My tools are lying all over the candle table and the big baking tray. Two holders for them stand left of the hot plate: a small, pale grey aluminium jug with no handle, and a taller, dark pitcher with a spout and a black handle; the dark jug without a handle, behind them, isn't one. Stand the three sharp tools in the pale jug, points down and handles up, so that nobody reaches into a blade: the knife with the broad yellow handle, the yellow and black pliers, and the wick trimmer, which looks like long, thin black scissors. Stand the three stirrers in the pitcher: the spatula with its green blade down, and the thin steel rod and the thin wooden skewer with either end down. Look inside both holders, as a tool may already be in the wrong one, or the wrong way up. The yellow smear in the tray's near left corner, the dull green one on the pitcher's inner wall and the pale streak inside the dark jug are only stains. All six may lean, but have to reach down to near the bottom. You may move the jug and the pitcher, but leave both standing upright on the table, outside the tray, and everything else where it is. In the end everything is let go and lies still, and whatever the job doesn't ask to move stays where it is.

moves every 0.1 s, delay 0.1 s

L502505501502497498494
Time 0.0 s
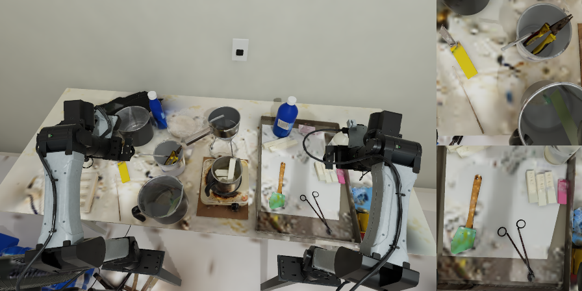C556 R595657342503589546600500493098 L419654350507588546599498489098

L503509502504493495494
L505515504508488492486
L506513507513484490489
L508512510517482488485
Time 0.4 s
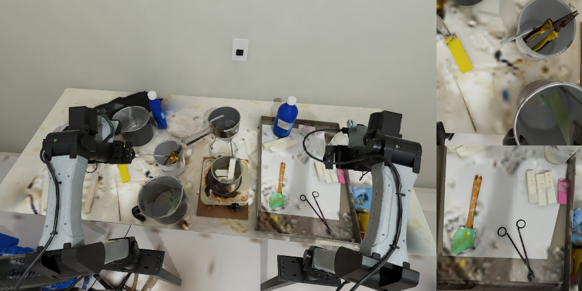C556 R595657342503589546600500493098 L419661349507589546600494497085

L508510514519481487490
L507509517520480486484
L506509519520480486489
L505508520520479486484
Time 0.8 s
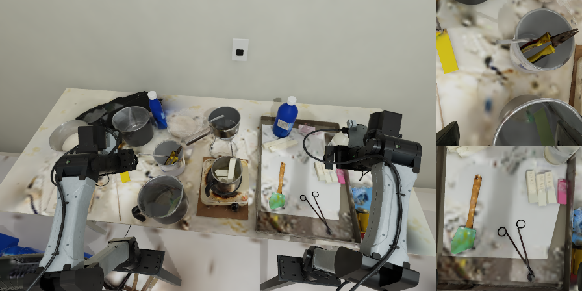C556 R595657342503589546600500493098 L422671348508581557597480515062

L504508519520479486490
L502507519520478486484
L500507519520478487489
L499507520521478487493
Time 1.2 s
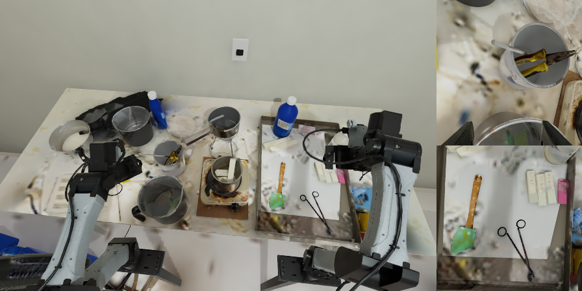C556 R595657342503589546600500493098 L424678350507575566591467527044

L499507520521478486500
L497508521521478486500
L497506522522478486500
L495509529522478486500
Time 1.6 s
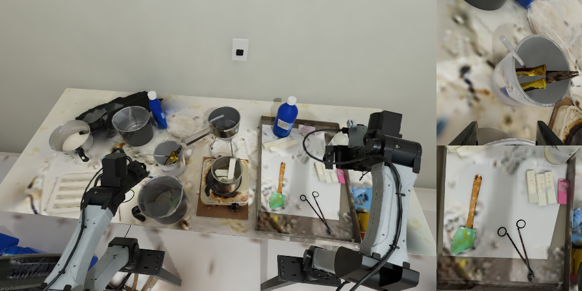C556 R595657342503589546600500493098 L426688352502566575579453539040

L495509532521479486500
L494501531519483489500
L494493532517488493500
L494487531515492495500
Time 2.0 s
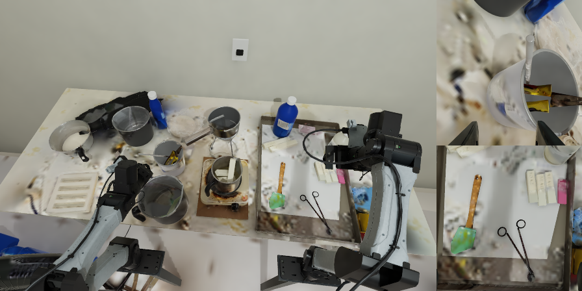C556 R595657342503589546600500493098 L425698358495559581565441547040

L494488529513495497500
L495492524510496498500
L495493519508497499500
L496494516507498500500
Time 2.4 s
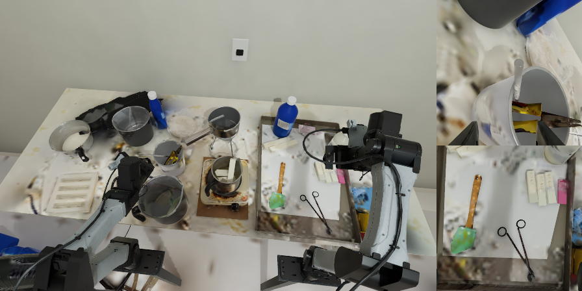C556 R595657342503589546600500493098 L425699364494554584563437545040

L496494514506498500500
L496494514506498500500
L496495513506498500500
L495494513506498500500
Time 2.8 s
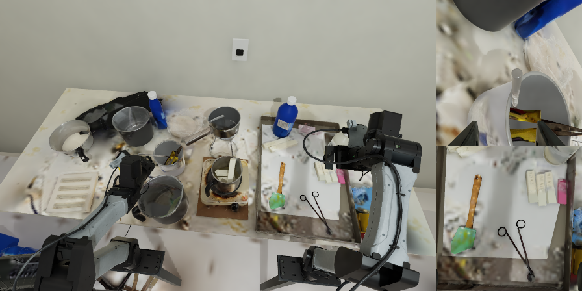C556 R595657342503589546600500493098 L425700368494553584562436545040

L496492510505498500500
L496492508505499500500
L497491506505499500500
L497491506505499500500
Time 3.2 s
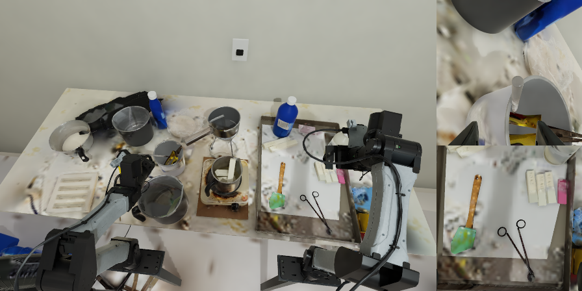C556 R595657342503589546600500493098 L425701369493552585562435545040

L498492505504499500500
L498493504503499500500
L498494504
L498495503
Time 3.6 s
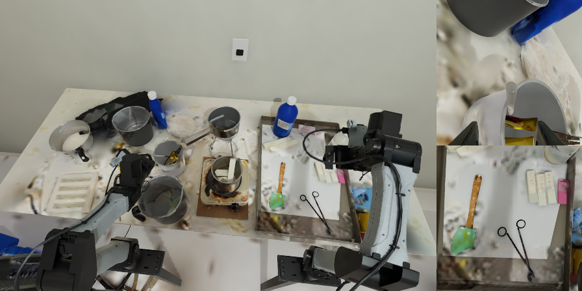C556 R595657342503589546600500493098 L424700370493551586562434544040

L498496502
L499497502
L500497501
L500498501
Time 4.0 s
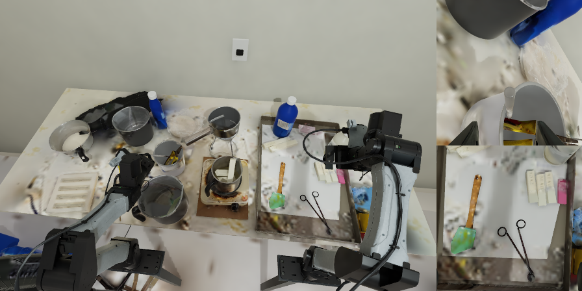C556 R595657342503589546600500493098 L424699370493550586561434543040

L500498501
L500498501
L500498501
L500498501
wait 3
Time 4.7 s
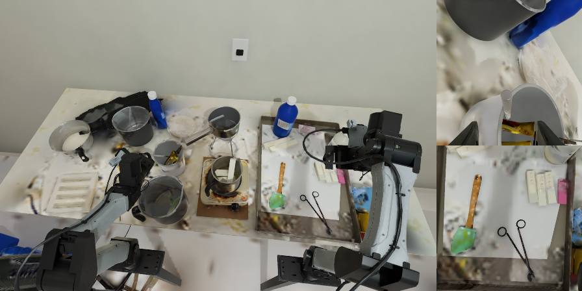C556 R595657342503589546600500493098 L424699370492549587561434543040

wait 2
L499505507
L499509514
L498511519
L498507520
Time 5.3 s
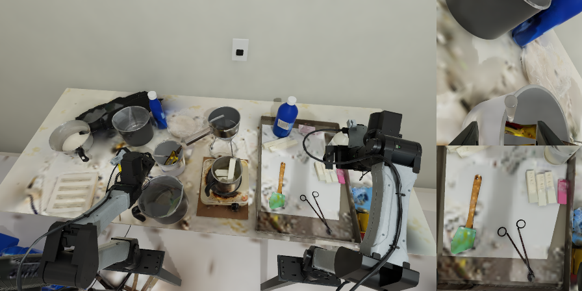C556 R595657342503589546600500493098 L424702373492552585561435545040

L498499514504501500500
L500494509505501500500
L501493505504502500460
L502496503502502500460
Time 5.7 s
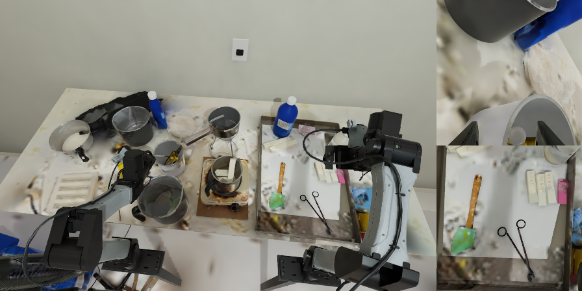C556 R595657342503589546600500493098 L423703376491551586561435545029

L502498501501502500483
L501501500500502500495
L501501500500502500495
L501501500500501500495
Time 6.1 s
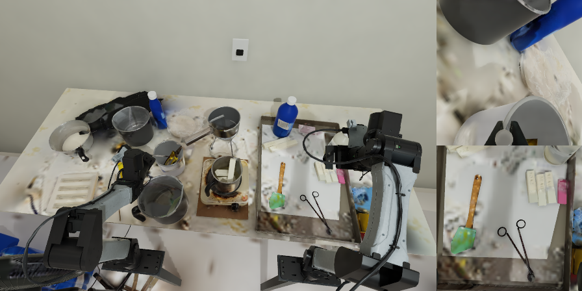C556 R595657342503589546600500493098 L423702377492550586561434544006

L499491498
L496481496
L492466493
L490453491
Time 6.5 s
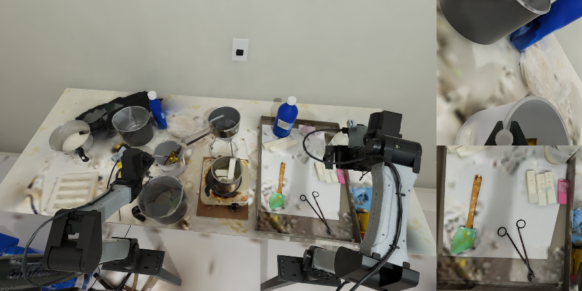C556 R595657342503589546600500493098 L422699376492550586561434544006

L490448489
L491452487
L491459484496502500495
L491462483494502500495
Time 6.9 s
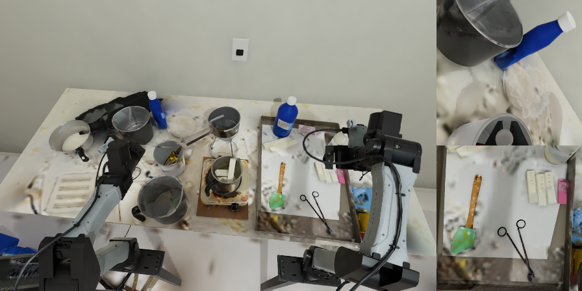C556 R595657342503589546600500493098 L418680375491545589561432541006

L491461483495502500495
L493459483495502500495
L497474486496502499495
L501490488496502499495
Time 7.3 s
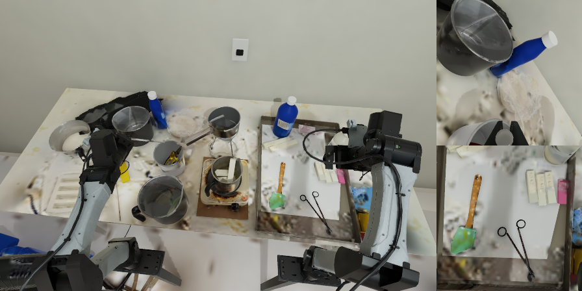C556 R595657342503589546600500493098 L414667373491546588561433542006

L503503490496502499495
L503505493496501499495
L502501495
L501498496
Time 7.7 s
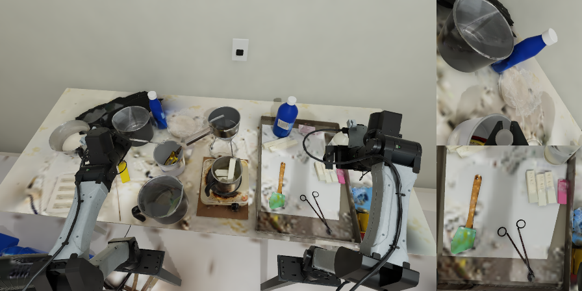C556 R595657342503589546600500493098 L414667371492549587561434543006

L501497497
L501495498
L501495499
L501496500
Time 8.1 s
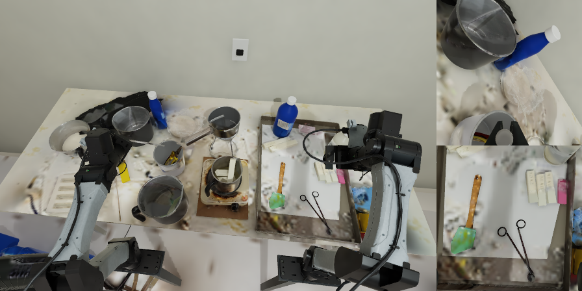C556 R595657342503589546600500493098 L414667370492550586561434544006

L500497501
L500498501
hold
hold
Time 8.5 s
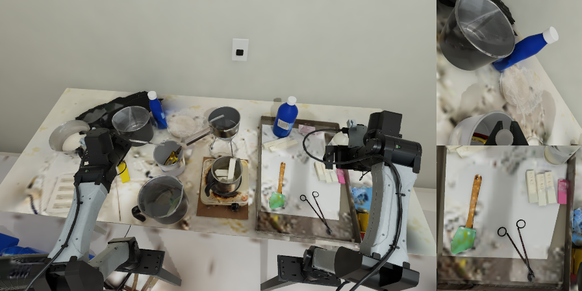C556 R595657342503589546600500493098 L414666370492550586561434544006

hold
L509495496499503504495
L517490491498506507495
L526484484496509512495
L530482479495511516495
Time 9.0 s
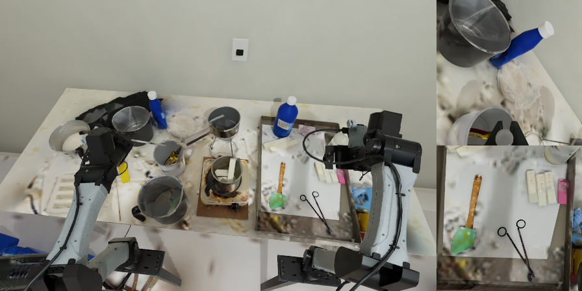C556 R595657342503589546600500493098 L418664369495550587565436541006

L522488480494508515495
L519493478492508517495
L519497476491508519495
L515499479492506517495
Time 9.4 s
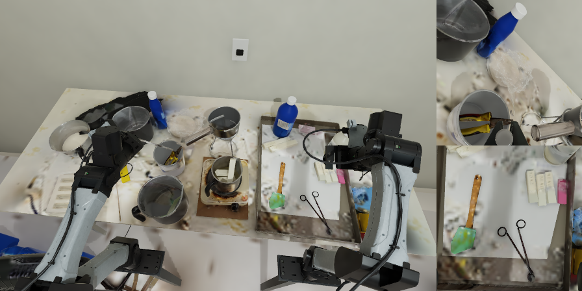C556 R595657342503589546600500493098 L429656364501550586577445532006

L517496477492508518495
L517494476492508519495
L512495480493506518495
L515497480492507519495
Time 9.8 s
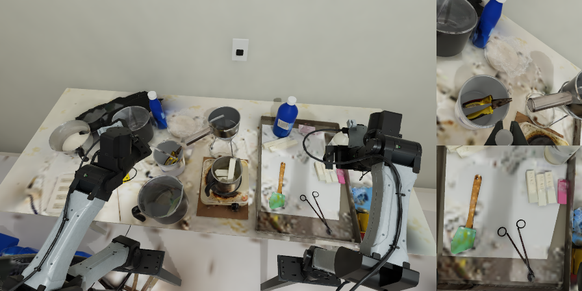C556 R595657342503589546600500493098 L439651357505553584588457522006

L516500479491507521495
L511504483491506519495
L513501480492507520495
L512501478492507523495
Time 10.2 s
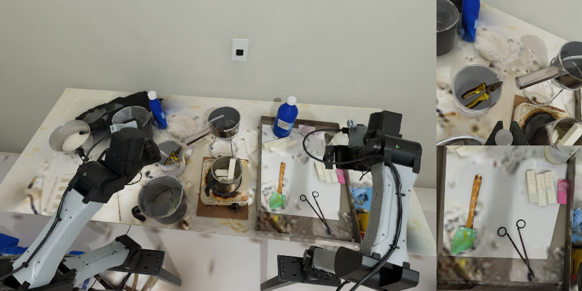C556 R595657342503589546600500493098 L447646350509557582595470511006

L510502482494506520495
L510502481494507521495
L509503479494507524495
L507503484495506521495
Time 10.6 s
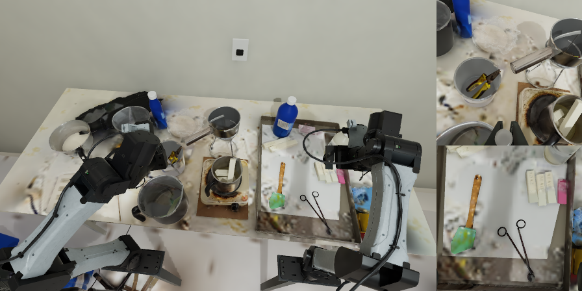C556 R595657342503589546600500493098 L455643344510561579599483500006

L510505483495507522495
L509508480495507524495
L516514476496510526495
L515524476496510526495
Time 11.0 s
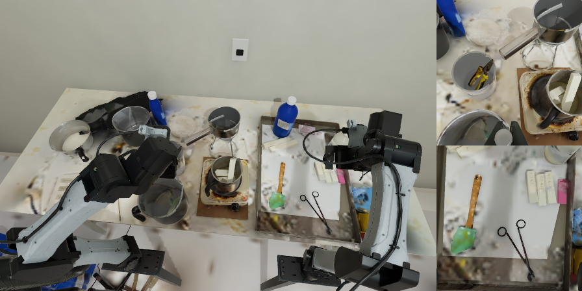C556 R595657342503589546600500493098 L466641335513566574598500482006

L500539486498504521495
L491547495500500516495
L487541501501497512495
L490535504503497506495
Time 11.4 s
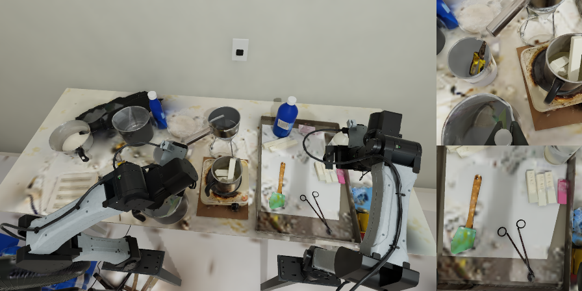C556 R595657342503589546600500493098 L468653330508570570596514475006

L494534506504497503495
L493543505504497503495
L493546505504497504495
L494546506504497503495
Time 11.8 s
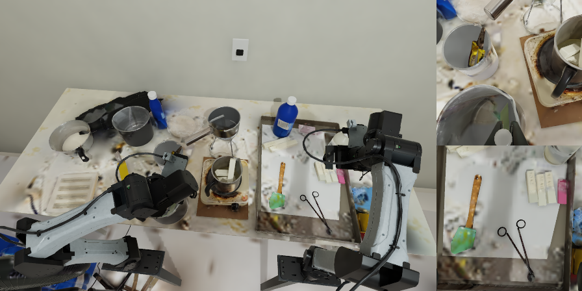C556 R595657342503589546600500493098 L466665330507571570596515475006

L494543507504497503495
L495533507504497502495
L495528507504497502495
L494525506504498502495
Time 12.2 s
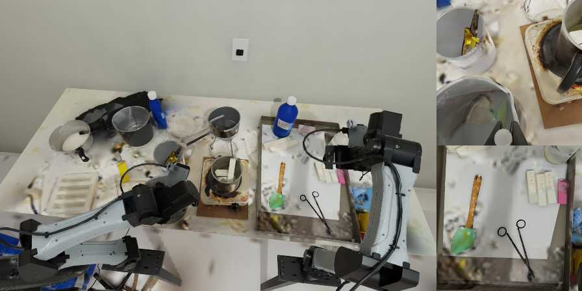C556 R595657342503589546600500493098 L466678330507571570596515475006

L492525505504498503495
L491523504503498504495
L492520504503498505495
L492517504503498505495
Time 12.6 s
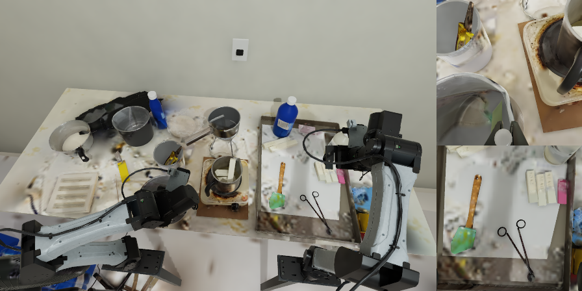C556 R595657342503589546600500493098 L466684330508570571596514476006

L492516504502498505495
L492516503502498505495
L492516503502498504495
L492517502502498505495
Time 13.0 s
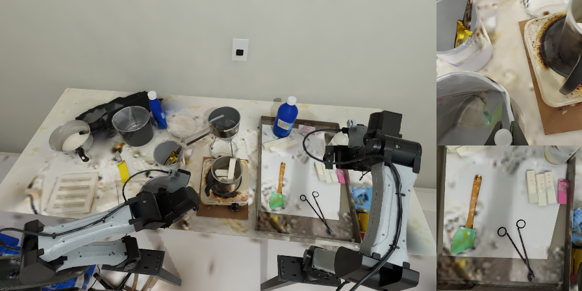C556 R595657342503589546600500493098 L465687331507569572596514477006

L492514502502498504495
L492510502502498504495
L492509502501499504495
L492508501501499505495
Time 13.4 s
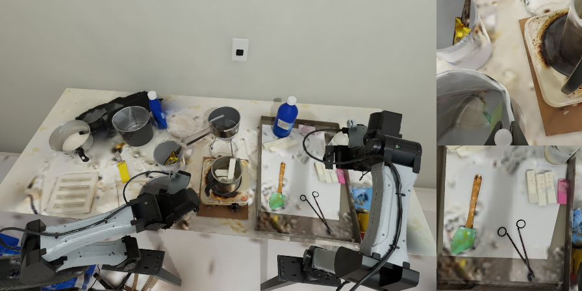C556 R595657342503589546600500493098 L465689331507569572596514477006

L492508501501499505495
L492509501501499505495
L492507501501499505495
L493504501501499504495
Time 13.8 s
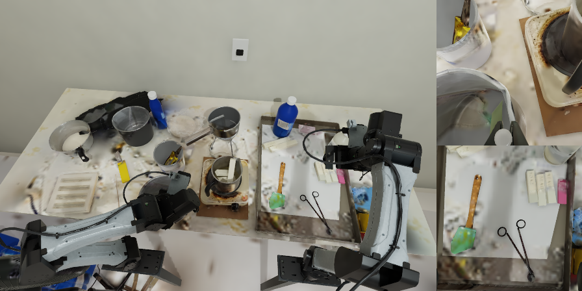C556 R595657342503589546600500493098 L465691331506569572596515477006

L495501501501499503495
L496500501
L497501500
L497501500
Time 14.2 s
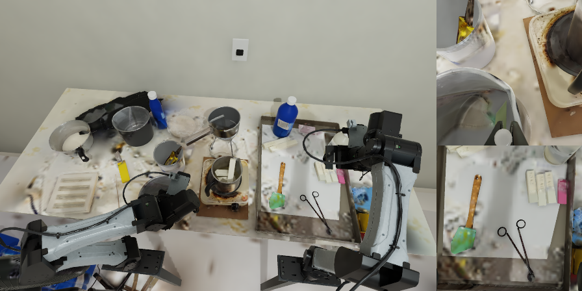C556 R595657342503589546600500493098 L464690331505568573596517478006

L498502499
L498502499
L499502499
hold
hold
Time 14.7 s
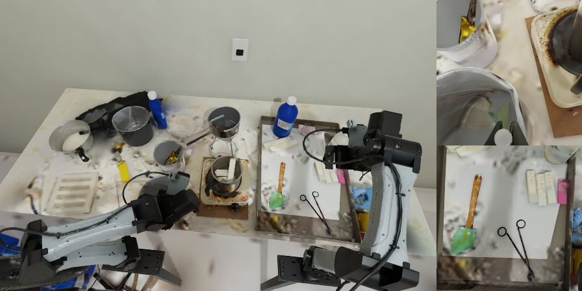C556 R595657342503589546600500493098 L464691331504568573596518478006

hold
hold
hold
L500500500500500500522
L500500500500500500522
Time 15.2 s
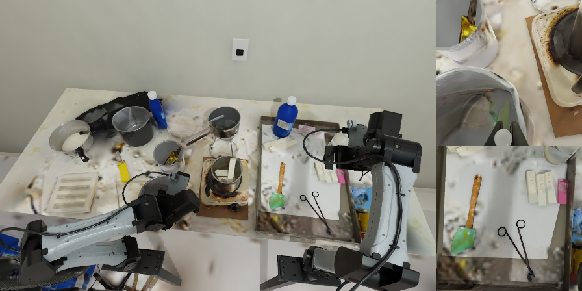C556 R595657342503589546600500493098 L463691331504568573596518478010

L501500500500500500516
hold
hold
hold
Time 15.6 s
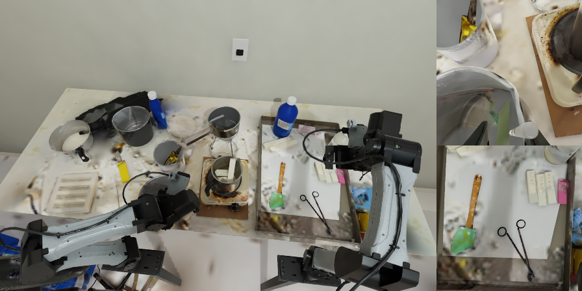C556 R595657342503589546600500493098 L463691331504568573596518478026

L499495493
L499490486
L489481475498498499500
L480471468497495497500
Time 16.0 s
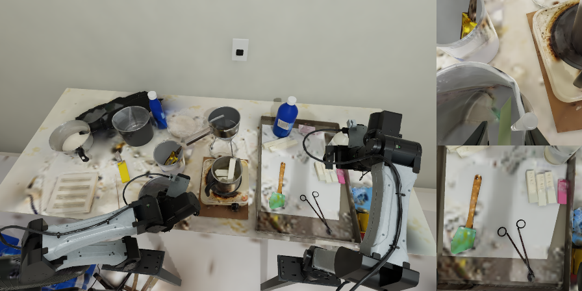C556 R595657342503589546600500493098 L463691329503569572595520477026

L464475477495491495506
L451488489493488496506
L445501497490487498500
L450509497488489498506
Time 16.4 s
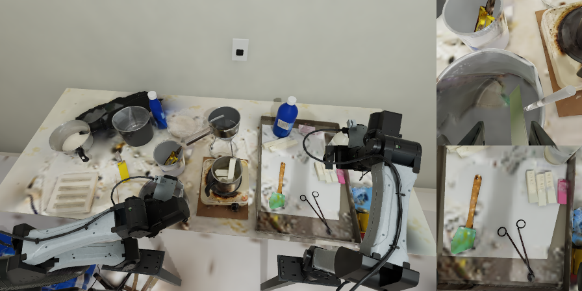C556 R595657342503589546600500493098 L451683325500571571598513488032

L456517495486492499506
L460519494486495498500
L463520494486496497500
L467520494487498496500
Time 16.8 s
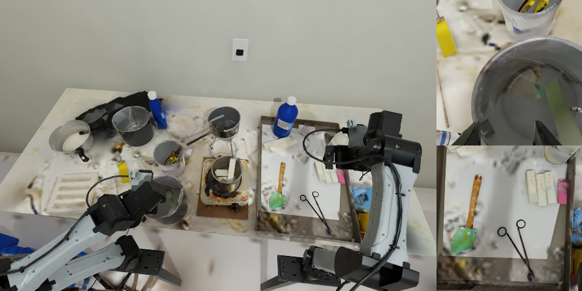C556 R595657342503589546600500493098 L433686326488578562599511505037

L472519495488500495500
L476520497489501494500
L478520499491502492500
L479519501494502492500
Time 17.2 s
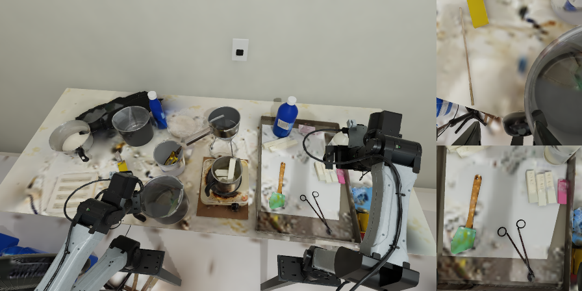C556 R595657342503589546600500493098 L418693323481585548598511519037

L480520502496503491500
L482521503498504492500
L481523504498504492500
L483526505499505492500
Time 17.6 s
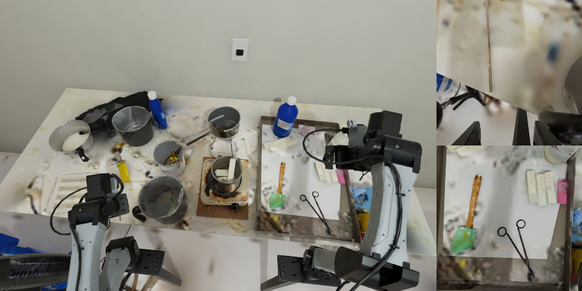C556 R595657342503589546600500493098 L407700321481590539596508528037

L483528506500505493500
L484529507502504494500
L486531508504504495500
L487533510505503496500
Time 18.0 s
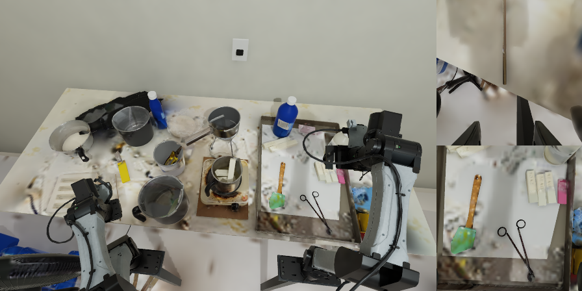C556 R595657342503589546600500493098 L399713317486595529594504533037

L488531511505503496500
L491520514507503498500
L492515518508504500500
L495513520509504501500
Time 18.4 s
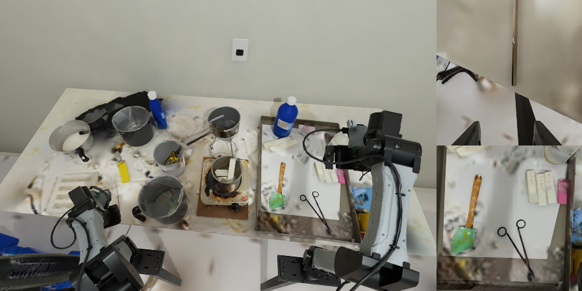C556 R595657342503589546600500493098 L396723316489596526594501534037

L497513519508503500500
L498512518508503499500
L498509517508503499500
L499506516508502499500
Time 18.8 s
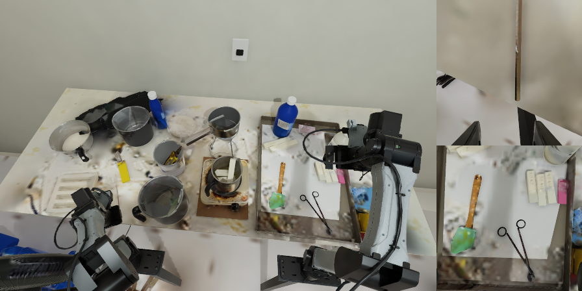C556 R595657342503589546600500493098 L395728318489596526594502533037

L500505515507502499500
L501505514507502499500
L501506514506502499500
L502506513506502498500
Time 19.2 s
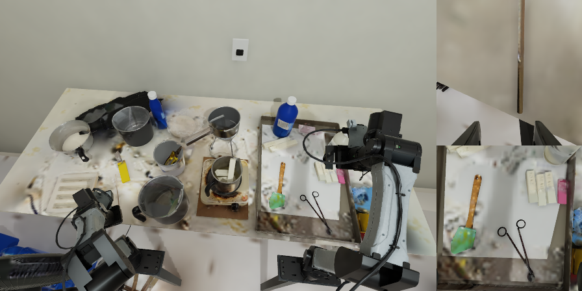C556 R595657342503589546600500493098 L394731319489595528594502533037

L502503512506502498500
L502500511506502499500
L503498510506502499500
L504498509506502498500
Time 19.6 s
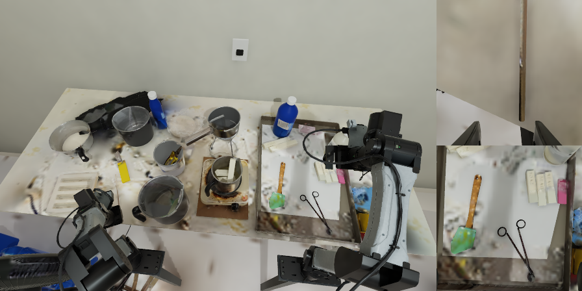C556 R595657342503589546600500493098 L393733320488595528594502533037

L504498509505502498500
L504498509505502498500
L504498508505501498500
L503499506503501498500
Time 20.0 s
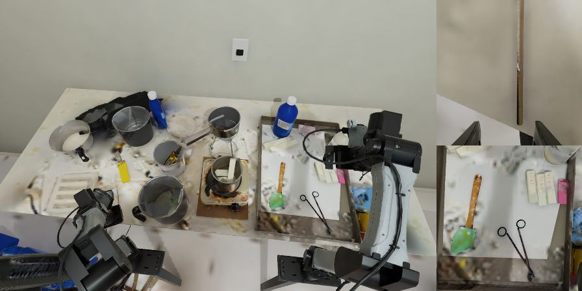C556 R595657342503589546600500493098 L394732321489594531595500532037

L503499503
L501499502
hold
hold
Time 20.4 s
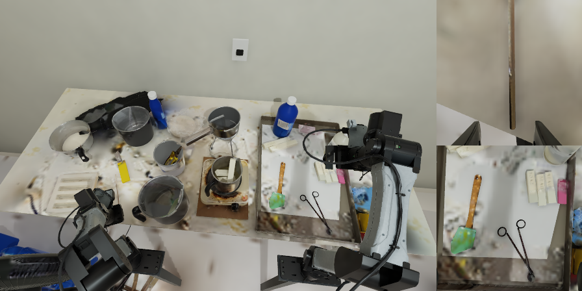C556 R595657342503589546600500493098 L395732322491594533595499531037

hold
L500506502
L501511503500500500500
L501512503
L500512502
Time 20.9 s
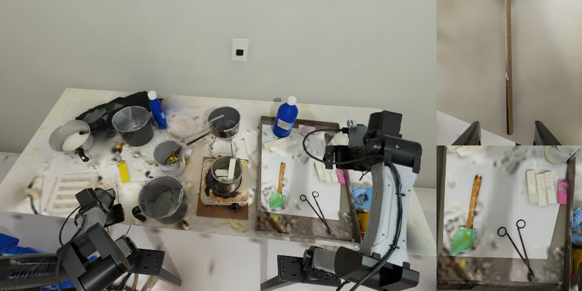C556 R595657342503589546600500493098 L395734323492594533595498531037

L498510503
L497510503500500502500
L498511502
L497508501
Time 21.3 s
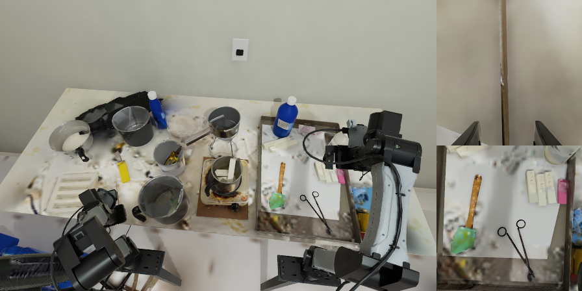C556 R595657342503589546600500493098 L396737324492594533595497530037

L497508500
L496508500
L497508499
L497506499
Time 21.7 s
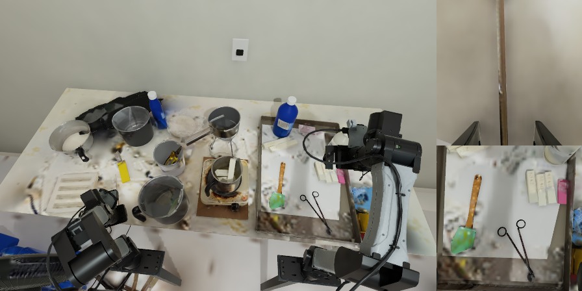C556 R595657342503589546600500493098 L396739324492594534595498530037

L497504498
L498503497
L499503496
L499503496
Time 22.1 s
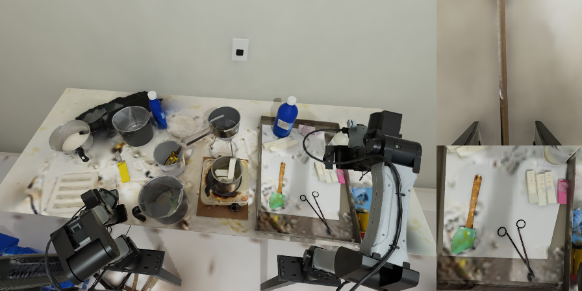C556 R595657342503589546600500493098 L395739325491594534595498530037

L499503496
L499503496
L500503496
L501503496
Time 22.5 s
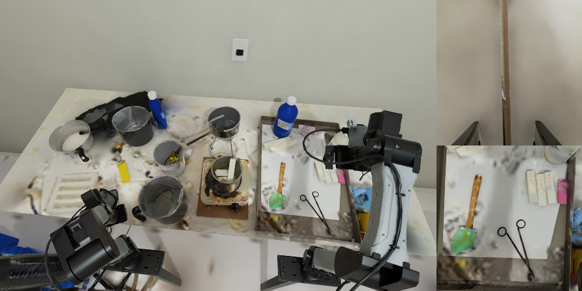C556 R595657342503589546600500493098 L395740325490593534595499530037

L501503497
L502503497
L502503497
L502502496
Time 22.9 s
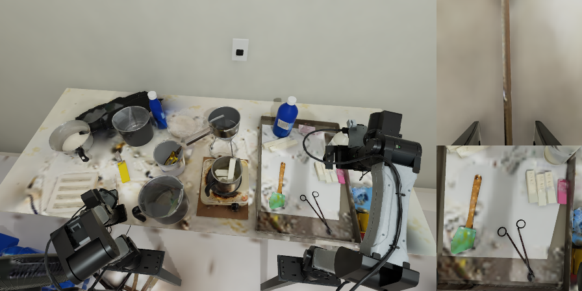C556 R595657342503589546600500493098 L394740325490593534595499530037

L502503496
L502503497
L503503497499500499462
L502503497499500499462
L503503496498500498485
L504503496498500497500
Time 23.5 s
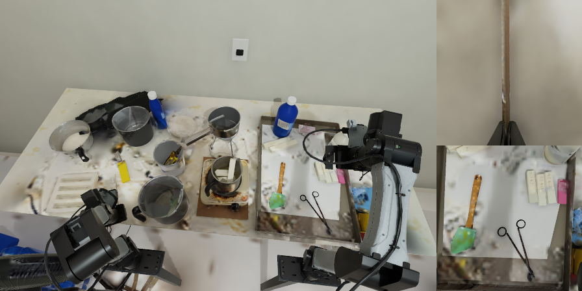C556 R595657342503589546600500493098 L394740325489593534595500530003

L505503496498501498500
L505503496499501498500
L505495496498501497497
L505486496498501497497
L505472496
L503459499
L499464504
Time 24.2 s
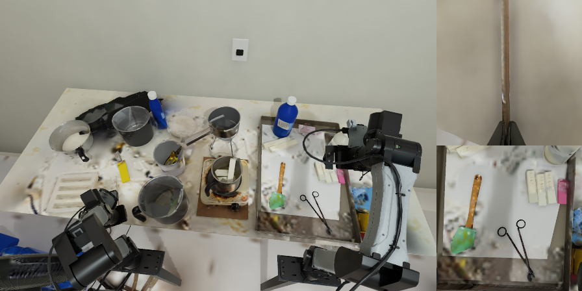C556 R595657342503589546600500493098 L396737323491595531595499530003

L499476504
L501489501
L500492503
L496490507503501501497
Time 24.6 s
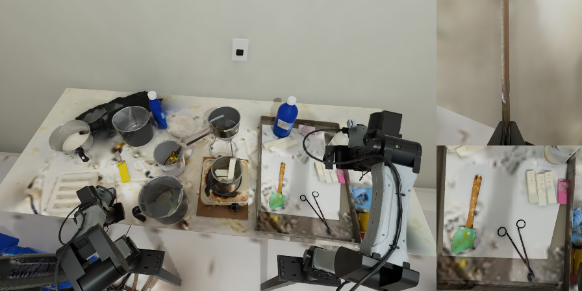C556 R595657342503589546600500493098 L396732322492595530595498530003

L495489509504501502497
L495489509505501502497
L495491508504501502497
L497494506503501501497
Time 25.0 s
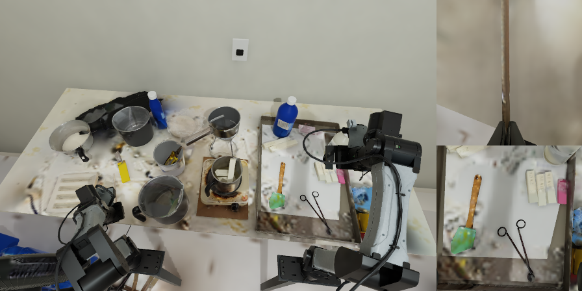C556 R595657342503589546600500493098 L395730323491595531595499530003

L499497503
hold
hold
hold
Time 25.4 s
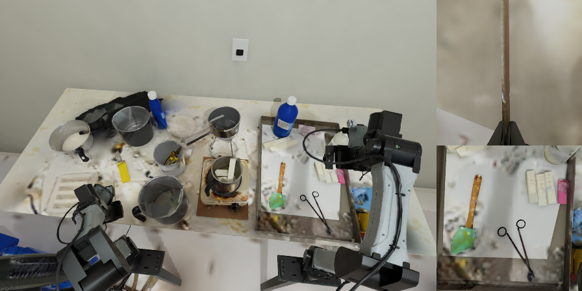C556 R595657342503589546600500493098 L395729324491594533596498530003

L504489500499497497497
L508478500498494493497
L517462501497490487497
L526454499495486482497
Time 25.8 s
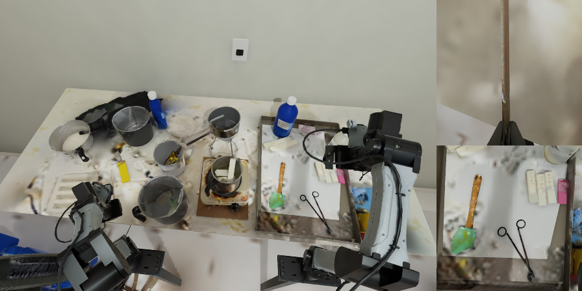C556 R595657342503589546600500493098 L395722326493594533594496533003

L538453494492484477497
L545455489489482474497
L550459485487481473497
L553460485486481473497
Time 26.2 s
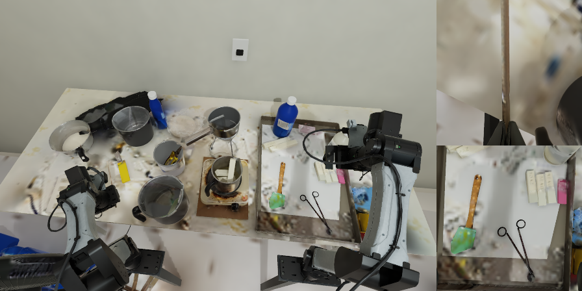C556 R595657342503589546600500493098 L402706329504595532589482543003

L555463484486480473497
L556464485485480473497
L555464486485479473497
L555463487484479473497
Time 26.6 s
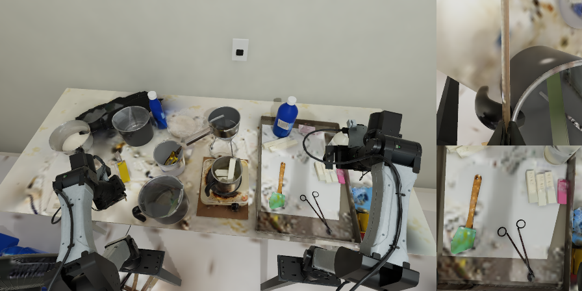C556 R595657342503589546600500493098 L417692328521594527576467555003

L553462488484479474497
L552462488484479474497
L551462489484479475497
L549462489483479475497
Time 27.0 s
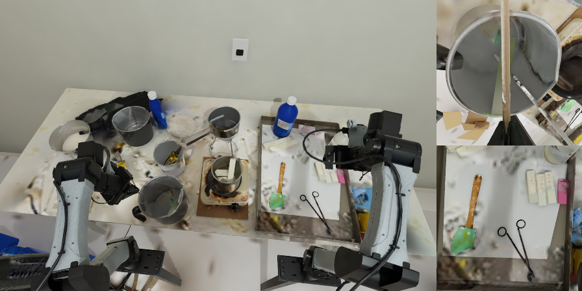C556 R595657342503589546600500493098 L432678327539589524558456568003

L547462490483480475497
L544462490482480475497
L541462490481481476497
L539462489480482476497
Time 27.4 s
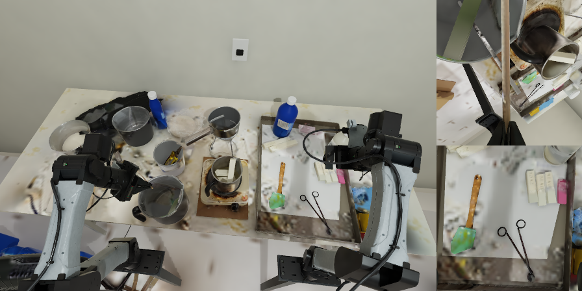C556 R595657342503589546600500493098 L448662324557579523534452581003

L535464489479484476497
L532465487479485476497
L528468487478486477497
L526469486478488477497
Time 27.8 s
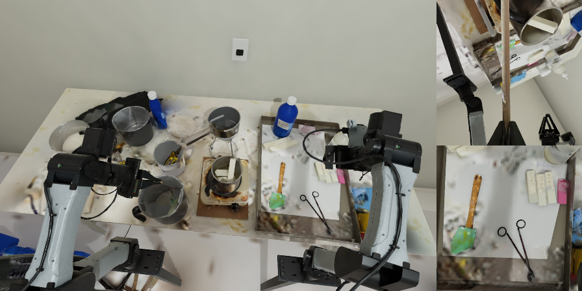C556 R595657342503589546600500493098 L457651321570568520513460591003

L521481488479489478497
L518492489481490478497
L512514493486493484497
L507531499490496490497
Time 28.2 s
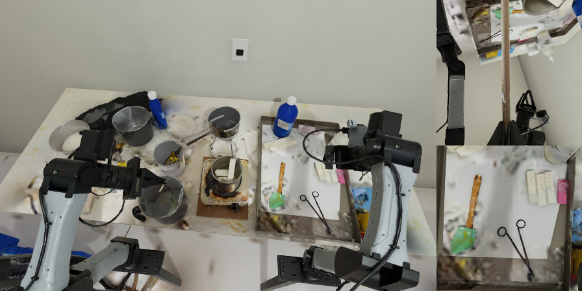C556 R595657342503589546600500493098 L462647316580557518497474596003

L504529504493498494497
L502532507497499496497
L501535508499500497497
L500543507
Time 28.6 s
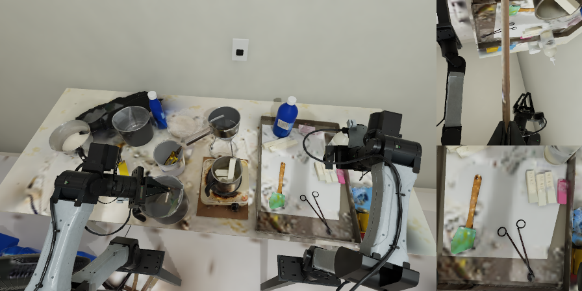C556 R595657342503589546600500493098 L462659316582555516495480598003

L499543506
L499543506
L499541506
L500531506
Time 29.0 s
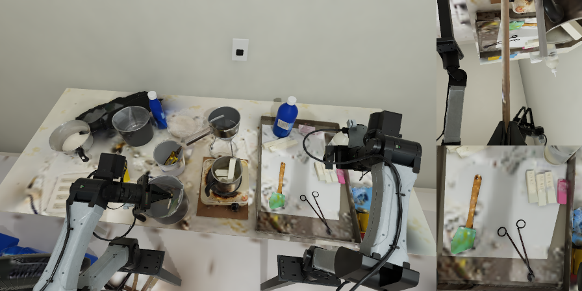C556 R595657342503589546600500493098 L461671317582555515494481598003

L500526505
L500523504
L500524502
L500521502
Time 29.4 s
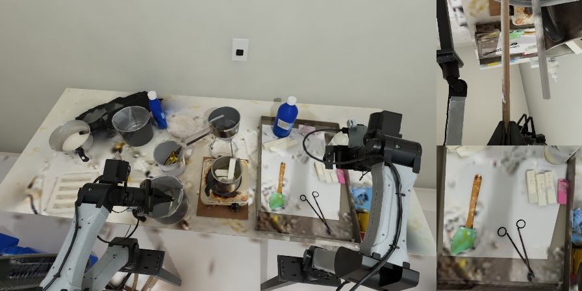C556 R595657342503589546600500493098 L461680318582555516495480598003

L501518501
L501515501
L501514500
L501513500
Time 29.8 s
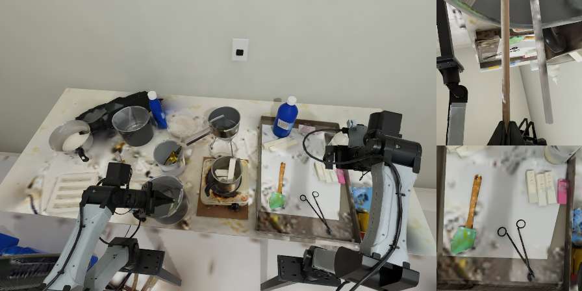C556 R595657342503589546600500493098 L460684319582555516495479598003

L501514499
L501514499
L501512498
L501508498
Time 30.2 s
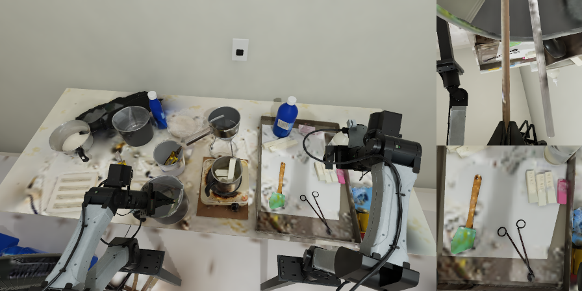C556 R595657342503589546600500493098 L460687319582554517495478597003

L501506498
L501506498
L501506497497500499497
L501506497497500499497
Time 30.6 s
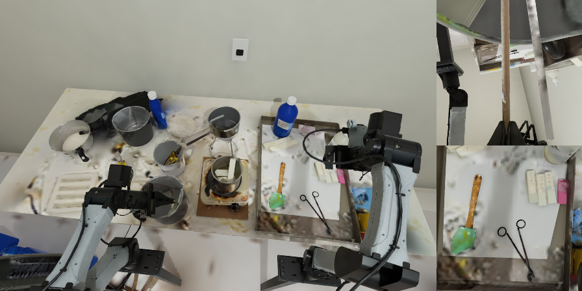C556 R595657342503589546600500493098 L460687319582554517495477597003

L501505497497500499497
L501503498
hold
hold
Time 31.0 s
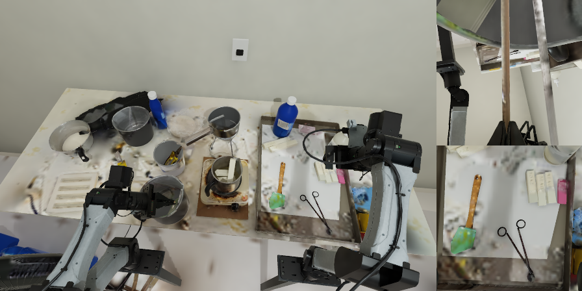C556 R595657342503589546600500493098 L460689319583554516495479598003

hold
hold
L500500500499500500522
L500500500499500500522
L500500500500500500515
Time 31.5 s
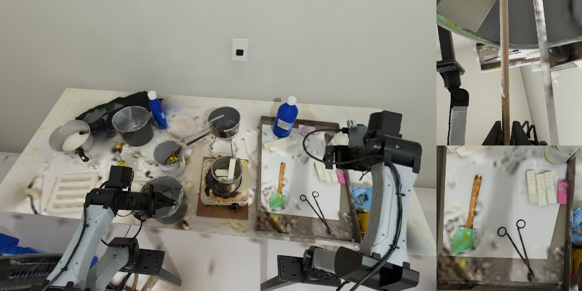C556 R595657342503589546600500493098 L460689319583554516495479598016

hold
hold
hold
L493495499
L486489498
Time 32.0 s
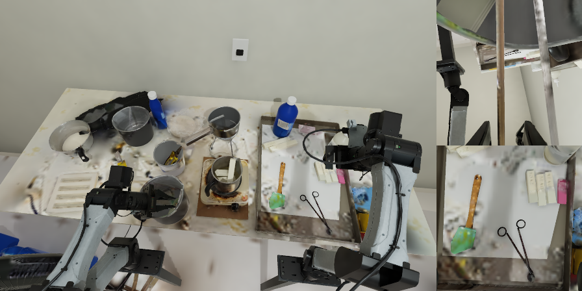C556 R595657342503589546600500493098 L460689319583554516495479598023

L472478497503502501500
L463469496507507502500
L468475497512513504500
L481485495516520506500
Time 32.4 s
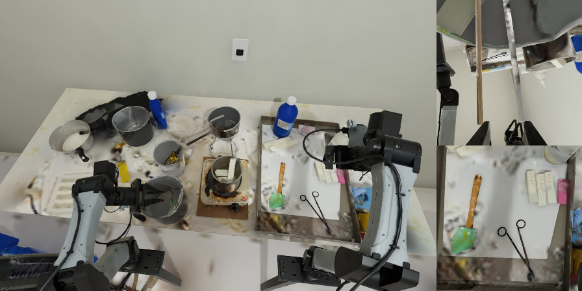C556 R595657342503589546600500493098 L447682325581555522490476597023

L493494494519524508500
L494497500521523510500
L493501507522521511500
L492504510522520511500
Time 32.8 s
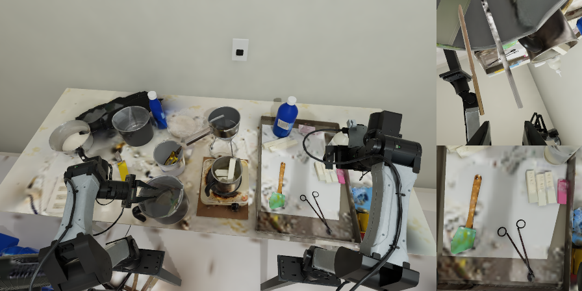C556 R595657342503589546600500493098 L446681326582555516510458590024

L492506513522519512505
L492506515523519512505
L492506517523519513500
L492506518523519513500
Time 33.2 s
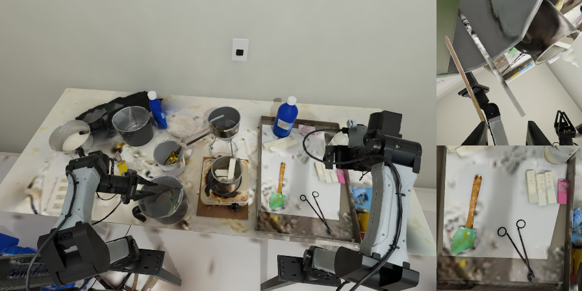C556 R595657342503589546600500493098 L444683330580558514527443577028

L492507519524519513500
L492507519524519513500
L491507520524519513500
L492507521524519513500
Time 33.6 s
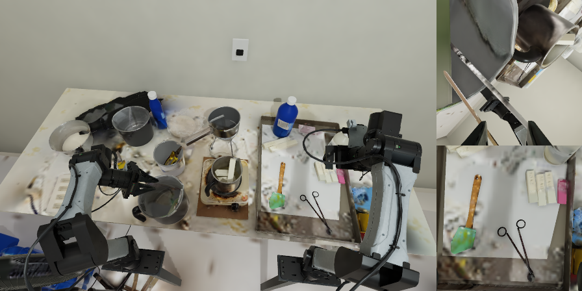C556 R595657342503589546600500493098 L444685335578561514542433561028

L492507522524519513500
L492507522524519513500
L491506522525519513500
L491506523525519513500
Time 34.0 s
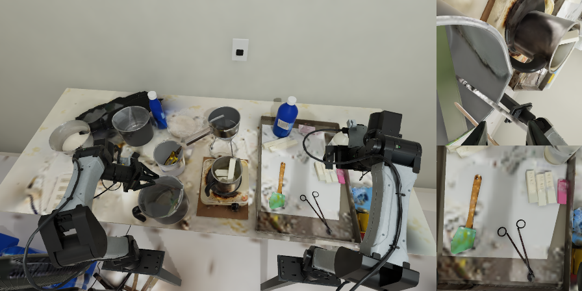C556 R595657342503589546600500493098 L442687341575565515557426535028

L492506523525519513500
L492506524525519513500
L492506525525519513500
L492506525525519513500
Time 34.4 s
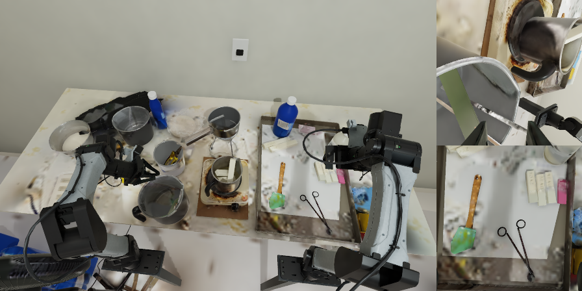C556 R595657342503589546600500493098 L442689346573567516565425513028

L492505526525519513500
L492505526526519513500
L492505526526519514500
L492505526526519514500
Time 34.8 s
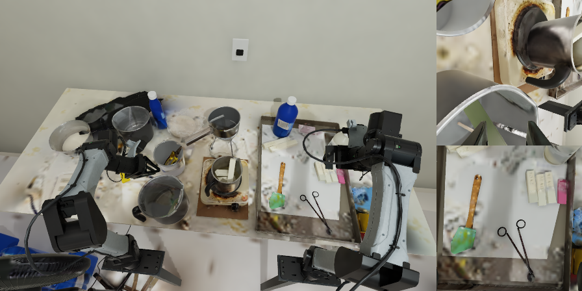C556 R595657342503589546600500493098 L440692352570569519571432484028

L492504528526519514500
L492504529526518513500
L492504529526518513500
L493504529526519513500
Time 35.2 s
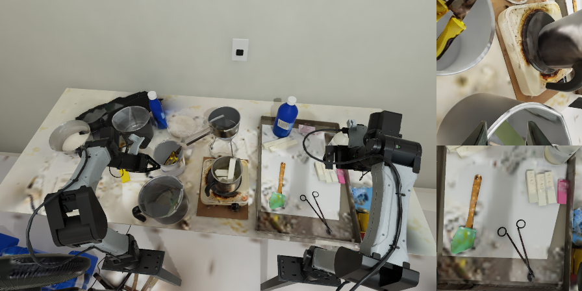C556 R595657342503589546600500493098 L440694358568570522572442462028

L493504529527519514500
L494504530527519514500
L494504530527519514500
L495504531527519513500
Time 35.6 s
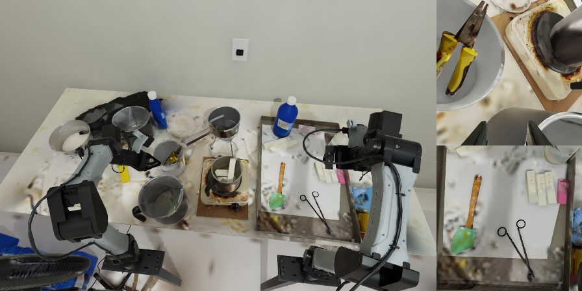C556 R595657342503589546600500493098 L439696363567570526568458440028

L496506532527518513500
L498506533527518513500
L503511536527518514500
L507516538526517513500
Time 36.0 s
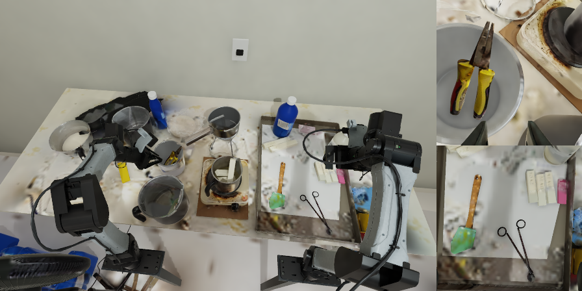C556 R595657342503589546600500493098 L439699370566569530559478423028

L506514531521513511500
L507514526515508508500
L507514520510505506500
L509516518507503505500
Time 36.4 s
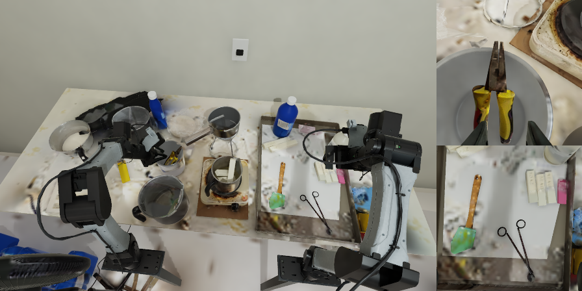C556 R595657342503589546600500493098 L443703377566567534550495414028

L508517515505502505500
L506515513504501504500
L504512512504500504500
L503511511503499503500
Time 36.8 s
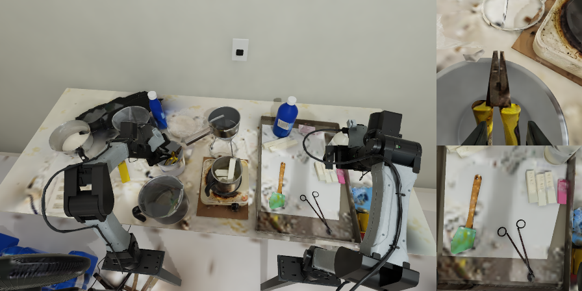C556 R595657342503589546600500493098 L446707380566567534547499412028

L503510509502499503500
L503511509502499503500
L503511509502499503500
L501510508502499503500
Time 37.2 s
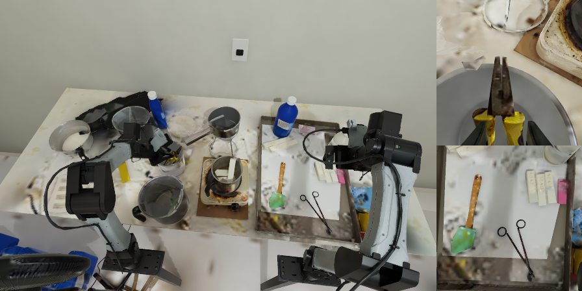C556 R595657342503589546600500493098 L448709382566567535547500412028

L500508507501499503500
L498506505501499503500
L498505505501499503500
L498505504501499503500
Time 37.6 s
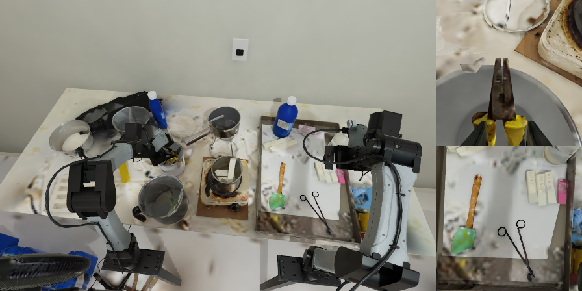C556 R595657342503589546600500493098 L448710382565567535547500412028

L498505504501499503500
L499504504
L499503502
L499501502
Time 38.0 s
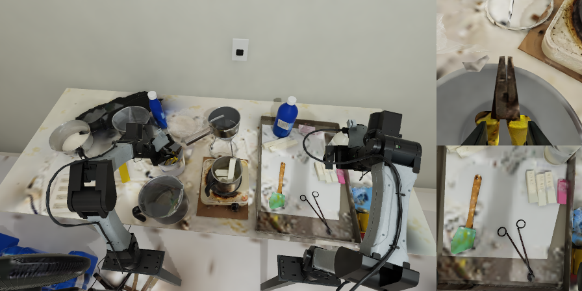C556 R595657342503589546600500493098 L448711383564568536548502412028

hold
hold
hold
L504504502499502500508
L507508505498504499508
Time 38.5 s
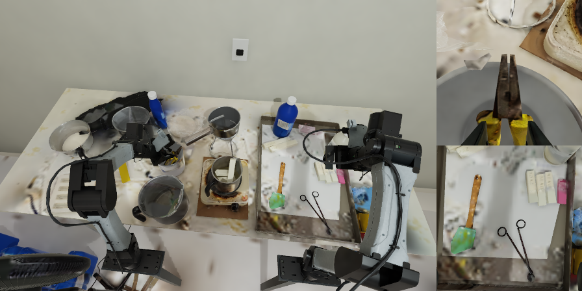C556 R595657342503589546600500493098 L448711383563569536548502412030

L510511507498504500505
L512509509499504500500
L511504507500503500500
L509505506
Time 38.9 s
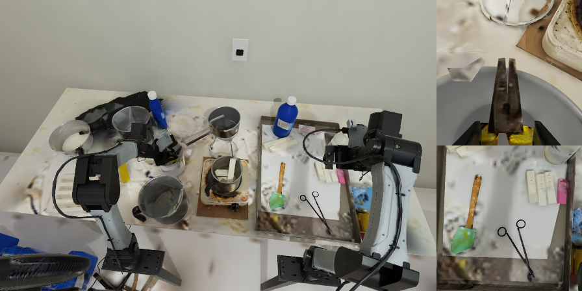C556 R595657342503589546600500493098 L452716385564570532545499411036

L505504504
L502503503
L500502501499501500463
L500502500499501500463
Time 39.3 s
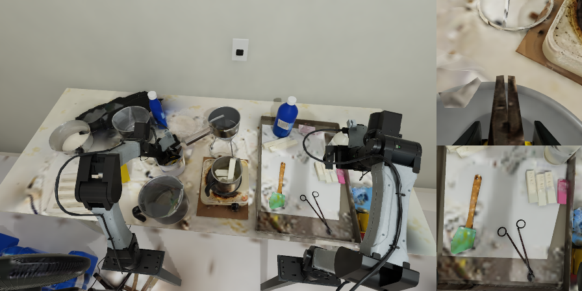C556 R595657342503589546600500493098 L453716386565569532544499410024

L500501500499501500476
L500501500499501500476
L500501500499500500476
L499492500
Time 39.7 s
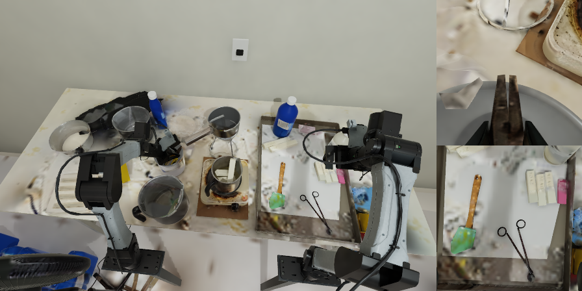C556 R595657342503589546600500493098 L453716386565569531544499410024

L499483500
L499469501
L499455504
L499445504
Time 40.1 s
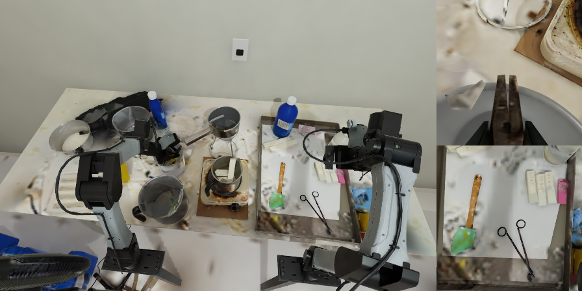C556 R595657342503589546600500493098 L453714386564571529545496411024

L499438503504501500490
L500434501504501500490
L500432499505501499490
L500432498504501499490
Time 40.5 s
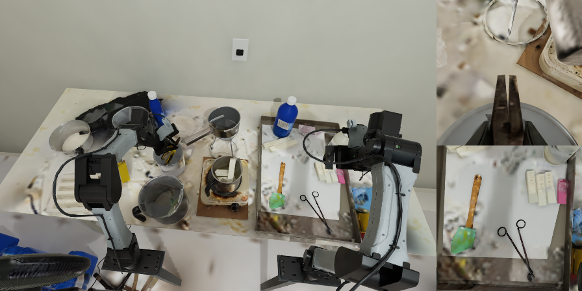C556 R595657342503589546600500493098 L453700389564571529544496410024

L499434496503500499490
L500448494503501499490
L501465492503501499490
L501478490
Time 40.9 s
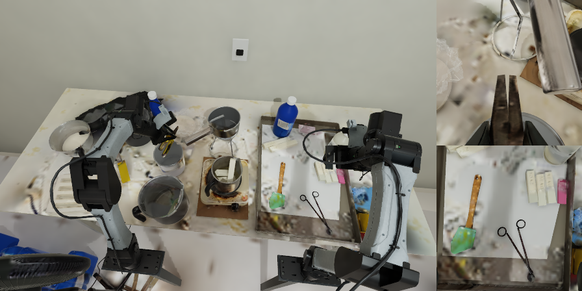C556 R595657342503589546600500493098 L453688391564571529544497410024

L501480492503500499490
L500479495505500499490
L500478497506500499490
L500480497505500499490
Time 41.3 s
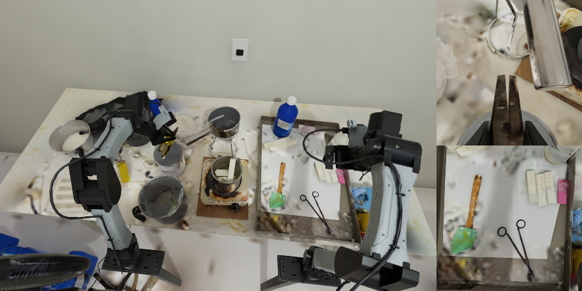C556 R595657342503589546600500493098 L453688389564572528544496410024

L501486498504500499490
L501494499
hold
L500502501
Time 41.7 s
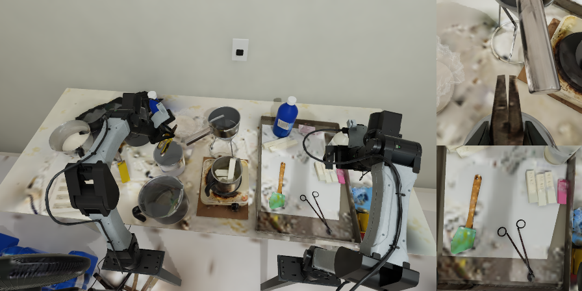C556 R595657342503589546600500493098 L453683388564570531544500410024

L500502501
L501502501
L501502501
L501502501
L500502501
L500502501
L500502501
L500502501
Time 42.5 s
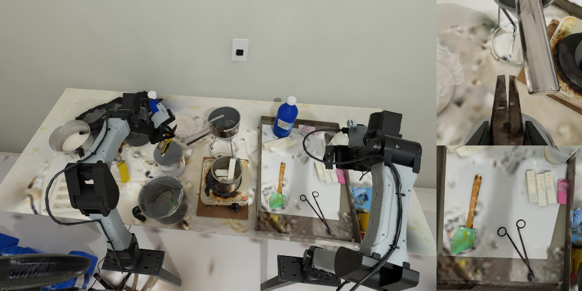C556 R595657342503589546600500493098 L453683388565570531543499410024

L499502501
L500502500
L493502495496497502490
L487502491494494504490
L476505483489489508490
L467507475486485511490
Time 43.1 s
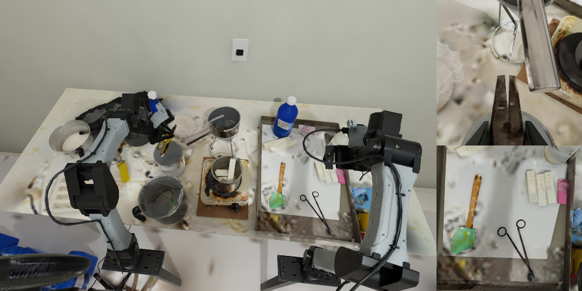C556 R595657342503589546600500493098 L451683388564571531545498411024

L461510469484482513490
L459512467483481514490
L469509475487486512490
L470513475487487512490
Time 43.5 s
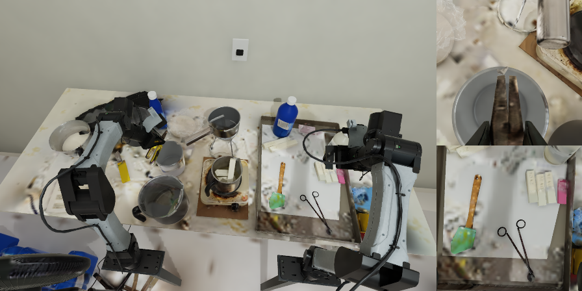C556 R595657342503589546600500493098 L441686382553580529559491420024

L468518473486486512490
L472515475487488511490
L469515474487486512490
L467516474487486512490
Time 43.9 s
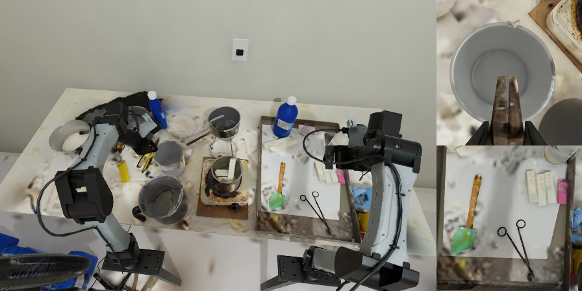C556 R595657342503589546600500493098 L434692377543587525568487428024

L471514475488488511490
L468516473487487512490
L467517472486486513490
L471516473487488511490
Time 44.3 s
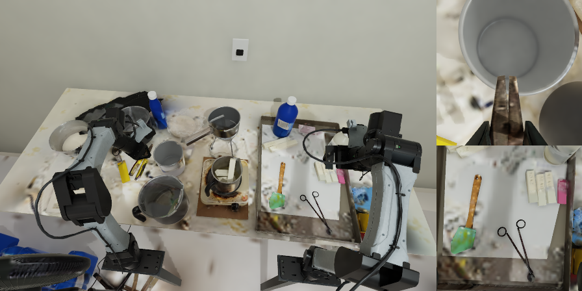C556 R595657342503589546600500493098 L425698371533593520578485439024

L469517472486487512490
L467518471486486513490
L471516473487488512490
L469519471486487512490
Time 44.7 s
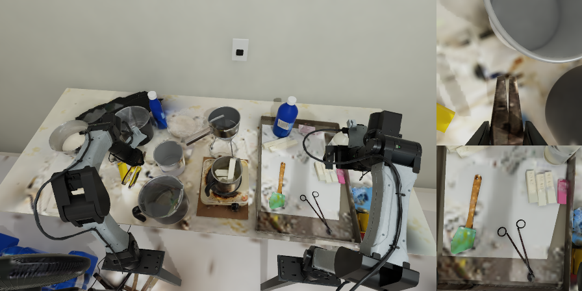C556 R595657342503589546600500493098 L418704367525596514585486449024

L467520470485487513490
L470519472486488512490
L468522472485488512490
L467526472484487512490
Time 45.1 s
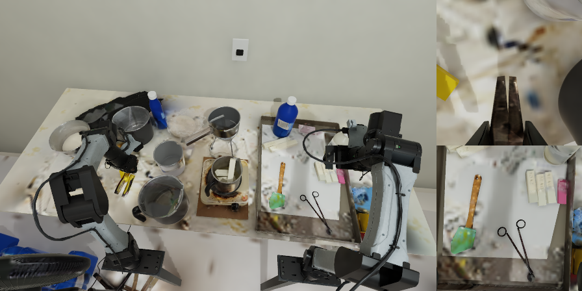C556 R595657342503589546600500493098 L410709361516598507591488461024

L470527473484488511490
L471532471483488512490
L471534471483489512490
L474530474485490511490
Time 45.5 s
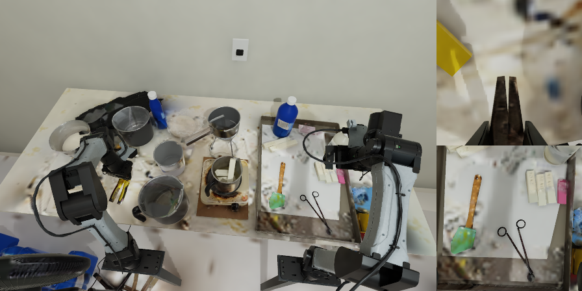C556 R595657342503589546600500493098 L402718356508600498596492475024

L478533477487492509490
L483532481489495508490
L487529484491497507490
L490526487492498506490
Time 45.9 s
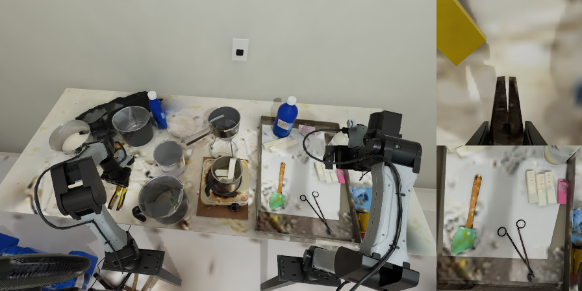C556 R595657342503589546600500493098 L398727353505600493598494481024

L491522489493499506490
L492520489493499505490
L493518488493500505490
L494516486492500505490
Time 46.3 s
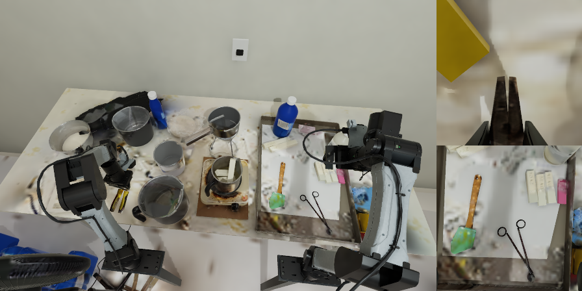C556 R595657342503589546600500493098 L397734353504600493598495482024

L494514486492500505490
L495513486492500504490
L495513485492500504490
L496513485492500504490
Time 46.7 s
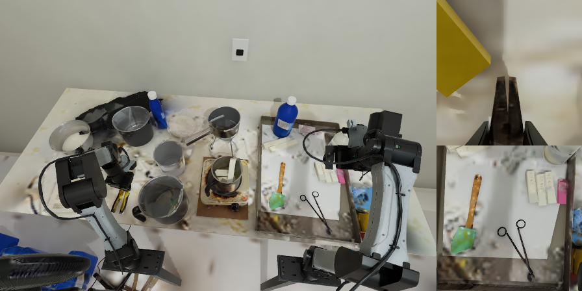C556 R595657342503589546600500493098 L397737353503600494598496482024

L496510484492500504490
L496507484492500504490
L496506484491500503490
L497506484491500503490
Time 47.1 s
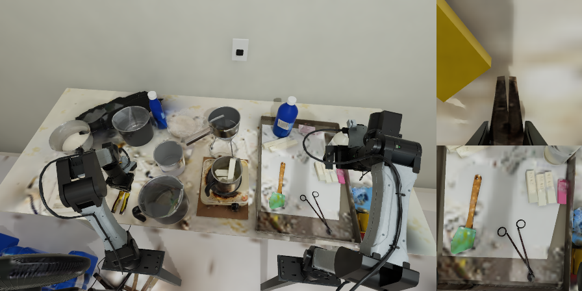C556 R595657342503589546600500493098 L397738353502600493598496482024

L497506485492500503490
L496506485492500503490
L497505487493500503490
L499503489494500502490
L500501491496500501490
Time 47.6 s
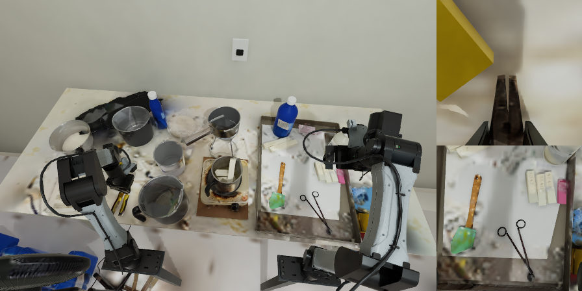C556 R595657342503589546600500493098 L396740351500599489598498483024

L500499494
L501499495
L501499496
hold
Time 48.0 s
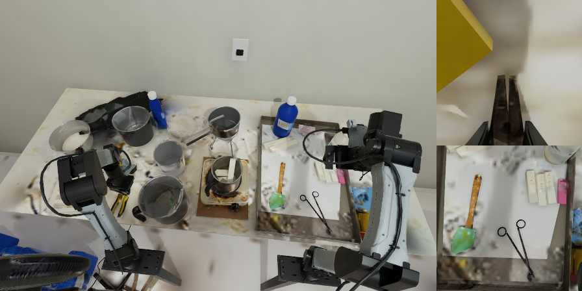C556 R595657342503589546600500493098 L396740350499599487598498483024

hold
hold
hold
L500499502
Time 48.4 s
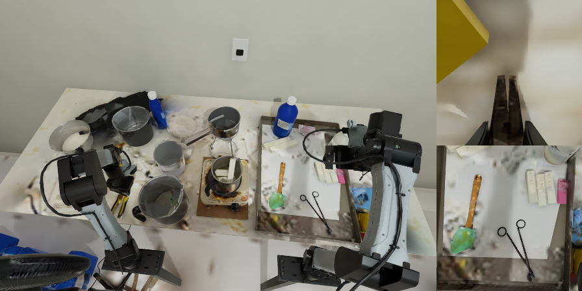C556 R595657342503589546600500493098 L396740349500599486598498483024

L500499502
L500499502
L500499502
L500499502
L500499502
L500499502500500500530
L500499502500500500530
L500499502500500500524
L499500503
L499500504
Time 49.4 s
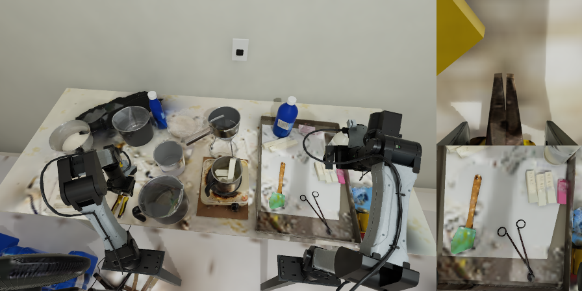C556 R595657342503589546600500493098 L396740348500599485598497483052

L499500504
L499491504
L499483503
L499466504503497501500
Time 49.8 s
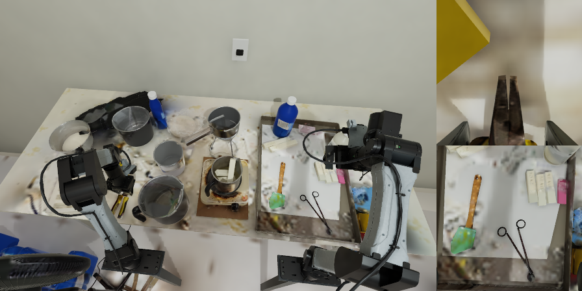C556 R595657342503589546600500493098 L396739349500599486598498483052

L500452505506495501500
L499456509512491502500
L499468512516487503500
L500488512518485502500
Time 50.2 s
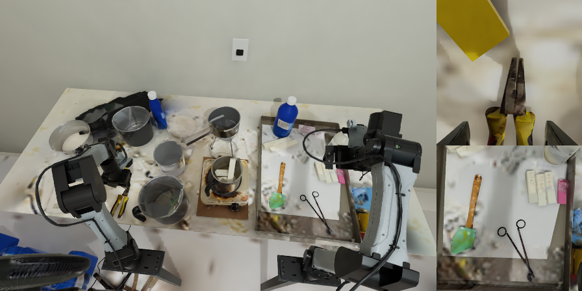C556 R595657342503589546600500493098 L395726353497600495599502489052

L500501512519483501500
L498505515521482501506
L495503522524481502506
L493502527526481503505
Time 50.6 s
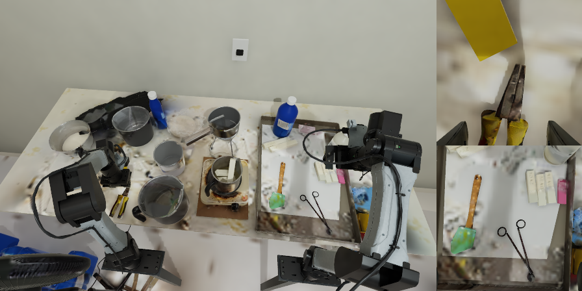C556 R595657342503589546600500493098 L396728353496600506600504503057

L492501528527481504500
L491502528527482504500
L491500527525484504500
L491497526523487504500
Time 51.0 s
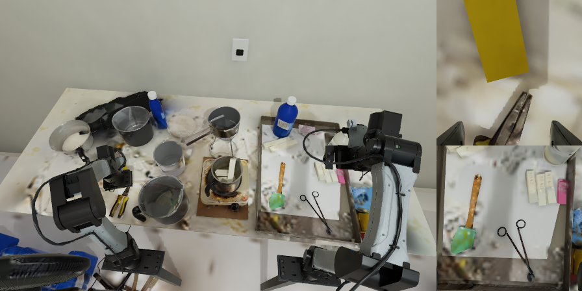C556 R595657342503589546600500493098 L395732357490597524597504524060

L491495525522489504506
L491495522520490504506
L492495520519490504500
L492495519519490504500
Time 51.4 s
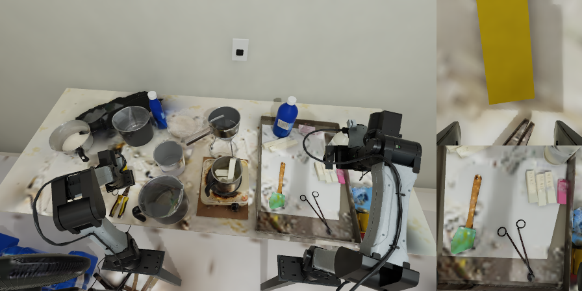C556 R595657342503589546600500493098 L393734360486593535594501534065

L492493516515493504500
L493492514512496504500
L494490513509498504500
L496492509507499503500
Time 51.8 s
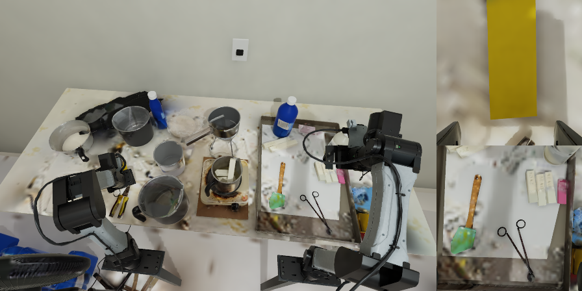C556 R595657342503589546600500493098 L392734362483589542592499539065

L497494506506499503500
L497494506505499503500
L498494505504499502500
L498494505504500502500
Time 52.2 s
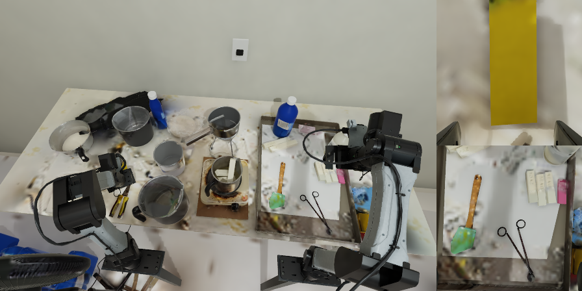C556 R595657342503589546600500493098 L392734363482588544592499540065

L498495504503500501500
L499498501
hold
hold
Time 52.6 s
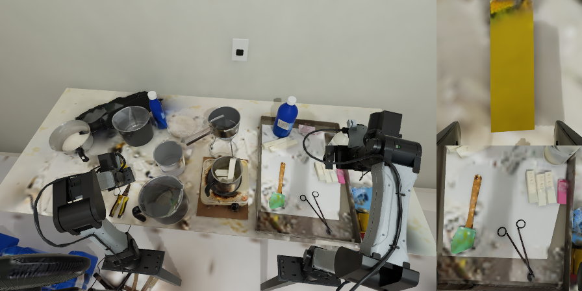C556 R595657342503589546600500493098 L391733364481586547592499540065

hold
L501508503
L501515507
L500521508
L499525508
L498518506
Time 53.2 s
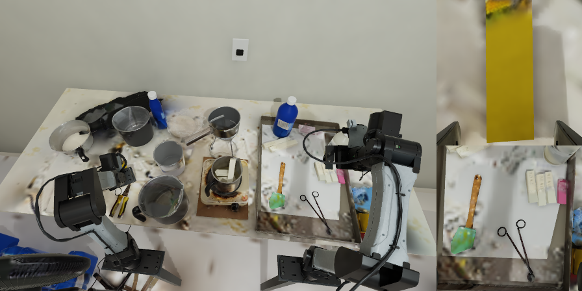C556 R595657342503589546600500493098 L392736365481586547592499540065

L498509506
L499504505500500501460
L499504504500500500460
L500505503499500500460
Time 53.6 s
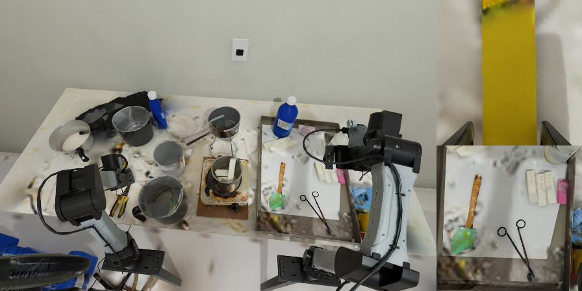C556 R595657342503589546600500493098 L391738367481586547592499540034

L500505502499500500466
L500505502499500500466
L500505500498500499466
L501496498
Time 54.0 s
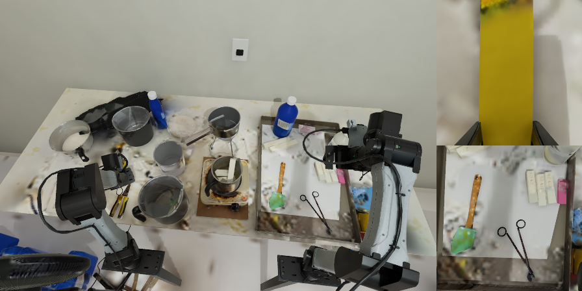C556 R595657342503589546600500493098 L391738368480585548592499540034

L502488496
L502474495
L502460496
L501464498
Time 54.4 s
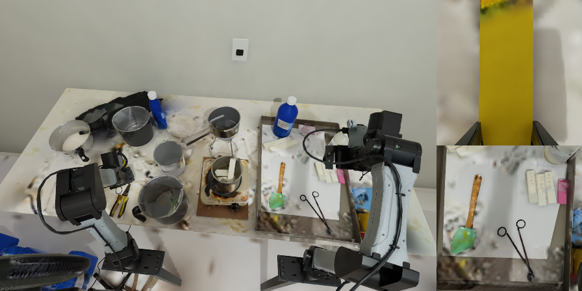C556 R595657342503589546600500493098 L391735367481587545592499540034

L500474500
L501489497
L502495495
L501493498
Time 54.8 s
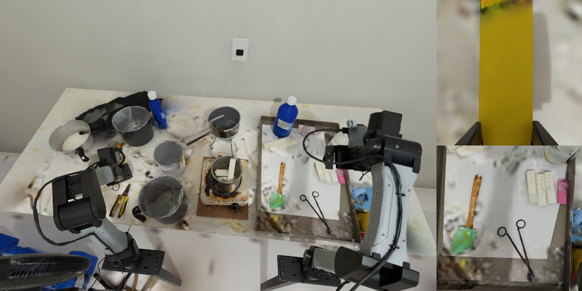C556 R595657342503589546600500493098 L391730367481587545592499540034

L500492500
L500491501
L499492502
L499494502
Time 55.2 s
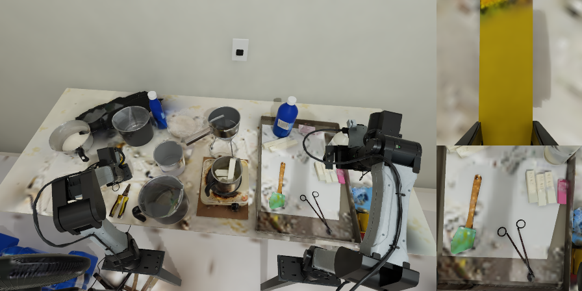C556 R595657342503589546600500493098 L391729367481587545592499540034

L500498501
hold
hold
L505493502500498497490
L510487504498495493490
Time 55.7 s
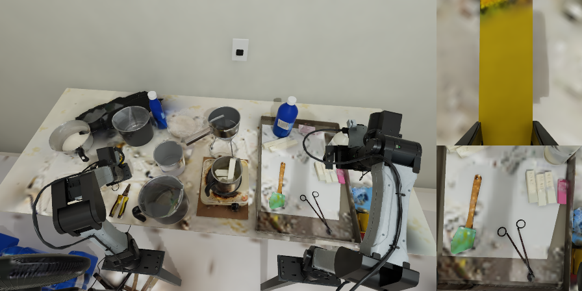C556 R595657342503589546600500493098 L391728367481587545592499540034

L518477507497491487490
L524470508496488483490
L529469504493486479490
L533472498491485477490
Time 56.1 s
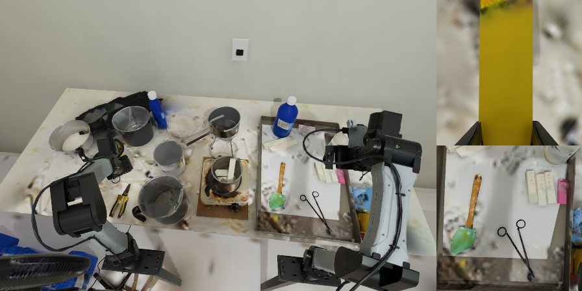C556 R595657342503589546600500493098 L395720371486589544588491547034

L534475494488484475490
L535477492487483475490
L536477492486483475490
L537480493485484474490
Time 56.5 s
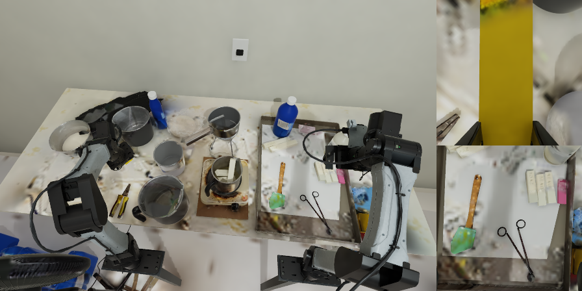C556 R595657342503589546600500493098 L403706375498592540576476560034

L538483493484484474490
L537483493483484474490
L538481494484484474490
L538479495484484474490
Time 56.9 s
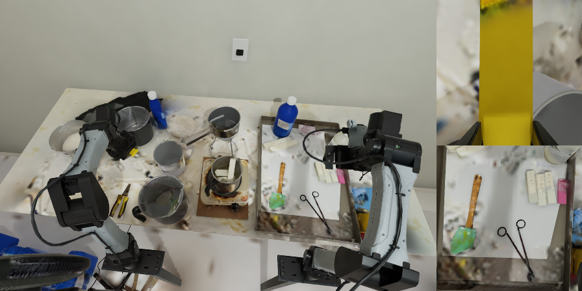C556 R595657342503589546600500493098 L414693378515593533558464573034

L538478495484484474490
L538478497483484473490
L538478497483484473490
L538477498483485473490
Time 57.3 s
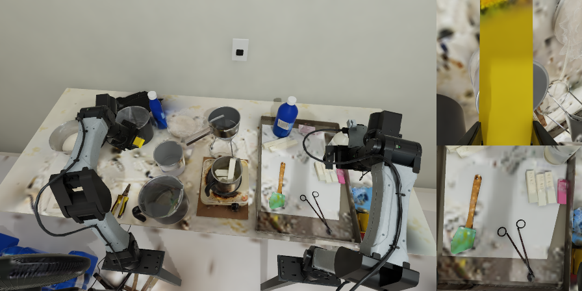C556 R595657342503589546600500493098 L423682380531590530538459583034

L538477498483485474490
L538476499483485474490
L538477500482485474490
L537477501482485473490
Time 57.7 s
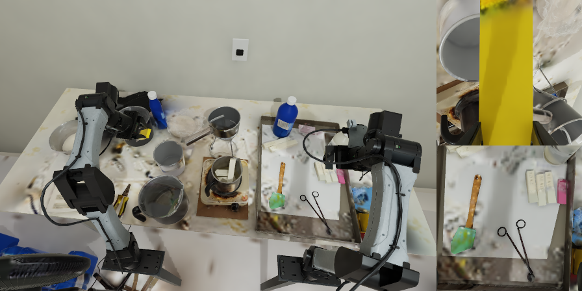C556 R595657342503589546600500493098 L431672382544585529519460590034

L536479503481486473490
L535481503481486473490
L535483505480487473490
L535485506480487473490
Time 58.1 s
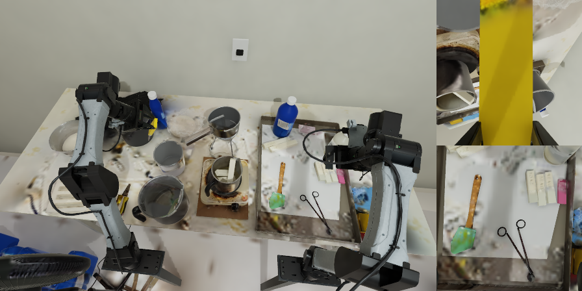C556 R595657342503589546600500493098 L441660385559576528496468595034

L533489509479488473490
L531493510478489473490
L524513510480492477490
L519530509483494481490
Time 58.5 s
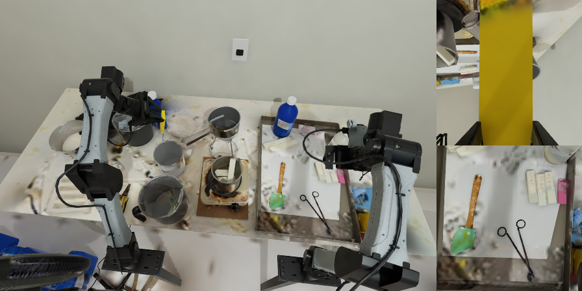C556 R595657342503589546600500493098 L449656388571565526480484597034

L513545507487497487490
L509544506494498491490
L507528505502500494490
L507524505505501495490
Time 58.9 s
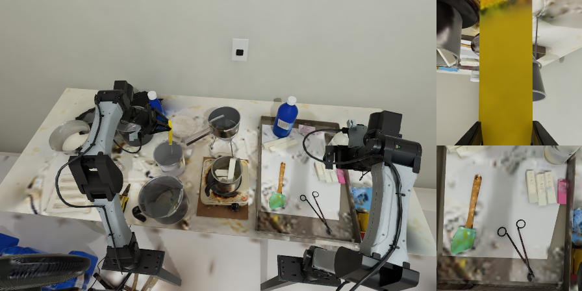C556 R595657342503589546600500493098 L451673389574564519475500597034

L506526505505501495490
L506532504503501495490
L506526503502501495490
L506521503502501495490
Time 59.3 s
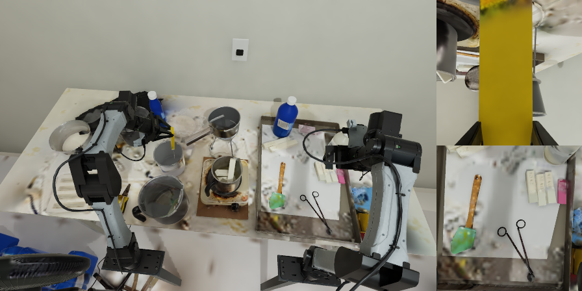C556 R595657342503589546600500493098 L451685389575563521475498597034

L506517503502501496490
L506518501501501496490
L506517499500501496490
L505515499499501496490
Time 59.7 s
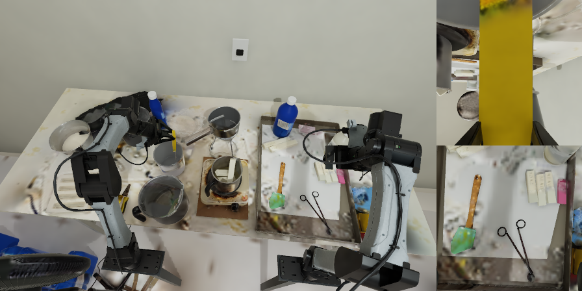C556 R595657342503589546600500493098 L452690391575562523475495597034

L505513498499501496490
L505512498499501496490
L505514496497501496490
L505513496497502496490
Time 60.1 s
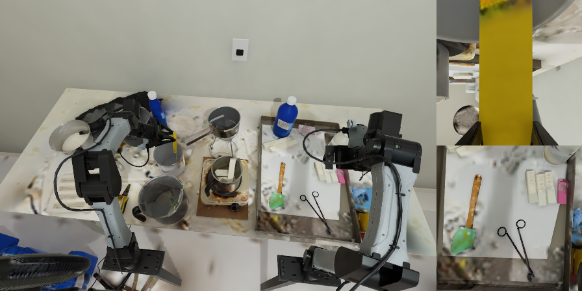C556 R595657342503589546600500493098 L452693391575562524475494597034

L505513496497502496490
L505513496497502496490
L505512496497502496490
L505511496496502496490
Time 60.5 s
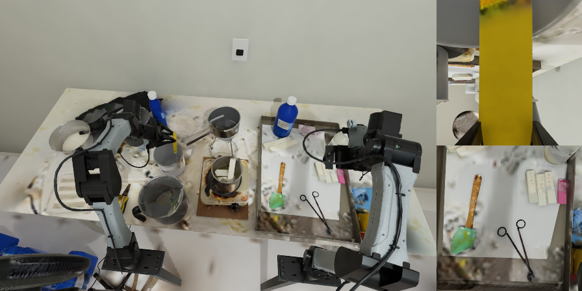C556 R595657342503589546600500493098 L452694391575562524475493596034

L505510496496502496490
L505510495496501496490
L505510496496501496490
L505510496496501496490
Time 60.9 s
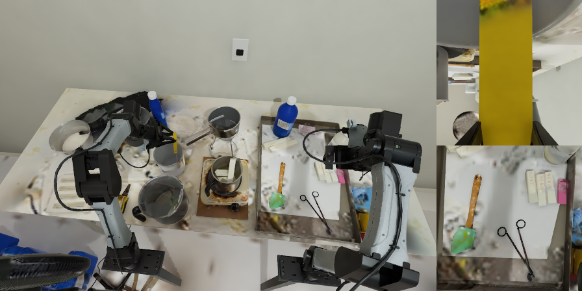C556 R595657342503589546600500493098 L452694391575561524475494597034

L504508497497501497490
L503506498498501498490
L502503498
hold
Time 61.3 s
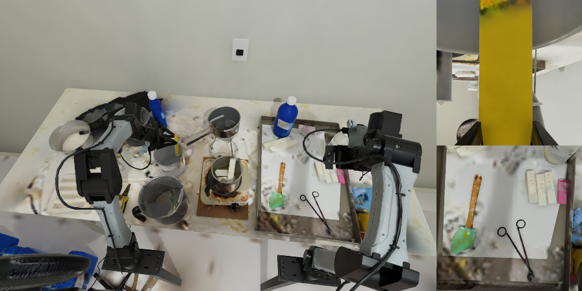C556 R595657342503589546600500493098 L453696390577560521476497597034

hold
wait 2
L500501500500500500522
L500501500500500500522
L492495498500500500520
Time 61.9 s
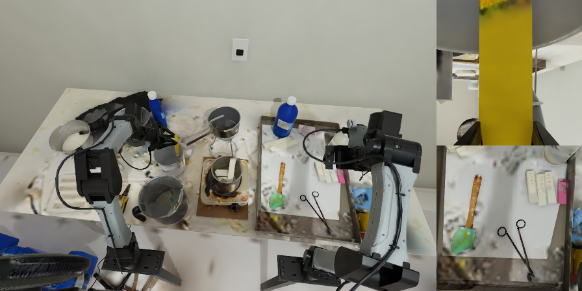C556 R595657342503589546600500493098 L453696390578559521476497597054

L484490496
L473484490501501502500
L463478486503503504500
L460474483504504505500
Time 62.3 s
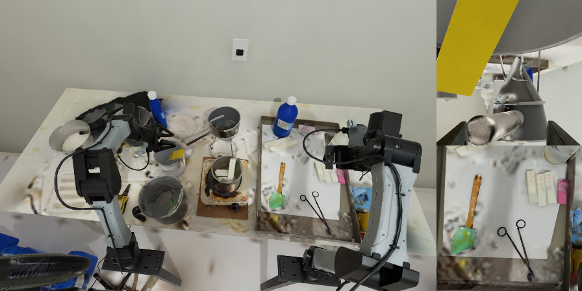C556 R595657342503589546600500493098 L450695388578560520477498597055

L463481474507509509510
L468490466510514512510
L472498460512518516512
L472500459515520518508
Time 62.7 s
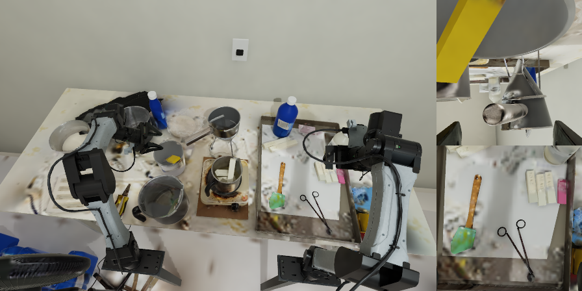C556 R595657342503589546600500493098 L439692384576562519484490598066

L473501458516521519511
L473503459516521520507
L472504461516521520509
L472505462516522521506
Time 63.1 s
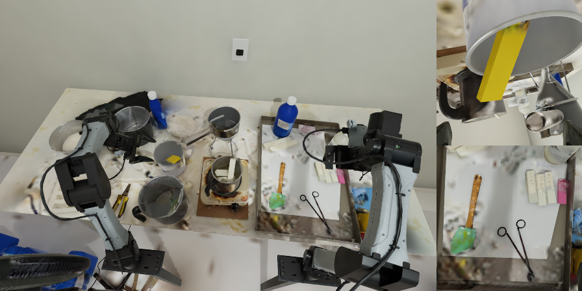C556 R595657342503589546600500493098 L431695372570570514507473596081

L471505463516522521500
L471506463515522521500
L471506463515522521500
L471506465515522521500
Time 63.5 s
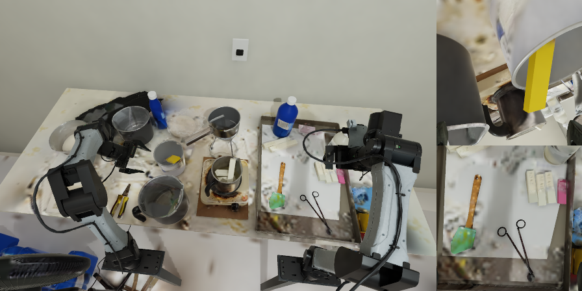C556 R595657342503589546600500493098 L425698364562577513527463589083

L470506466516522521500
L469506468516523521500
L469506469516523522500
L469507470516523522500
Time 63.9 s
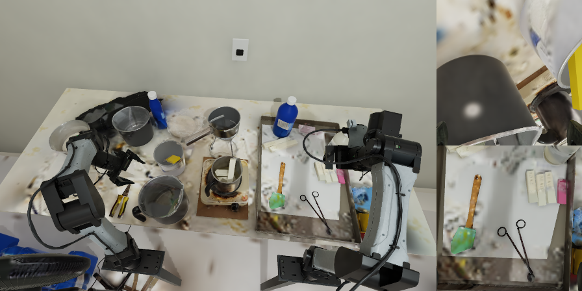C556 R595657342503589546600500493098 L419701354554583513549457576083

R500511501496498499495 L469507470516523522500
R501521502491496499495 L468507471516523522500
R502536503485494498488 L469506474515522521500
R501546504481492497490 L471505475514522521500
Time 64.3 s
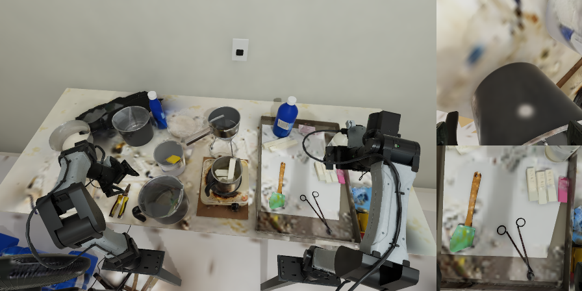C556 R596660342503590543600500494092 L412705344544588516569456558083

R500541502483493497495 L475503481512518518500
R501539501483492497491 L476503481511518518500
R502539502483492496491 L476504481511518518500
R502536501484492497495 L478503483510515517500
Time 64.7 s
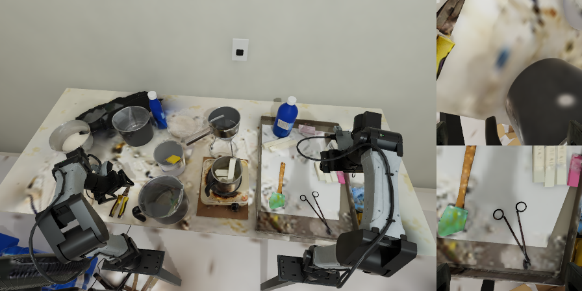C556 R596673343501596526600498501079 L407707338536591520582459540083

R501541500483491497500 L478503482510516517500
R502542500483491497500 L477504482510517518500
R502538499484492497500 L478504483509515517500
R502540500483491497500 L478504483509516518500
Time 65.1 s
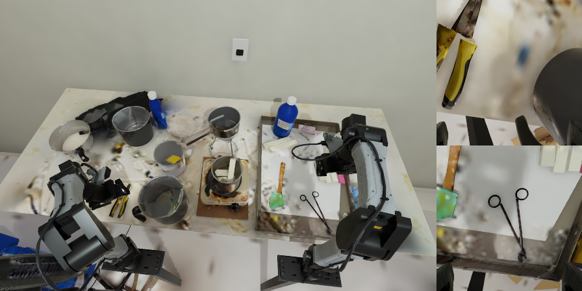C556 R596686344502600507599498510076 L402710331529592525591465523083

R502542499483491496500 L478504483510516518500
R502539497484491497500 L479504484509515517500
R502542495483492497500 L480505485509515517500
R503543495483492497500 L480507486509516518500
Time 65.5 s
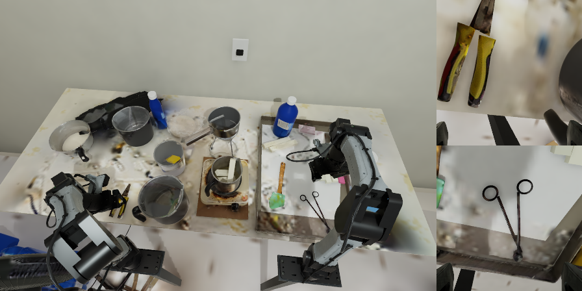C556 R597697345504600494599497517076 L399713327523592530596472511083

R502544494482491497500 L481507486509516518500
R502546492483491497500 L482511489509516517500
R503546490484492497500 L482514493509516517500
R503544489486493497500 L483516495509515516500
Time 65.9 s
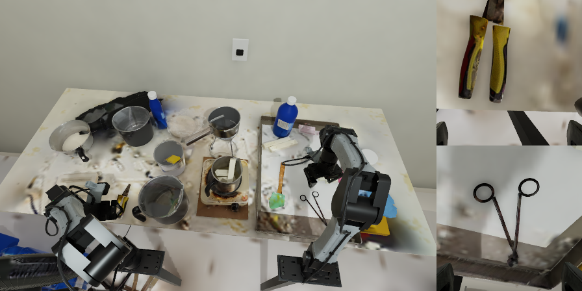C556 R598711345506598480597499524076 L396718322517592535598483497083

R502534491488494498500 L485510498508512514500
R502529490492495499500 L486511505507509512500
R502524490494497499500 L488512509506506510500
R501523487495497500500 L490515510504504508500
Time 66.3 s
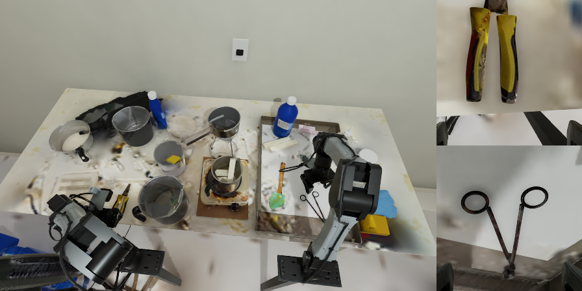C556 R598722344509596473596499528076 L394724320513591538599491486083

R502521488495498500500 L491513509503502506500
R501519488495498500500 L490509509503502506500
R501516489494498500500 L490507508503501506500
R501515489494498500500 L491506507503500505500
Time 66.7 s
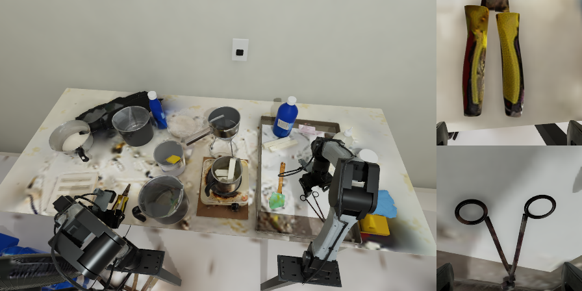C556 R599727343510596473596499529076 L393730322512591540598494483083

R501514488494499500500 L492505506502500505500
R501513487494499500500 L493505505502500504500
R500513486494499500500 L493505505502500504500
R500511487494499500500 L494503504502499503500
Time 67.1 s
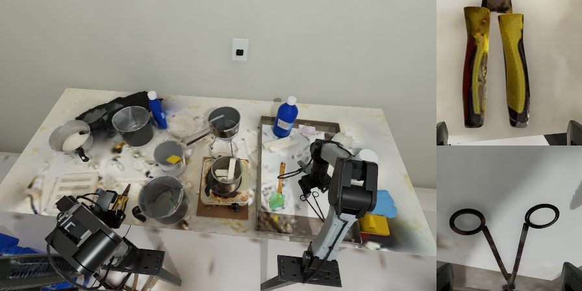C556 R599730343510596473596498530076 L393732323512591540598496482083

R500508487494499500500 L494500504501499503500
R500506488494499500500 L493498503501499503500
R500505488493499500500 L494497502501499503500
R500504487493499501500 L494497501501498503500
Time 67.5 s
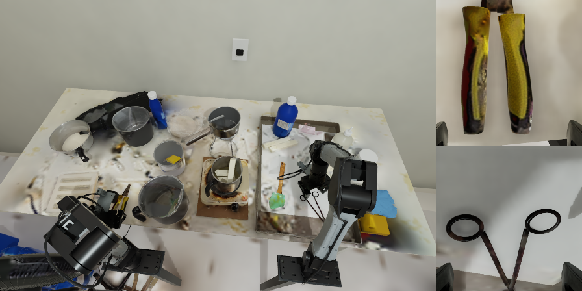C556 R599731343510596474595498530076 L393733324511591541598496481083

R500504487493499501500 L494497501501498503500
R500502488494499501500 L495497501
R500500489495499500500 L496498500
R500500491496500500500 L497498500
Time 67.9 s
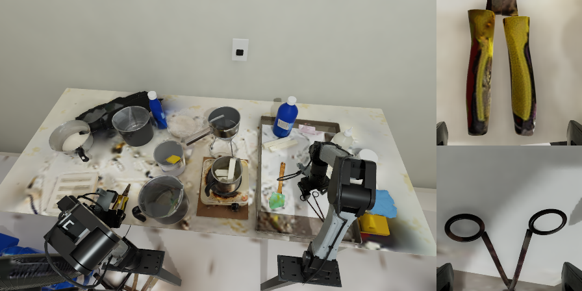C556 R599732341510595470595499531076 L392733324510590542598498482083

R500500494 L498500499
R500500497
hold
hold
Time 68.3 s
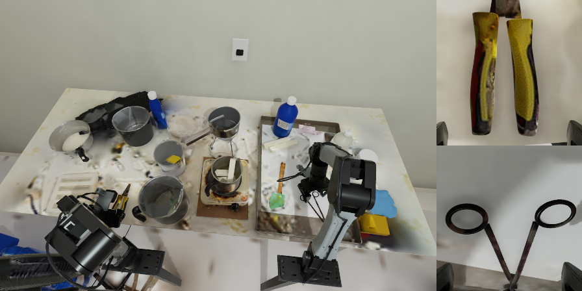C556 R599732340510594468595500531076 L392733324509590542598499482083

hold
hold
hold
R502506499500499500500
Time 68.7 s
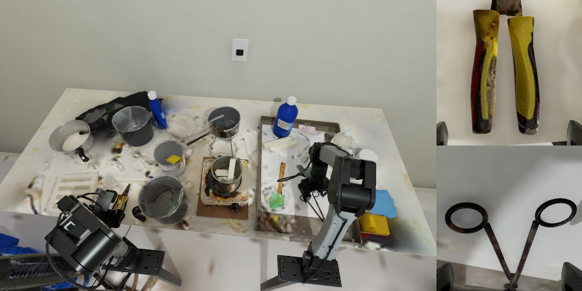C556 R599732340510594468595500531076 L392733324508590542598499483083

R503511497
R503512498
R503512502
R503511505504498500500
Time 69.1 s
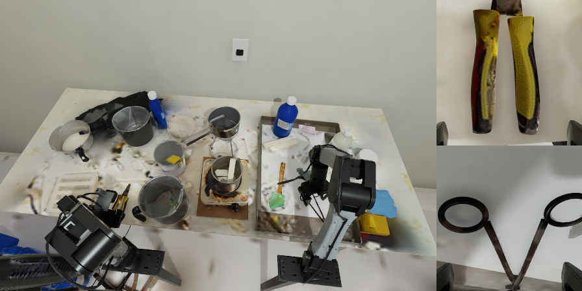C556 R599735337510593465595502531076 L392733324508590542598499483083

R503511505504498500500
R503511505503498500500
R503508507504499499500
R503508507504499499500
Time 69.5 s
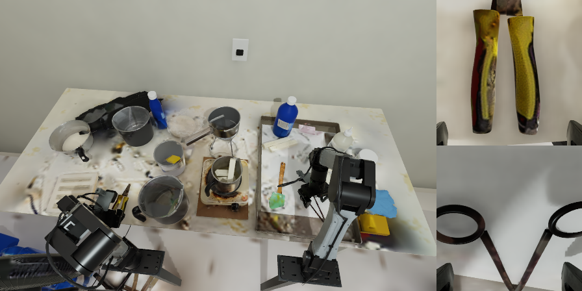C556 R600738336510593465595502532076 L392733324508590542598499483083

R502509506503499499500
R502508506503499500500
R502506506503499500500
R502503506503499500500
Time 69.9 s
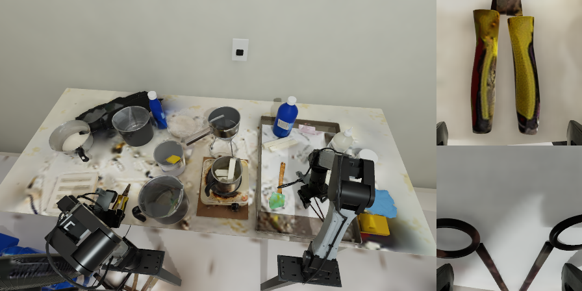C556 R600739336510593466595502532076 L392733324508590542598499483083

R502503506503500500500
R501503506503500500500
R501503506503500500500
R501503506503500500500
R501503506503500500500
R501503506503500500500
R501503505
R501502504
R501502504
R500502504
R501502504
R501502504
R501502504
R501502504
R501502504
R501502504
R500502504
R501501504
R501500504
R501500504502500500460
R500500504502500500460
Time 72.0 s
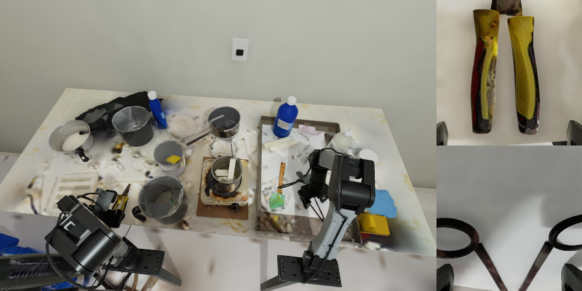C556 R600740336511593466595501533066 L392733324508590542598499483083

R498500503502500501460
R497500503501500501462
R496500503501500501472
R496500502501501501490
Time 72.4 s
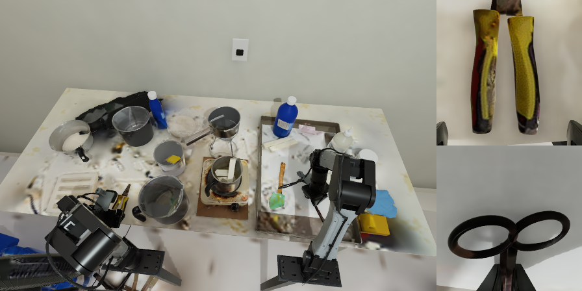C556 R601740336512594467594500533010 L392733324508590542598499483083

R496499502501501501491
R496499502501501501491
R496491502
R497483502
R497469502
R498456502
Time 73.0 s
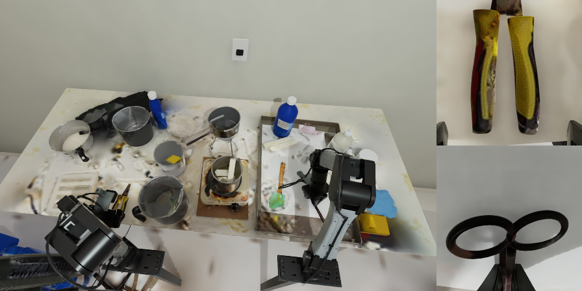C556 R601739337511594467594500533010 L392733324508590542598499483083

R499457500
R500465494
R500477488495500499491
R500483486494500499491
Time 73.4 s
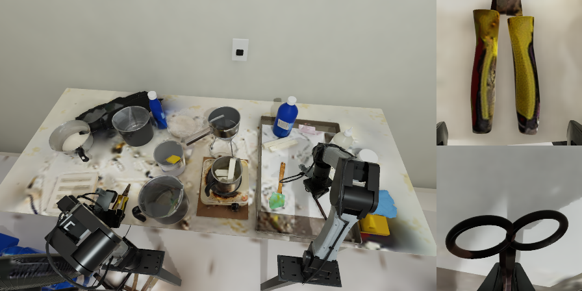C556 R601733341510596473595499532009 L392733324508590542598499483083

R501484487495500499491
R501485490496500499491
R501487493497500499491
R501492494
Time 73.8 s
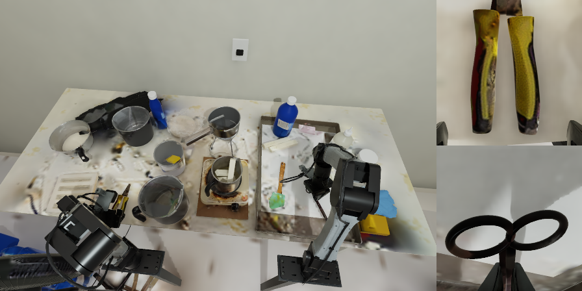C556 R600730339509595470595501532009 L392733324508590542598499483083

R501497495
R501499496
R501500498
hold
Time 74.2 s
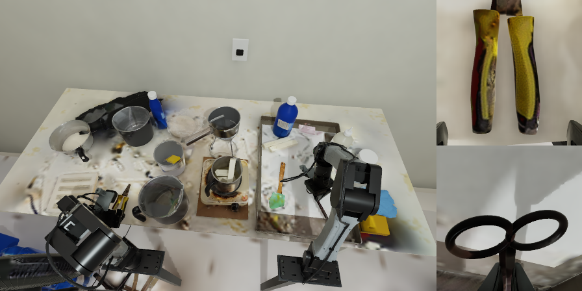C556 R600728337509594468595501532009 L392733324508590542598499483083

hold
hold
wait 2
L500507503
L499515506
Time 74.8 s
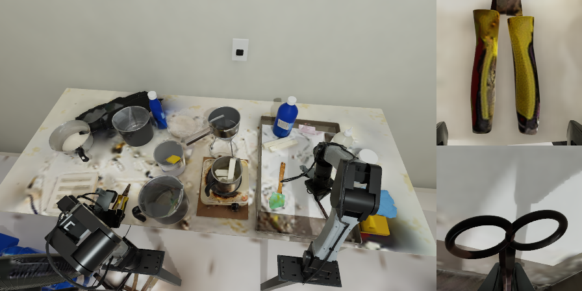C556 R601728337510594468595501532009 L392733324508590542598499483083

L499520507
L499521507
L496512507
L495505505
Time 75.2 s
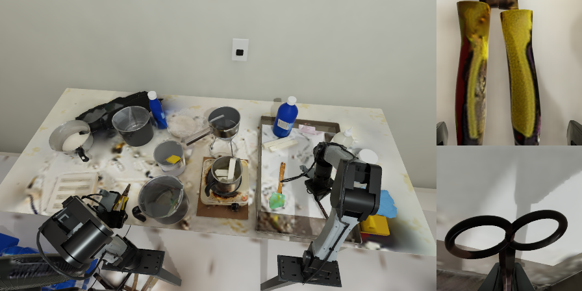C556 R601728337510594468595501532009 L393738325510591541598497482083

L495501503501499502460
L497502501500499501460
L499502500499499500460
L499502500499499500460
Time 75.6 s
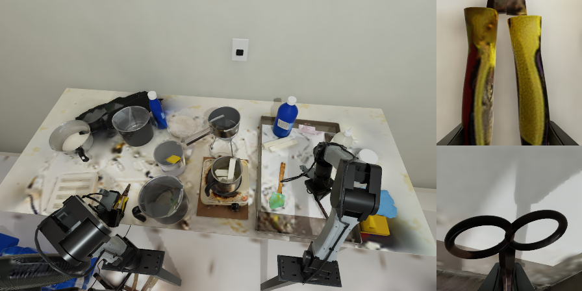C556 R601728337510594468595501532009 L392739326509590542598499482053

L499502500499499500460
L499502499499500500460
L499494499
L500485499
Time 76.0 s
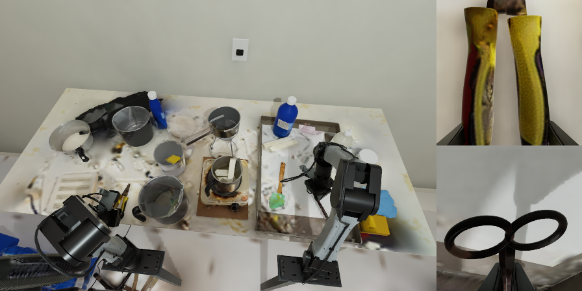C556 R601728337510594468595501532009 L392739326508590542598499482053

L500471499
L499458500
L497464503
L500478502
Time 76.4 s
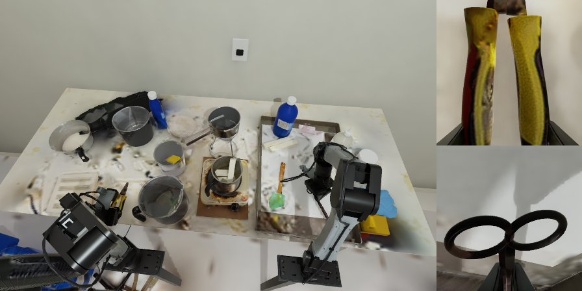C556 R601728337510594468595501532009 L390730327506590543598502483053

L505492498499500497490
L505495498499500497490
L501494501
L500493502
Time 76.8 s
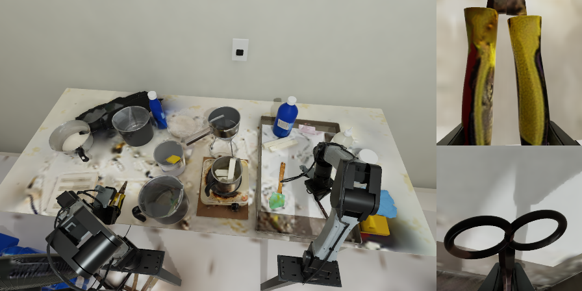C556 R601728337510594468595501532009 L392730325508591540599498483053

L498493504
L497493504
L497494504
L499496503
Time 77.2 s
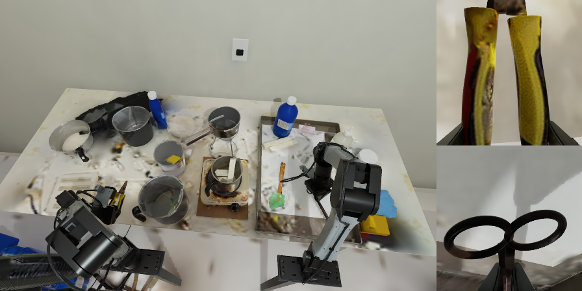C556 R601728337510594468595501532009 L391729326509591540599498483053

L500498502
hold
hold
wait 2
L503496504499497497490
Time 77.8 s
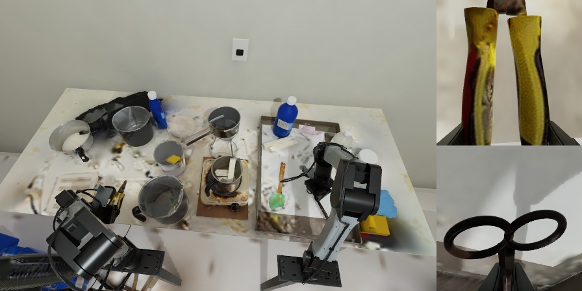C556 R601728337510594468595501532009 L391728326508591541599499483053

L506492507497494493490
L510486511494490489490
L513484512492485485490
L516485510489482481490
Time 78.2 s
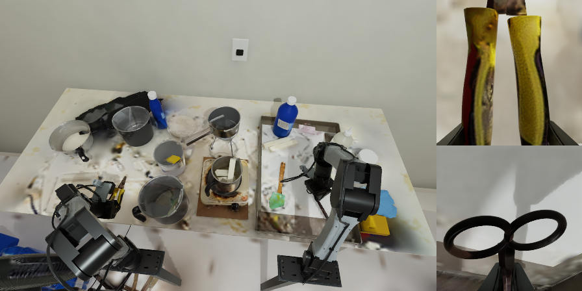C556 R601728337510594468595501532009 L393723331512591540599492488053

L519487507486480479490
L521487506485479478490
L522486507485479478490
L522486507485479478490
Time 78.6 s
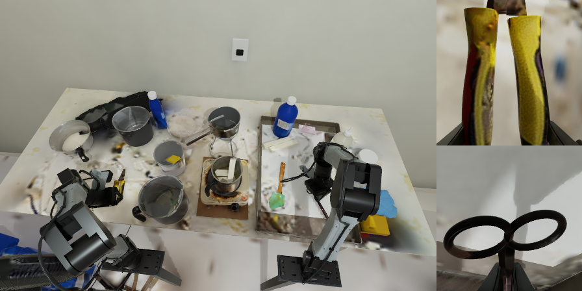C556 R601728337510594468595501532009 L397717336520592535597477504053

L522486507485479478490
L523485507484479478490
L523484507484480478490
L523483508484480478490
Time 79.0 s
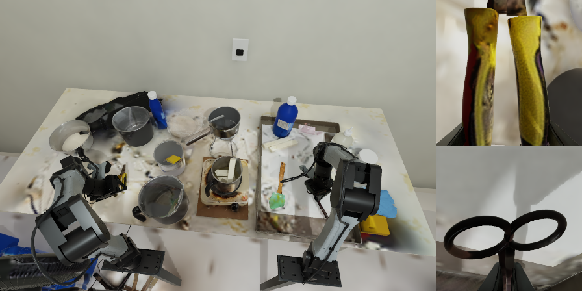C556 R601728337510594468595501532009 L402710341531590529589461524053

L523483508484480478490
L524483508483480478490
L524483508483480479490
L523483508483481479490
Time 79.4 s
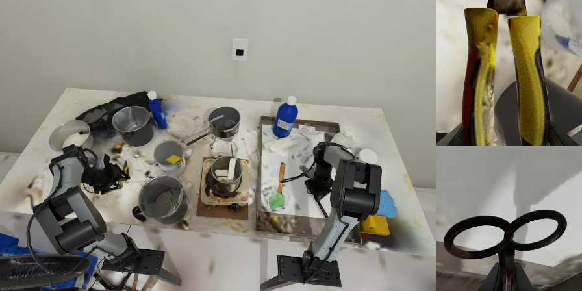C556 R601728337510594468595501532009 L407703347543586526574450544053

L522482509483481479490
L522482509483481478490
L522481510483481478490
L522481510482481478490
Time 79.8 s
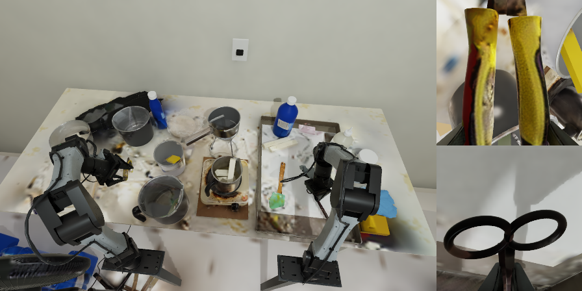C556 R601728337510594468595501532009 L412696353553581526555444562053

L522480511482481478490
L521480511482481478490
L521480511482482478490
L520480512482482477490
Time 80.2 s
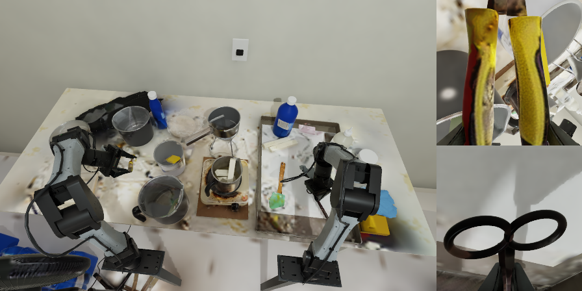C556 R601728337510594468595501532009 L418687359563572527530445578053

L520479513482482477490
L519479514481482477490
L518478514481482477490
L517478515481483477490
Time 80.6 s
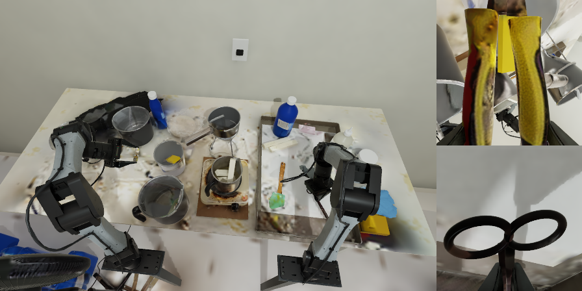C556 R601728337510594468595501532009 L423679364571563530507451587053

L516479515481483477490
L515479516481483476490
L514479517481483476490
L513479519481483476490
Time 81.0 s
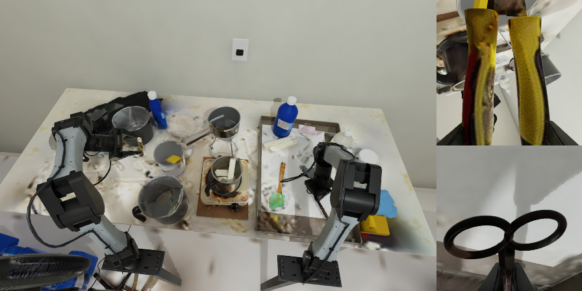C556 R601728337510594468595501532009 L427673368577555533487463592053

L511480521482484477490
L509485522482485477490
L508489523483485477490
L506509520485488480490
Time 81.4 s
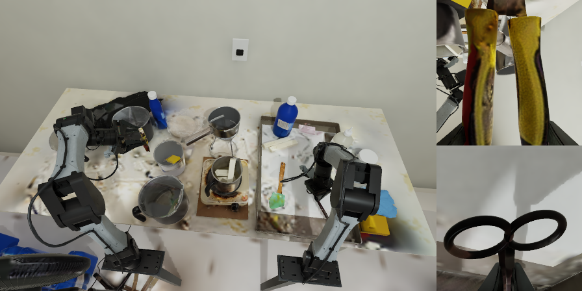C556 R601728337510594468595501532009 L430666374581545538467481592053

L505527517488490483490
L504543511491494488490
L503545508495497493490
L502535508500499497490
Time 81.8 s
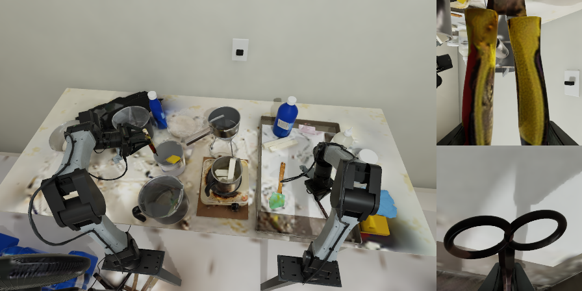C556 R601728337510594468595501532009 L432676377583539541456499590053

L502538507
L502546506
L502551504499500497490
L502542504
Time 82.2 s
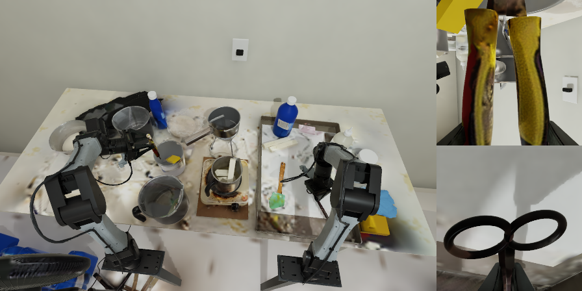C556 R601728337510594468595501532009 L433687378583538541456498590053

L502535503
L502529503
L503529501
L503529500
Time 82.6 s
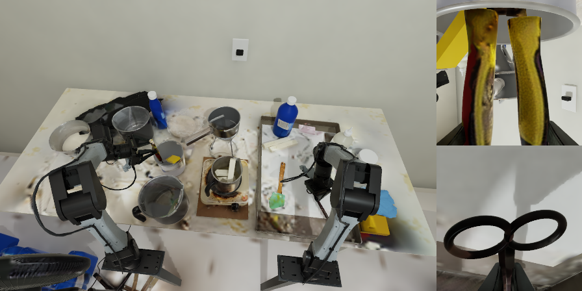C556 R601728337510594468595501532009 L433694379583537542455497589053

L503526499498500498490
L503523499
L503521498498500498490
L503521498497501498490
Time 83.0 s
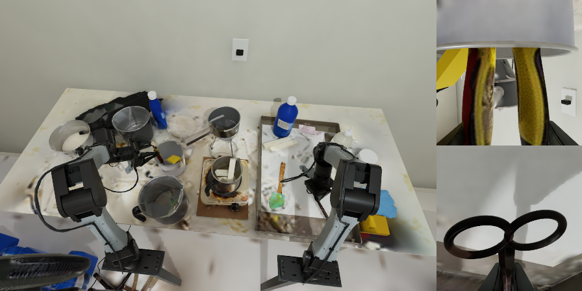C556 R601728337510594468595501532009 L433698380582537543455496589053

L503522497497501498490
L503522496497500498490
L503519496497500498490
L503516495497500498490
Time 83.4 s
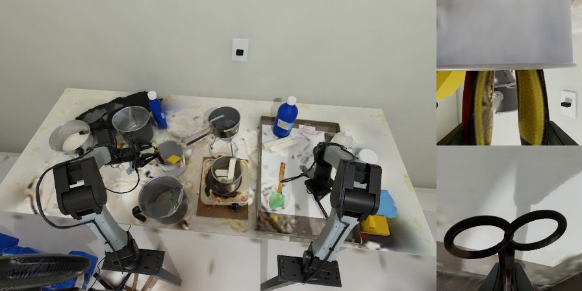C556 R601728337510594468595501532009 L433702380582537543455496589053

L502513496497501498490
L502513496497501498490
L503513495496501498490
L503512495496501498490
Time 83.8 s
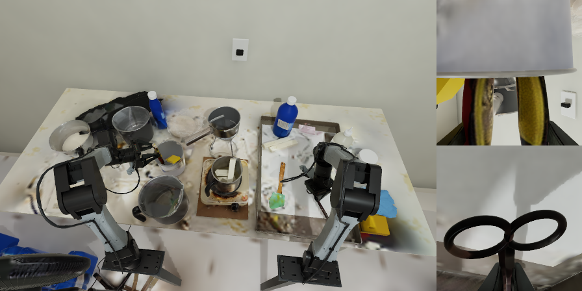C556 R601728337510594468595501532009 L433702381582537543455496589053

L502509495497501498490
L502506496
L502504496
L501502497
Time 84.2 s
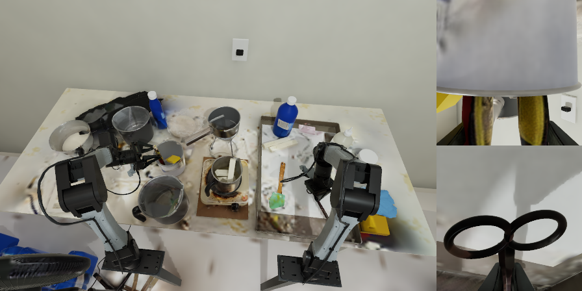C556 R601728337510594468595501532009 L433705380583537542456499590053

L501501498
hold
hold
hold
L500500500500499500522
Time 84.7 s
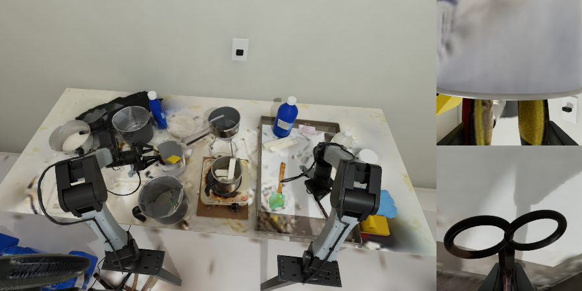C556 R601728337510594468595501532009 L434705379583537541456499590053

L500500500500499500522
L500499501500500500519
L499500502
L498500502
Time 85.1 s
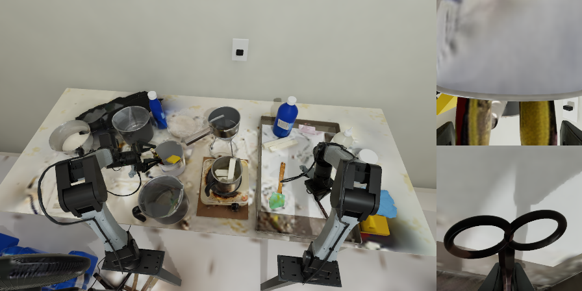C556 R601728337510594468595501532009 L434705379584535541456500590074

L498500502
R489492502503499501491 L491497498
R478485504506499502491 L484493495
R468476506510498503491 L475487490501500503500
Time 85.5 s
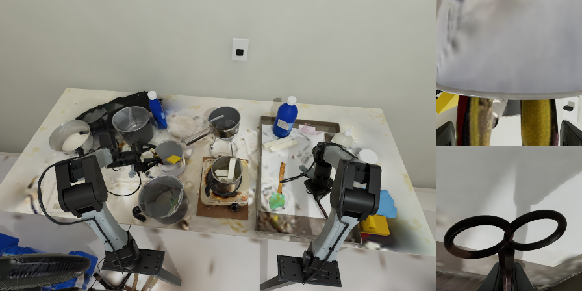C556 R599728337510594469594501533009 L434704379584535540457500590074

R464470507512499504491 L469484485501500505500
R463469506512500505491 L467482481501502506500
R474480502507502504491 L480488482500503504500
R474481501506502504491 L487491483500505507500
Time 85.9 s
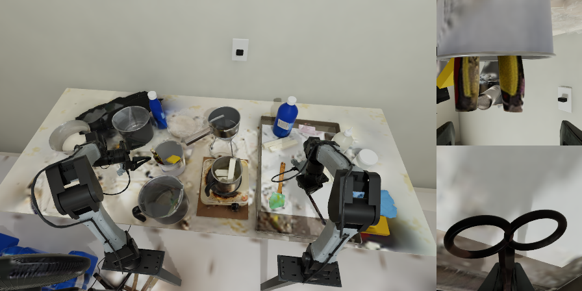C556 R587719341509598483593498538009 L422696377582537544456493589074

R471480502507502505491 L492496484499507510500
R465473504510501505491 L490493487501507513500
R473477505509501504491 L490496490500505511500
R473476506510502505491 L490498490500505512500
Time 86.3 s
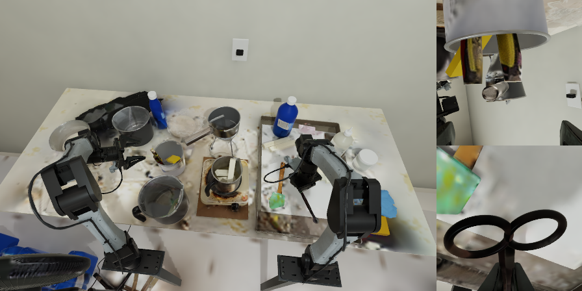C556 R578713341506599490592499539009 L421692375581542541462485591074

R472475508510502505491 L491496490500506514500
R466469511513502506491 L489492492502507516500
R472473511511501505491 L491494492502505513500
R472472511512502505491 L492495491501505513500
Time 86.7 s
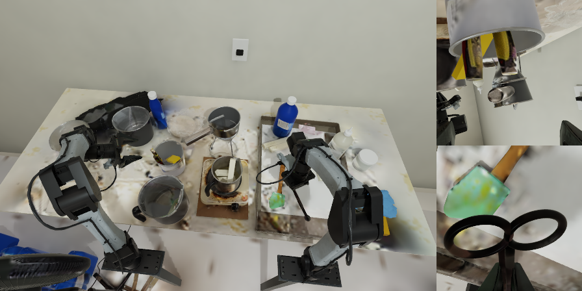C556 R570708342503600496591499540009 L419690375579549538468479592074

R471472511512502505491 L492493490501505514500
R465468511514501506491 L490487492504507517500
R472472512513501506491 L491488493504505514500
R472471512513502506491 L492488492504506515500
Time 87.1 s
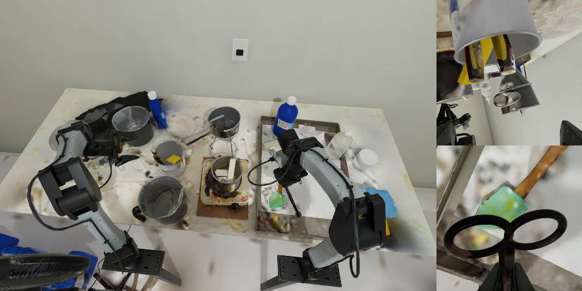C556 R559701343499600506590498543009 L417688375574556536476472593074

R470470513513502506491 L493487491504506515500
R463465514515501507491 L491484492505507517500
R471470513514501506491 L493486492504506515500
R473469514514502507491 L493486492504506515500
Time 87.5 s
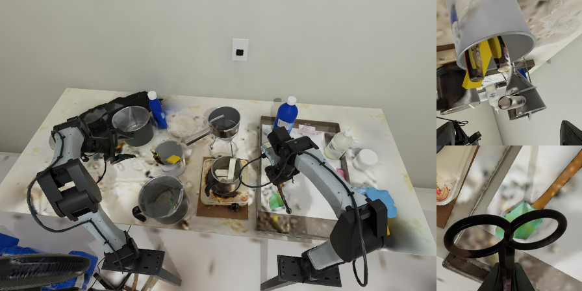C556 R551695344496599513590498544009 L415686375570562536483467593074

R471468515515503507491 L493486492504507516500
R463463517517502508491 L492485492505508518500
R470468516516501507491 L493487493504506515500
R471466518517502507491 L493487492504506515500
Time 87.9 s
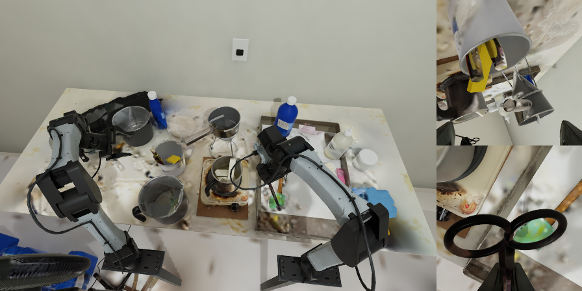C556 R541688344491597521589499546009 L413682374564568535493460591074

R470464519518503508491 L492486492504507516500
R463459520520502509491 L491483493505508518500
R469465519517502508491 L493485493504506515500
R469465520518503508491 L493486492504506516500
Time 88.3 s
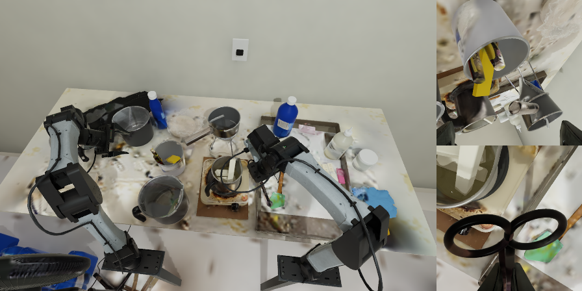C556 R532682345486594530588497548009 L411678375558574535503456590074

R467464521518503509491 L492486491505507517500
R459460521520502510491 L490483493506508519500
R466466520517502509491 L491484494505506516500
R466469522517503509491 L491484494505506516500
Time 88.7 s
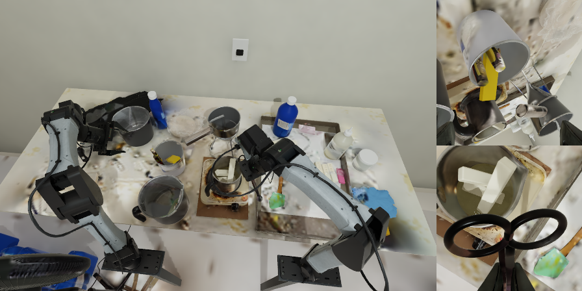C556 R523674345481589540587496549009 L410675374552578535513453587074

R464470523517503509491 L490485493505507517500
R456465523519503510491 L489483493506508519500
R462468522517503510491 L490484493505506516500
R462467523518503511491 L493488493504504512500
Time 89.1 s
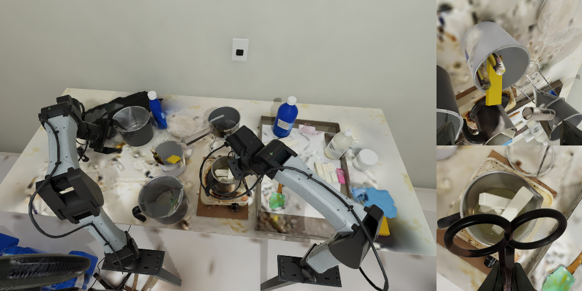C556 R515670347479586547587494550009 L409672374546582535522451585074

R460468524519503511491 L494492494502502508500
R452465524521503512491 L495495495501502507500
R459468522518503511491 L495495495501501506500
R459470525519504512491 L495495496502501506500
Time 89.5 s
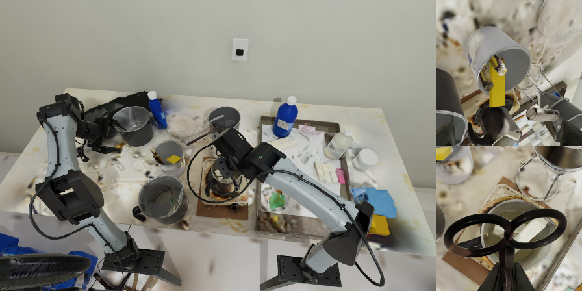C556 R504666348475579555586492551009 L409671373543583535526451584074

R457470527520504513491 L496494497502501505500
R449470527522503514491 L497495497502501504500
R457471523518503514491 L498497499
R457471525519503514491
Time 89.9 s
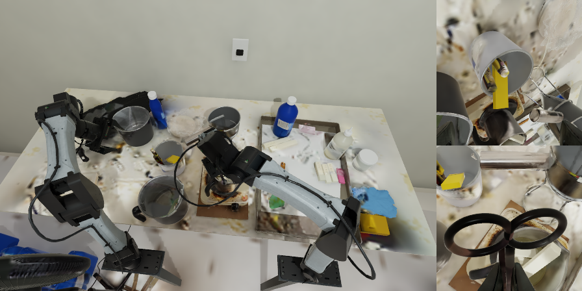C556 R492665351471571564585489551009 L408670372540584536529451582074

R455471527520504515491
R447471528522503516491
R456473523519502514491
R457473525519502514491
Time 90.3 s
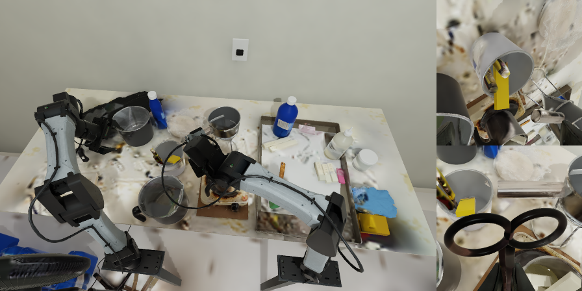C556 R483666354468564570585487550009 L407670372539585536529451582074

R456471528520503515491
R449473530521503516491
R459474524518503514491
R460475526517502514491
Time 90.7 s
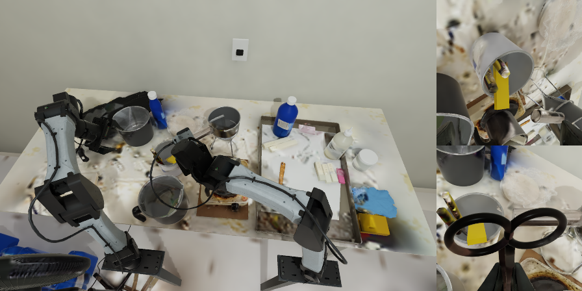C556 R470668360465554577585485550009 L407670372539585536529451582074

R460471530517503515491
R454470535518503516491
R465473528515503514491
R470477531512503512491
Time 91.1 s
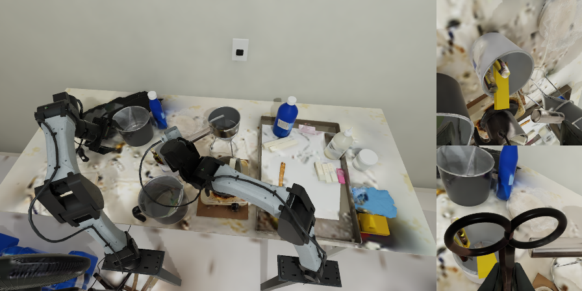C556 R460669366462545581586484549009 L407670372539585536529451582074

R472476536511503511491
R469473542511503512491
R478479535509503510491
R488486535507503508491
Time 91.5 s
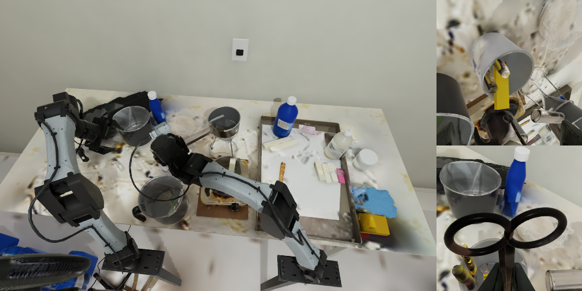C556 R452668372460540582586484549009 L407670372539585536529451582074

R493487532506502507491
R492486531506501508491
R493488528505501507491
R493490524505501507491
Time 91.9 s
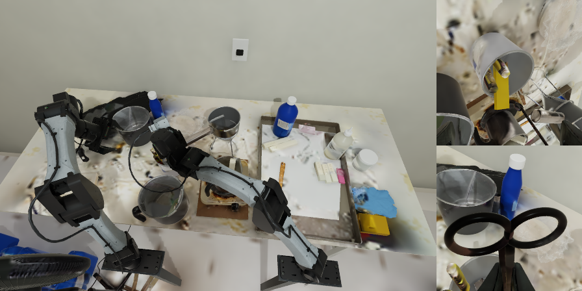C556 R450669380461538584587485547009 L407670372539585536529451582074

R493490520504501506491
R494489518504501506491
R494488519505501507491
R495488520505501507491
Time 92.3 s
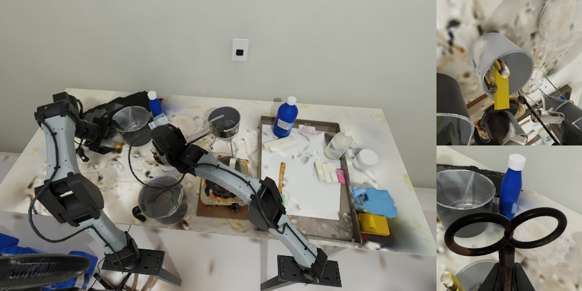C556 R449670383461539583587485548009 L407670372539585536529451582074

R496489520505501506491
R496488518505501506491
R497488514505501506491
R497486512505501507491
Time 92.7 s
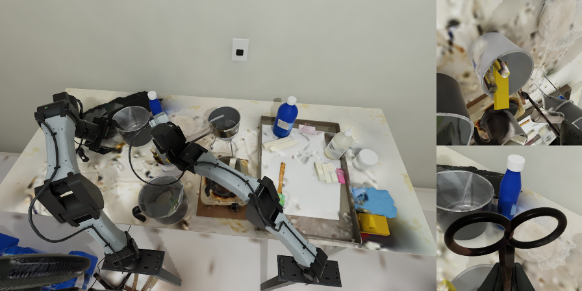C556 R449671385461539583586485548009 L407670372539585536529451582074

R497485511505501507491
R497486511505501507491
R497485511505501507491
R497485511505501507491
R497486509504501506491
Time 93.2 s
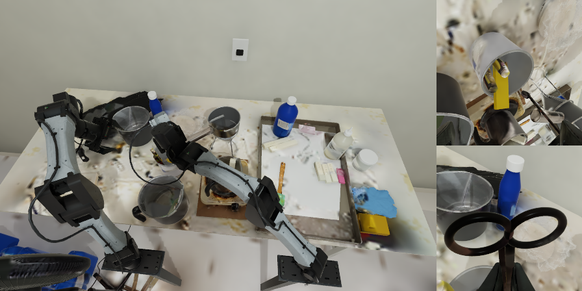C556 R449671386461538584587485547009 L407670372539585536529451582074

R497488505504501505491
R497491502503500504491
R498495500
R499499499
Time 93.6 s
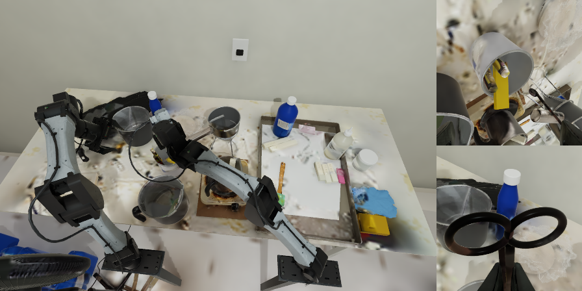C556 R448667389459532586588488546009 L407670372539585536529451582074

R500502498
R501504498
R501504498
R501501498
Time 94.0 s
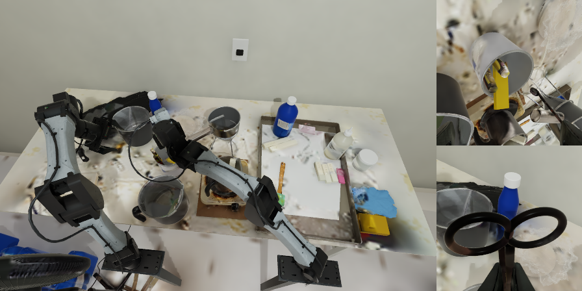C556 R448668389459532586588488546009 L407670372539584536529451582074

R501497498
R501496499
R501496499
R501496499
R501496499
R499507502499501499491
R496517504
R493531506499501498491
R489545508499501496491
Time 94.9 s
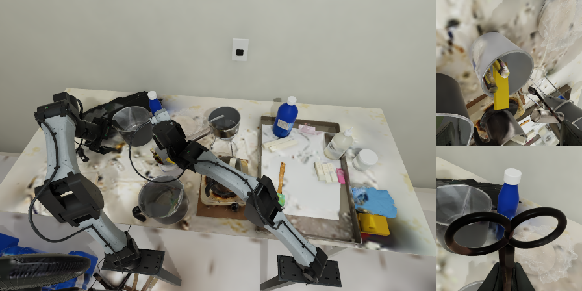C556 R448669389460533585588487546009 L407670372539585536529451582074

R490546508498501496491
R490553508498501495491
R491551508498501496491
R490547507499501497491
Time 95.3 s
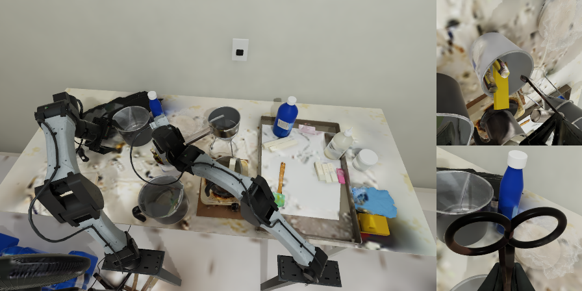C556 R446679390461536585587486547009 L407670372539585536529451582074

R491547506499501497491
R493540505500502497491
R495534505500502497491
R495529504
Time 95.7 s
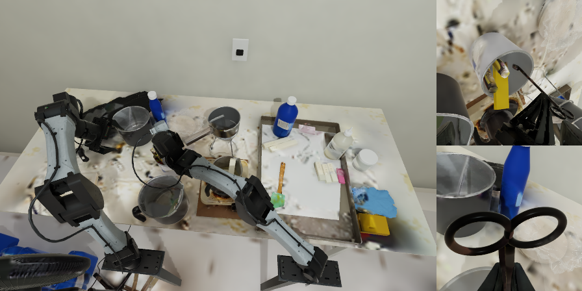C556 R444690392462538585587484546009 L407670372539585536529451582074

R495528504
R495524503
R495521502
R495520502
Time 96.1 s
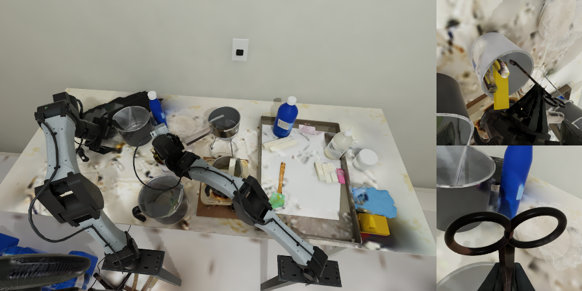C556 R443694392463538585587483546009 L407670372539585536529451582074

R496522502500501498491
R496526501
R496527501
R496521501
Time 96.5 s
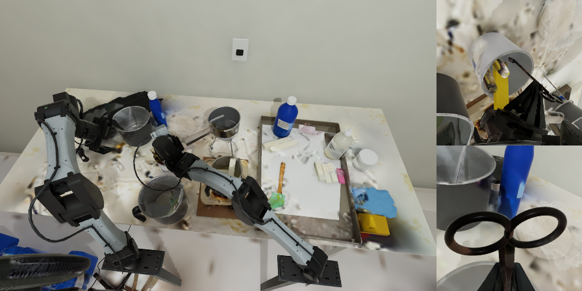C556 R443696393463538585587483546009 L407670372539585536529451582074

R496515501
R496511500
R496510500
R496510501
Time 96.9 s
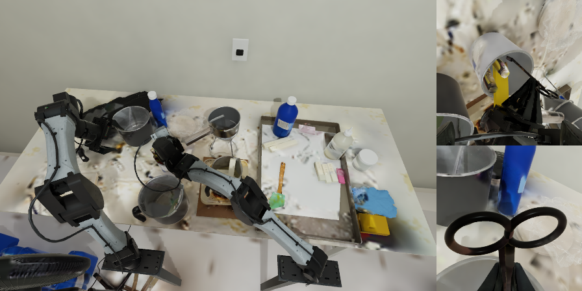C556 R443698393464539584587482546009 L407670372539585536529451582074

R496510500
R497510500
R498506499
R498501499
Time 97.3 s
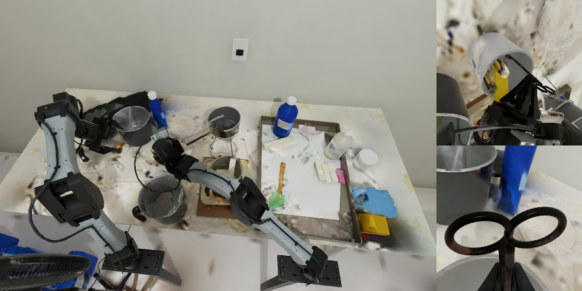C556 R442701393464539585587481545009 L407670372539585536529451582074

R499498500
R500497501
hold
hold
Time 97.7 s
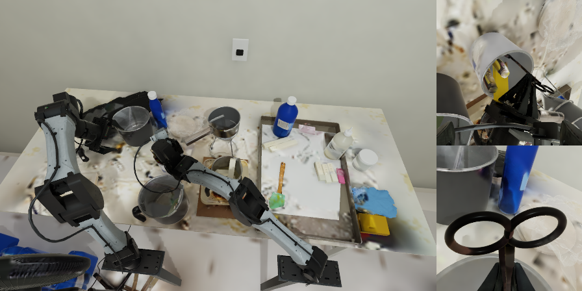C556 R442701393464539585587482545009 L407670372539585536529451582074

hold
R501500501500500500540
R501500501500500500540
R501500500500500500534
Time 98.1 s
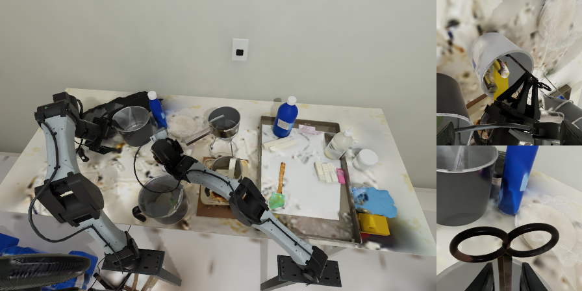C556 R442701393464538585587482545047 L407670372539585536529451582074

R501501500499500499508
R501503500
R501503500
R502506499
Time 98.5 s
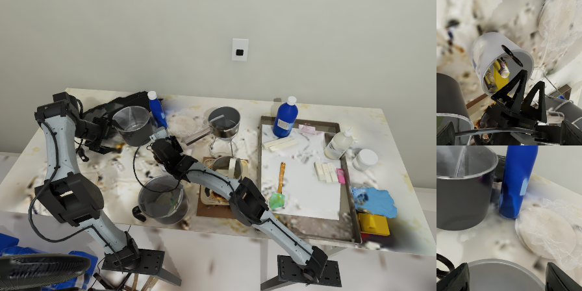C556 R441698393463536586588483545054 L407670372539585536529451582074

R503510499498500497500
R505504493
R507496488
R515477475498501499500
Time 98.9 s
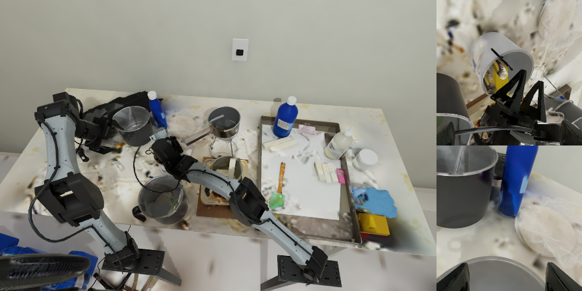C556 R442703392465540585587481545054 L407670372539585536529451582074

R518442465499501503500
R512433470501501507500
R522430475497504508500
R537443478490508506500
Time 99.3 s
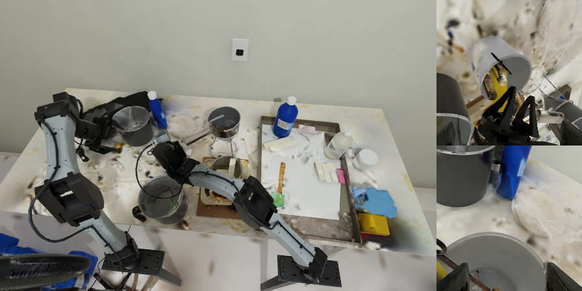C556 R446693383465542583587481546054 L407670372539584536529451582074

R552467484484510501500
R556478490482510500500
R556487496483510500500
R556496499482509500500
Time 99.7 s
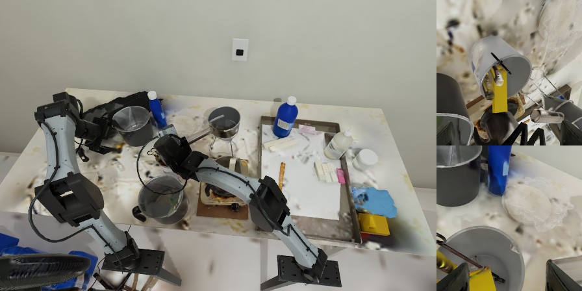C556 R460684380472553580591487540054 L407670372539584536529451582074

R554501499481508500500
R552500497481507501500
R551498497482507502500
R551497496483507502500
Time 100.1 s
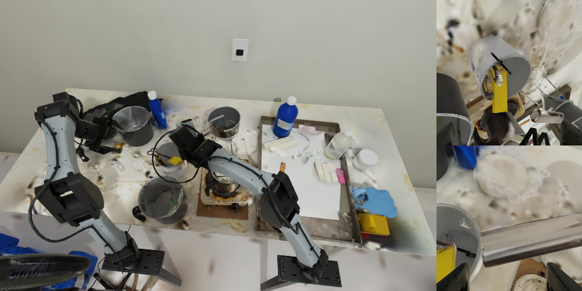C556 R474687382480566573594491533054 L407670372539584536529451582074

R550497496483507502500
R535495493487505503500
R535497493487505502500
R537498493486505502500
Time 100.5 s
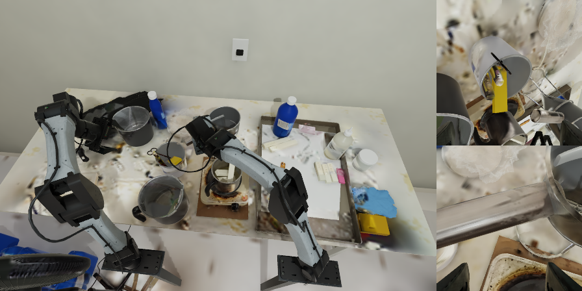C556 R488689384486575564596495526054 L407670372539584536529451582074

R544499494485506502500
R536495495489505503500
R538494494489506503500
R537496492487505503500
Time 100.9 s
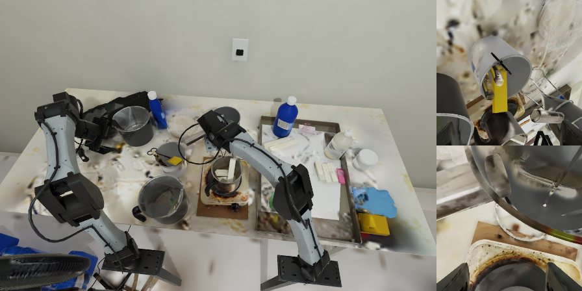C556 R501692385491583555598498519054 L407670372539584536529451582074

R543499492485506503500
R534497492488505503500
R536497493489505503500
R536497491488505503500
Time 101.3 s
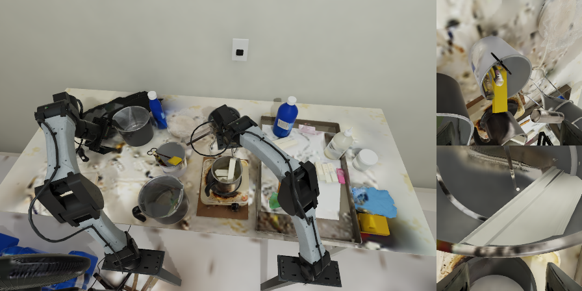C556 R511695386494589546599500513054 L407670372539584536529451582074

R540500490486506502500
R532497490489504502500
R533499490488504502500
R533501490488504502500
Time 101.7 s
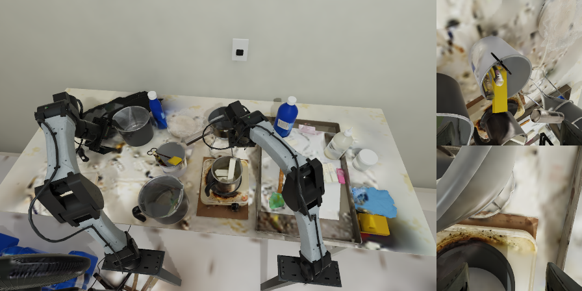C556 R522698386496593536600502506054 L407670372539584536529451582074

R538505490486505502500
R530503492489504502500
R531506491488504502500
R531510490486503502500
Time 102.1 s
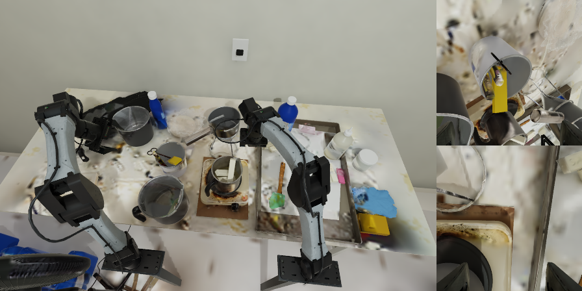C556 R534699386498596527600503498054 L407670372539584536529451582074

R536515490484504501500
R527513491487503501500
R529516489486504501500
R530516487486503501500
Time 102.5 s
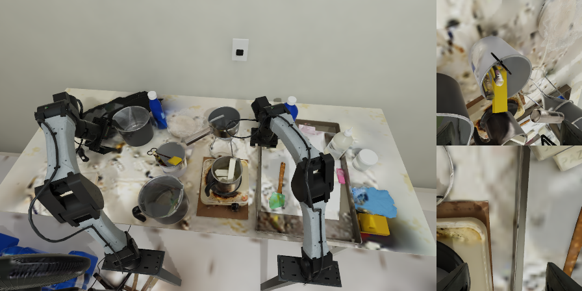C556 R546704385499599516600502491054 L407670372539584536529451582074

R535518487484504502500
R527514489487503502500
R528515488487504502500
R527516487486504502500
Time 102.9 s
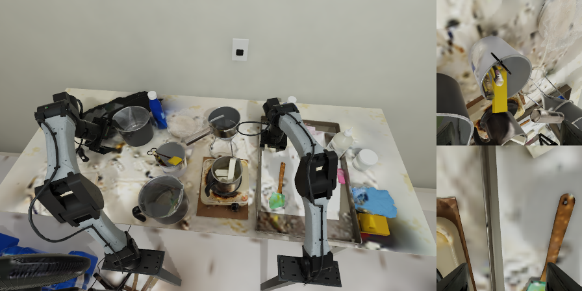C556 R556709385500600506599501485054 L407670372539584536529451582074

R531520486485504502500
R523516486487503502500
R525519485487503502500
R524522484487503502500
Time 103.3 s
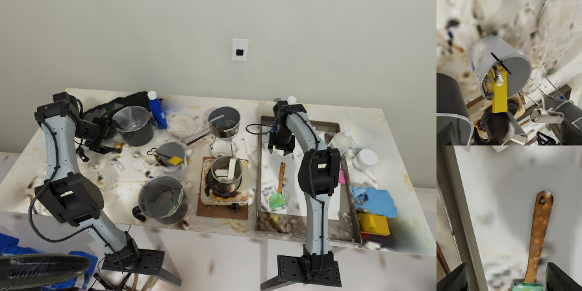C556 R565715384499600497598500480054 L407670372539584536529451582074

R525526484487503502500
R520523484488503502500
R511523483490502502500
R502522483492500503500
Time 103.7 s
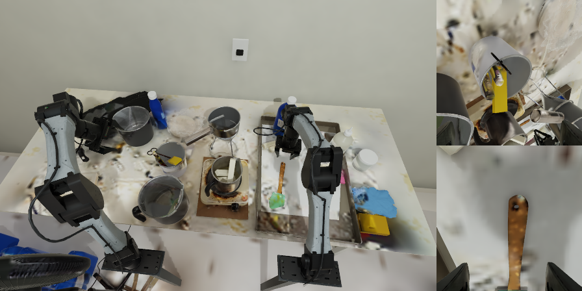C556 R573722382499600490597499476054 L407670372539584536529451582074

R498523484493500503500
R498521488495500503500
R497518490496500503500
R497516490496500503500
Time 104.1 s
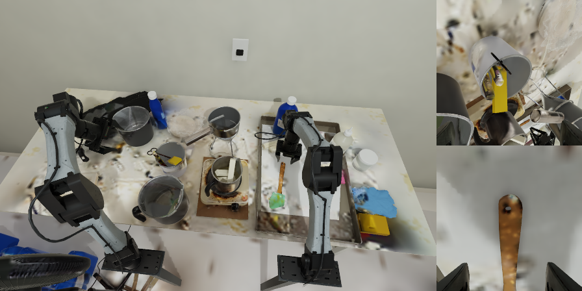C556 R573727380499599488597498476054 L407670372539584536529451582074

R496514489495500503500
R497514489495500502500
R497514488495500502500
R497514487495500502500
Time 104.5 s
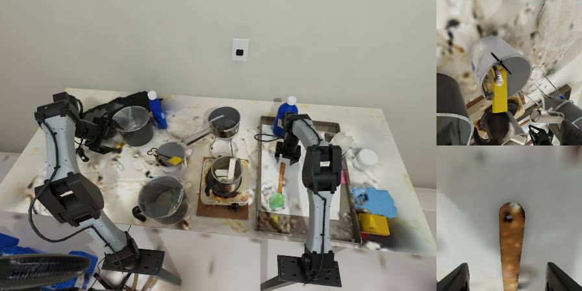C556 R573730381499599489597499476054 L407670372539584536529451582074

R497511488495500502500
R497508489495500502500
R497505489495500502500
R497505488495500502500
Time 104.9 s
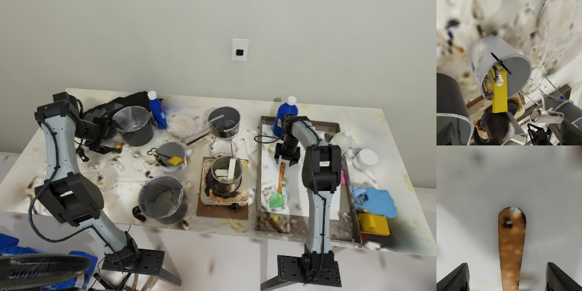C556 R573732380498599489597499476054 L407670372539584536529451582074

R497504488495500502500
R497504488495500503500
R498503489495500502500
R498502491496500502500
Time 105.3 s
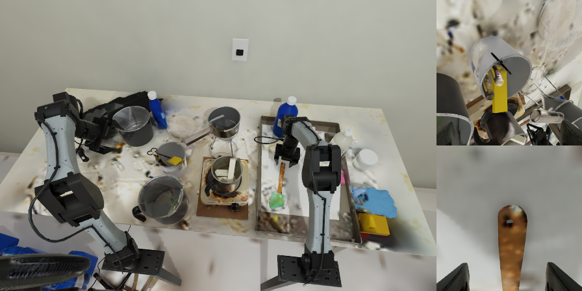C556 R573733380498599487597499476054 L407670372539584536529451582074

R499501493497500501500
R500500494
R501500497
hold
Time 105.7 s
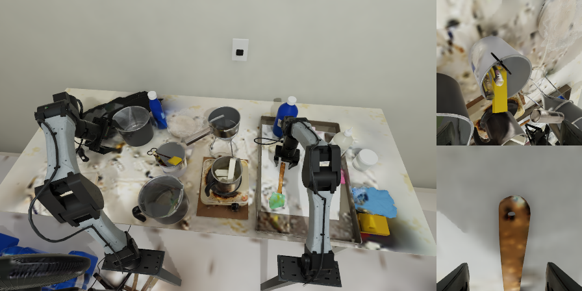C556 R572733378496599485597500476054 L407670372539584536529451582074

hold
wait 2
R501505499
R501511498
R501516497
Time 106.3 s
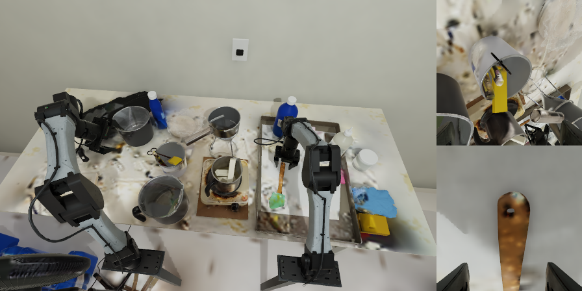C556 R572734376496598483597500476054 L407670372539584536529451582074

R501517501
R501515504503500500500
R500513506504500500500
R500509507503500500500
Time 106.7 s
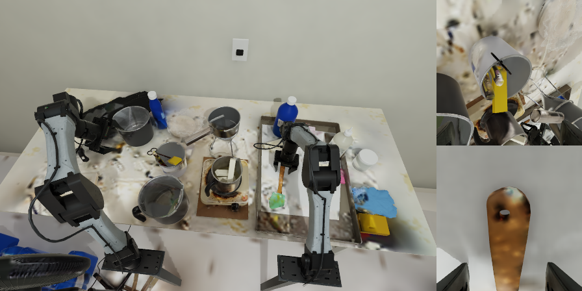C556 R572739374496598481597499476054 L407670372539584536529451582074

R500506506
R501504506503500500460
R500503506503500500460
R501503506502500500464
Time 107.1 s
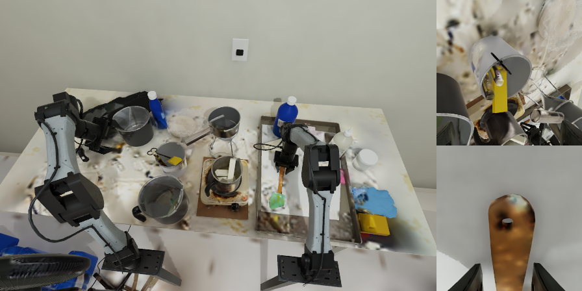C556 R572740374496598482597500476022 L407670372539584536529451582074

R501503505502500499478
R501503505502500499479
R501503505502500499479
R501494504
R501485504
R501472503
R501458504
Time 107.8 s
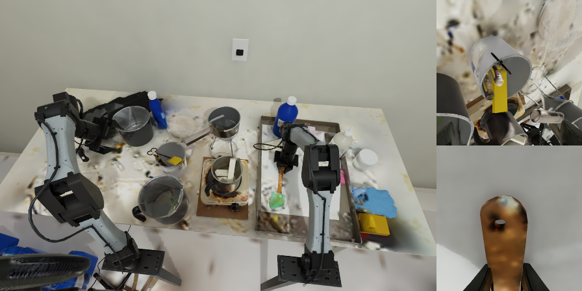C556 R572739375496598483597500476022 L407670372539584536529451582074

R501462499
R501469495
R502475492
R501476494
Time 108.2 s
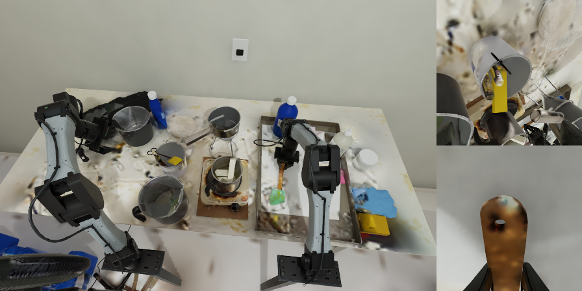C556 R572735377496599484597500476022 L407670372539584536529451582074

R501477496
R501477497
R501478499
R501482501
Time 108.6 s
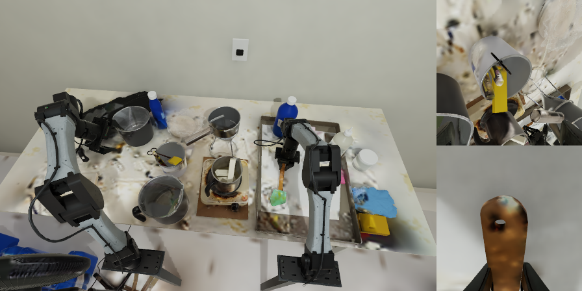C556 R572732375496598483597500476022 L407670372539584536529451582074

R500491501
hold
R500504498
R500504499
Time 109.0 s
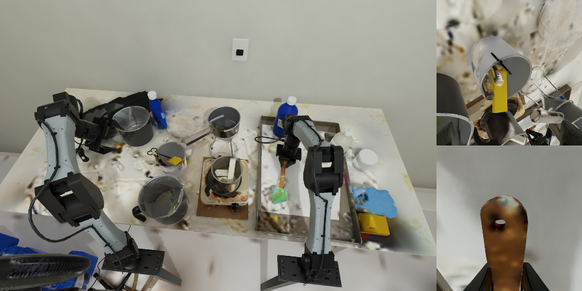C556 R572728376496599484597500476022 L407670372539584536529451582074

R500504499
R500504499
R500504499
R500504499
R500504499
R500504499
R500504499
R490494498502498501490
R481483497505497501490
R467465496509494501490
R454447498515492502490
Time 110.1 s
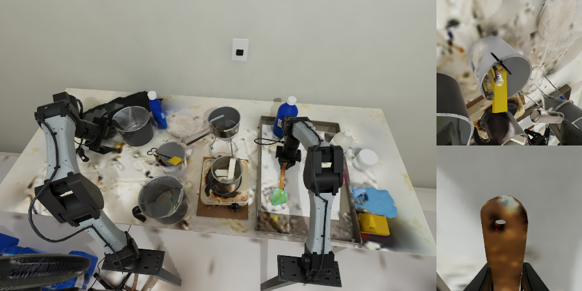C556 R570728373497599483598499478022 L407670372539584536529451582074

R446436499518491503490
R446436496519492503490
R450441494517493503490
R452446492516494502490
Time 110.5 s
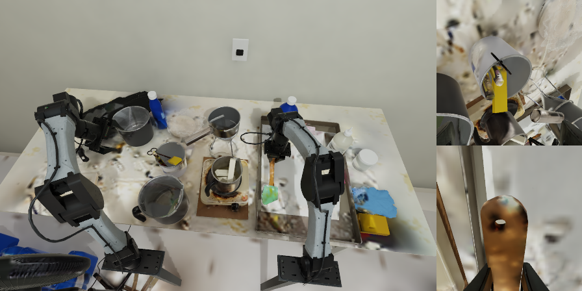C556 R554711373496600500599504489022 L407670372539584536529451582074

R452447491516494502490
R451444491518494503490
R450439493520494504490
R449435494522494504490
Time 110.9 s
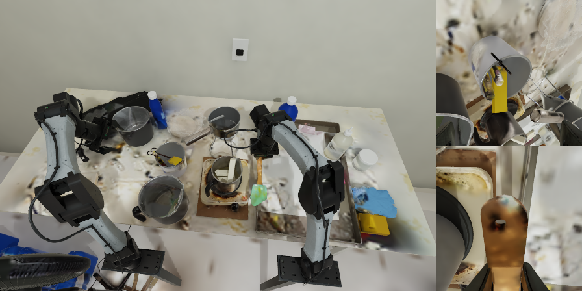C556 R536696369494599514600506501022 L407670372539584536529451582074

R447436496523494504490
R446440496523494505490
R445443497523494505490
R445444499524495506490
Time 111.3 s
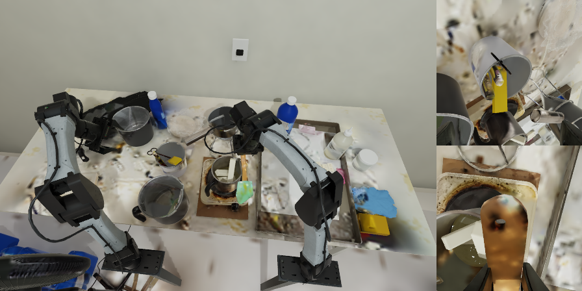C556 R518681366490594532599506513022 L407670372539584536529451582074

R443443501526495506490
R441447503526495506490
R438452505527495507490
R435458506527495507490
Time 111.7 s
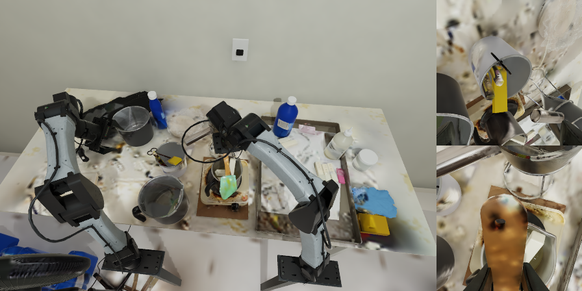C556 R502666364483585549597506523022 L407670372539584536529451582074

R441464506524496506490
R447464507523497507490
R452464507522497508490
R467471507518499507490
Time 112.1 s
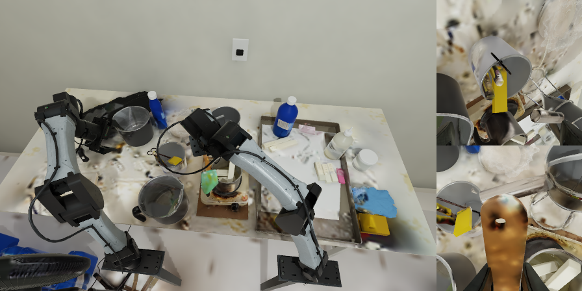C556 R485658362476574563595503532022 L407670372539584536529451582074

R464470504518498507490
R460469500518497508490
R452467496520496509490
R461472497516497508490
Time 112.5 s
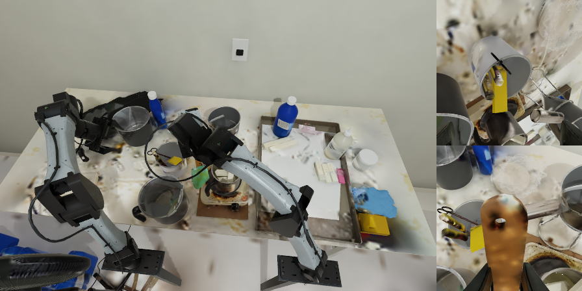C556 R475653360472564571593500537022 L407670372539584536529451582074

R463473493516497508490
R463471490516497509490
R459470484517496510490
R464476487514497509490
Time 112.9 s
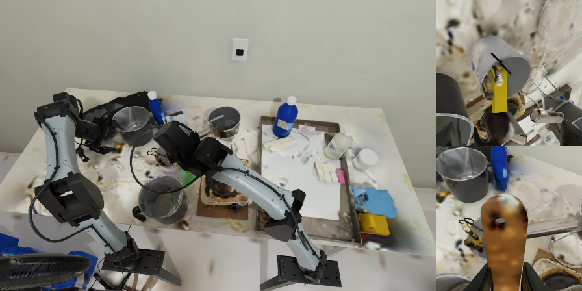C556 R467649357467556576591498541022 L407670372539584536529451582074

R463481485513497509490
R463487485512498508490
R461489482512498508490
R458498481512497508490
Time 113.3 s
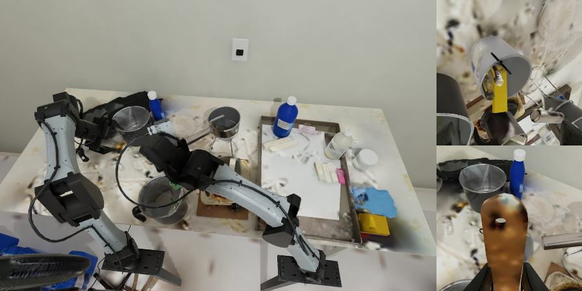C556 R456646349461547579589496546022 L407670372539584536529451582074

R458507481511497508490
R466518491509499508490
R475516499508501511490
R482502504507502513490
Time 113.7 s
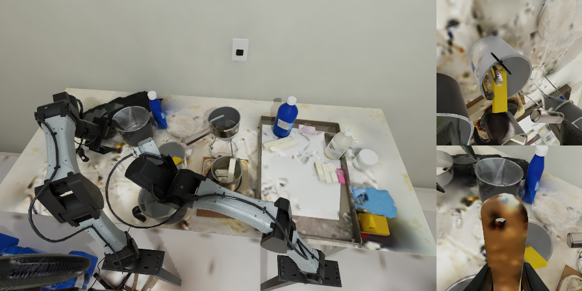C556 R447658344460547579586490550022 L407670372539584536529451582074

R484495504506502515490
R484489505507502517490
R483501504506502515490
R483508503505501514490
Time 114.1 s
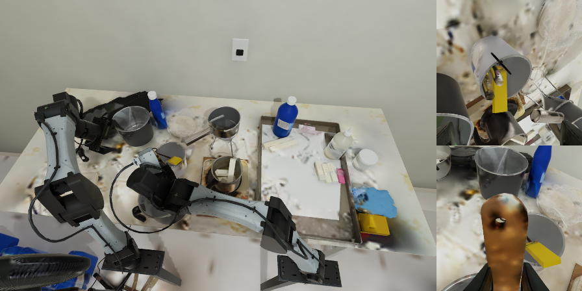C556 R444670345460546580586489549022 L407670372539584536529451582074

R481508504505501514490
R480510503505501514490
R481505503505501513490
R481509503504501511490
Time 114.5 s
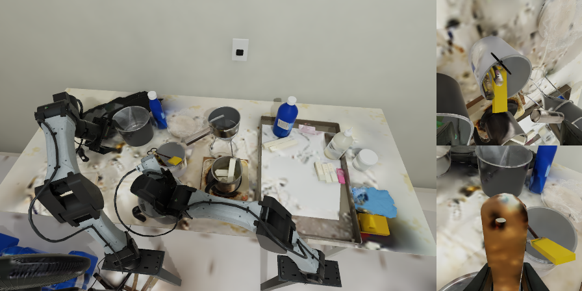C556 R443679346459543580587492549022 L407670372539584536529451582074

R482511502504501509490
R483510502504501509490
R485509501504501508490
R486505501503501508490
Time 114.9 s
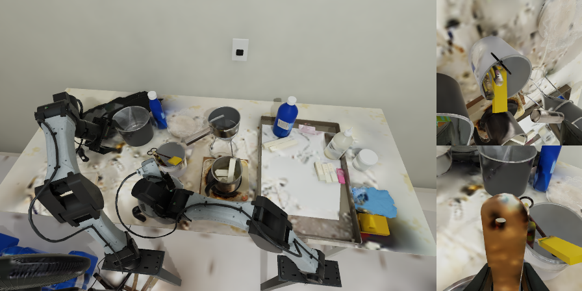C556 R440685346458542581587493549022 L407670372539584536529451582074

R487502500503501508490
R488500500503501508490
R488501500503501507490
R488503500503501507490
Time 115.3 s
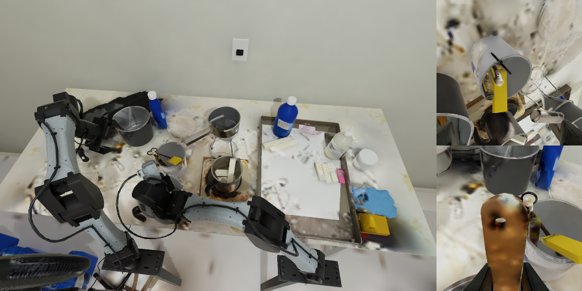C556 R439688347458541581587494549022 L407670372539584536529451582074

R488504499503501507490
R489501499503501507490
R490497499503501507490
R490494499503501507490
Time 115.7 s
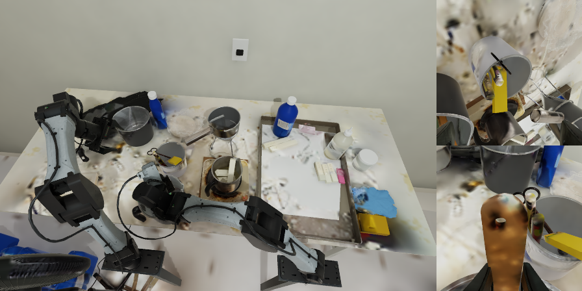C556 R439691347458541581587493549022 L407670372539584536529451582074

R491493498503500507490
R491494498503500506490
R492495498502500506490
R494495499502500505490
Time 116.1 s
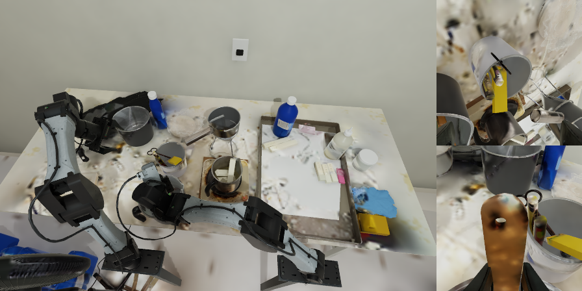C556 R437691347457539581587495549022 L407670372539584536529451582074

R496496501501500503490
R498496501
R500498501
hold
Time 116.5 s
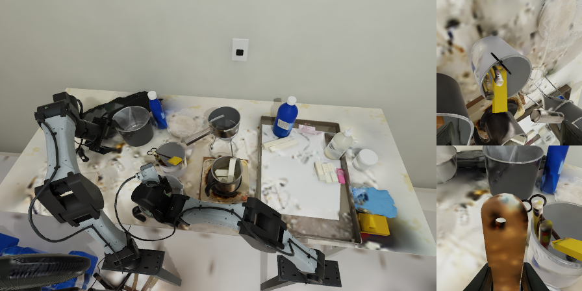C556 R436690347456537582587497548022 L407670372539584536529451582074

hold
R500499501500500500530
R500499501500500500530
R500499501500500500525
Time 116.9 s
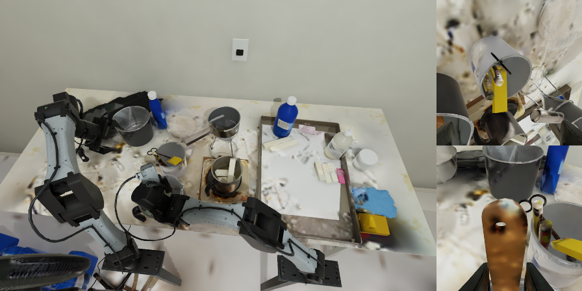C556 R436690347456536582587497548038 L407670372539584536529451582074

hold
hold
hold
hold
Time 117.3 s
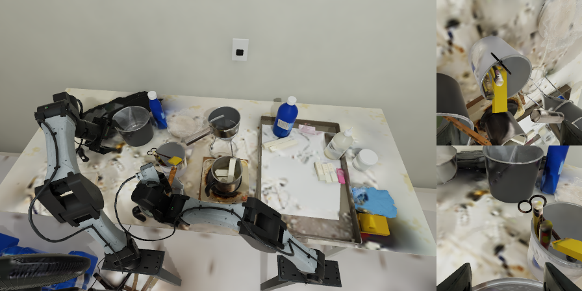C556 R436690347456536582587497548051 L407670372539584536529451582074

R503494495
R506488489
R513472479499499499500
R520457469498498498500
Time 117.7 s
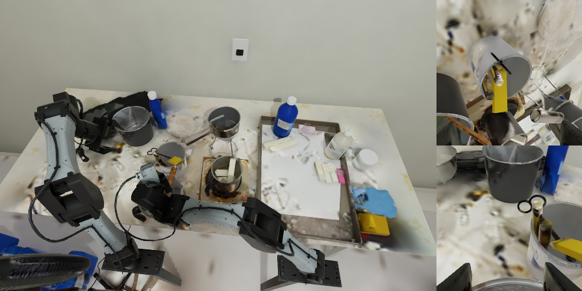C556 R436690346456537582587496548051 L407670372539584536529451582074

R532440469495494497508
R541430475491490496508
R551438484487487494512
R557454489484484490509
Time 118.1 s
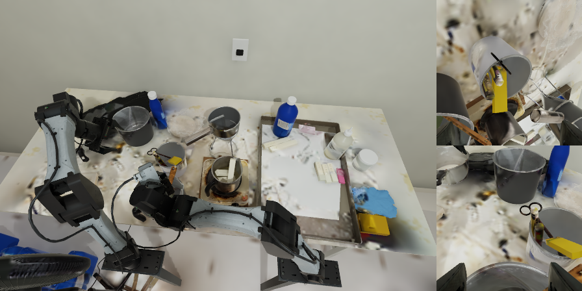C556 R442673337451540578584497554060 L407670372539584536529451582074

R556474493484483487508
R552488491484483486500
R544495487485483487500
R530500485488486490500
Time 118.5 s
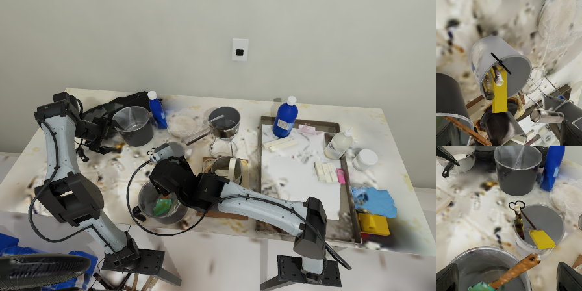C556 R459660338446554564576499565069 L407670372539584536529451582074

R526496485490487493500
R524491486492489495500
R525485488493490497500
R524480490494492499500
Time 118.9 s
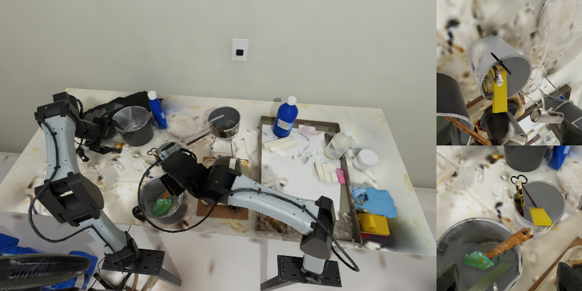C556 R464662336446563555571499571069 L407670372539584536529451582074

R522480490495493500500
R519483490496493500500
R518486491496494500500
R517486492496494500500
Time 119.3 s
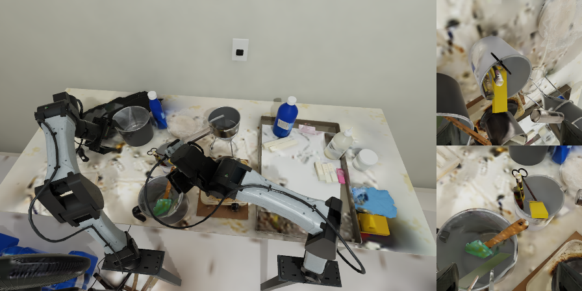C556 R469659336444566550567501574069 L407670372539584536529451582074

R516485492496495501500
R515484492497495501500
R513484491497496502500
R511484492498497502500
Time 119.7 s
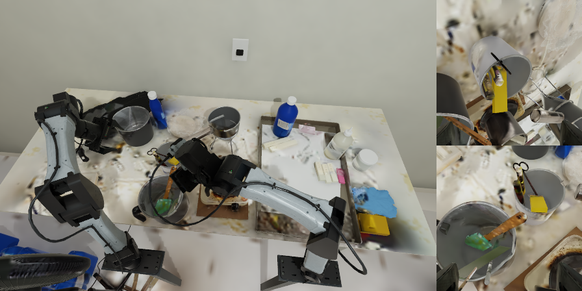C556 R471659336444568547565502576069 L407670372539584536529451582074

R509485492499497502500
R509486493499498502500
R509487493499498503500
R508487494499498503500
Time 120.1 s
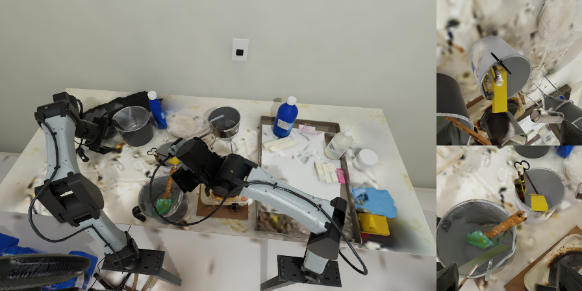C556 R471658335444569546564502576069 L407670372539584536529451582074

R507488495499499503500
R505495497
R502502498
R500505500
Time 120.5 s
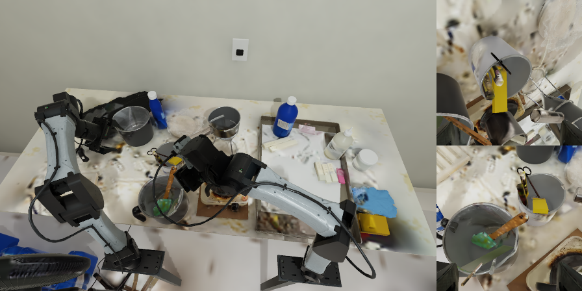C556 R473654334441567545563504577069 L407670372539584536529451582074

R500505500
R499504501
R499504501
R499504501
R499504501
R499504501
R499504501
R499504501
R499503501
R499503501
R499502501
R499502501
R499502501
R499502501
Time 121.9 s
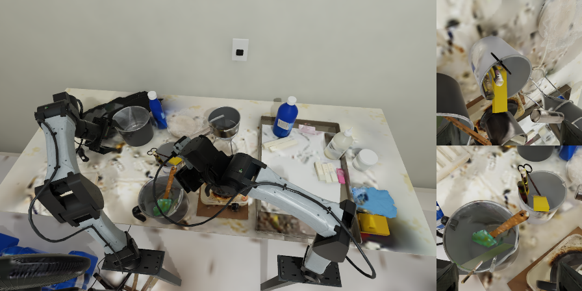C556 R473654334441567544563504577069 L407670372539584536529451582074

hold
hold
hold
hold
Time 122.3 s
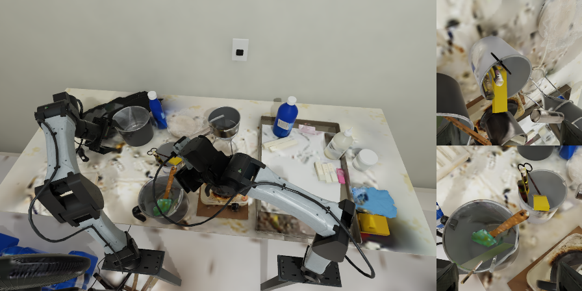C556 R473655334441568544563504577069 L407670372539584536529451582074

done
